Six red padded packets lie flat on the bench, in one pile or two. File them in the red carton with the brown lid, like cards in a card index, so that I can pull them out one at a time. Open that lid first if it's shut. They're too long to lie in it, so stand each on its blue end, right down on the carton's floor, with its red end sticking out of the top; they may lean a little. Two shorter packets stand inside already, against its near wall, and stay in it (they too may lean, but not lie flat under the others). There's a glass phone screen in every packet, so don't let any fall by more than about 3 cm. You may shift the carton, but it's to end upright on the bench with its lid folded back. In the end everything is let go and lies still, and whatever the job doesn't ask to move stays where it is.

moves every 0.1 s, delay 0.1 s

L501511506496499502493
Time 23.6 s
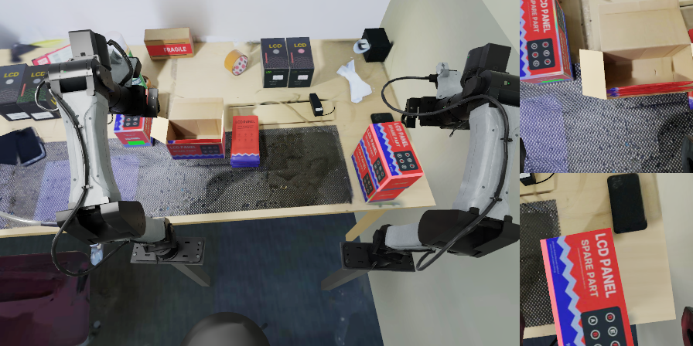C564 R605648362502588548600500495098 L425647367501586550600500497098

L503522512493498504493
L505541524487496509486
L506552533484494513486
L506556540483491516486
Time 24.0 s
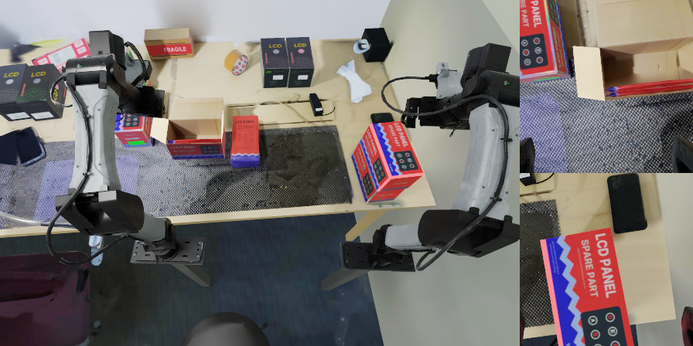C564 R605648362502588548600500495098 L429658374496592540600506495080

L504554544485488518486
L501553539487488518486
L498550534489488517486
L495544523492489515486
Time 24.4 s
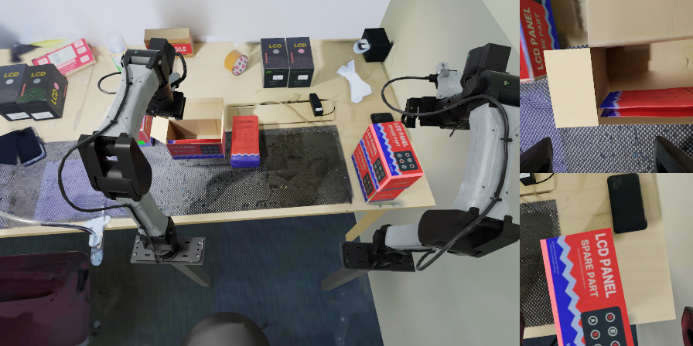C564 R605648362502588548600500495098 L433681385479596516598522498059

L494541516494491513486
L494527511497493510486
L494519506498495508486
L495510504500497505486
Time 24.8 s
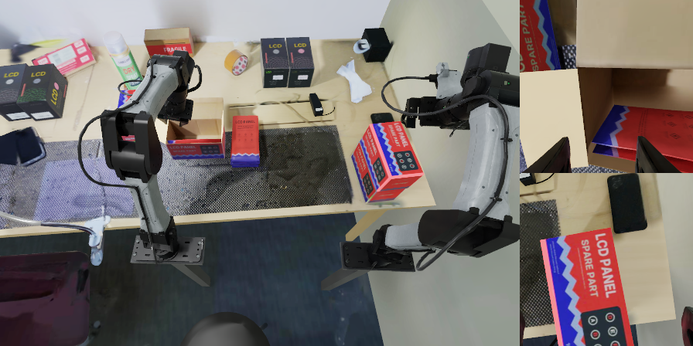C564 R605648362502588548600500495098 L433692389469595508595531502037

L497504503501498504486
L498502502500499503486
L498502502500499503486
L498502502500499502488
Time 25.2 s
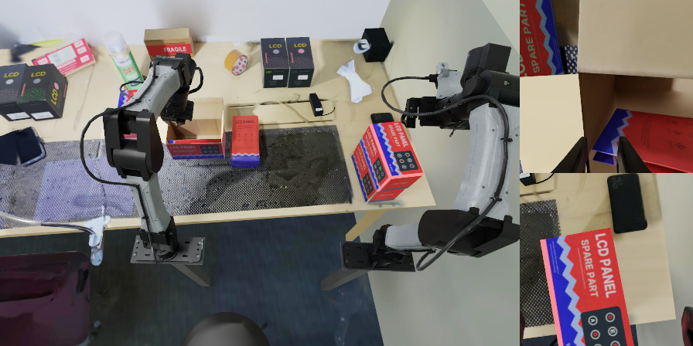C564 R605648362502588548600500495098 L432693389467594508594533503015

L498502502500499502491
L499501502500499502493
L499501502
L499501502
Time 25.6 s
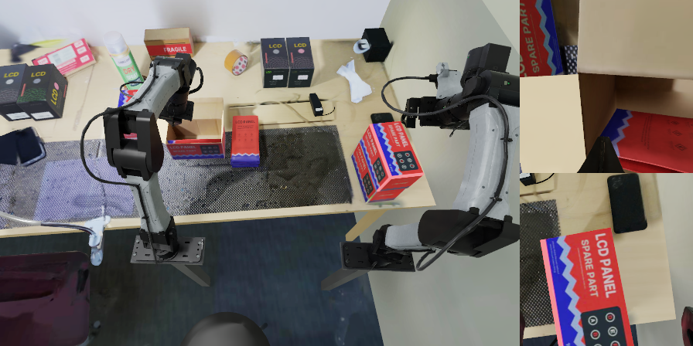C564 R605648362502588548600500495098 L432693389467594507594533503000

L499501502
L498501502
L499500502
L499500502
L498508502
L498516502
L497530501500500503500
L496540500500500504500
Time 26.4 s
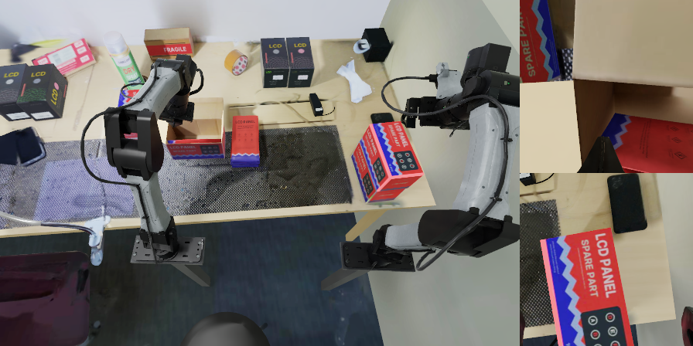C564 R605648362502588548600500495098 L432697390467594509595532504000

L486540497498499504500
L477535496497499504500
L474517497498500503500
L471504498500500503500
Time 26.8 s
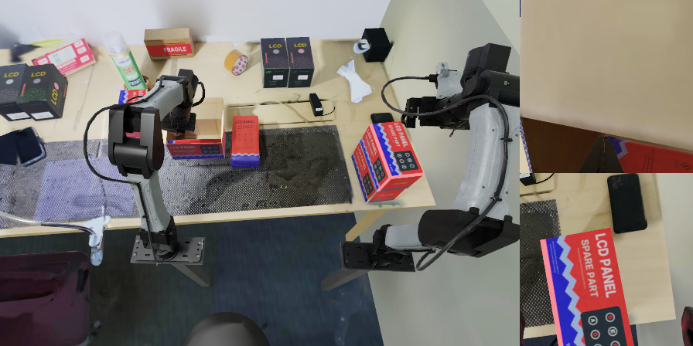C564 R605648362502588548600500495098 L429709390466594508594534505000

L474496499
L477493499502501502500
L474491498
L473489499502500502500
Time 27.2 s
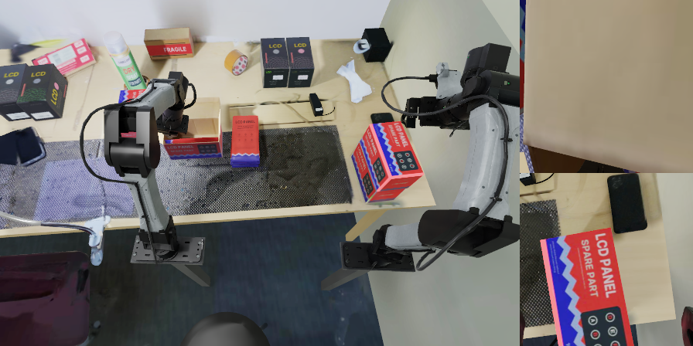C564 R605648362502588548600500495098 L423710389467594508594533504000

L474488499502501502500
L477489500503501503500
L482490500503501503500
L488490500502500503500
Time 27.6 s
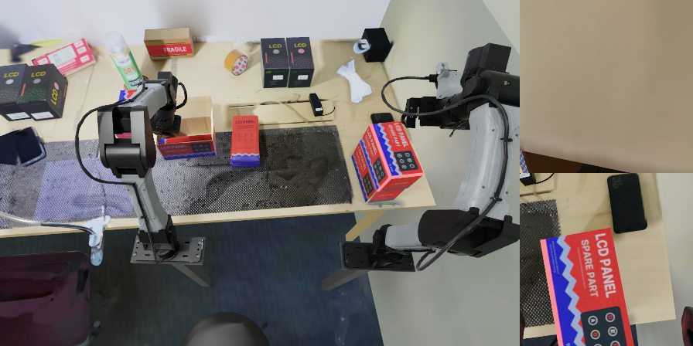C564 R605648362502588548600500495098 L418710389468594508595532504000

L497484504503500503500
L505479508505500503500
L507477508505500503500
L507476509505500503500
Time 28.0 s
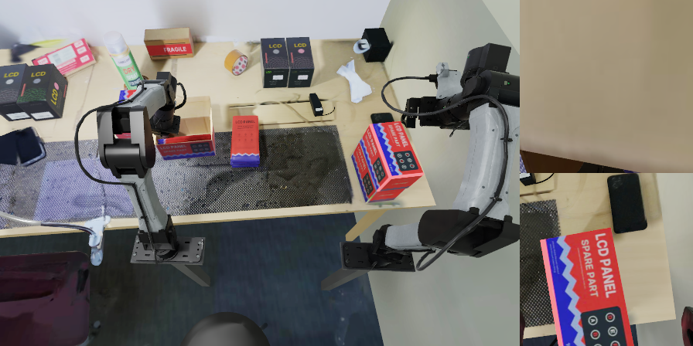C564 R605648362502588548600500495098 L419710389467594507594533503000

L504482507504499502500
L500490504503499502500
L498490504503499502500
L498490504503499502500
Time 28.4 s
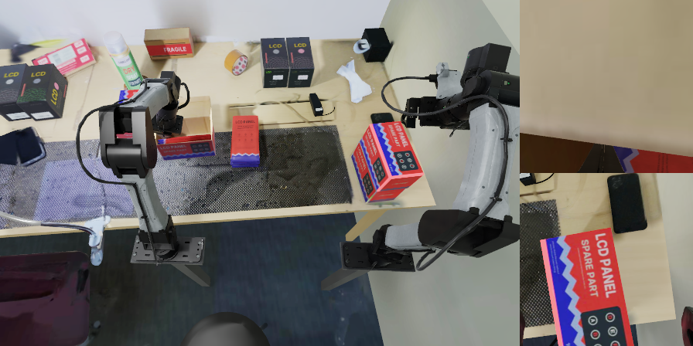C564 R605648362502588548600500495098 L420709388467594506594533503000

L498490504503499502500
L498490505503499502500
L498490505503499502500
L498490505503499502500
L498490505503499502500
L498490505503499502500
L498490505503499502500
L498490505503499502500
L498490505503499501500
L499491506503500501500
L500493505503500500500
L500494504
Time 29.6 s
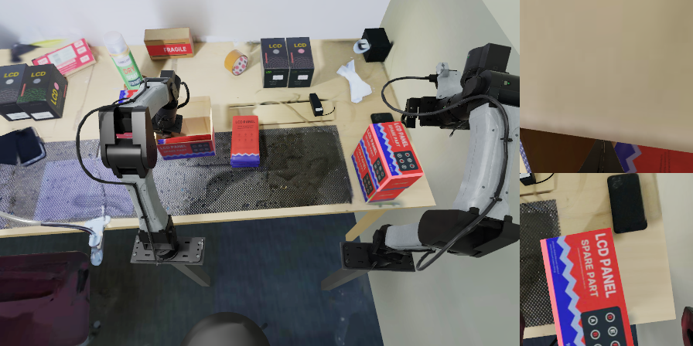C564 R605648362502588548600500495098 L420708389466594506594534503000

L500494503
L500494503
L500494503
L500494503
L500494503
L500494503
L500494503
L500495503
L500497501
hold
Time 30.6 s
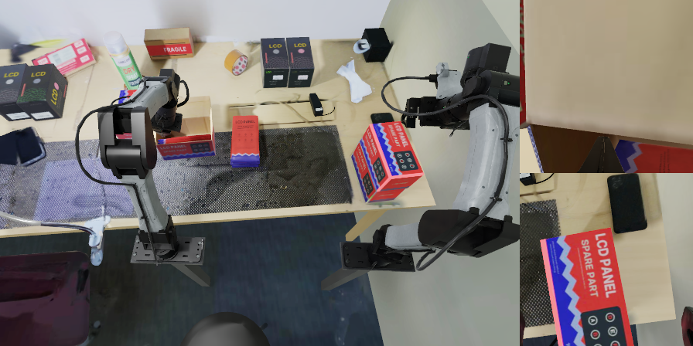C564 R605648362502588548600500495098 L420707389466594508594534504000

hold
L504496499501498496500
L508493498502495491500
L514492496503493487500
L518493495503492484500
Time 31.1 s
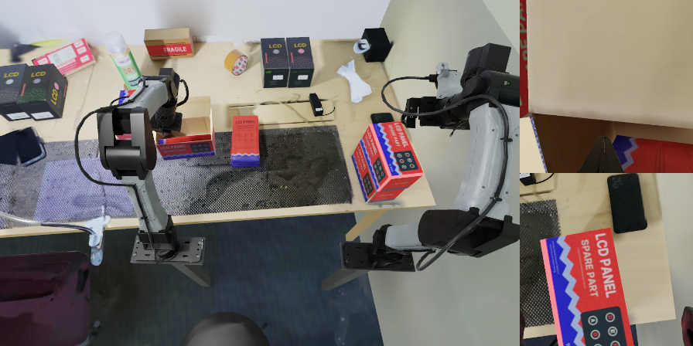C564 R605648362502588548600500495098 L422705389470595508595530507000

L517499489501493486500
L514506485499495490500
L511508484498498493500
L510511480496499496500
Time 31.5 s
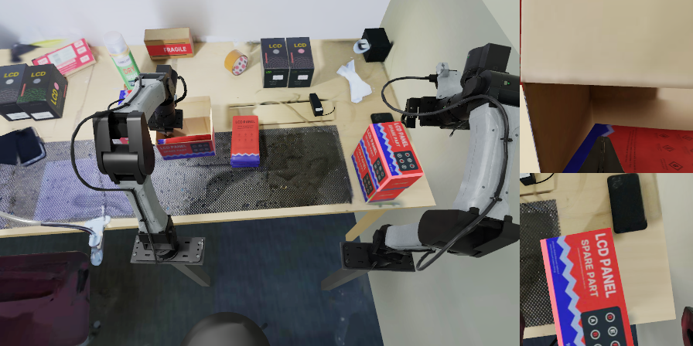C564 R605648362502588548600500495098 L426703387478597510597520512000

L508510486496500496500
L505507493497500497500
L505507495497500497500
L504507495498500497500
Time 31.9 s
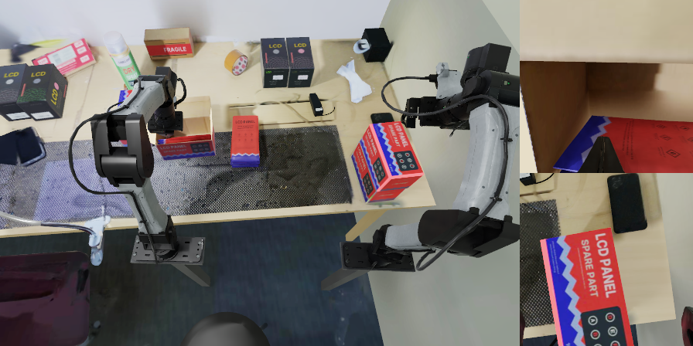C564 R605648362502588548600500495098 L426703385479597509597519513000

L504507496498500497500
L504507495498500498500
L504507495497500498500
L503507494497500498500
L503507495498500498500
L504506496498500498500
L504507494497500498500
L503507495497500498500
L503507496498500498500
L504506496498500498500
L504507495498500498500
L504510491496500497500
L505513487495501497500
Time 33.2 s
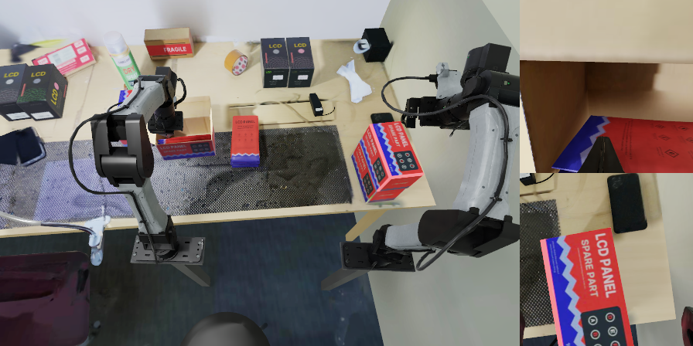C564 R605648362502588548600500495098 L426703385480598509597519513000

L506513486494501496500
L506514484494500496500
L504508491496500497500
L501504496499500499500
L501504497
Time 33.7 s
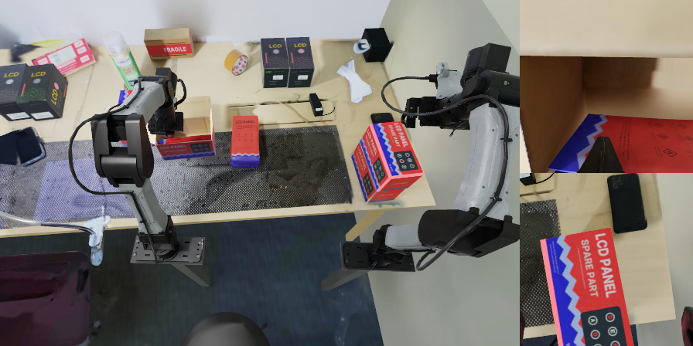C564 R605648362502588548600500495098 L427703385481598509597518513000

L501504496
L501505495
L501505495
L501505495
L501505495
L501505495
L501505495
L501505495
L502505495
L502504496
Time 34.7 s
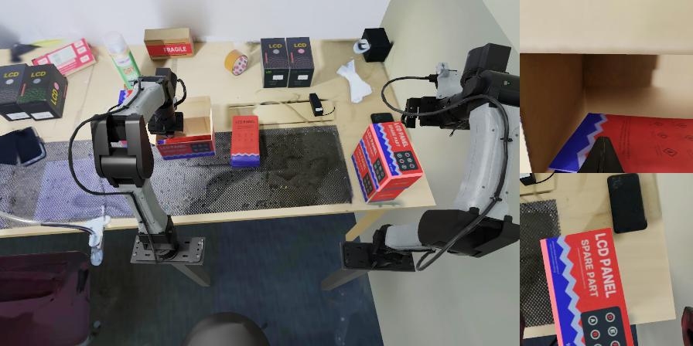C564 R605648362502588548600500495098 L427703384481598508597518513000

L501504497
L501504497
L501504497
L502504497
L502504497
L501504497
L501504497
L501504497
L502504497
L501496497499501498506
L500487499499501497506
L503469504503502495512
L507452514508503493511
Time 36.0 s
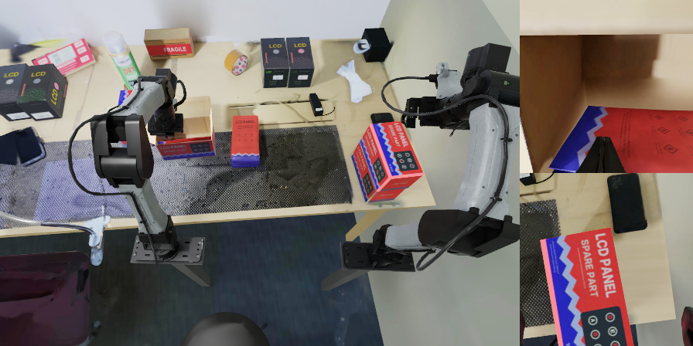C564 R605648362502588548600500495098 L427702382482598504598517512007

L523438524518502491538
L538433528524502489534
L554447529522502492538
L567463530517502495523
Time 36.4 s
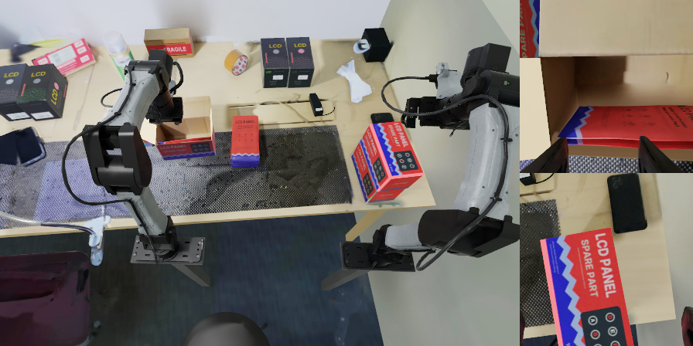C564 R605648362502588548600500495098 L436683388491596524599507511057

L574485528510501497521
L576499530507500499511
L575508530505499501516
L574510530505498503511
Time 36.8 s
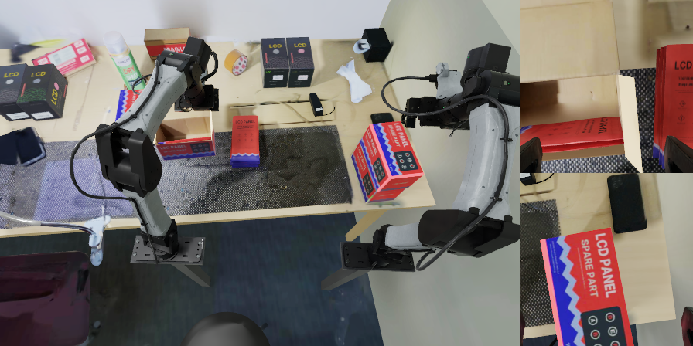C564 R605648362502588548600500495098 L464679394496594533600503503083

L569515531503498502514
L564523531499498502509
L537549527488497500505
L515570524480497498500
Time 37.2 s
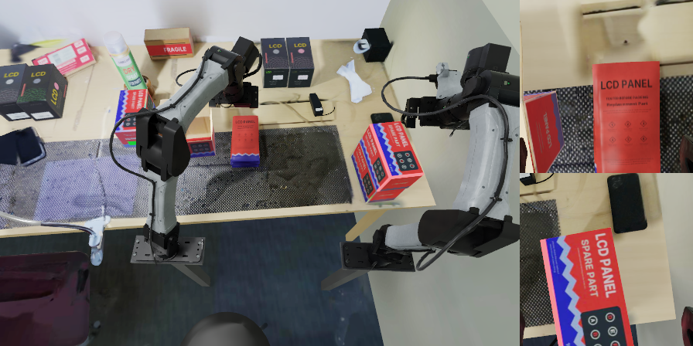C564 R605648362502588548600500495098 L487685402497595532600503501097

L502575515479497498500
L498571509483498498500
L501549505489499498500
L504533502493500498500
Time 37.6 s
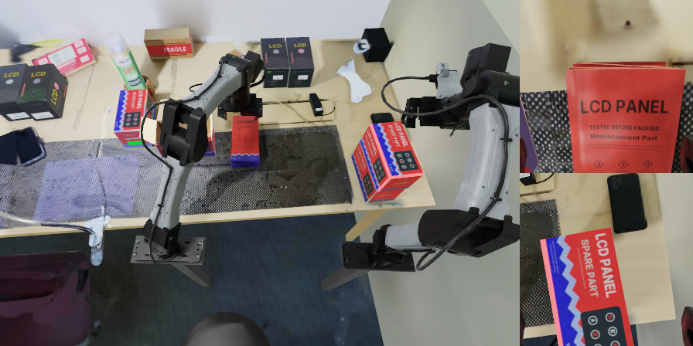C564 R605648362502588548600500495098 L486705404496599512600504504097

L508513506499501497500
L510499509504501497500
L508498508503500498500
L506499507
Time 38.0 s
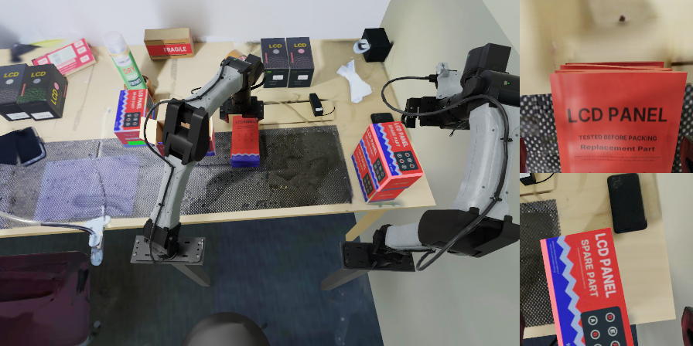C564 R605648362502588548600500495098 L487706404498599512600502504097

L504499507
L504499507
L504501506
L503501506
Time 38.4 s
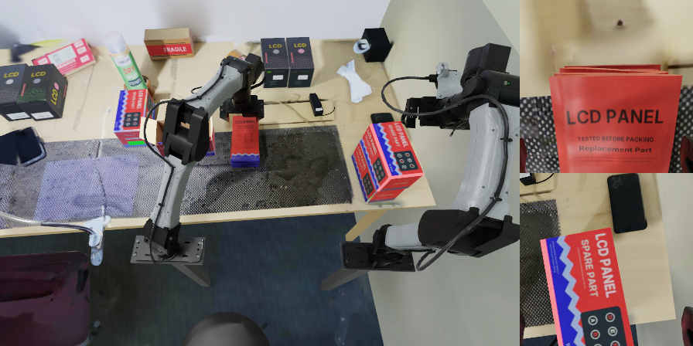C564 R605648362502588548600500495098 L487706405498599513600501504097

L503502505
L503502505
L503502505
L503502505
L503502505
L503503504
L502505502
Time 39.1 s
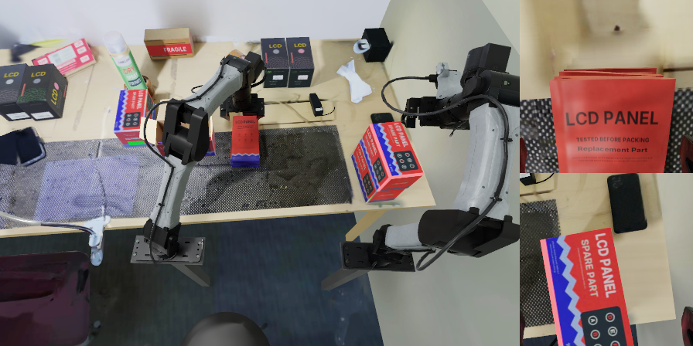C564 R605648362502588548600500495098 L488704406499599515600500504097

L501507501
L501507500
L501505500
L501505500
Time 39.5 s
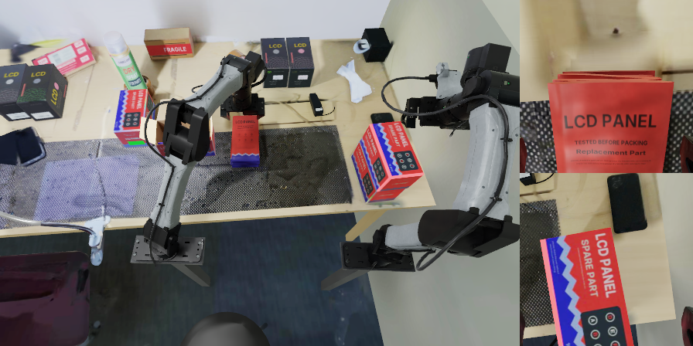C564 R605648362502588548600500495098 L488705406499599515600501504097

L501504500
L500505500
L500505500
L500505500
L500505499
L502512499
L504520498498502501500
L504526497498502501500
L503533494496502502500
L501533491495501503500
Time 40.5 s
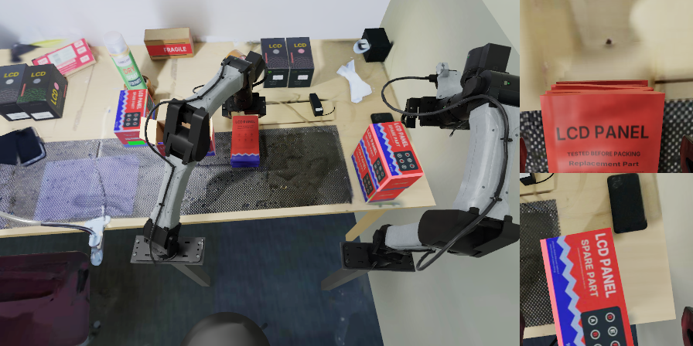C564 R605648362502588548600500495098 L490707408500599517600499504097

L499530491495501503500
L498519494496500502500
L497511497497500501500
L497509497
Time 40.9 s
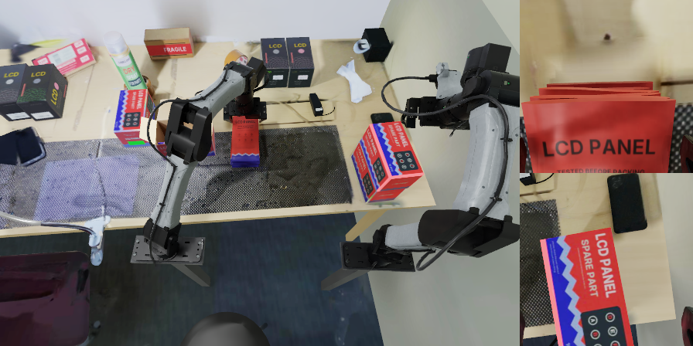C564 R605648362502588548600500495098 L490711407500599516600500503097

L497508497
L498508497
L498508497
L499508497
L499508497
L499508497
L498508497
L498508497
L499508497
L499507497
L498507497
L498507497
L499507497
L499507497
L499507497
L498507497
L498507497
L498506497
L499506497
L499506497
L499506497
L498506497
L498506498499500502500
L498506498
L498507499
L498506501500500502500
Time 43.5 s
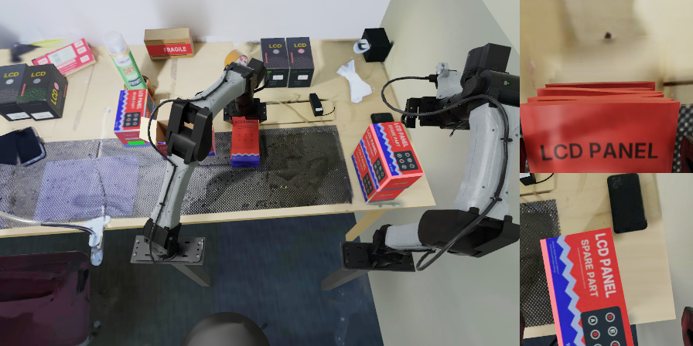C564 R605648362502588548600500495098 L490712407499599515600500503097

L499504501
L500502501499500500500
hold
L500499502
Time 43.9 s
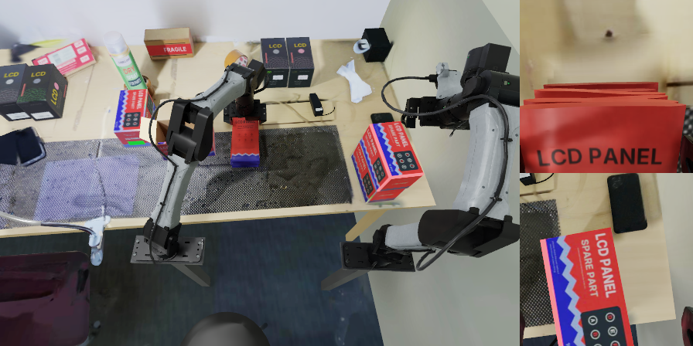C564 R605648362502588548600500495098 L490714407499599514600501503097

L501497502
L501497503
L501497502
L501496502
L501497502
L501497502
L501496502
L501497502
L501497502
L501497502
L501497502
L502488503503500499500
L502480505505500498500
L502481505505500498500
L502481504504500498500
L502481503504500498500
L502481504504500498500
L501488503503500499500
L501495503501500499500
L501495502
L501494503
L501495502
L501495502
L501495502
L501495502
L501495502
L501495502
L501495502
L501495502
L501495502
L502495502
L501495502
L501495502502500500493
L501495503502500500493
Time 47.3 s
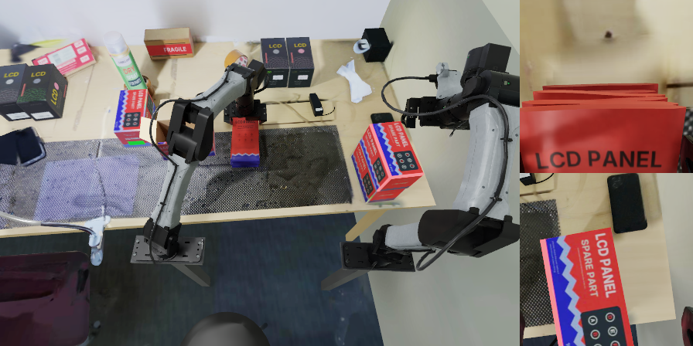C564 R605648362502588548600500495098 L490714407499599514600501503094

L501495501501500500486
L500495501501500500486
L500495502501500499486
L500496502501500499486
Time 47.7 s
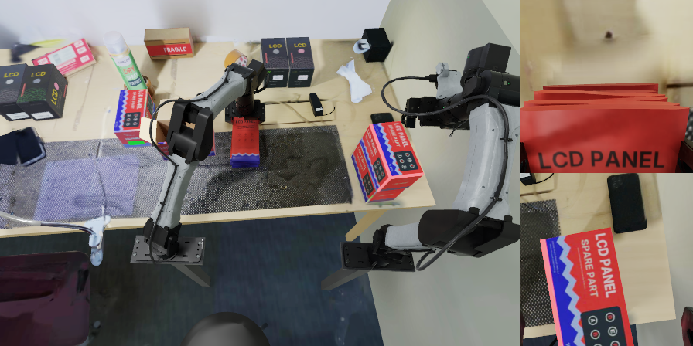C564 R605648362502588548600500495098 L490713407499599514600501503088

L501496502501500500486
L501496501501500500493
L501496502501500500493
L500496502501500500493
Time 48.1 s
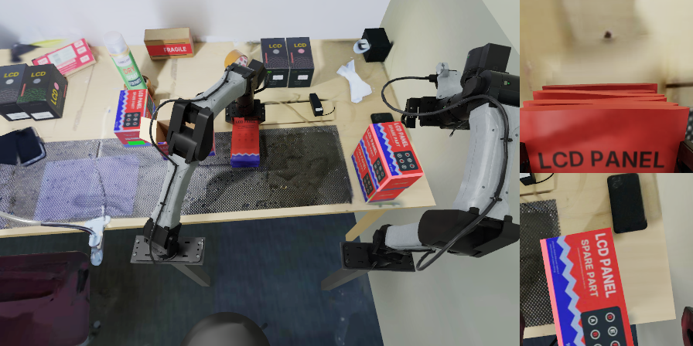C564 R605648362502588548600500495098 L490713407499599514600501503087

L500496503
L500496503
L501496503
L500488502
L500479501
L500450501508499499490
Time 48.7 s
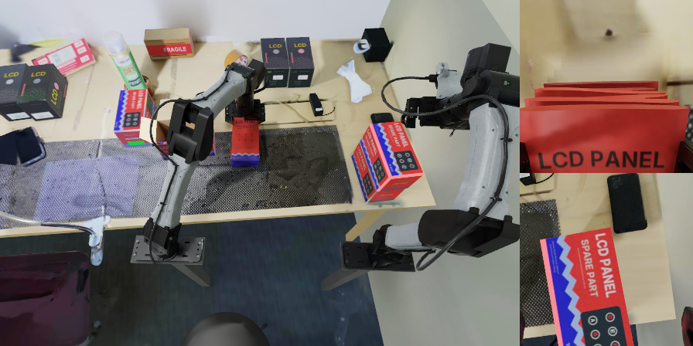C564 R605648362502588548600500495098 L489712406498599512600502503087

L501426502514497498490
L498409495521496500490
L498393493530496500490
L491386489535496501490
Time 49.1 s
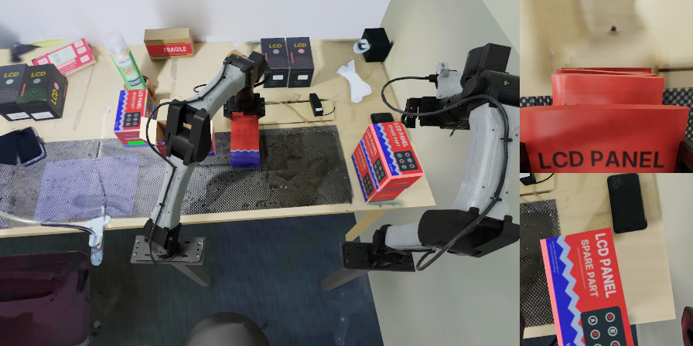C564 R605648362502588548600500495098 L490695405498597523600501505087

L481393486536495502490
L458410489537493505490
L439421491538492508490
L424432489538492510490
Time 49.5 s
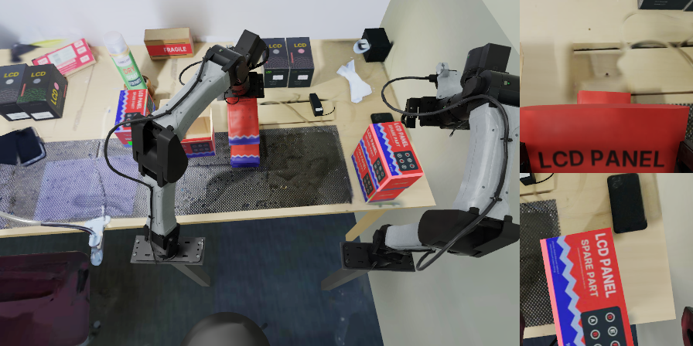C564 R605648362502588548600500495098 L485665402500580560600495508087

L415438488539492512490
L411450485539494513490
L414461481539496514490
L418481478537497516490
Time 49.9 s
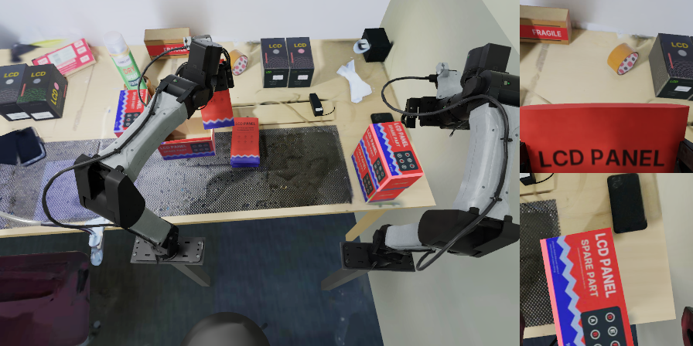C564 R605648362502588548600500495098 L460647402493540591599490512087

L423496477536498517490
L449527485524501516490
L474551494513503514490
L496550500504505511490
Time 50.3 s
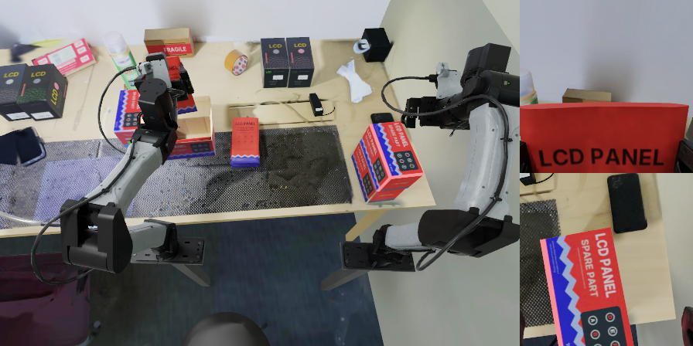C564 R605648362502588548600500495098 L437648399484499599598493516087

L502539500500504508490
L502517498500503505490
L500503496501501503490
L499499496
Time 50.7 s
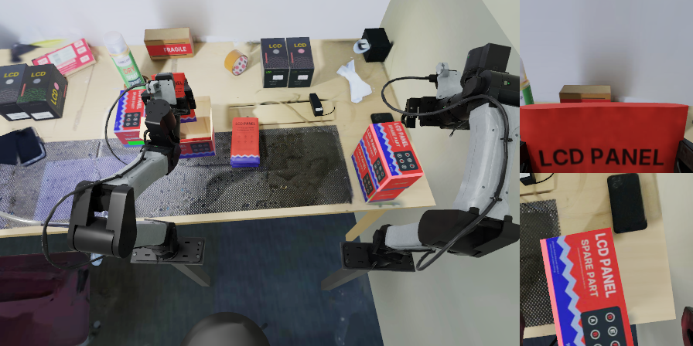C564 R605648362502588548600500495098 L438658400488499599599498512087

L498499496
L498499496
L498499496
L498499496
L498499496
L499499496
L499497497
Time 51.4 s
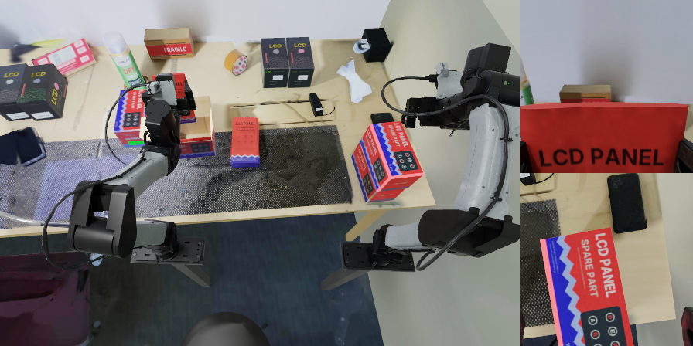C564 R605648362502588548600500495098 L438659400487500599599499513087

L499496497
L499495497
L499495497
L498507498
L498520498502501500490
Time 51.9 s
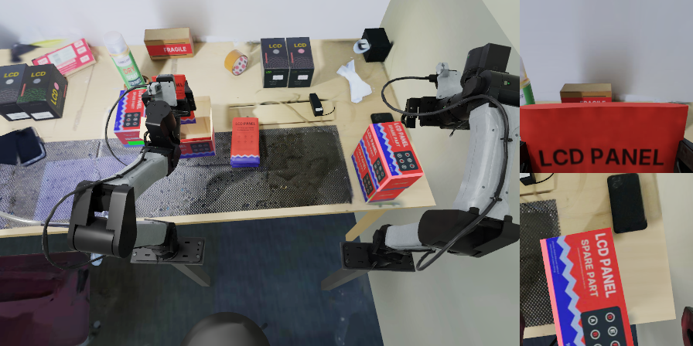C564 R605648362502588548600500495098 L438658400487498599599499513087

L498536499
L500549500496501501490
L501550499496501501490
L500549498497500501490
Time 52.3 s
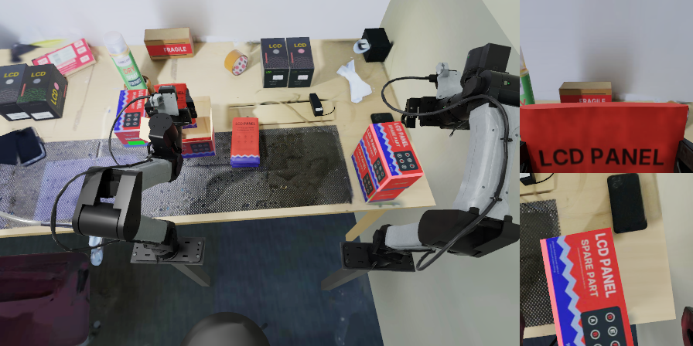C564 R605648362502588548600500495098 L437670399488495599599499512087

L500541500497500501490
L500535503496500500490
L499523504
L499518503
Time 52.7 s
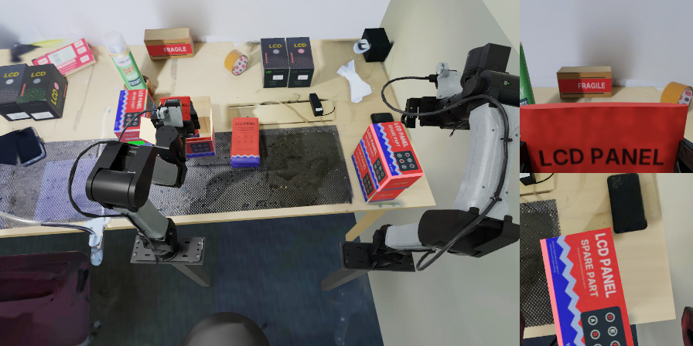C564 R605648362502588548600500495098 L437680400488497599599500512087

L499511503
L500506504
L500501504
L500500503
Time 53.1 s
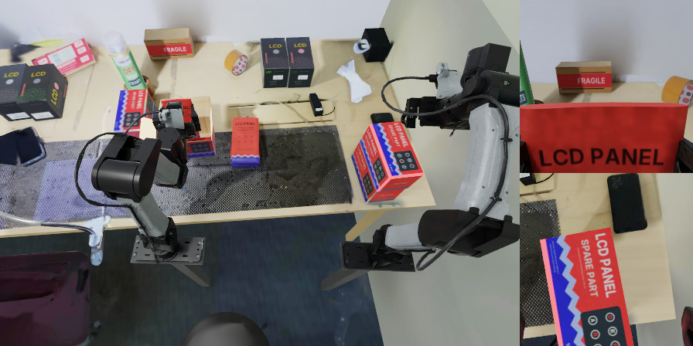C564 R605648362502588548600500495098 L437684400488498599599500512087

L500500503
L500500503
L500500503
L500500503
L500499503
L500498503
L500498503
L500497503
L500497503
L500497503
L500496503
L500496503501500499514
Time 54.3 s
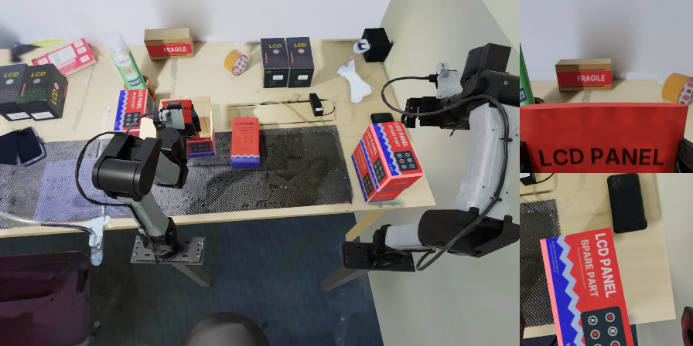C564 R605648362502588548600500495098 L437685400488499599599500512087

L500496503502500499512
L500496503502500499508
L500496503
L500495503
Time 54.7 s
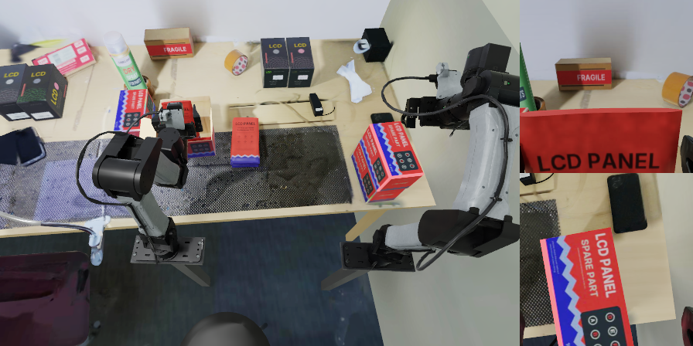C564 R605648362502588548600500495098 L437685400488499599599500512097

L500495503
L500495503
L500495503
L500481504503500499500
L501467506504500499500
L500444504506500499500
L500424502508500499500
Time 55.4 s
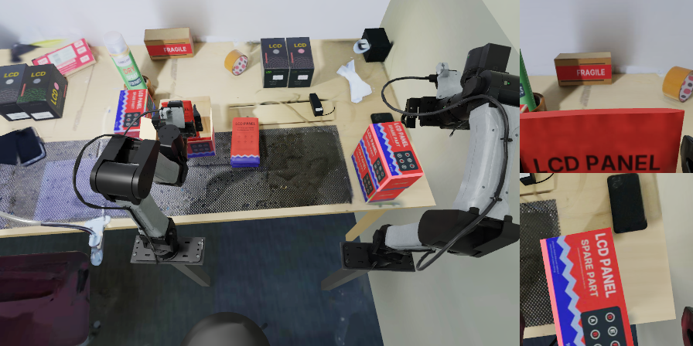C564 R605648362502588548600500495098 L437682402488503599599501512097

L515423500500499496500
L530428500492498494500
L548446502481498493500
L555462505474496492500
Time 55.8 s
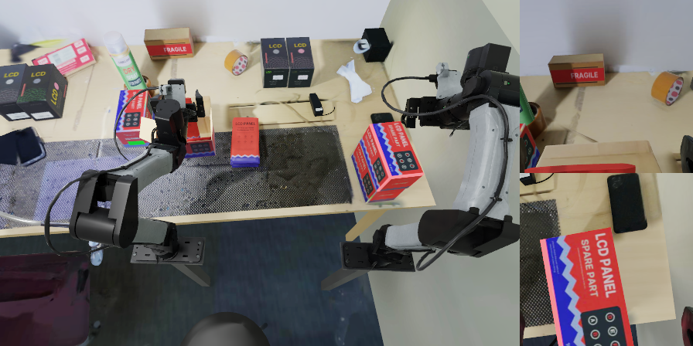C564 R605648362502588548600500495098 L445668402491519598600503509097

L563481507471495492500
L570494511470495491500
L577512511468497490500
L582519511468499489500
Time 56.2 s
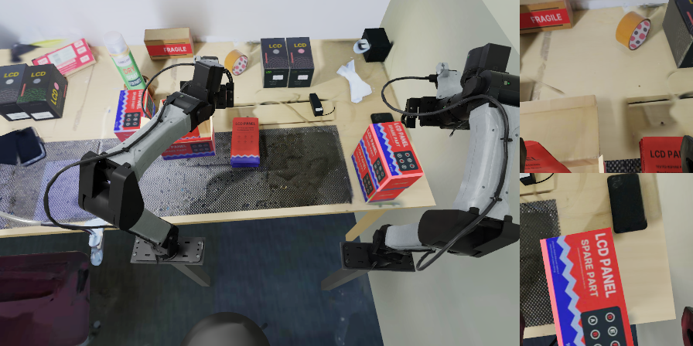C564 R605648362502588548600500495098 L468667401492561579600507504097

L570534513468498488500
L558548515466498488500
L534564515467497490500
L517572517469498492500
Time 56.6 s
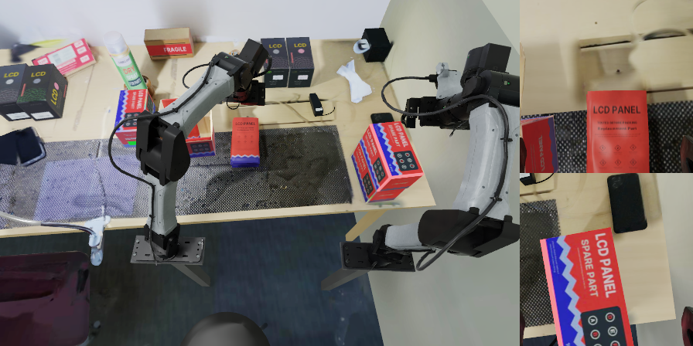C564 R605648362502588548600500495098 L490684405496591541600504501097

L505565512477498494500
L503555510484499494500
L504537500490500496500
L504526497493501498500
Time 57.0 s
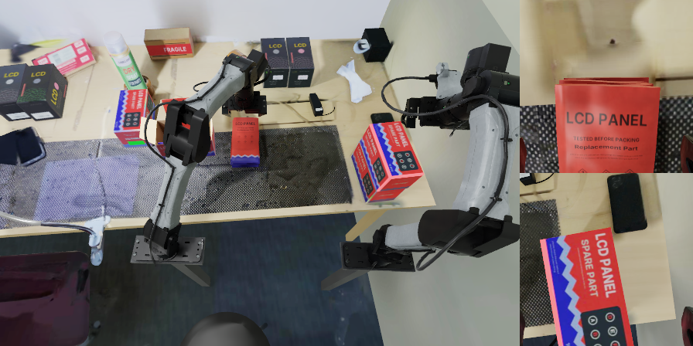C564 R605648362502588548600500495098 L490705407498599517600502504097

L503514498497501499500
L501510498
L499509498
L498510497498501502500
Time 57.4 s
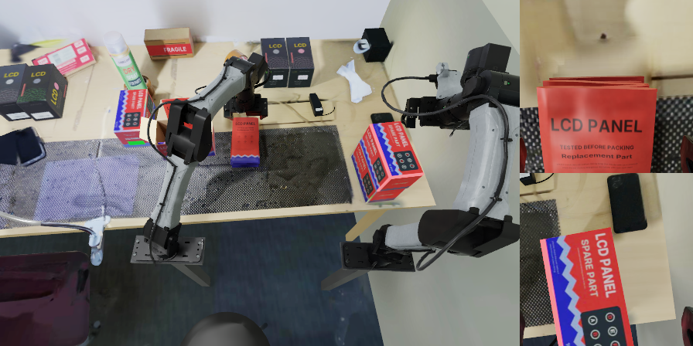C564 R605648362502588548600500495098 L491706407500599516600499504097

L498509497498501502500
L497509497498501502500
L498509497
L498510497
L497509497
L497509497
L497509497
L497509497
L497509497
L496516496497501502500
L494522495496501503500
L493525495496501504500
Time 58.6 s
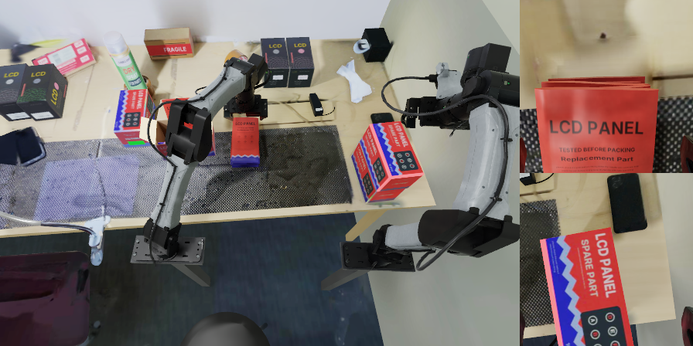C564 R605648362502588548600500495098 L490709407499599515600500503097

L493527496497501504500
L494525496497501503500
L494523496498501503500
L497511499499501501500
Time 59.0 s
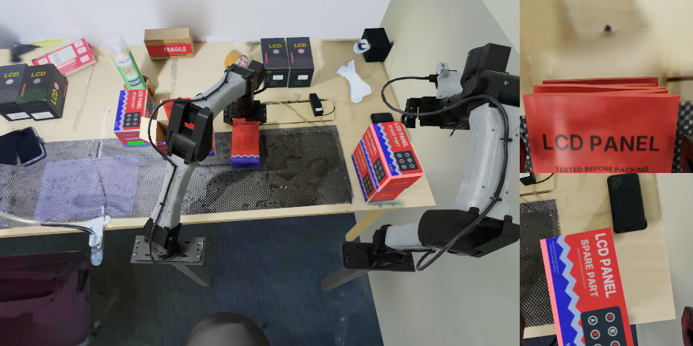C564 R605648362502588548600500495098 L490715406499599514600501502097

L499501501500500500500
L500498502
L500498502
L500498502
L500498502
L500498502
L500498502
L500498502
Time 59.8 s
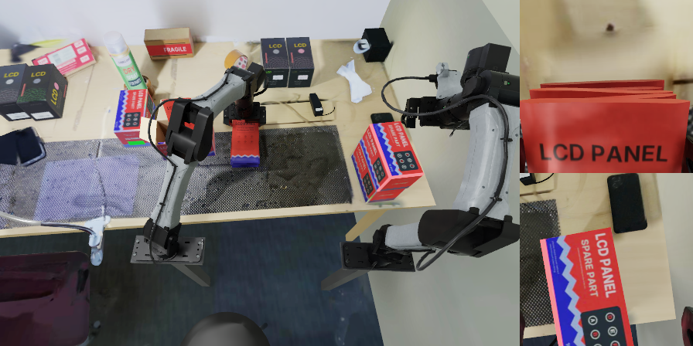C564 R605648362502588548600500495098 L489715406499599514600501502097

hold
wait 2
L500499501500500500493
L500499501500500500493
L501500501500500500486
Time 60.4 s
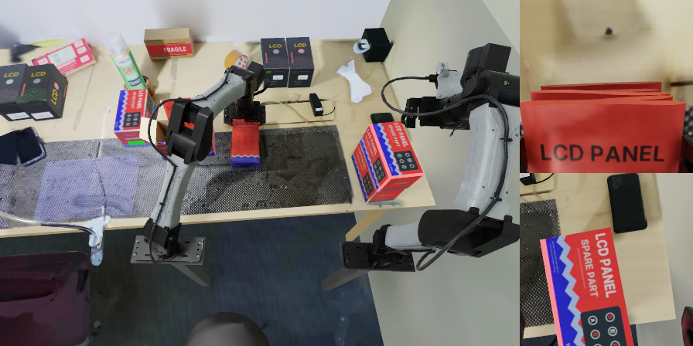C564 R605648362502588548600500495098 L490715407499599515600500502091

L500501500500500500486
L500501500500500500486
L500501499500500500486
L500502499500500500486
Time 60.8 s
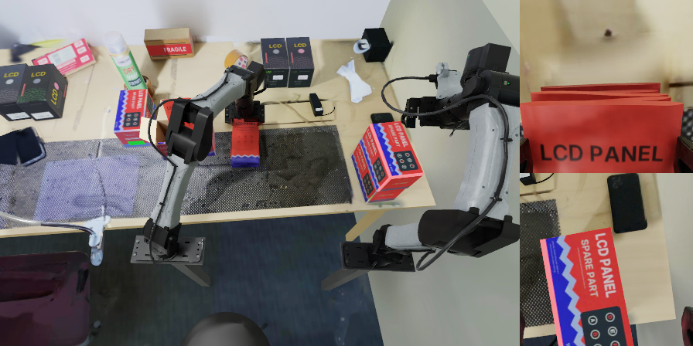C564 R605648362502588548600500495098 L490715407499599515600500502087

L500502498499500500493
L499502498499500500493
L499502499500500500493
L499502499
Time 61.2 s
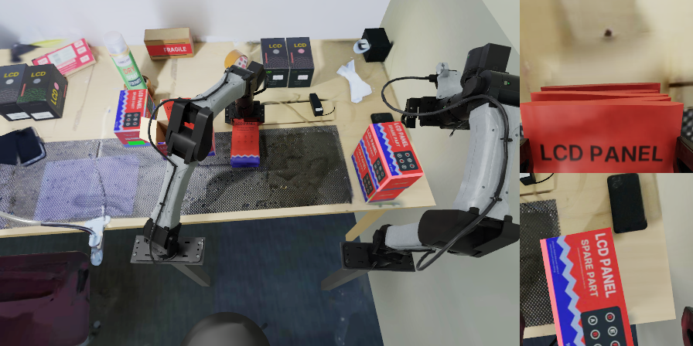C564 R605648362502588548600500495098 L490714407499599514600501502087

L499502498
L499502498
L500491499
L500481500
L505452499507500500490
L509430497514500499490
L505416489519498500490
L503398486527497500490
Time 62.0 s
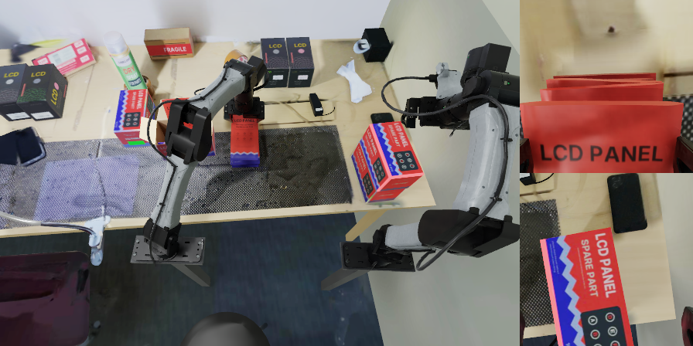C564 R605648362502588548600500495098 L490704406498598517600502502087

L495391483532496501490
L487398482533495502490
L465412486534493505490
L447423489536492507490
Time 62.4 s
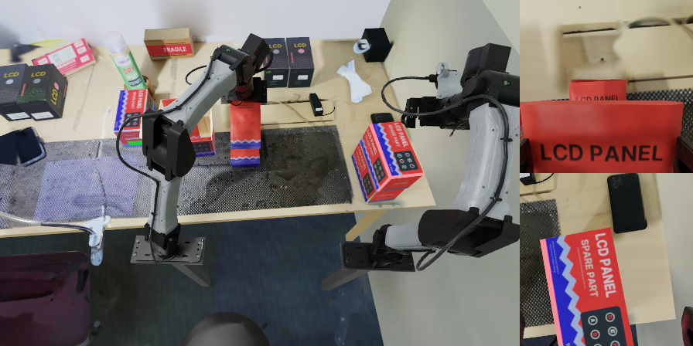C564 R605648362502588548600500495098 L489671402501586550600497504087

L431433488538491509490
L420439487539491510490
L412451484540493511490
L413463481539495512490
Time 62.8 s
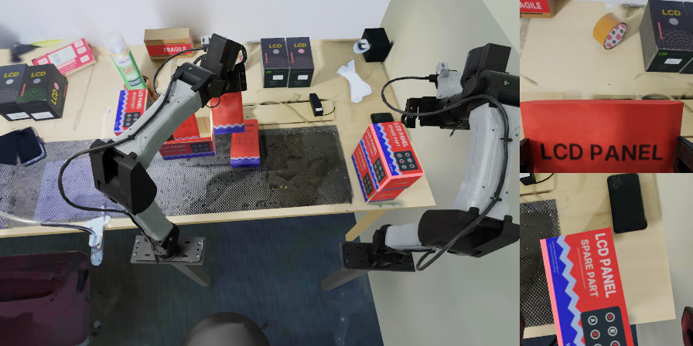C564 R605648362502588548600500495098 L469649402496552585599491510087

L416485477537497515490
L421501477535498516490
L448533484523500516490
L475556494512503514490
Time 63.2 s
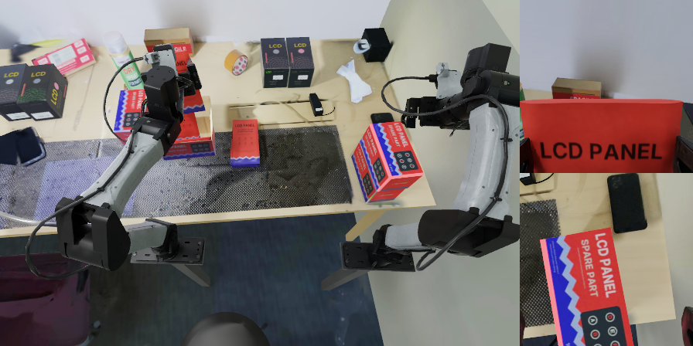C564 R605648362502588548600500495098 L441642399485508598598491516087

L497555499503505510490
L502544500499504507490
L504521497499503504490
L503508495500502502490
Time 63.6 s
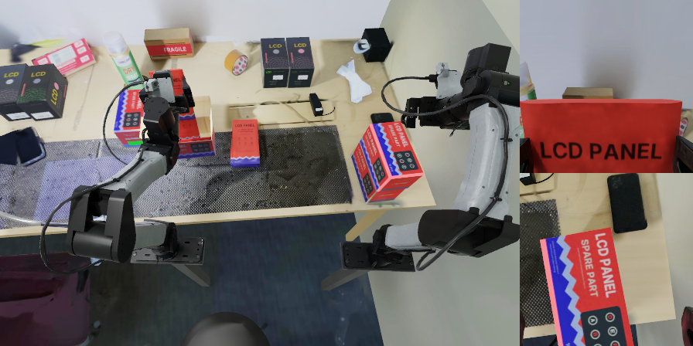C564 R605648362502588548600500495098 L437656400486499599599498514087

L502505495
L501505495
L501505495
L501505495
L501505494
L501505494
L501503495
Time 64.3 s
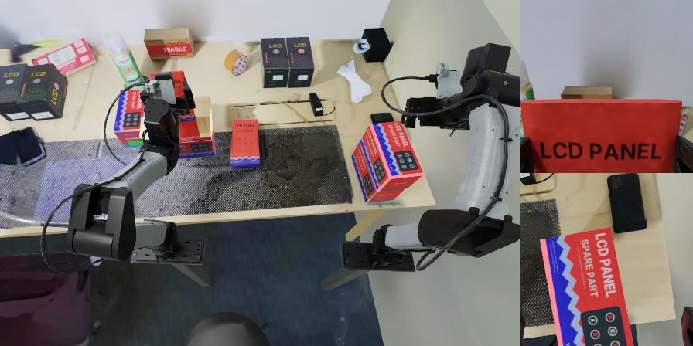C564 R605648362502588548600500495098 L438657400487499599599499513087

L501500496
L501500496
L501500496
L501500496
L501500496
L501500496
L501500496
L501500496
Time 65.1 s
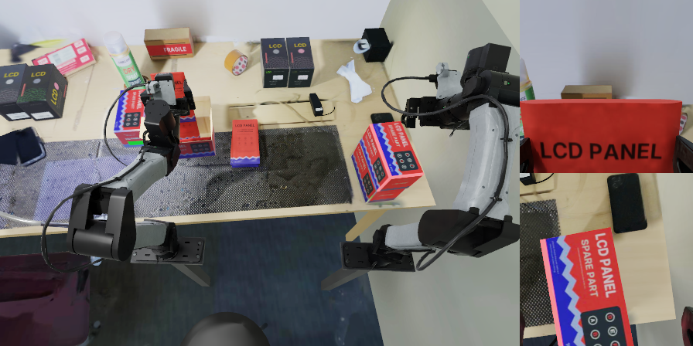C564 R605648362502588548600500495098 L438658399487500599599499513087

L501498497
L501496497
L500496498
L500496498
L500497498
L500497498
L500509497
L500522497501501501490
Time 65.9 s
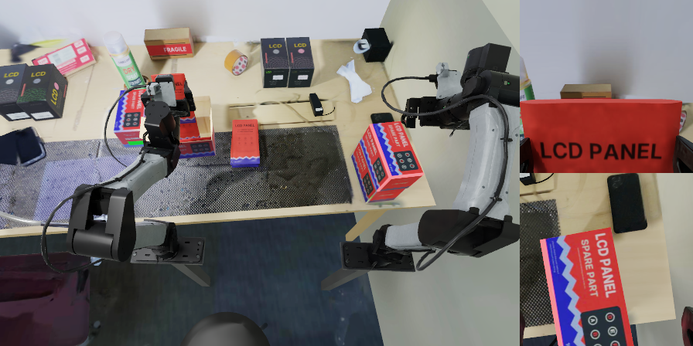C564 R605648362502588548600500495098 L438658399488498599599499512087

L500538497
L501550499495501501490
L501554499495500501490
L501553498496500500490
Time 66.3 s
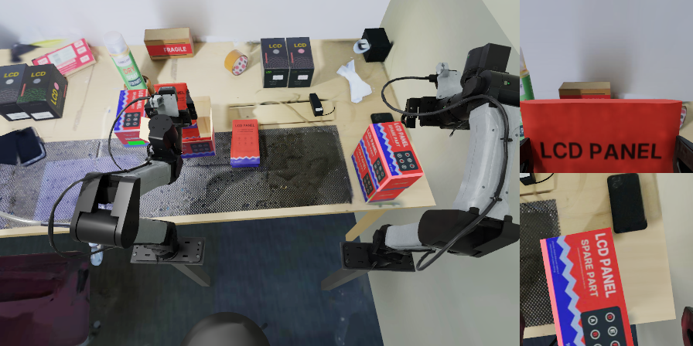C564 R605648362502588548600500495098 L438669397488495599599499512087

L501546499496500500490
L501540501495500501490
L500528503497500500490
L499523503
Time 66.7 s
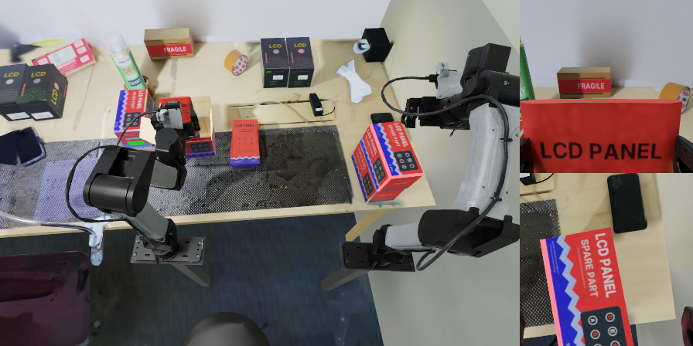C564 R605648362502588548600500495098 L438681397488496599599500512087

L499515504
L499509505
L500504504
L500502504
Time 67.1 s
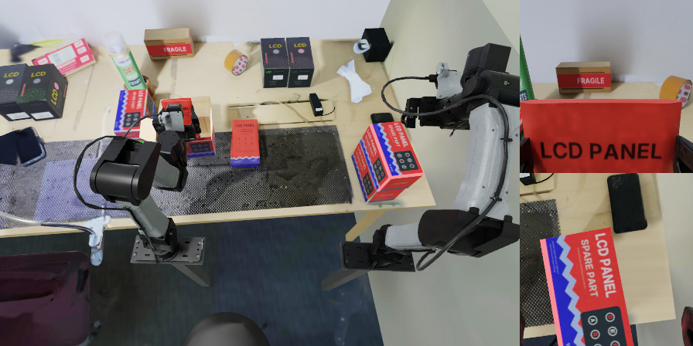C564 R605648362502588548600500495098 L438683398489498599599500511087

L500502504
L500502504
L500501504
L500501504
L500501504
L500501504
L500501504
L500501504
L500501504
L500501504
L500500504
L500500504
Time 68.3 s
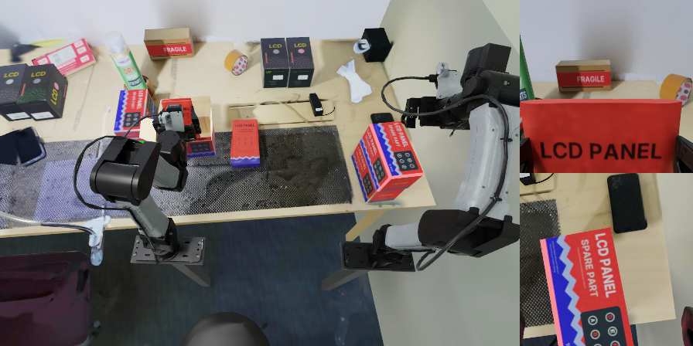C564 R605648362502588548600500495098 L438684398489498599599500511087

L500500504500499499514
L500499504501499499512
L500498503501499499508
L500498502
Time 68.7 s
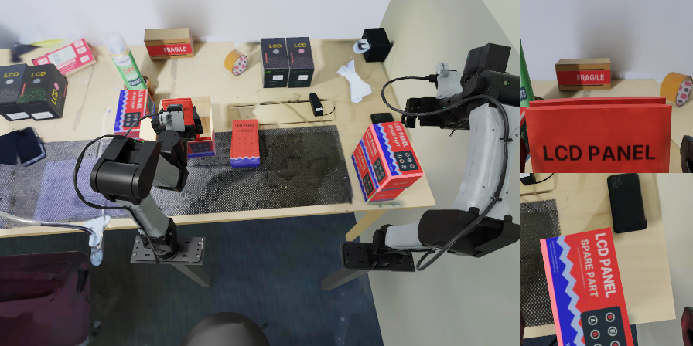C564 R605648362502588548600500495098 L438685398489499599599501511097

L499497502
L500497502
L500497502
L500497502
L500480503504499499500
L500462504507499499500
L500444502507500499500
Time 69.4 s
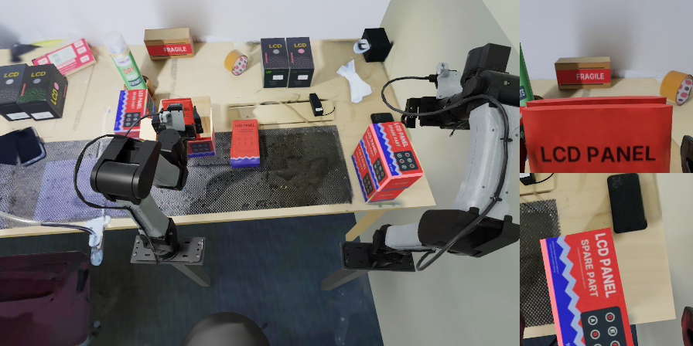C564 R605648362502588548600500495098 L438683399489500599599501511097

L500430499508500499500
L510428496502499497500
L519431496496498495500
L535448499485498494500
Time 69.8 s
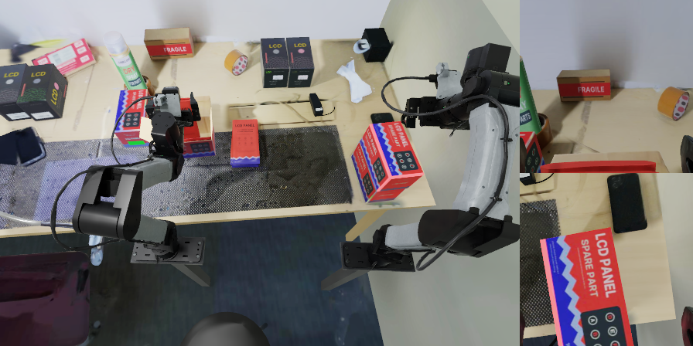C564 R605648362502588548600500495098 L441667399489507599599502510097

L544464502477496493500
L554480505472496492500
L559487508472495492500
L567503512471498491500
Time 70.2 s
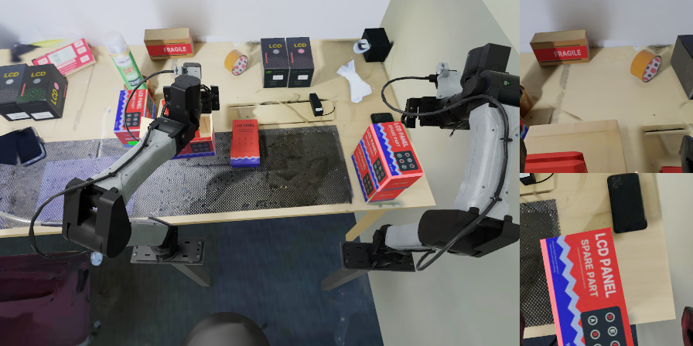C564 R605648362502588548600500495098 L460661399492546588600505506097

L573514514470500490500
L571528515469500490500
L570537516468501490500
L550552517468499490500
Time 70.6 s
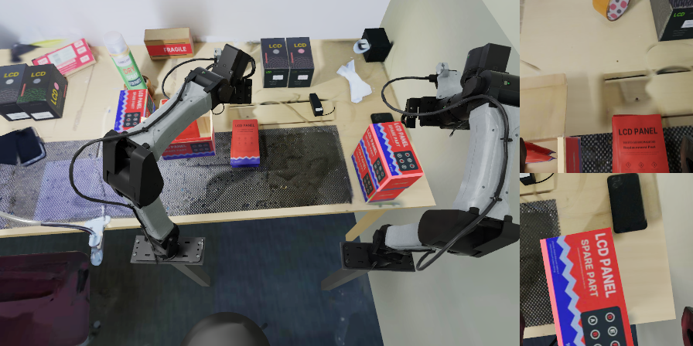C564 R605648362502588548600500495098 L482670402494579561600506502097

L531563519469497491500
L517570514471498493500
L507572513473499494500
L503566507479500495500
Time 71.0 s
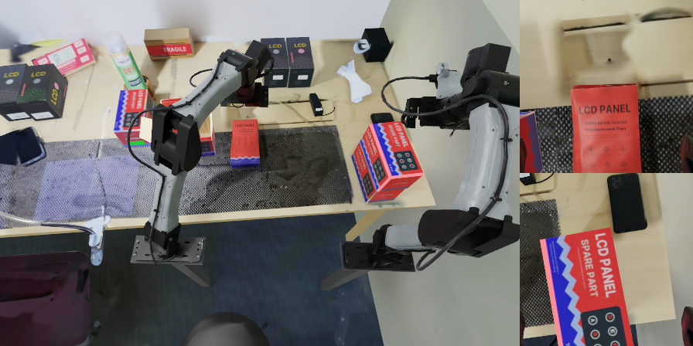C564 R605648362502588548600500495098 L490693407496595530600503503097

L503558502484501496500
L504541497489501498500
L503529497493502498500
L502517499497501499500
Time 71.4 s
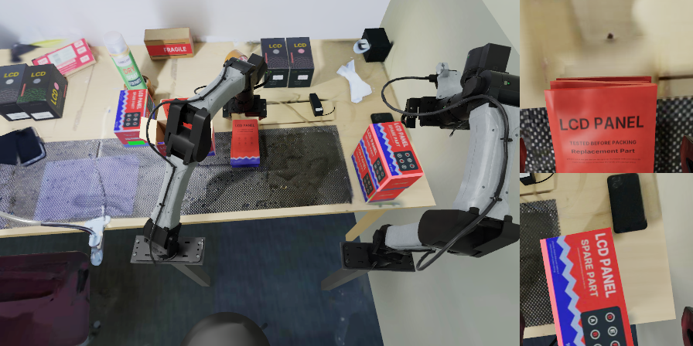C564 R605648362502588548600500495098 L490708407498599516600501503097

L500510499
L497510497
L497510497
L497510497497501501500
L497510497497501501500
L497510497
L497510497
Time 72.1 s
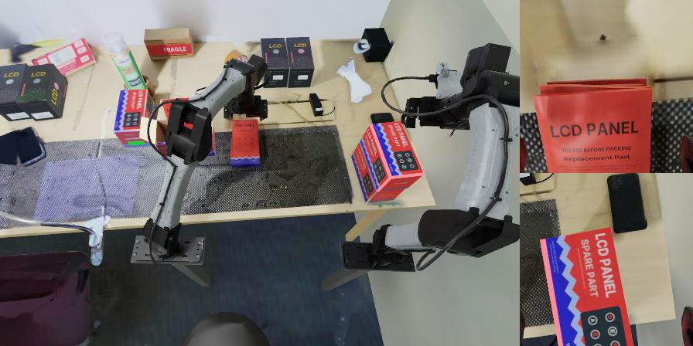C564 R605648362502588548600500495098 L491708407500599516600500502097

L497510497
L497510497
L496510497
L496510497
L496510497
L495514495498498502500
L493518494498495502500
L491523491497494502500
L491523491497493502500
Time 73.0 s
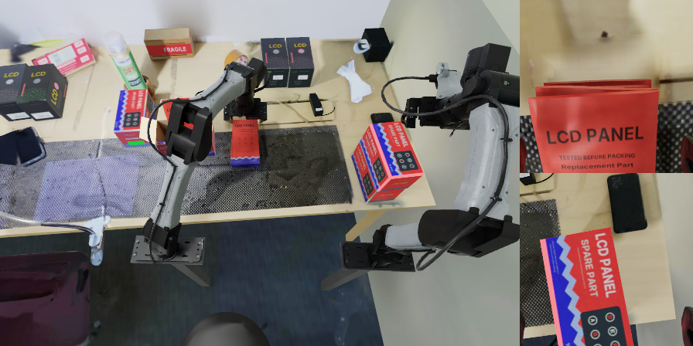C564 R605648362502588548600500495098 L490713406499599515600500504097

L492519493498495502500
L494514496499496502500
L497506499500498501500
L499501501501499501500
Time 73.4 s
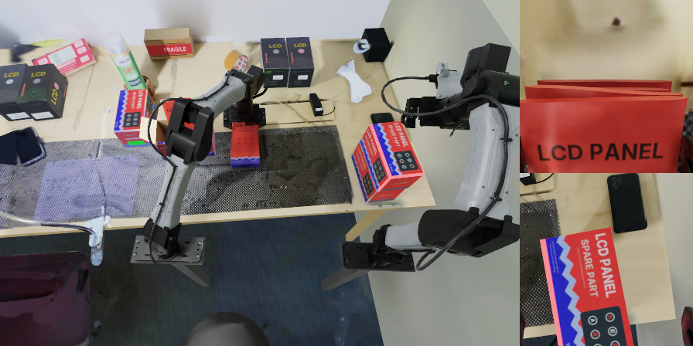C564 R605648362502588548600500495098 L489717405499599513600500506097

hold
hold
hold
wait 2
L498501499
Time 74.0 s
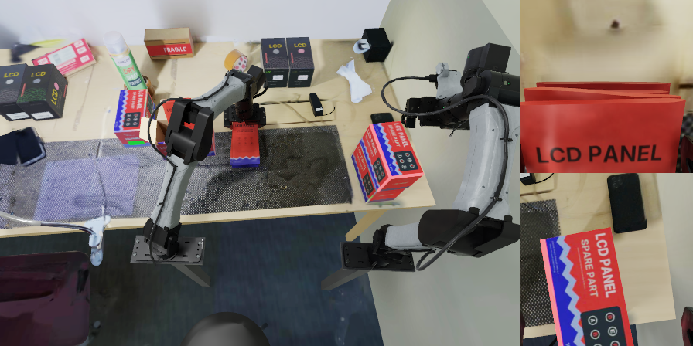C564 R605648362502588548600500495098 L489717406499599514600500506097

hold
L499501499
L499501498
L499501498
L499501498
L499501498
L499501498
L499501498499500500493
L500501498499500500493
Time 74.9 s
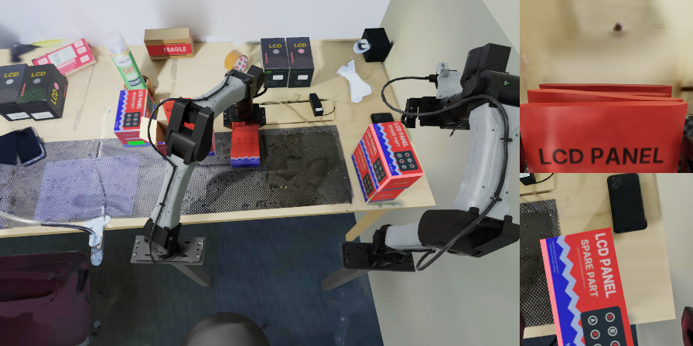C564 R605648362502588548600500495098 L489718406498599514600501507094

L500500499500500500486
L500500499500500500486
L500501499499500500486
L500500499499500500486
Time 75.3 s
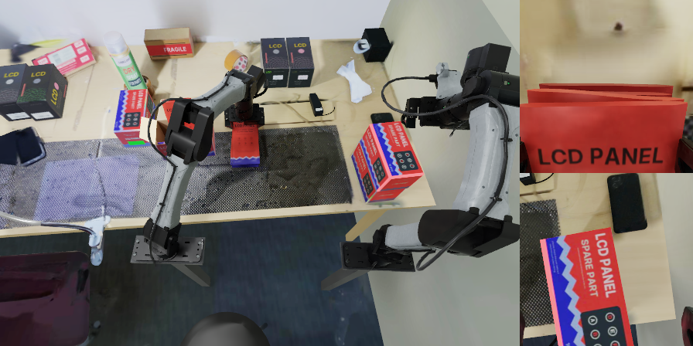C564 R605648362502588548600500495098 L489718406498599514600501507087

L500500499500500500486
L500500499500500500493
L500500499499500500493
L500500499499500500493
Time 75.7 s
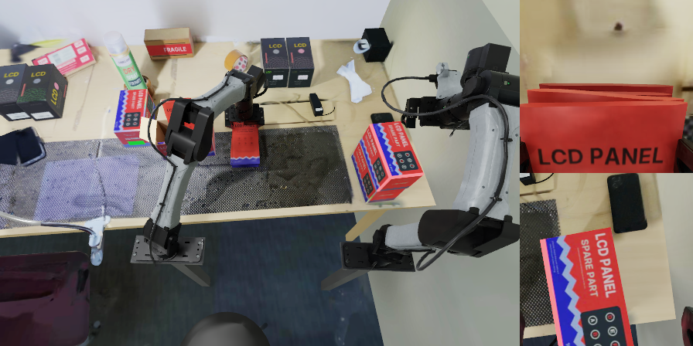C564 R605648362502588548600500495098 L489718406498599514600501507087

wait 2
L500501499
L501488501501500499490
L502475504502500499490
L507445501508501499490
L513419501515501497490
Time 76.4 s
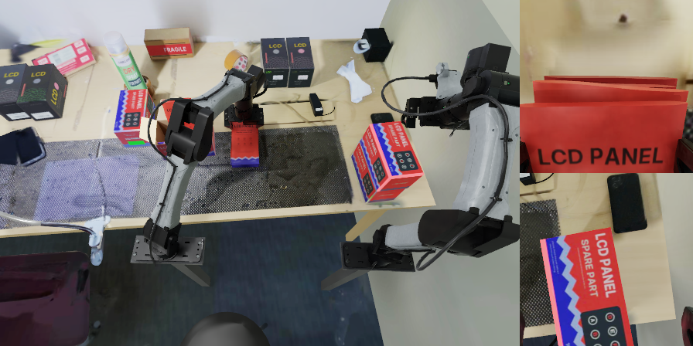C564 R605648362502588548600500495098 L488715405497599512600502507087

L509404495522500498490
L508391491528500498490
L499388487531499500490
L490397485531498502490
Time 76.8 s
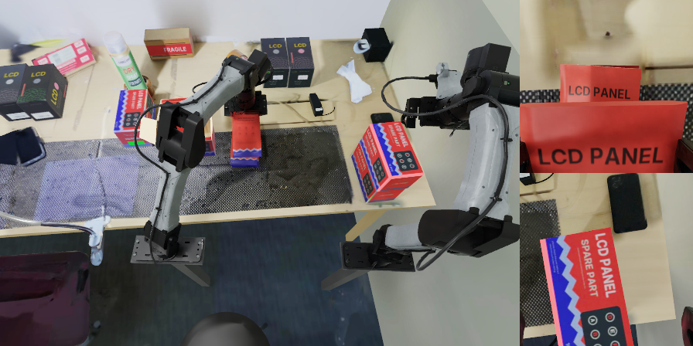C564 R605648362502588548600500495098 L491692402498596530600500506087

L472410488533497504490
L457418490536496506490
L436426489539495508490
L423432489540495510490
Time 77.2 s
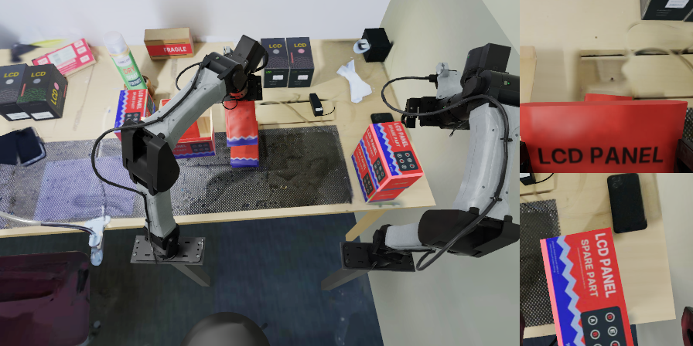C564 R605648362502588548600500495098 L483662399498574567600495508087

L413445487540496511490
L413456485540498512490
L416476482538499515490
L421492481536500517490
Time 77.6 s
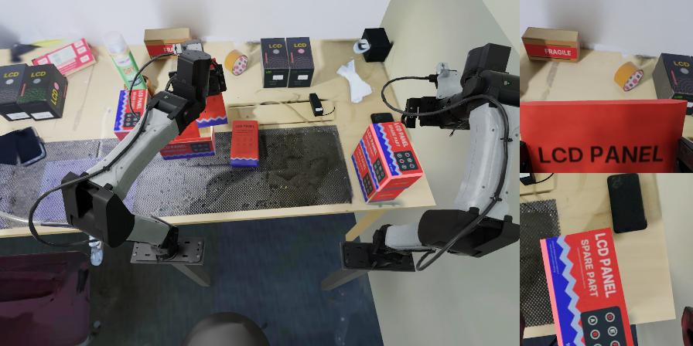C564 R605648362502588548600500495098 L458646399491534593599489513087

L447523489525502517490
L474548498514505515490
L497549504504507511490
L504539504500506508490
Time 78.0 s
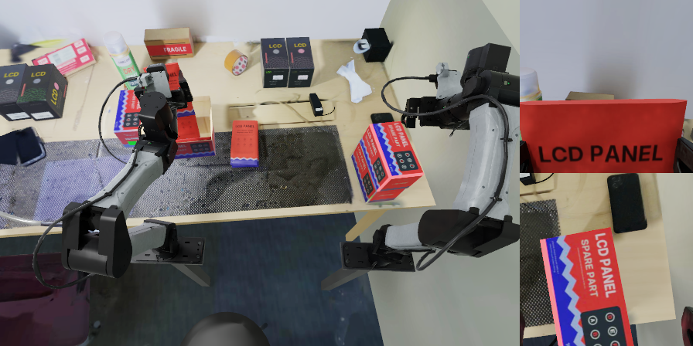C564 R605648362502588548600500495098 L437654397484499599599495516087

L506515502501505505490
L505502500501503504490
L503498499501503503490
L503498499501503503490
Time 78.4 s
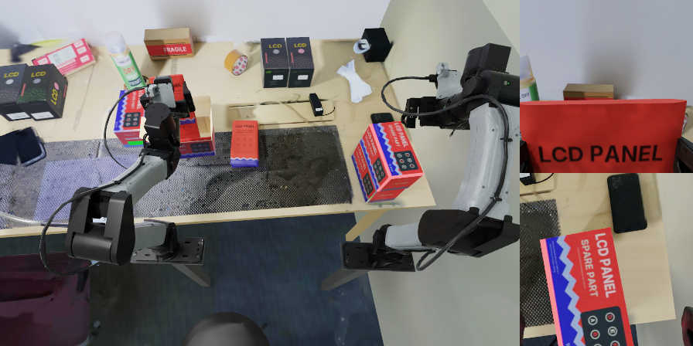C564 R605648362502588548600500495098 L437658398486499599599498514087

L503498499501503502490
L503497499501502502490
L503497499501502502490
L502497499501502502490
L502497499501502502490
L503497499501502502490
L502497499501502502490
L502497499501502502490
L503497499501502502490
L503515502499503503490
L504533504497504505490
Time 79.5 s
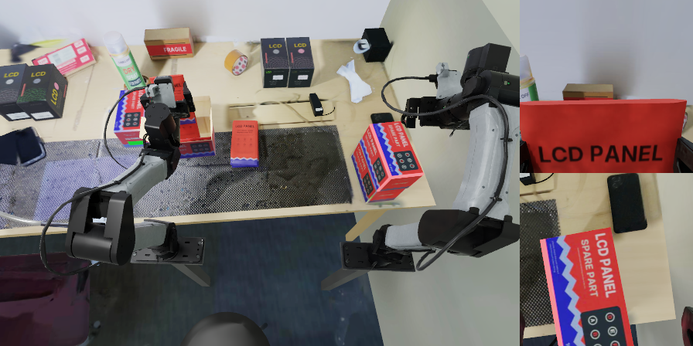C564 R605648362502588548600500495098 L437658398486498599599498514087

L504547503495504505490
L504549499496504504490
L504545495498503503490
L505545494499503503490
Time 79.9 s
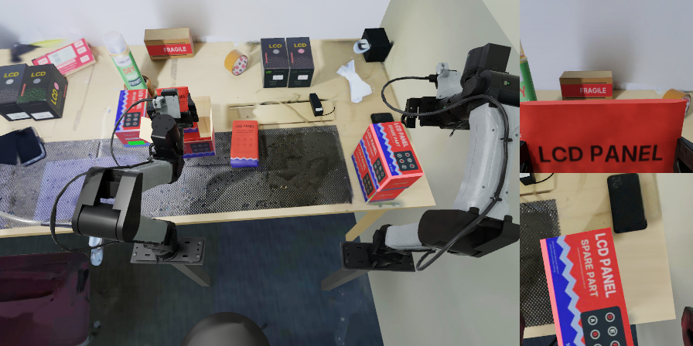C564 R605648362502588548600500495098 L438673398487500599599500513087

L504541496498503503490
L504535498497503503490
L504523499499503502490
L503516500500503502490
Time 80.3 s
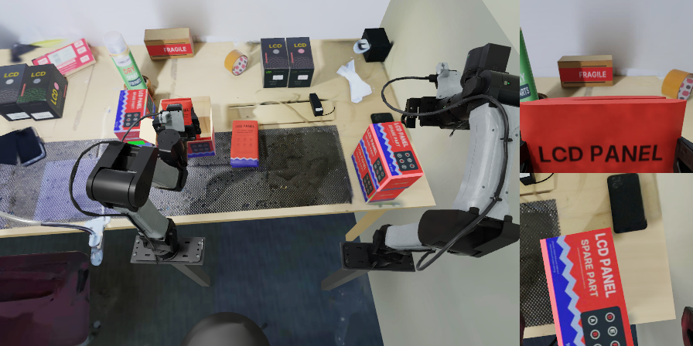C564 R605648362502588548600500495098 L438685397487501599599501513087

L502502501502502501490
L501490502504501499490
L501490502
L501490502
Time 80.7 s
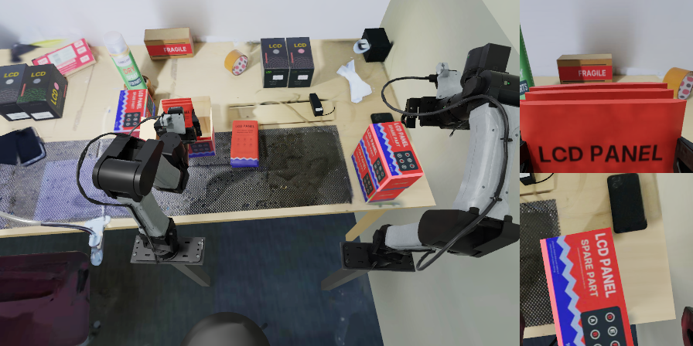C564 R605648362502588548600500495098 L438687397487500599599500513087

L501490502
L501490502
L501490502
L501490502
L501490502
L501490502
L501491502
L501492502
L501494502
L501494502
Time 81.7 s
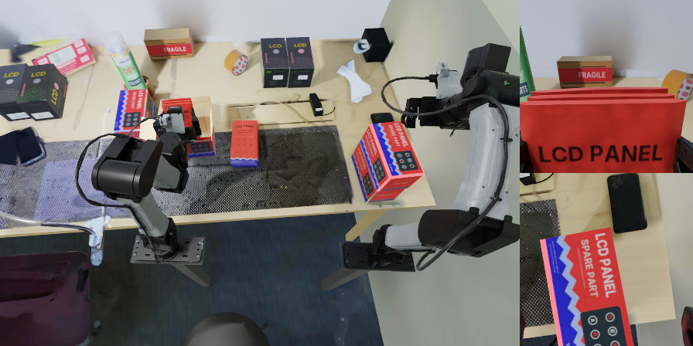C564 R605648362502588548600500495098 L437686397488499599599500512087

L501494502
L502494502
L502494502
L502495502
L502496502
L502496502
L501496502
L501496502
L502496502
L502496502
L501496502
L501496502
L502496502
L502496502
L501496502501500500514
L501496502501500500512
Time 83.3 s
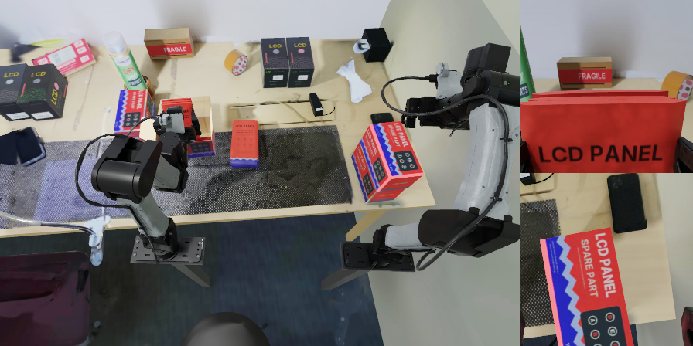C564 R605648362502588548600500495098 L438685397488499599599500512089

L502496502501500500508
hold
L501503500
L501503500
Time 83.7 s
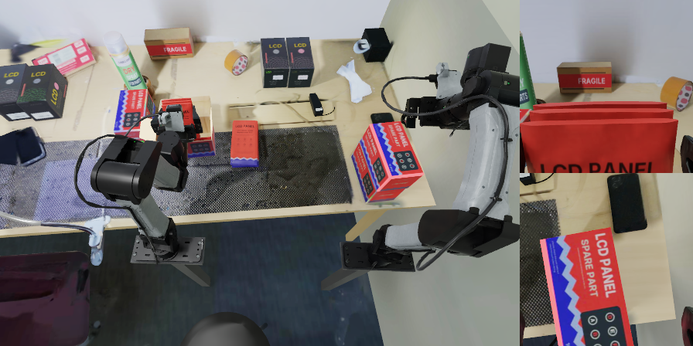C564 R605648362502588548600500495098 L438683398488497599599499512097

L501503500
L501504500
L502491502500500500500
L502479505501500500500
L501458503
L501446501503500500500
L512442498498500499500
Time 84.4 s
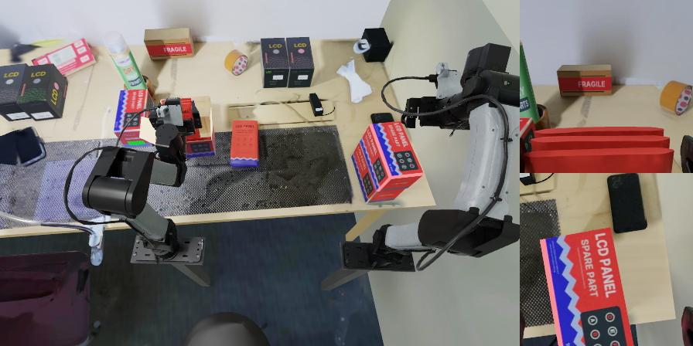C564 R605648362502588548600500495098 L438674399488499599599500512097

L522442498492499498500
L538460501481499497500
L547476505473497496500
L556492508468496495500
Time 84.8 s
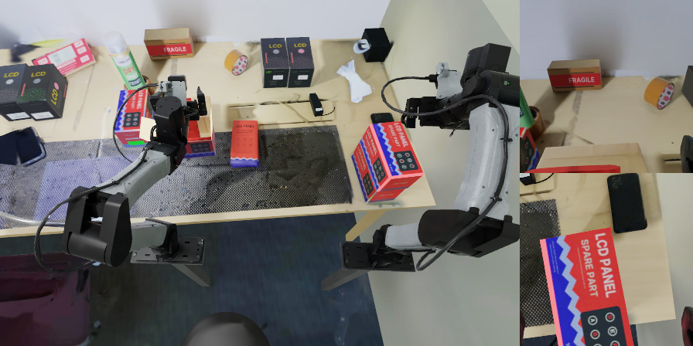C564 R605648362502588548600500495098 L450661398492526596600503507097

L561501511467495495500
L569514514467496493500
L576524516467498491500
L573540518466498491500
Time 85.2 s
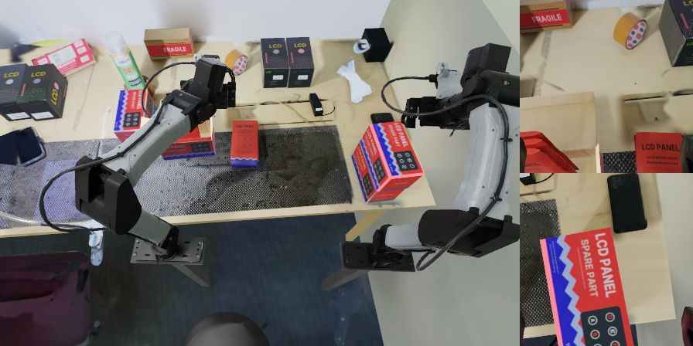C564 R605648362502588548600500495098 L472663398493565575600506504097

L570552518465498491500
L547569518466497492500
L529579518468496492500
L514584513470498494500
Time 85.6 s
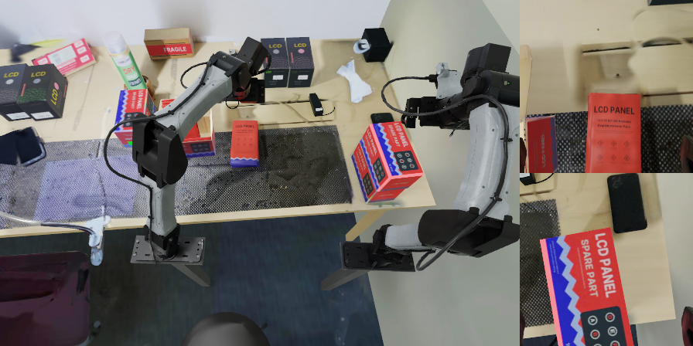C564 R605648362502588548600500495098 L488677403495587549600503504097

L506585512472499495500
L503579506477500497500
L503573501482500498500
L503555497488501499500
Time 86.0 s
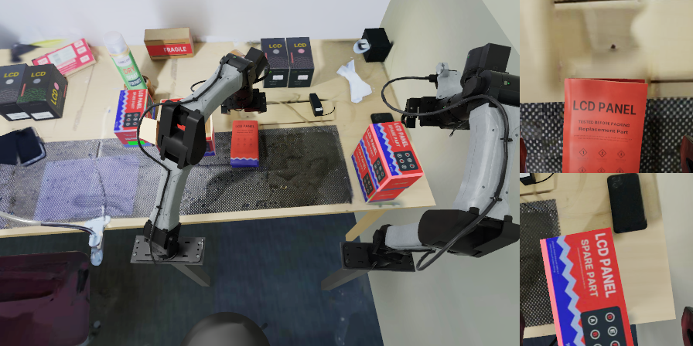C564 R605648362502588548600500495098 L489703406498598521600501508097

L502542497492501500500
L499532495493501501500
L496530493493501503500
L495530493493501504500
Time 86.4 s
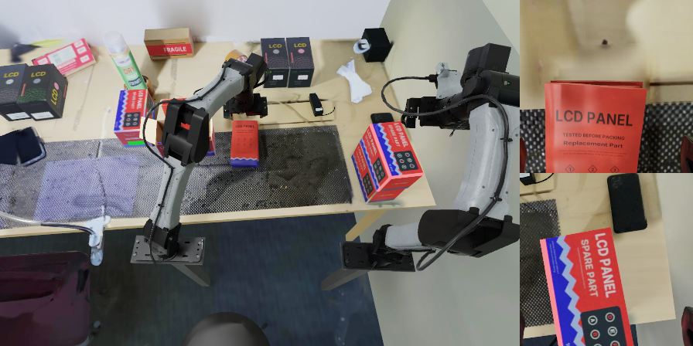C564 R605648362502588548600500495098 L491706407501598520600497508097

L495529493493501504500
L495529493493501504500
L495528493493501504500
L495528493494501504500
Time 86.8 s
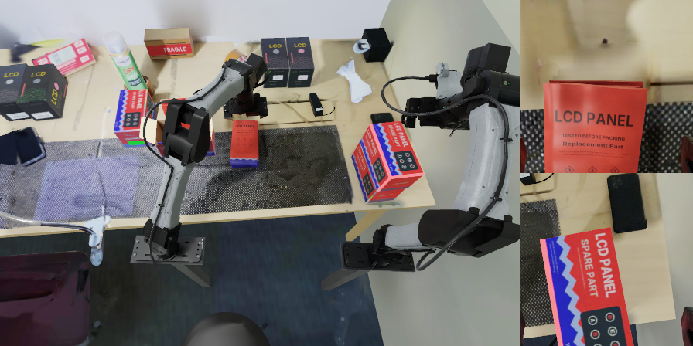C564 R605648362502588548600500495098 L491707407501598519600497508097

L496527494494501504500
L495527493494501504500
L495527493494501504500
L495527493494501504500
L495527493494501504500
L495527493494501504500
L496524494494501504500
L497516496496501503500
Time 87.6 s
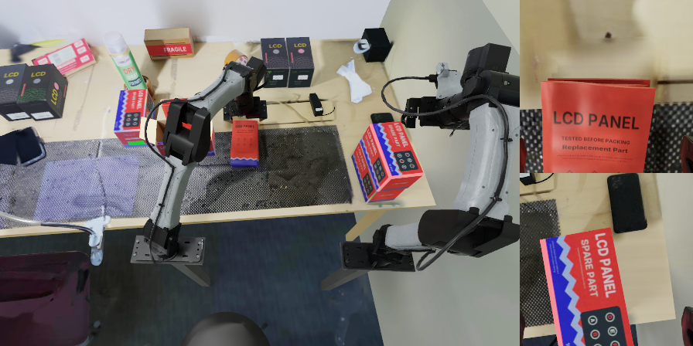C564 R605648362502588548600500495098 L490712406499599515600500507097

L498506499
hold
hold
L498499500
L498499500
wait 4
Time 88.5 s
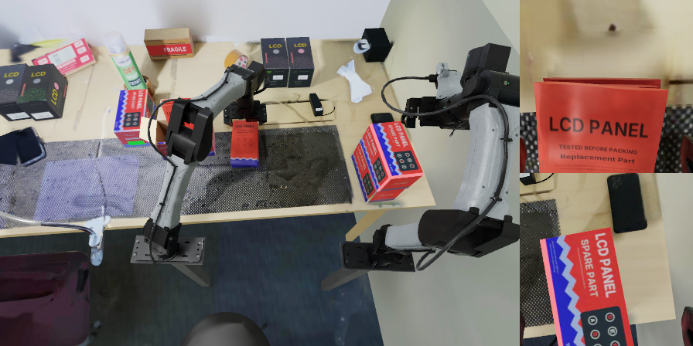C564 R605648362502588548600500495098 L490714406498599514600501507097

hold
L498501501501503500500
L497503502502506500500
L497508501501507500500
L497508501502506500500
L500508501502504499500
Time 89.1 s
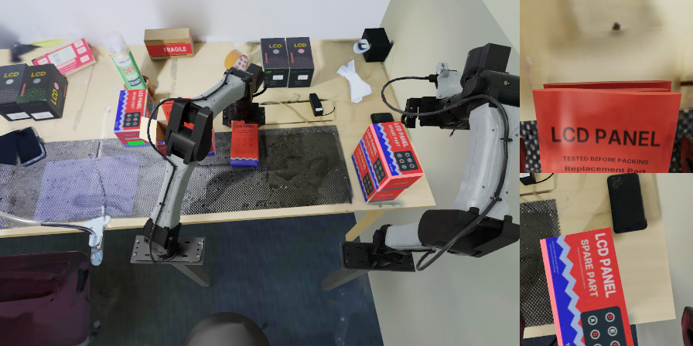C564 R605648362502588548600500495098 L488717406499599514600501501097

L500508499
L501503500500502499500
L502500500
L502499501
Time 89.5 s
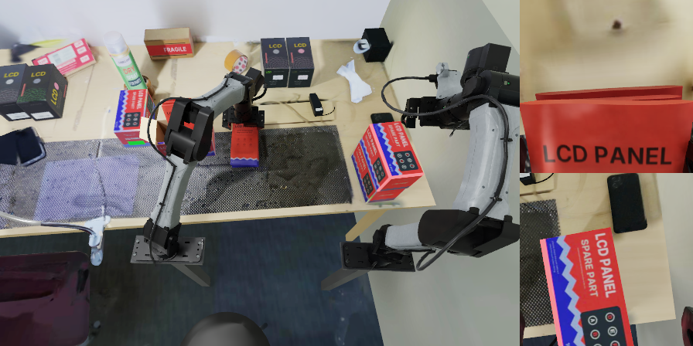C564 R605648362502588548600500495098 L488720406498599514600502499097

L502499501
L502499501
L502499501
L502499501
L502499501
L502499501
L502499500
L502499501
L501499501
L501498501
L501499501
L501499501
L502499501500500500493
L501499501500500500493
L502498501501500500486
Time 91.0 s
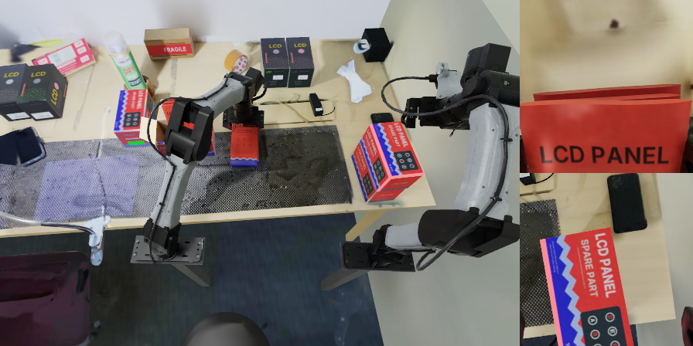C564 R605648362502588548600500495098 L488720406500599513600501499091

L501499501501500500486
L501499501501500500486
L500499501501500500486
L500499501500500500493
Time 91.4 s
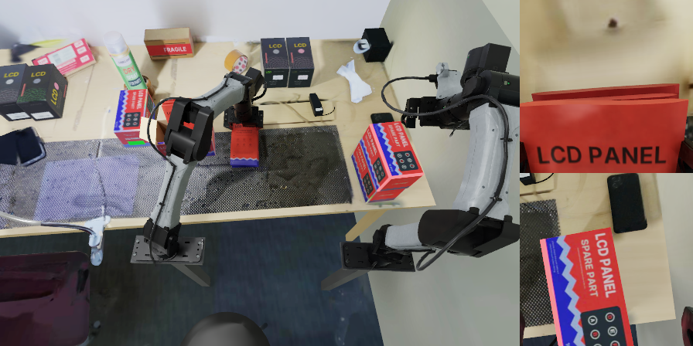C564 R605648362502588548600500495098 L488720406500599513600500499088

L500499501500500500493
L501499501501500500493
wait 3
L501485504502500500490
L503471506503500499490
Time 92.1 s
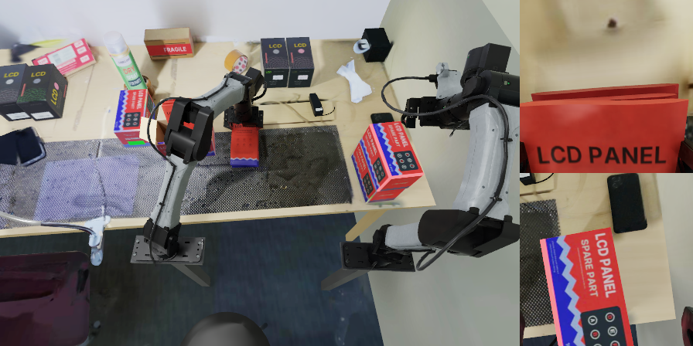C564 R605648362502588548600500495098 L489720406500599513600500499088

L505447504509499500490
L506428501514498501490
L502411492519497502490
L502394490526496501490
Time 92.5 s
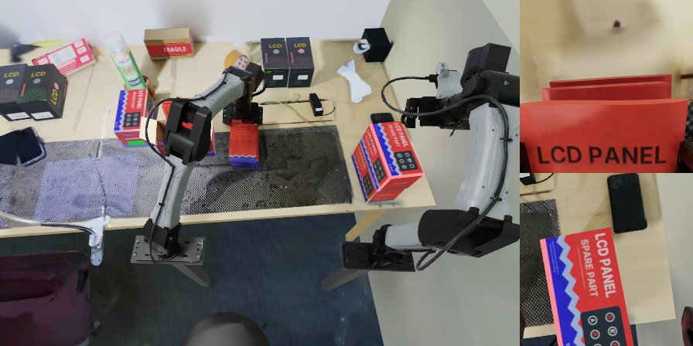C564 R605648362502588548600500495098 L488712405497599515600503499087

L499386487530495500490
L493392483530493501490
L477404483532493503490
L465413484535493504490
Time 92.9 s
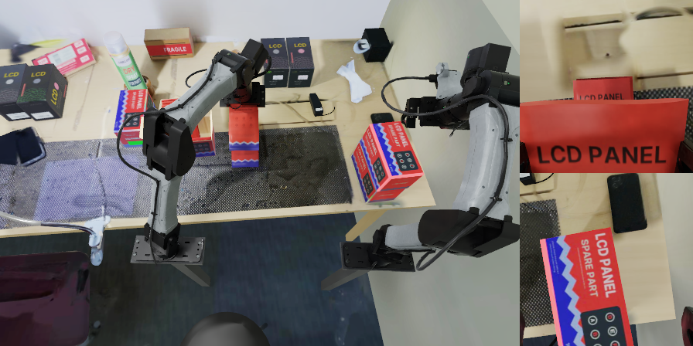C564 R605648362502588548600500495098 L489676402499588547600500502087

L441421485538491506490
L423426485541489507490
L413440482542490509490
L407453481541491511490
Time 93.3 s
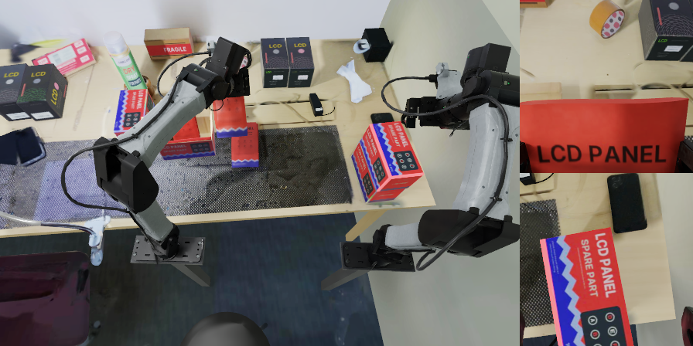C564 R605648362502588548600500495098 L471652400496556583599493510087

L411476478538495514490
L418494479535498515490
L444526485524501515490
L472549494514505514490
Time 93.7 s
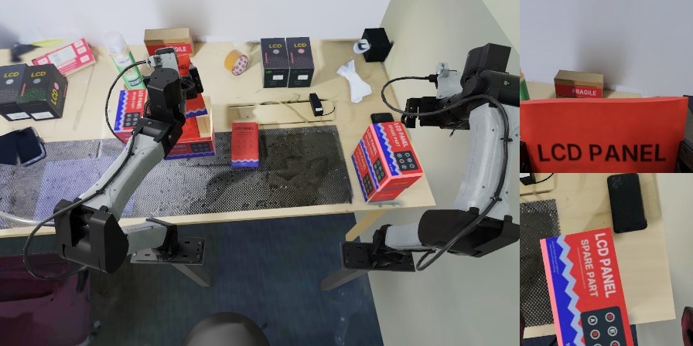C564 R605648362502588548600500495098 L439644397482507598598492519087

L496549498505507510490
L504537499501506507490
L507515498501505504490
L505503498501503502490
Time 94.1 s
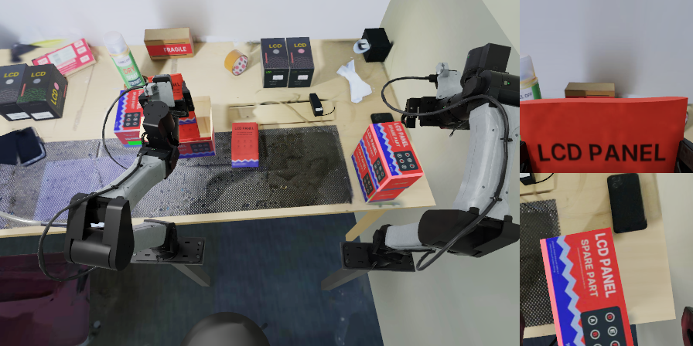C564 R605648362502588548600500495098 L437657397486500599599499514087

L503501498
L502501498
L502501498
L502501498
L502501498
L502501498
L502500498
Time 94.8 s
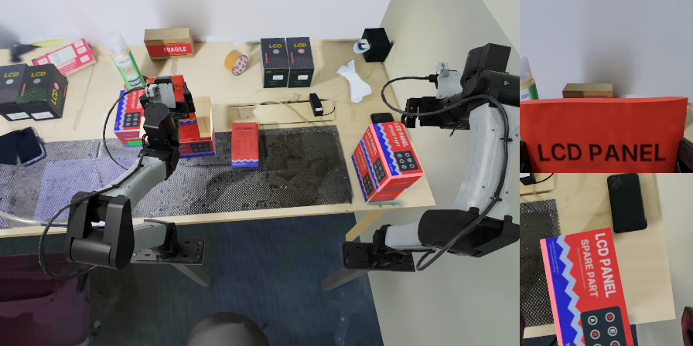C564 R605648362502588548600500495098 L438658397487500599599499513087

L501499498
L501498498
L501498498
L501498498
L501498498
L501509499500501500490
L501519499499501501490
L501530500
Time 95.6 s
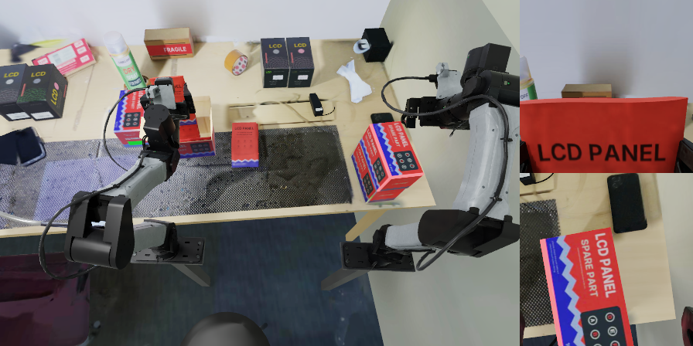C564 R605648362502588548600500495098 L438659397488499599599499512087

L501535499
L502538497
L503541495
L502542495
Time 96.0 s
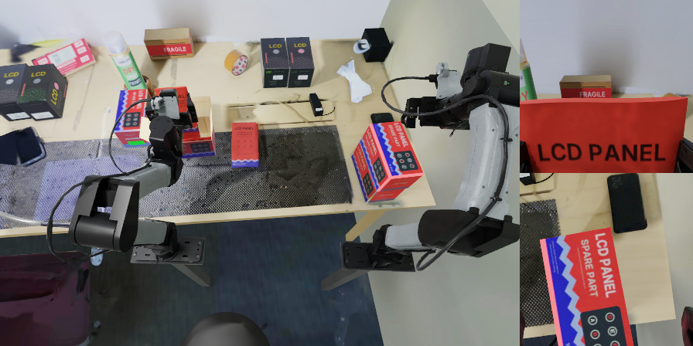C564 R605648362502588548600500495098 L438669396488499599599500512087

L501541495
L501532497
L501526499
L501518499
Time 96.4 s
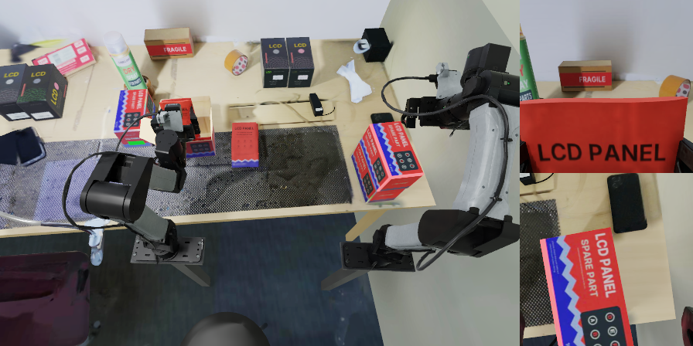C564 R605648362502588548600500495098 L438682395488500599599500512087

L502515499
L501507501500500500490
L501501504501500499490
L501497503
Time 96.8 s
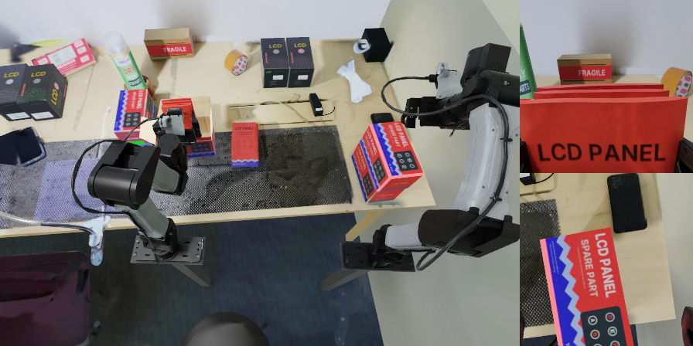C564 R605648362502588548600500495098 L438686395488501599599500512087

L501495503
L501495503
L501495503
L501495503
L501495503
L501494502
L501494502
L501494502
L501495502
L501494502
L501495502
L501495502
L501495502502500499514
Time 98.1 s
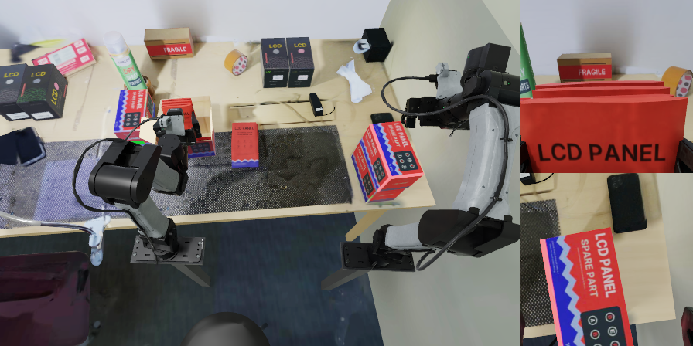C564 R605648362502588548600500495098 L438686395488501599599500512087

L501495502502500499512
L501496502501500499508
L501497502
L501497502
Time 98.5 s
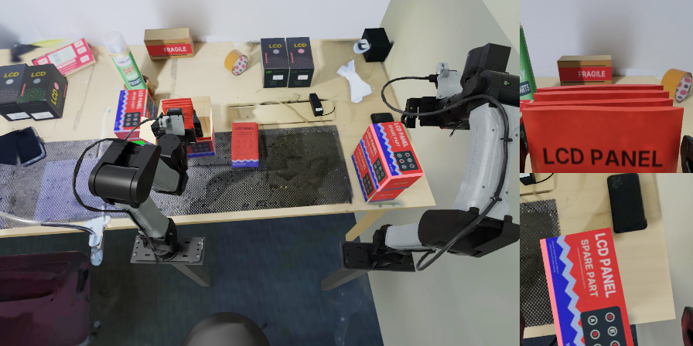C564 R605648362502588548600500495098 L438685395488500599599500512097

L501497502
L501497502
L501497502
L501480504503500499500
L501463505506500499500
L501441503508500499500
L500430500508500499500
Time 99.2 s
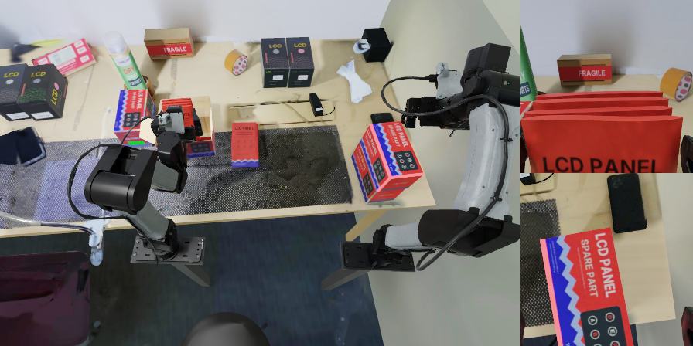C564 R605648362502588548600500495098 L438680396488501599599500512097

L510429497501499497500
L521431497495499495500
L537448501484498493500
L545463504476497492500
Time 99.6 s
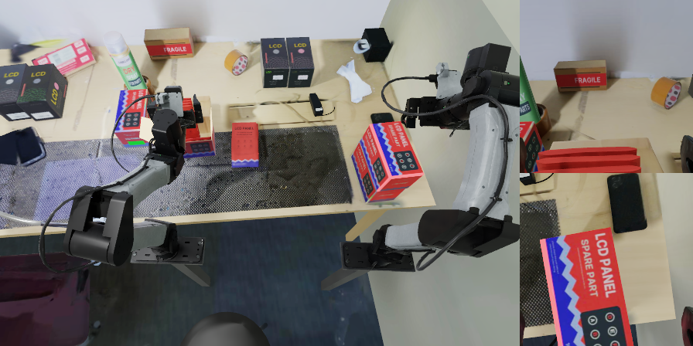C564 R605648362502588548600500495098 L445664395490517598600502509097

L555479509471497492500
L560487514470497491500
L569501518470500491500
L575511520470503490500
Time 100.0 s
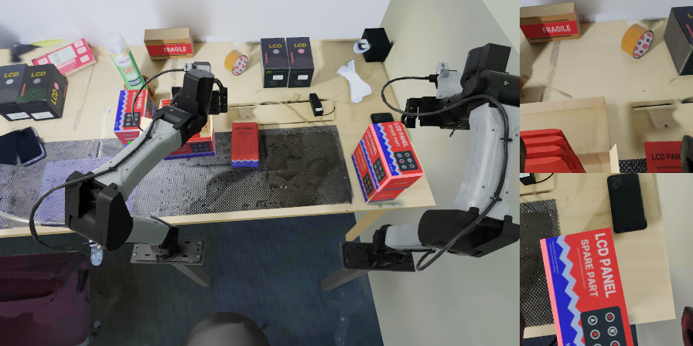C564 R605648362502588548600500495098 L466663397493558581600506504097

L571528521468503490500
L567542521466503491500
L544560520468501492500
L526572519470499493500
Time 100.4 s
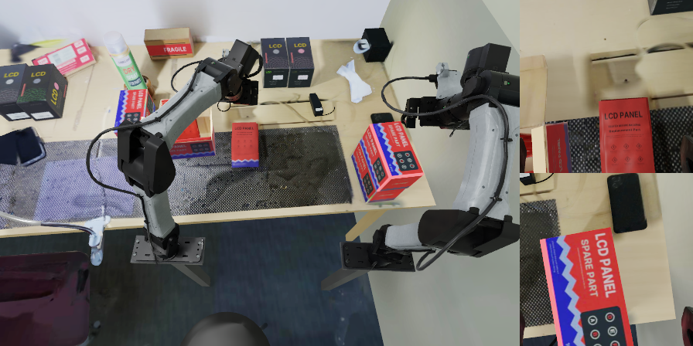C564 R605648362502588548600500495098 L486677403497586551600504499097

L512578512472499495500
L504578511474499496500
L502569507480500497500
L504559504485501497500
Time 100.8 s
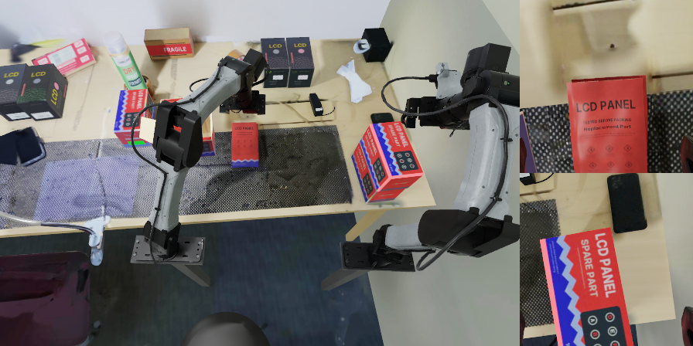C564 R605648362502588548600500495098 L488704406498597523600502500097

L504540501491501498500
L504527503495501498500
L502513504
L500508503
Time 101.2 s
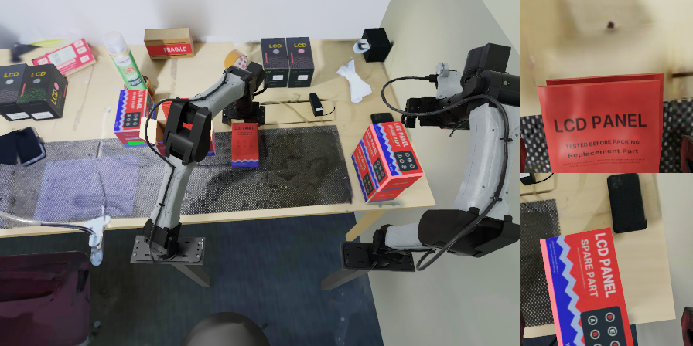C564 R605648362502588548600500495098 L489714405499599514600501499097

L500505503
L499504503
L499504503
L499504503
L499504503
L499504503
L499504503
L499504503
L499503502
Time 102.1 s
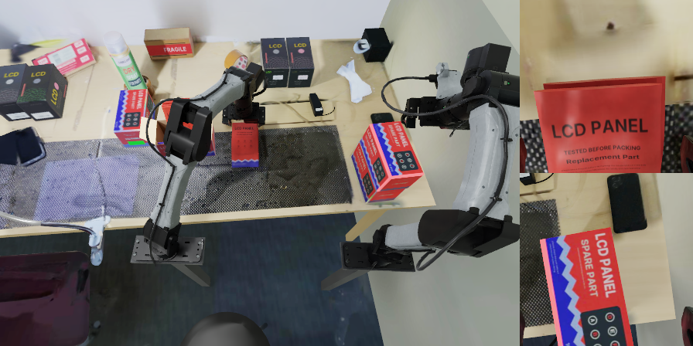C564 R605648362502588548600500495098 L489715406499599514600501499097

hold
hold
hold
L499505501501497500500
L497509501501493501500
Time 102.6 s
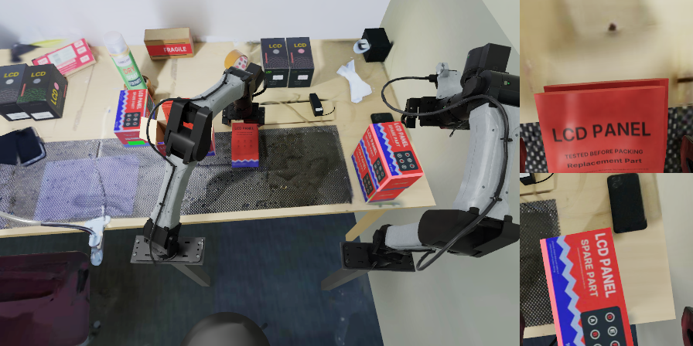C564 R605648362502588548600500495098 L489716407500599515600501499097

L495515497500492502500
L493521493498492502500
L491523491497494503500
L491521491496496504500
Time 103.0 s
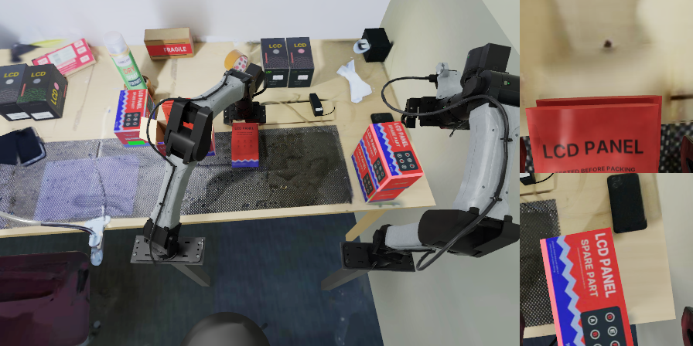C564 R605648362502588548600500495098 L490718408501598518600498504097

L493517491496498503500
L494514491496499502500
L494512491496499502500
L494511491496499502500
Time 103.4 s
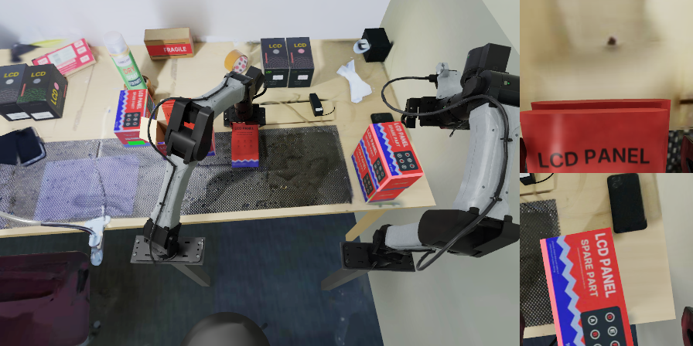C564 R605648362502588548600500495098 L489720408500599517600499504097

L495511491497499502500
L495511490497499502500
L495511490496499502500
L496509490496499502500
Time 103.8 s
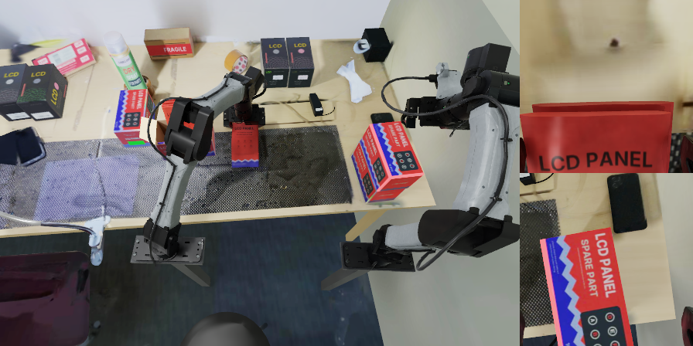C564 R605648362502588548600500495098 L489720408500599517600499505097

L496508491497499502500
L496508491497499502500
L496508491496499502500
L496508491496499502500
L496508491497499502500
L496507491497499502500
L496507491497499502500
L496507491497499502500
L496507491497499502500
L496507491497499502500
L501488501501499500500
L507468513506499498500
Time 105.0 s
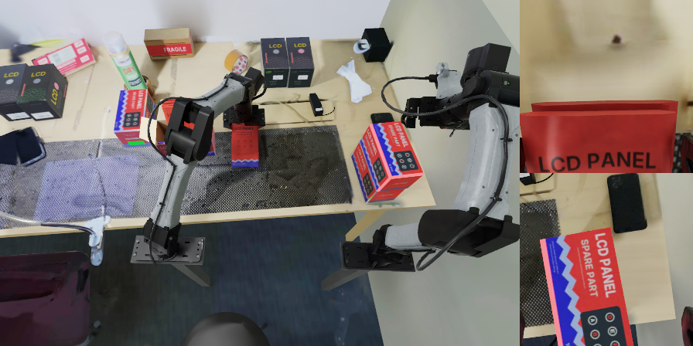C564 R605648362502588548600500495098 L489721408500599516600499505097

L510456514507500498500
L511451512507501499500
L505474500502501500500
L501496493500500500500
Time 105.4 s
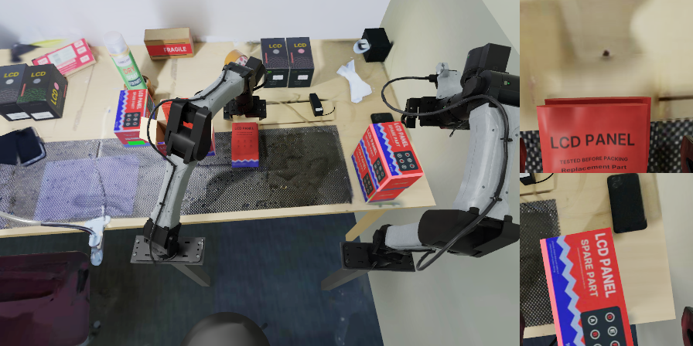C564 R605648362502588548600500495098 L490710410501598519600498505097

L499506490498500500500
L499508488
L498504493499499500500
L495504493498499502500
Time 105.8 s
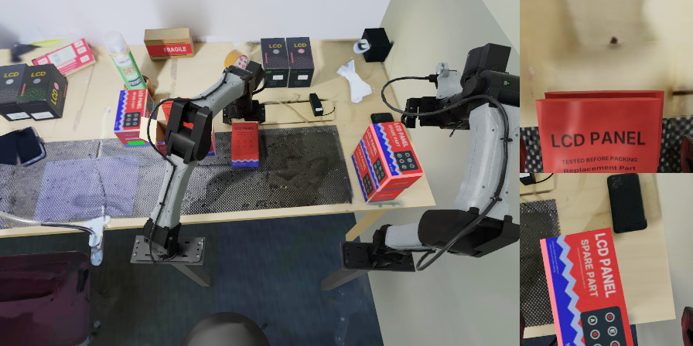C564 R605648362502588548600500495098 L489716407499599515600500505097

L497499495
L499498496
L499498495
L499498496
L499497496
L500497496
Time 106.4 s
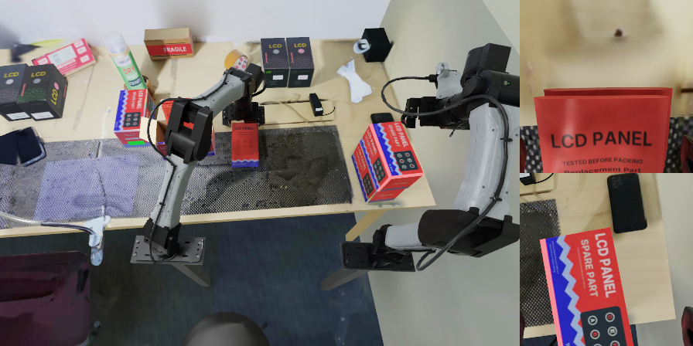C564 R605648362502588548600500495098 L488717407499599514600501505097

L500497496
L500497496
L500497496
L500497496
L499496497
L499495499
L499494500
L499494501
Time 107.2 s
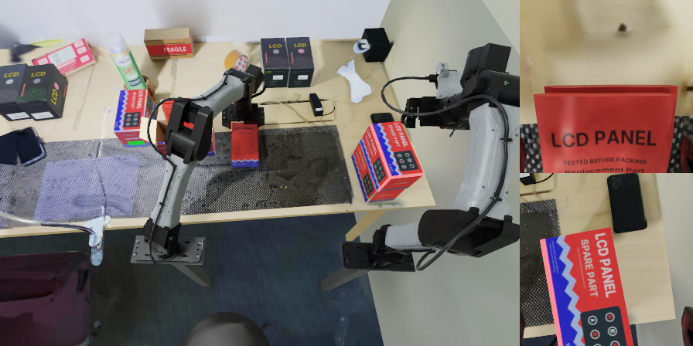C564 R605648362502588548600500495098 L488718406498599513600501505097

L499494501
L497500499
L495506497501498501500
L496509498
L497508500
L500502504
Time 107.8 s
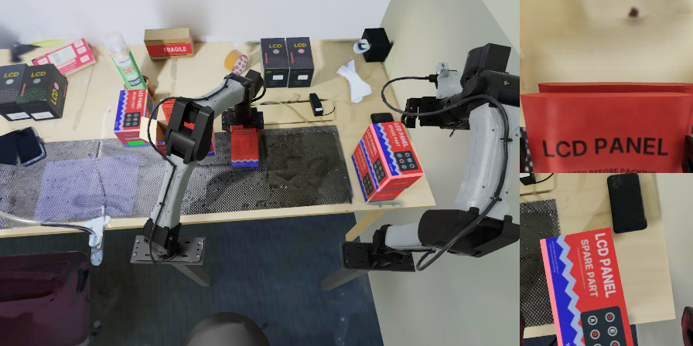C564 R605648362502588548600500495098 L487722404498599512600502506097

L503501507502500499500
L503500507
L503500507
L503500507
L503500507
L503500507
L503500506
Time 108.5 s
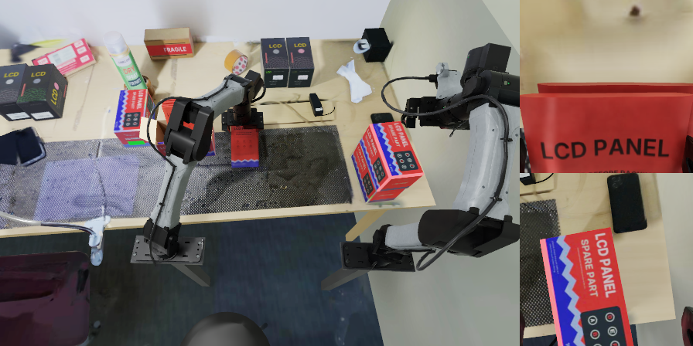C564 R605648362502588548600500495098 L487722405498599512600501506097

L502501505
L501500503
L501500503
L501500502
L501500502
L501500502
L501500502
L501500502
L501500502
L501500502
L501500502
L501500502501500500493
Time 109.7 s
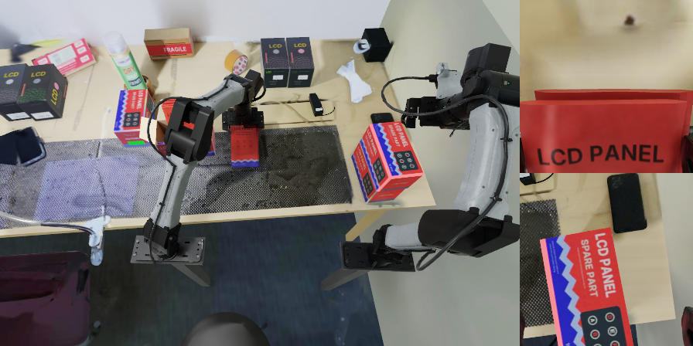C564 R605648362502588548600500495098 L488722406499599513600501506097

L501500502501500500493
L500501501500500501486
L500500500500500501486
L500500500500500501486
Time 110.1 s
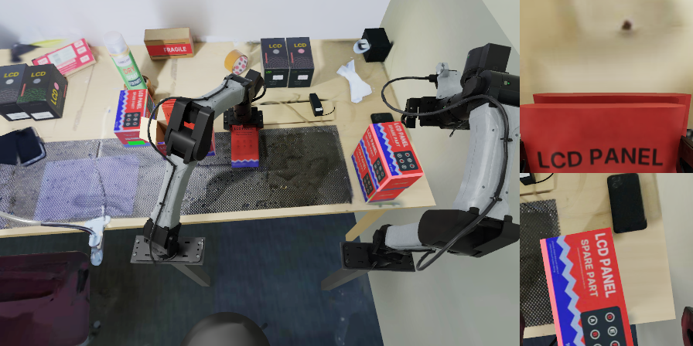C564 R605648362502588548600500495098 L488722406499599514600500506089

L499500500500500501486
L499501500500500501493
L499501500500500501493
L499501500500500501493
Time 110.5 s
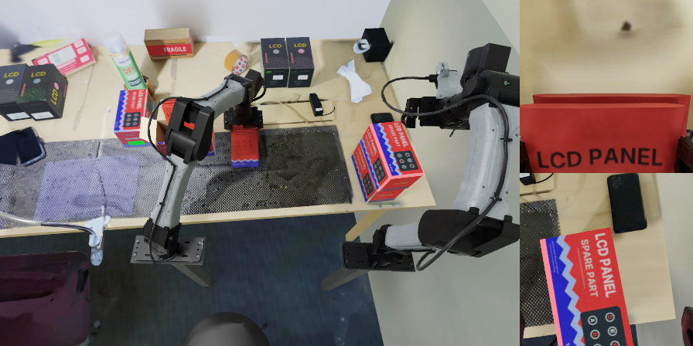C564 R605648362502588548600500495098 L488722406499599514600500506088

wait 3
L500487502501500500490
L501473505503500499490
L499448504507500500490
L496429501511499502490
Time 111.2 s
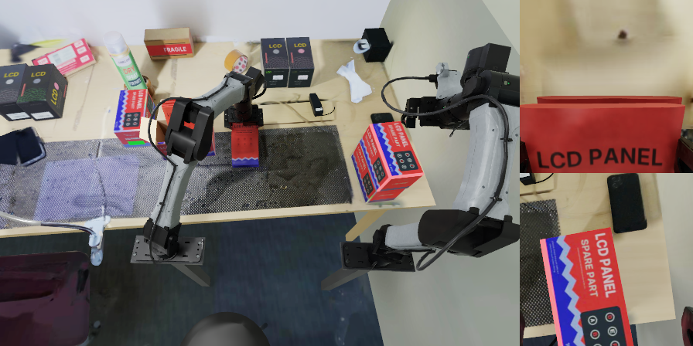C564 R605648362502588548600500495098 L488719407498599515600501506088

L495415494516498502490
L496400490523498501490
L498392484525498500490
L495399476523498502490
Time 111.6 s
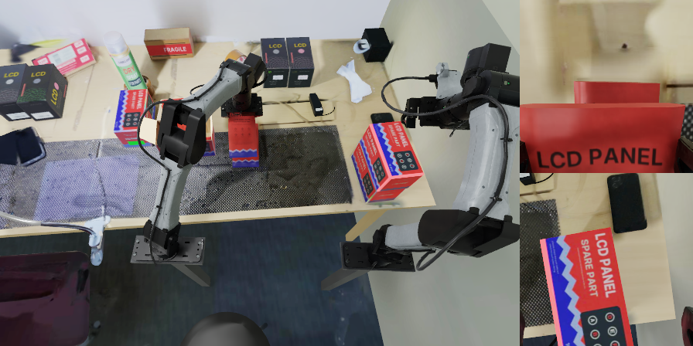C564 R605648362502588548600500495098 L487694406496595532600502508087

L486410477524497503490
L478417477525497505490
L458422480530496506490
L442423482534494506490
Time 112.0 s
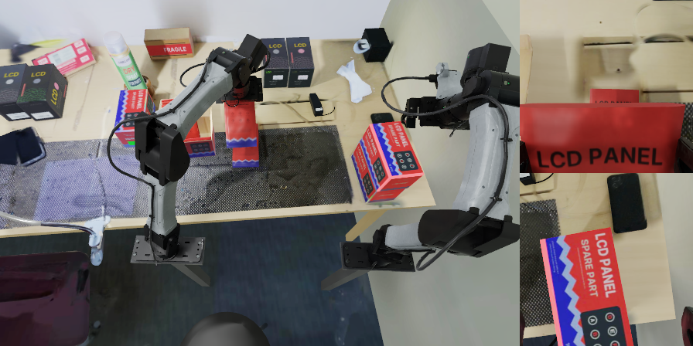C564 R605648362502588548600500495098 L485671402495585553600501509087

L428432477536494509490
L421441476536494511490
L418460474535497512490
L421475474534500513490
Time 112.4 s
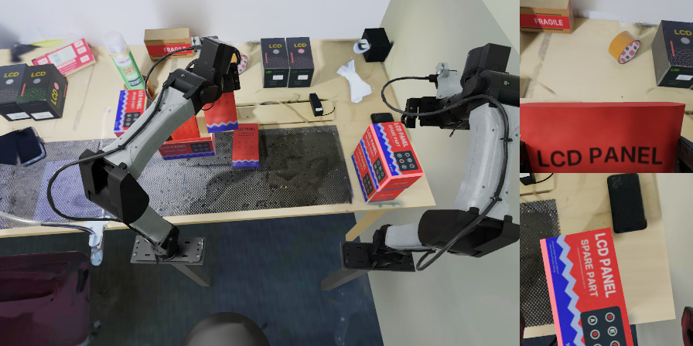C564 R605648362502588548600500495098 L467648399491552585599493515087

L425497475531501515490
L434512478528503516490
L461539487517505515490
L486559496507508513490
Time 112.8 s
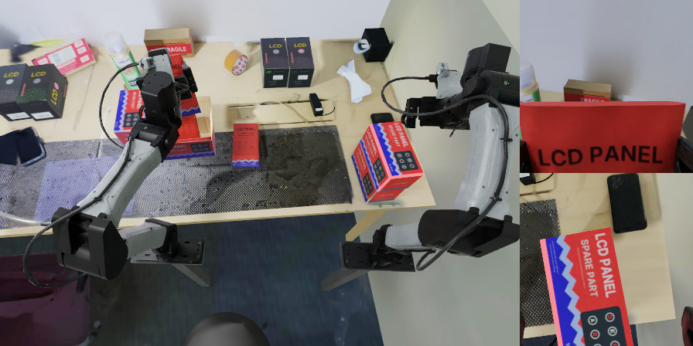C564 R605648362502588548600500495098 L437642395479503598597492521087

L505555499500509510490
L508543499498508507490
L507522496499507504490
L505510495500505503490
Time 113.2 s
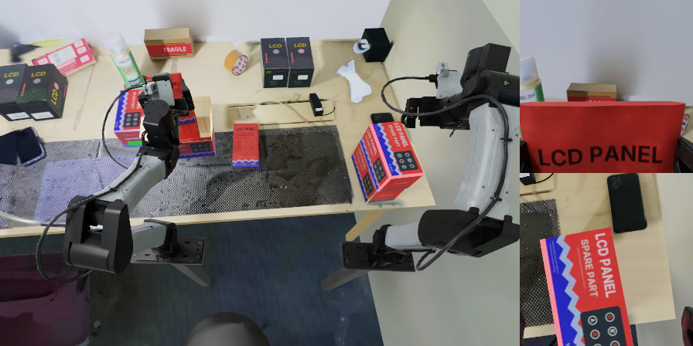C564 R605648362502588548600500495098 L437656396484500599599497516087

L504507495499504503490
L503506495499503502490
L503507495499503502490
L503507495499503502490
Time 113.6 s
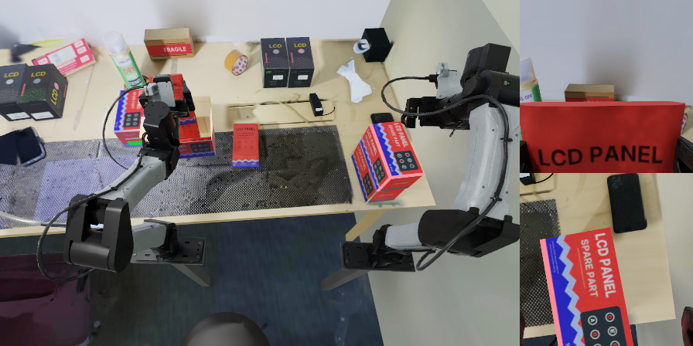C564 R605648362502588548600500495098 L438656396485500599599498515087

L503507495499503502490
L503506495499503502490
L503506494499503502490
L503506495499503502490
L503506495499503502490
L503506495499503502490
L503506495499503502490
L504515494498504503490
L504522494498505503490
L504528494498505502490
L503531495498504502490
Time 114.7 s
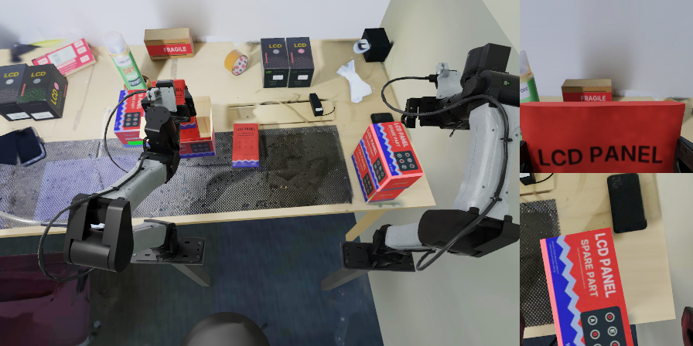C564 R605648362502588548600500495098 L438660395488501599599500512087

L503540495497503502490
L503544493498502501490
L503546492497501501490
L503546492497501501490
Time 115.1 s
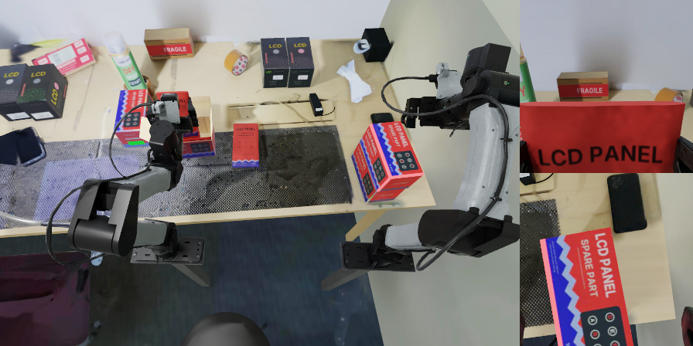C564 R605648362502588548600500495098 L439673394490500599599500510087

L503537493497501501490
L502531495497501501490
L502522496
L502517496
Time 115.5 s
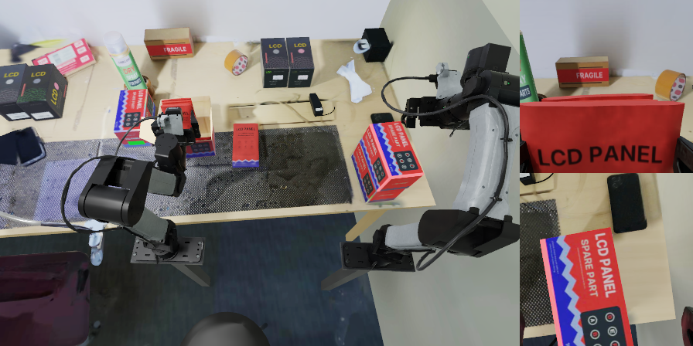C564 R605648362502588548600500495098 L439682392490501599599501510087

L499508500499499500490
L496499505501497499490
L497495505502497499490
L498493504503498498490
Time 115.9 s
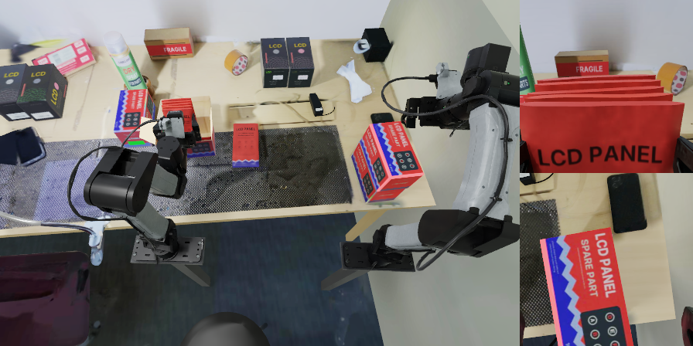C564 R605648362502588548600500495098 L438686392490503599599501510087

L498491504503498498490
L499492504503498499490
L499491504503499499490
L499492504503499499490
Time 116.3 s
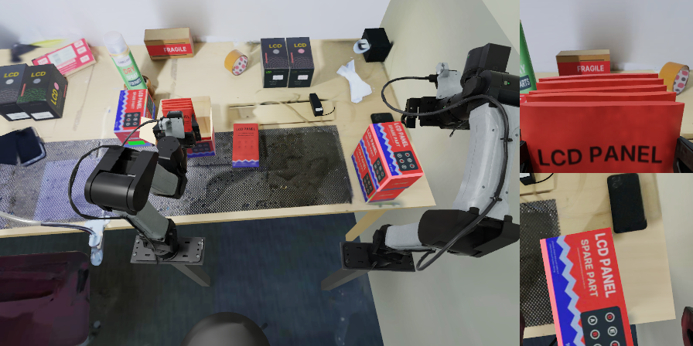C564 R605648362502588548600500495098 L438686393489503599599501511087

L500491504503499499490
L500492504503499499490
L500491504503499499490
L500492504502499499490
L500491504502499499490
L499491504503499499490
L499491504503499499490
L500491503503499499490
L501490503503499499490
L500489503504499498490
L499488503504499498490
L499487503504499498490
L500486503505499498490
L500485503505499498490
L500486503505499499514
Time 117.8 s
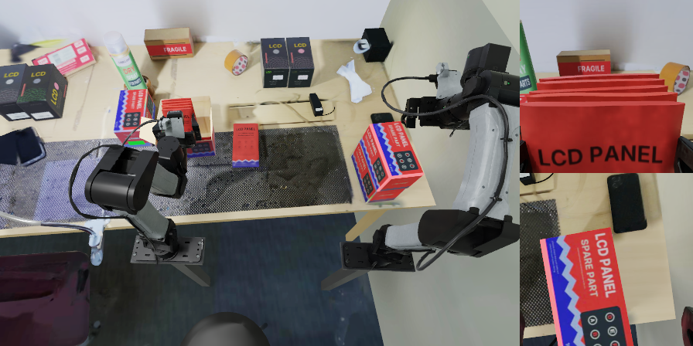C564 R605648362502588548600500495098 L438686393489502599599501511088

L499486503505499499511
L499487503505499498508
L500489503504499498500
L500490503503499499500
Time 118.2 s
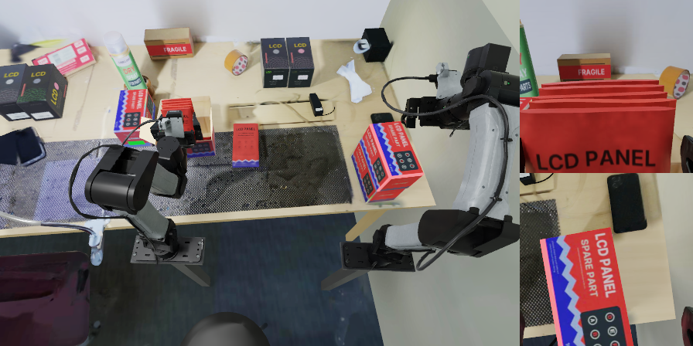C564 R605648362502588548600500495098 L438685393488501599599501512097

L500491503503499499500
L499490503503499499500
L499491503503499498500
L500479504504499498500
L500468505504499498500
L500446503506499498500
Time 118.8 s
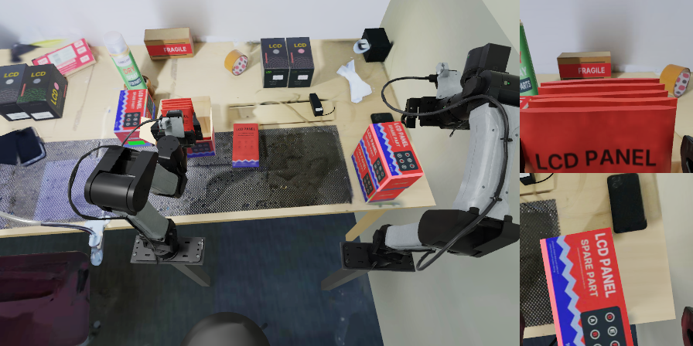C564 R605648362502588548600500495098 L438685393488504599599501512097

L500429501508499498500
L509424499502498496500
L518427499494497495500
L536444502484497493500
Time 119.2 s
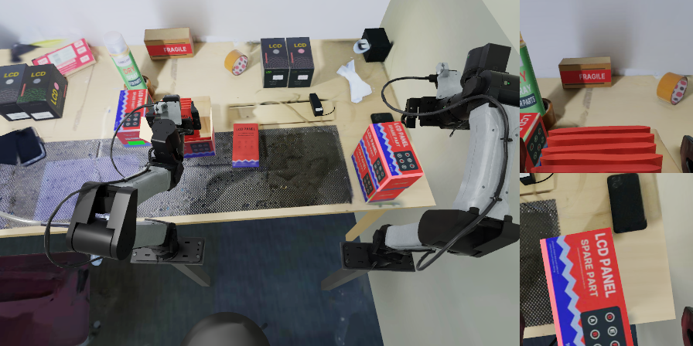C564 R605648362502588548600500495098 L442670393489514598599503511097

L545459506477496492500
L557477512472496491500
L563489518471495490500
L570502522471497489500
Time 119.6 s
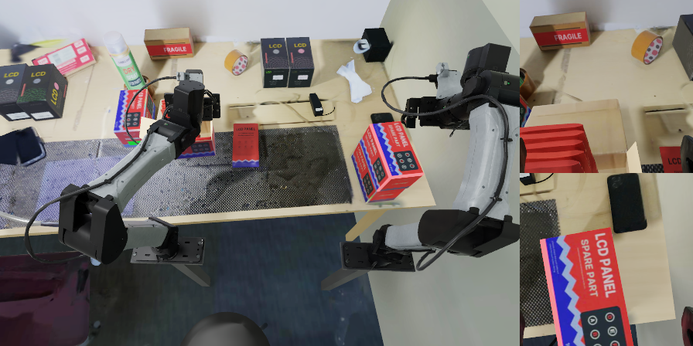C564 R605648362502588548600500495098 L461665394491553584600508506097

L575511525471498487500
L569527525470498487500
L565540524469499487500
L542558520471497489500
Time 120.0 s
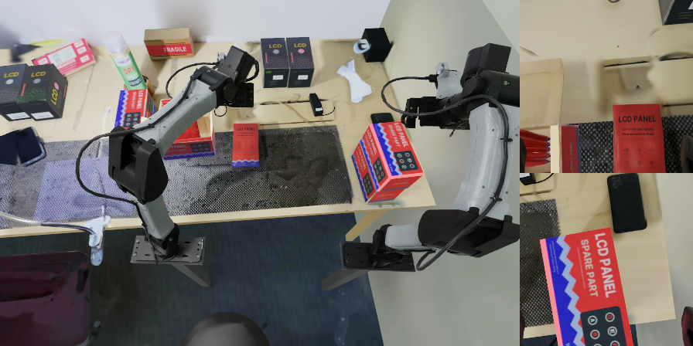C564 R605648362502588548600500495098 L482675401492583556600507504097

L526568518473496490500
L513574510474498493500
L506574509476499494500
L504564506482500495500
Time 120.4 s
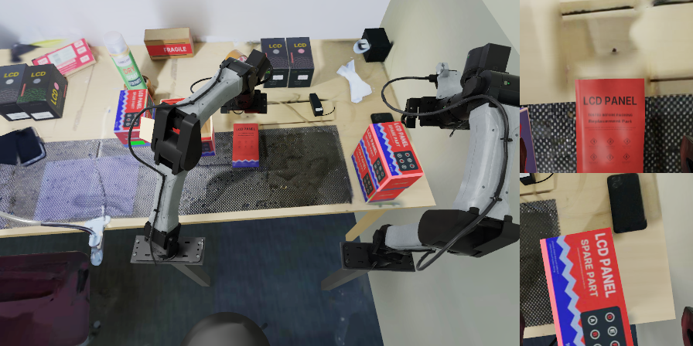C564 R605648362502588548600500495098 L488701406495596527600504505097

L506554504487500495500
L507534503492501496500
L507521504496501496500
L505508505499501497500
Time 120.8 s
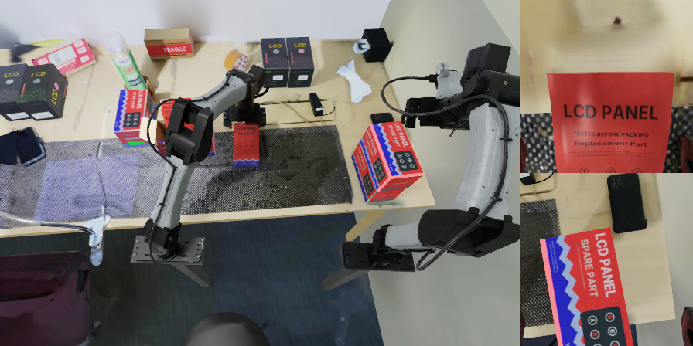C564 R605648362502588548600500495098 L489717405496599513600503504097

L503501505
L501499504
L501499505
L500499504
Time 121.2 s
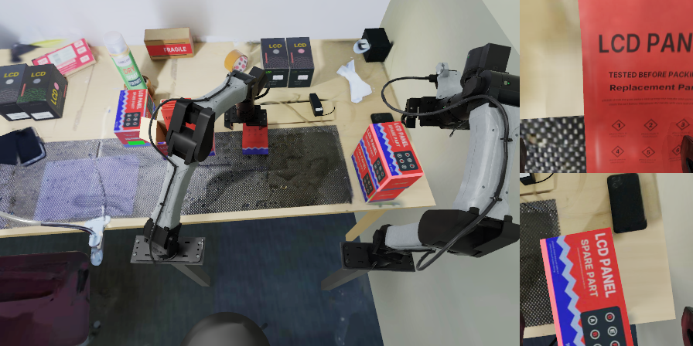C564 R605648362502588548600500495098 L490718405498599513600502503097

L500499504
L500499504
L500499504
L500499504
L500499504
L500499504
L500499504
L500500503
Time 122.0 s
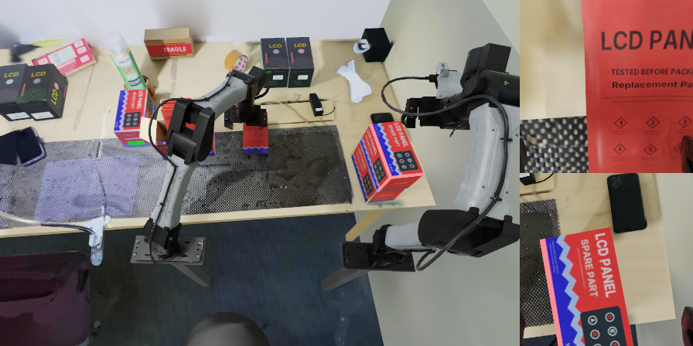C564 R605648362502588548600500495098 L490718405498599514600501504097

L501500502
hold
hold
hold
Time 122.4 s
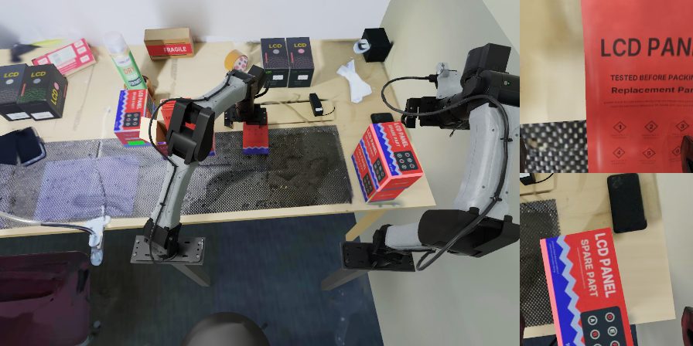C564 R605648362502588548600500495098 L490718406499599514600501504097

hold
L505498504501500501500
L509494509502501502500
L516493517503501502500
L519493524505501503500
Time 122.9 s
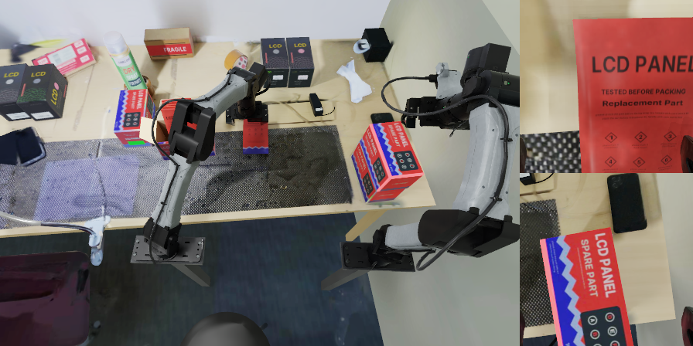C564 R605648362502588548600500495098 L492716410500599516600500504097

L517500522505501502500
L514507517504500502500
L506511508
L502512504
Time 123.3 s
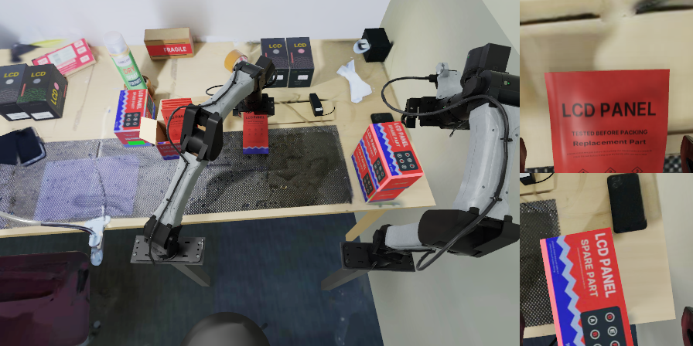C564 R605648362502588548600500495098 L497717418501598521600499503097

L500508499
L500503499
hold
hold
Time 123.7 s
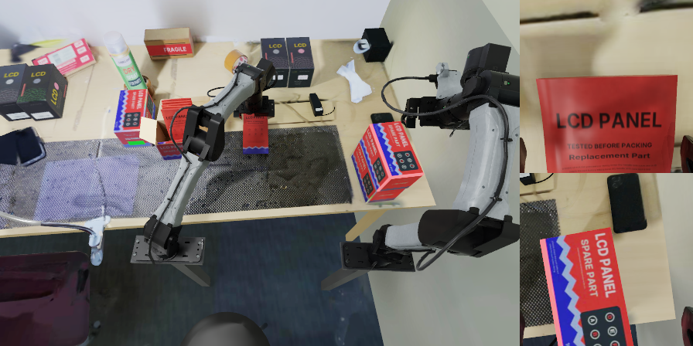C564 R605648362502588548600500495098 L497719418500598520600500503097

hold
hold
hold
hold
hold
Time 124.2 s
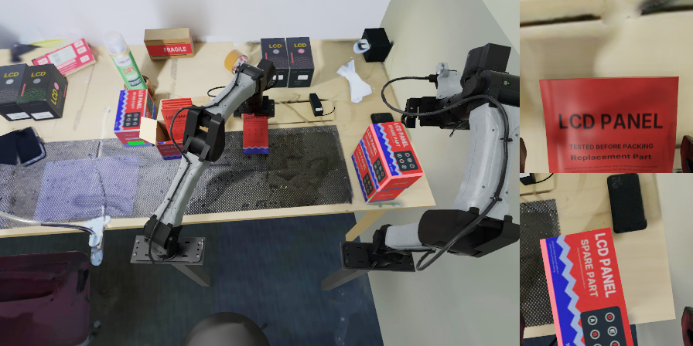C564 R605648362502588548600500495098 L497719418498598521600501503097

hold
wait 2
L500505500
L502510500501499501500
L501513500
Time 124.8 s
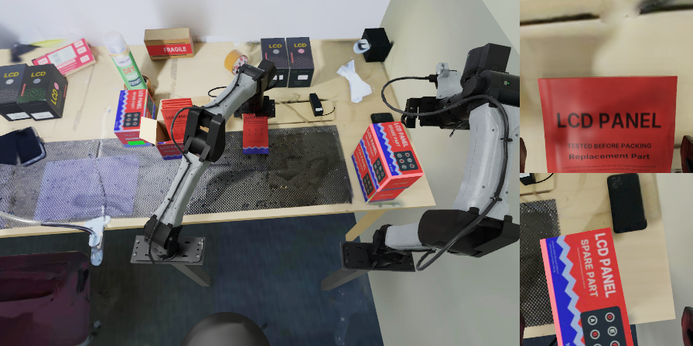C564 R605648362502588548600500495098 L498719419498597522600501504097

L500516497
L498516494497500501500
L498513496497500500500
L497511496497500499500
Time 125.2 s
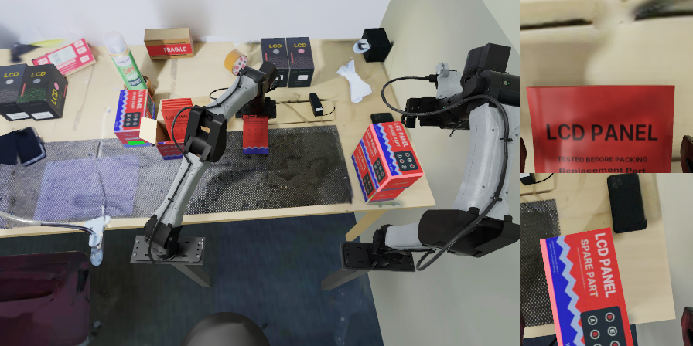C564 R605648362502588548600500495098 L499721419498597524600501504097

L498511496497500500500
L498510495496500500500
L498509495497500500500
L498507497
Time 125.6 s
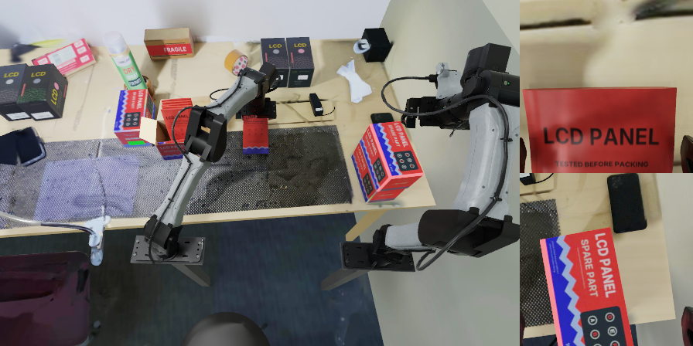C564 R605648362502588548600500495098 L498723419497597523600502504097

L498504497
L498504497
L498503496
L498503497
L498504497
L498503497
L498503497
L498503497
L498503497
L498503497
L498509495497500500500
L498515494496501500500
L499513495496501500500
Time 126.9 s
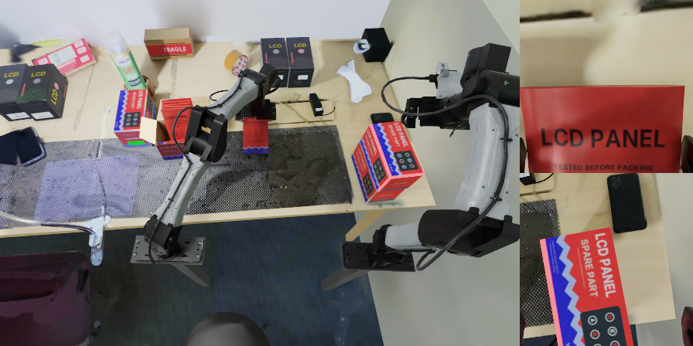C564 R605648362502588548600500495098 L498724418497598522600502504097

L500510496497501500500
L501506497
L501503497498500499500
L502502499
L501503498
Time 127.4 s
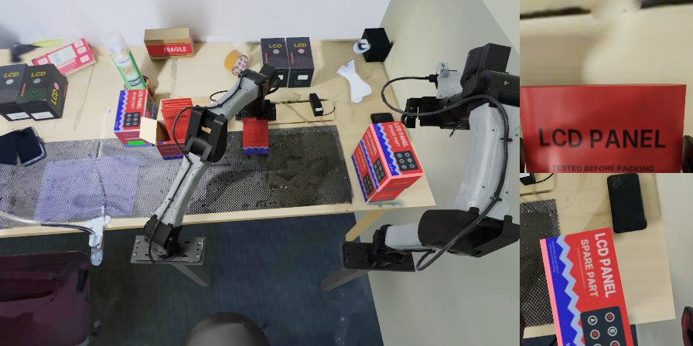C564 R605648362502588548600500495098 L498724418498598521600502504097

L500503498
L500503498
L500503498
L500503498
L500503498
L500503498
L500503498
L500503498
L500503498
L500503498
L500503498
L500503498499501500493
L500503498499501500493
L499503498499501500486
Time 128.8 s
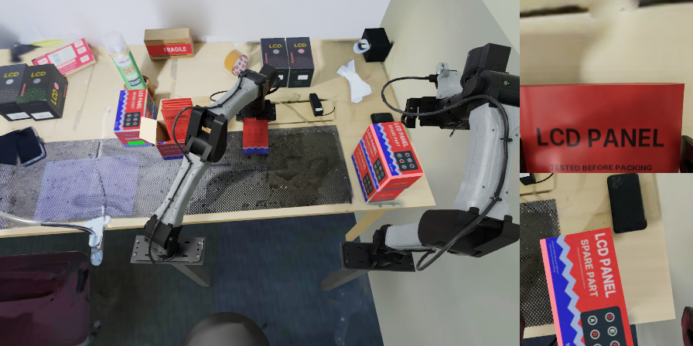C564 R605648362502588548600500495098 L499724418498598521600501504091

L499503498499500500486
L499503498499500500486
L499503498499500500486
L499503498499501500493
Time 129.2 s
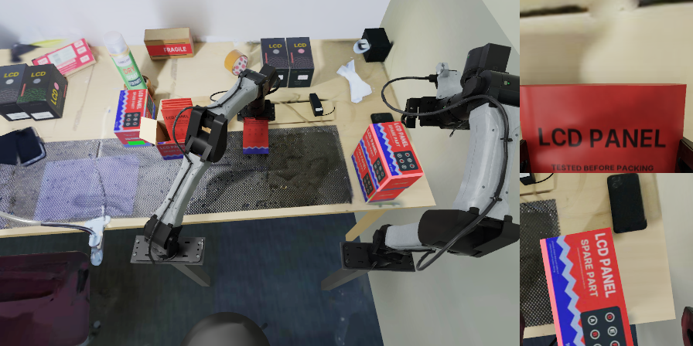C564 R605648362502588548600500495098 L499724418498598521600501504088

L499503498499501500493
L499503498499501500493
L499503498
L499503498
L499503498
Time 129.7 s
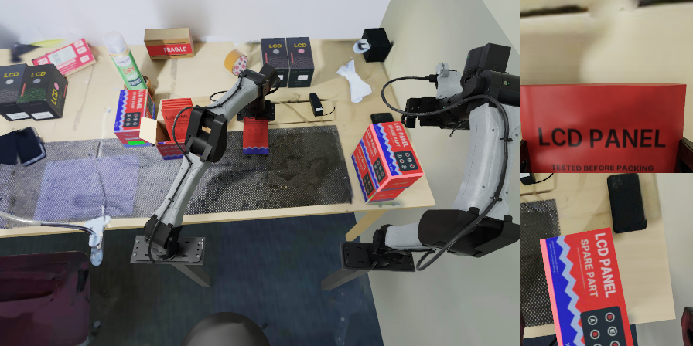C564 R605648362502588548600500495098 L499724418498598521600501504088

L498487498502500500490
L496470499505499501490
L495449493509499501490
L495426490514498501490
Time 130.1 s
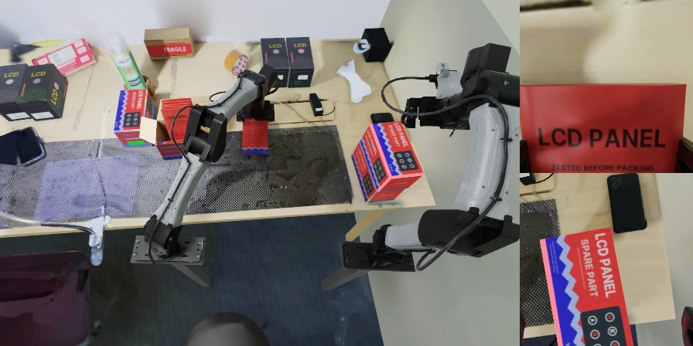C564 R605648362502588548600500495098 L497724416497598520600503504088

L494401488521498500490
L497385487526497499490
L495382482527497500490
L492388480526496501490
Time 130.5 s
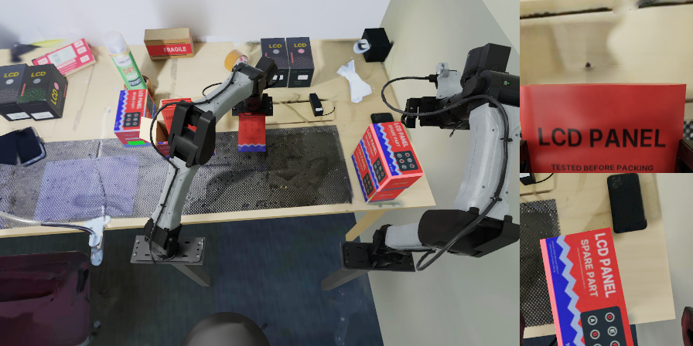C564 R605648362502588548600500495098 L496697409497593537600502504088

L481399479527496502490
L472405476529496503490
L451413476533494504490
L434418475536492505490
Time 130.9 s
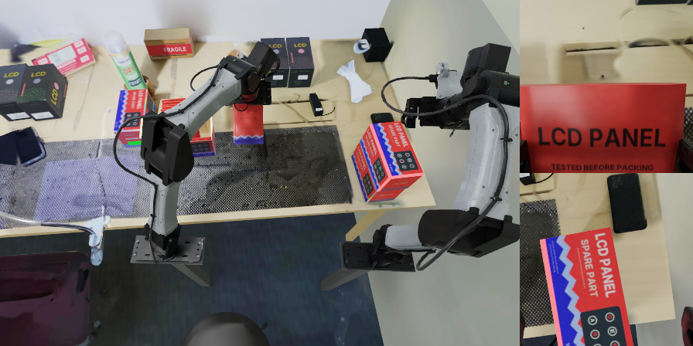C564 R605648362502588548600500495098 L490672402497580561600499507088

L421429471537492508490
L416439470537492510490
L413453473536494511490
L416462476534497511490
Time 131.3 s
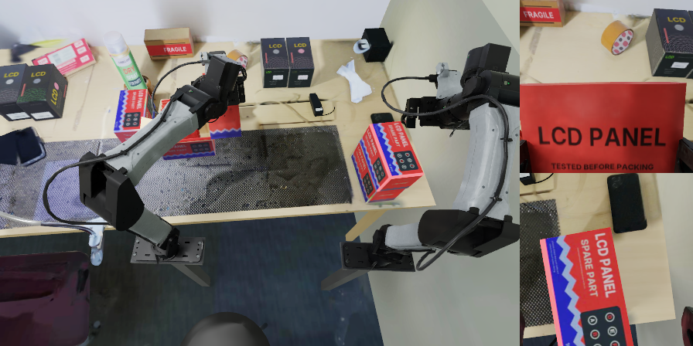C564 R605648362502588548600500495098 L467654395493546588599493512088

L418478483531498513490
L425489490529500514490
L452518499520503513490
L478541506512506512490
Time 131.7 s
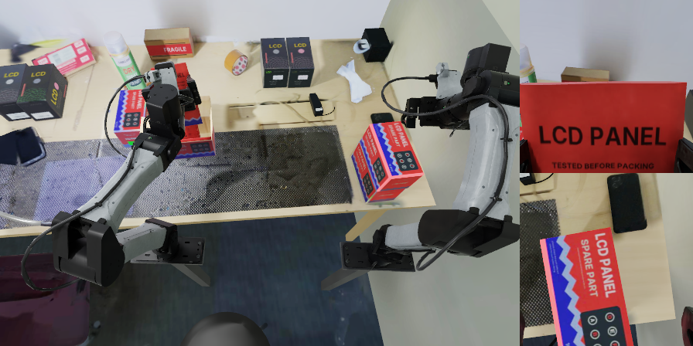C564 R605648362502588548600500495098 L438649393481507598598493520087

L500540508505508509490
L506531507501506506490
L506507504502505504490
L503494502503503502490
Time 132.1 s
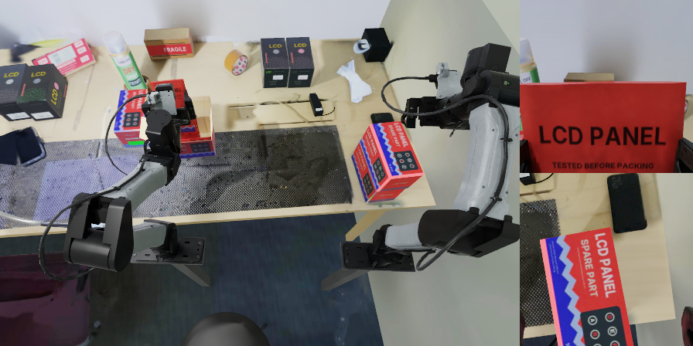C564 R605648362502588548600500495098 L438664395486503599599499514087

L502490501503502502490
L500490501503501501490
L500490501
L500490501
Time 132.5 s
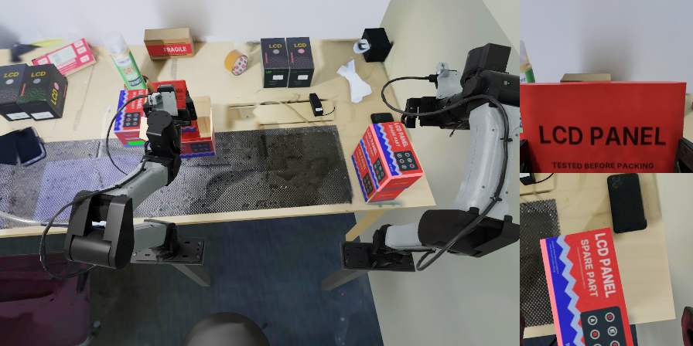C564 R605648362502588548600500495098 L438663395488503599599499512087

L499490501
L500490500
L499490501
L499490501
L499490501
L500490500
L499490500
L500503503502500501490
L500516506501500502490
L500533505
L499542501498500502490
L500544498
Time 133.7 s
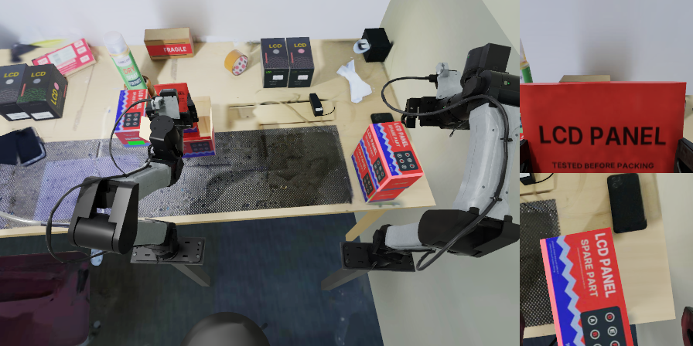C564 R605648362502588548600500495098 L438669396488499599599499512087

L501546498497500501490
L501540499496500501490
L501533500496500501490
L501522500
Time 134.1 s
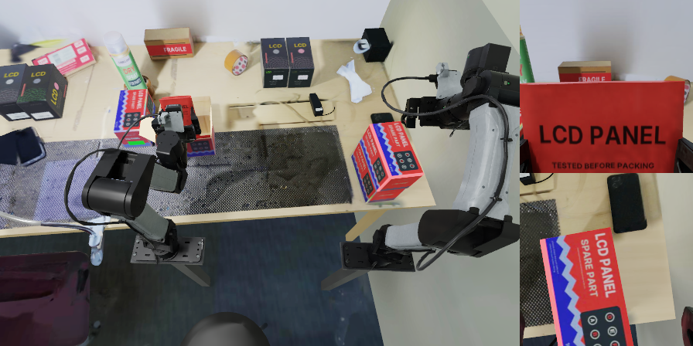C564 R605648362502588548600500495098 L438683395488500599599500512087

L501516500
L501513500
L500511499497500499490
L500507499
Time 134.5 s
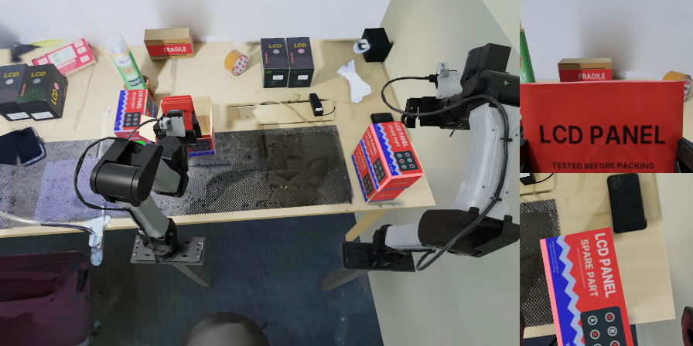C564 R605648362502588548600500495098 L438686394488499599599500512087

L500502500
hold
hold
L501505500
L500508498498500499490
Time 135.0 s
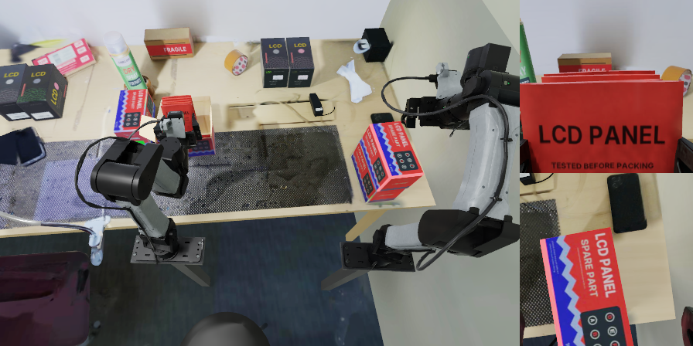C564 R605648362502588548600500495098 L438687394488500599599500512087

L500510497
L500507496
L500507495499499499490
L500508495
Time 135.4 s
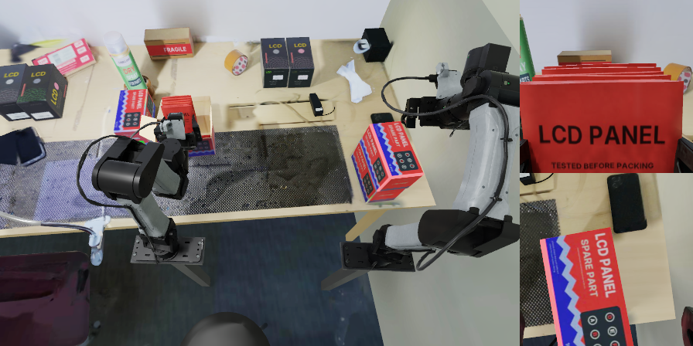C564 R605648362502588548600500495098 L438688393488501599599500512087

L500508495
L499509495
L500505497500499500490
L500501498500500501490
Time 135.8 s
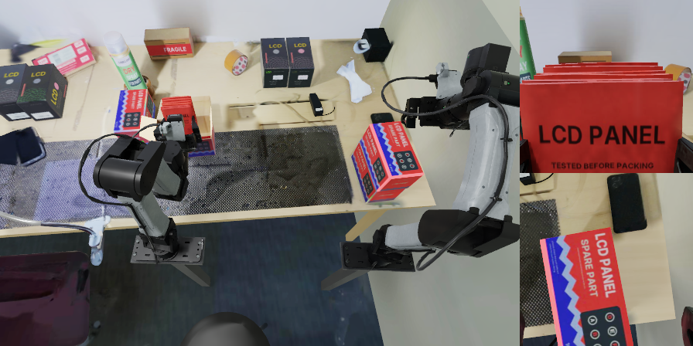C564 R605648362502588548600500495098 L438689392488499599599499512087

hold
hold
hold
hold
L500501499500500500514
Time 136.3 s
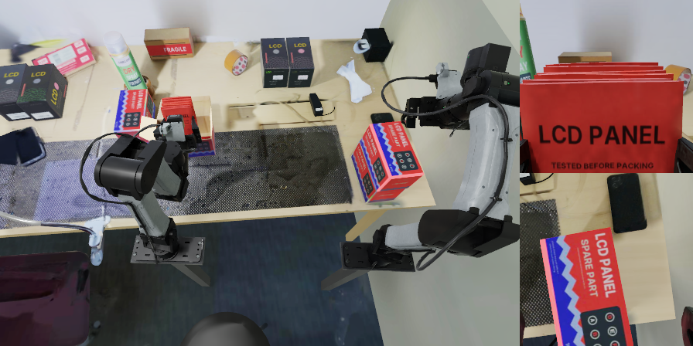C564 R605648362502588548600500495098 L438689392488499599599499512087

L500501499500500500512
L500500500500500500508
hold
L501498501
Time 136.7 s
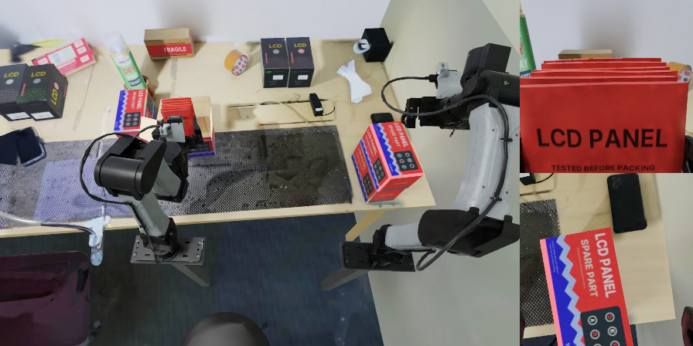C564 R605648362502588548600500495098 L438690392488501599599500512097

L501497501
L500497501
L501497501
L501481503503500500500
L501466504505500500500
L502440503508500499500
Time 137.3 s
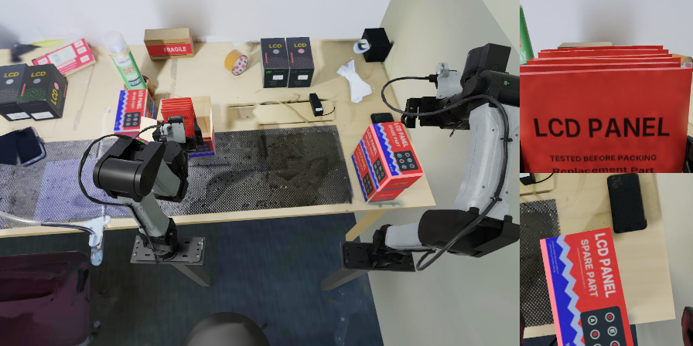C564 R605648362502588548600500495098 L438690391488505599599501512097

L502424503509500498500
L500416500506500497500
L497414497502501496500
L494426489492502494500
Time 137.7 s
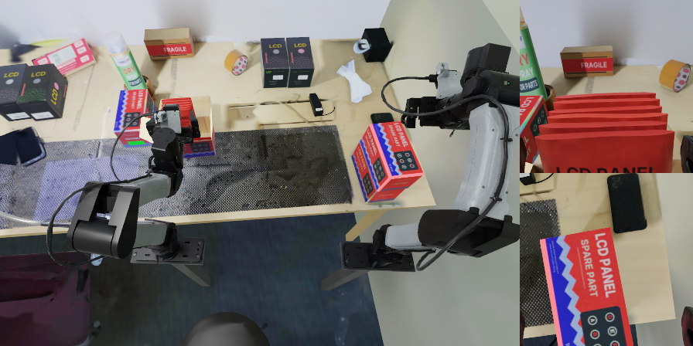C564 R605648362502588548600500495098 L437675389488514598599503512097

L493436483484504493500
L493447482479505493500
L495453486477506493500
L499459492483506494500
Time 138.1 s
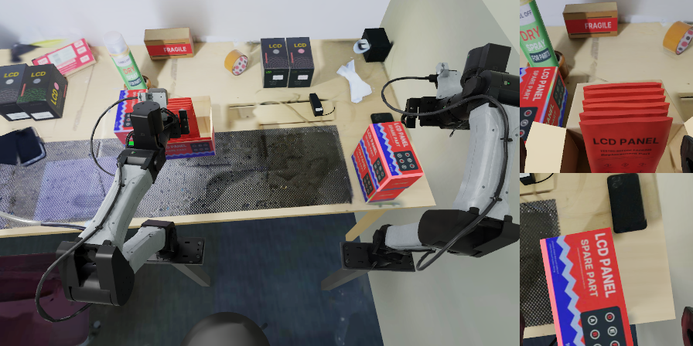C564 R605648362502588548600500495098 L433666379489551586599504510097

L501464498490506495500
L503472503498505497500
L503476506503504498500
L502480507505503499500
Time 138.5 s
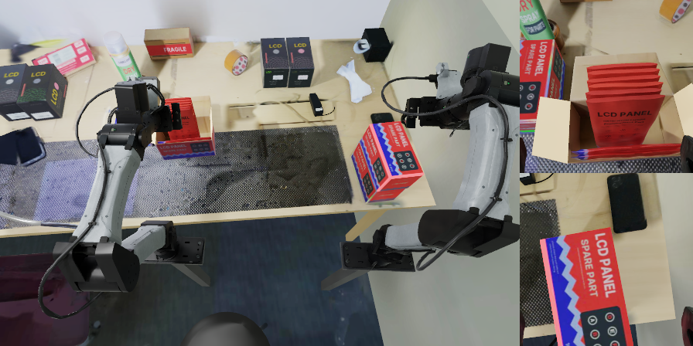C564 R605648362502588548600500495098 L433662377494562578600500507097

L501482506505502500500
L500482506505501500500
L500482506505501500500
L500482506505501500500
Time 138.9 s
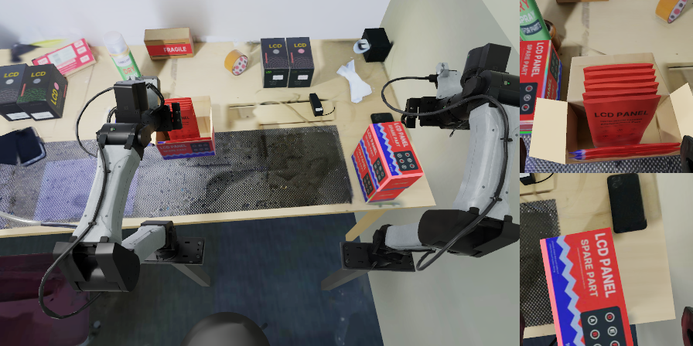C564 R605648362502588548600500495098 L433662377495562578600500506097

L500482506505501500500
L500482506505501500500
L500482506505501500500
L500484505504501501500
L500490504
L499495502
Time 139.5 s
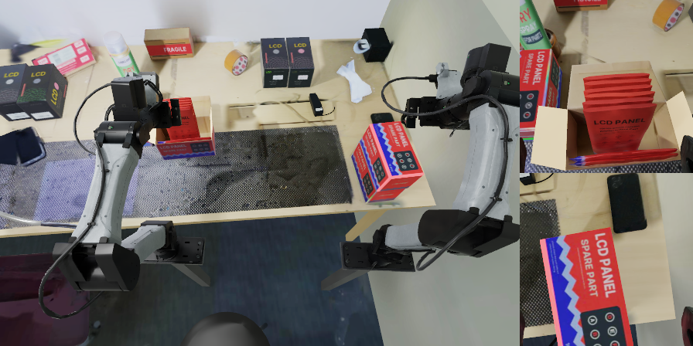C564 R605648362502588548600500495098 L433658378496559580600500505097

L499497502
L499497502
L500497502
L500497502
L500497501
L500497501
L500497502
L500497501
L500497501
L500497501
L500497501
L500497501
L500497501
L500497501
L500497501
L500497501
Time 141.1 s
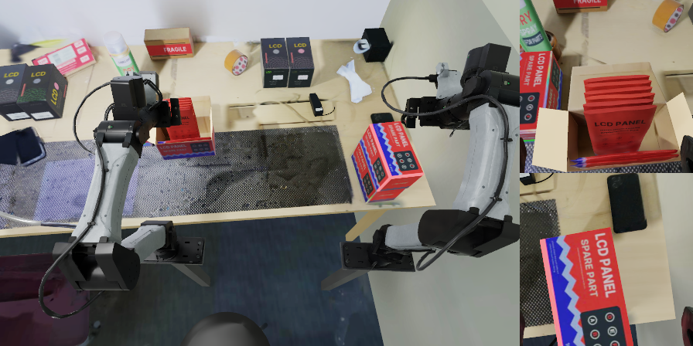C564 R605648362502588548600500495098 L433658378496559581600500505097

hold
hold
hold
hold
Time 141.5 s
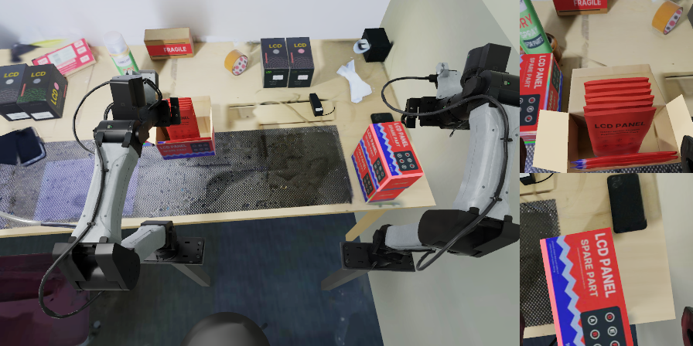C564 R605648362502588548600500495098 L433657378496559581600500505097

done
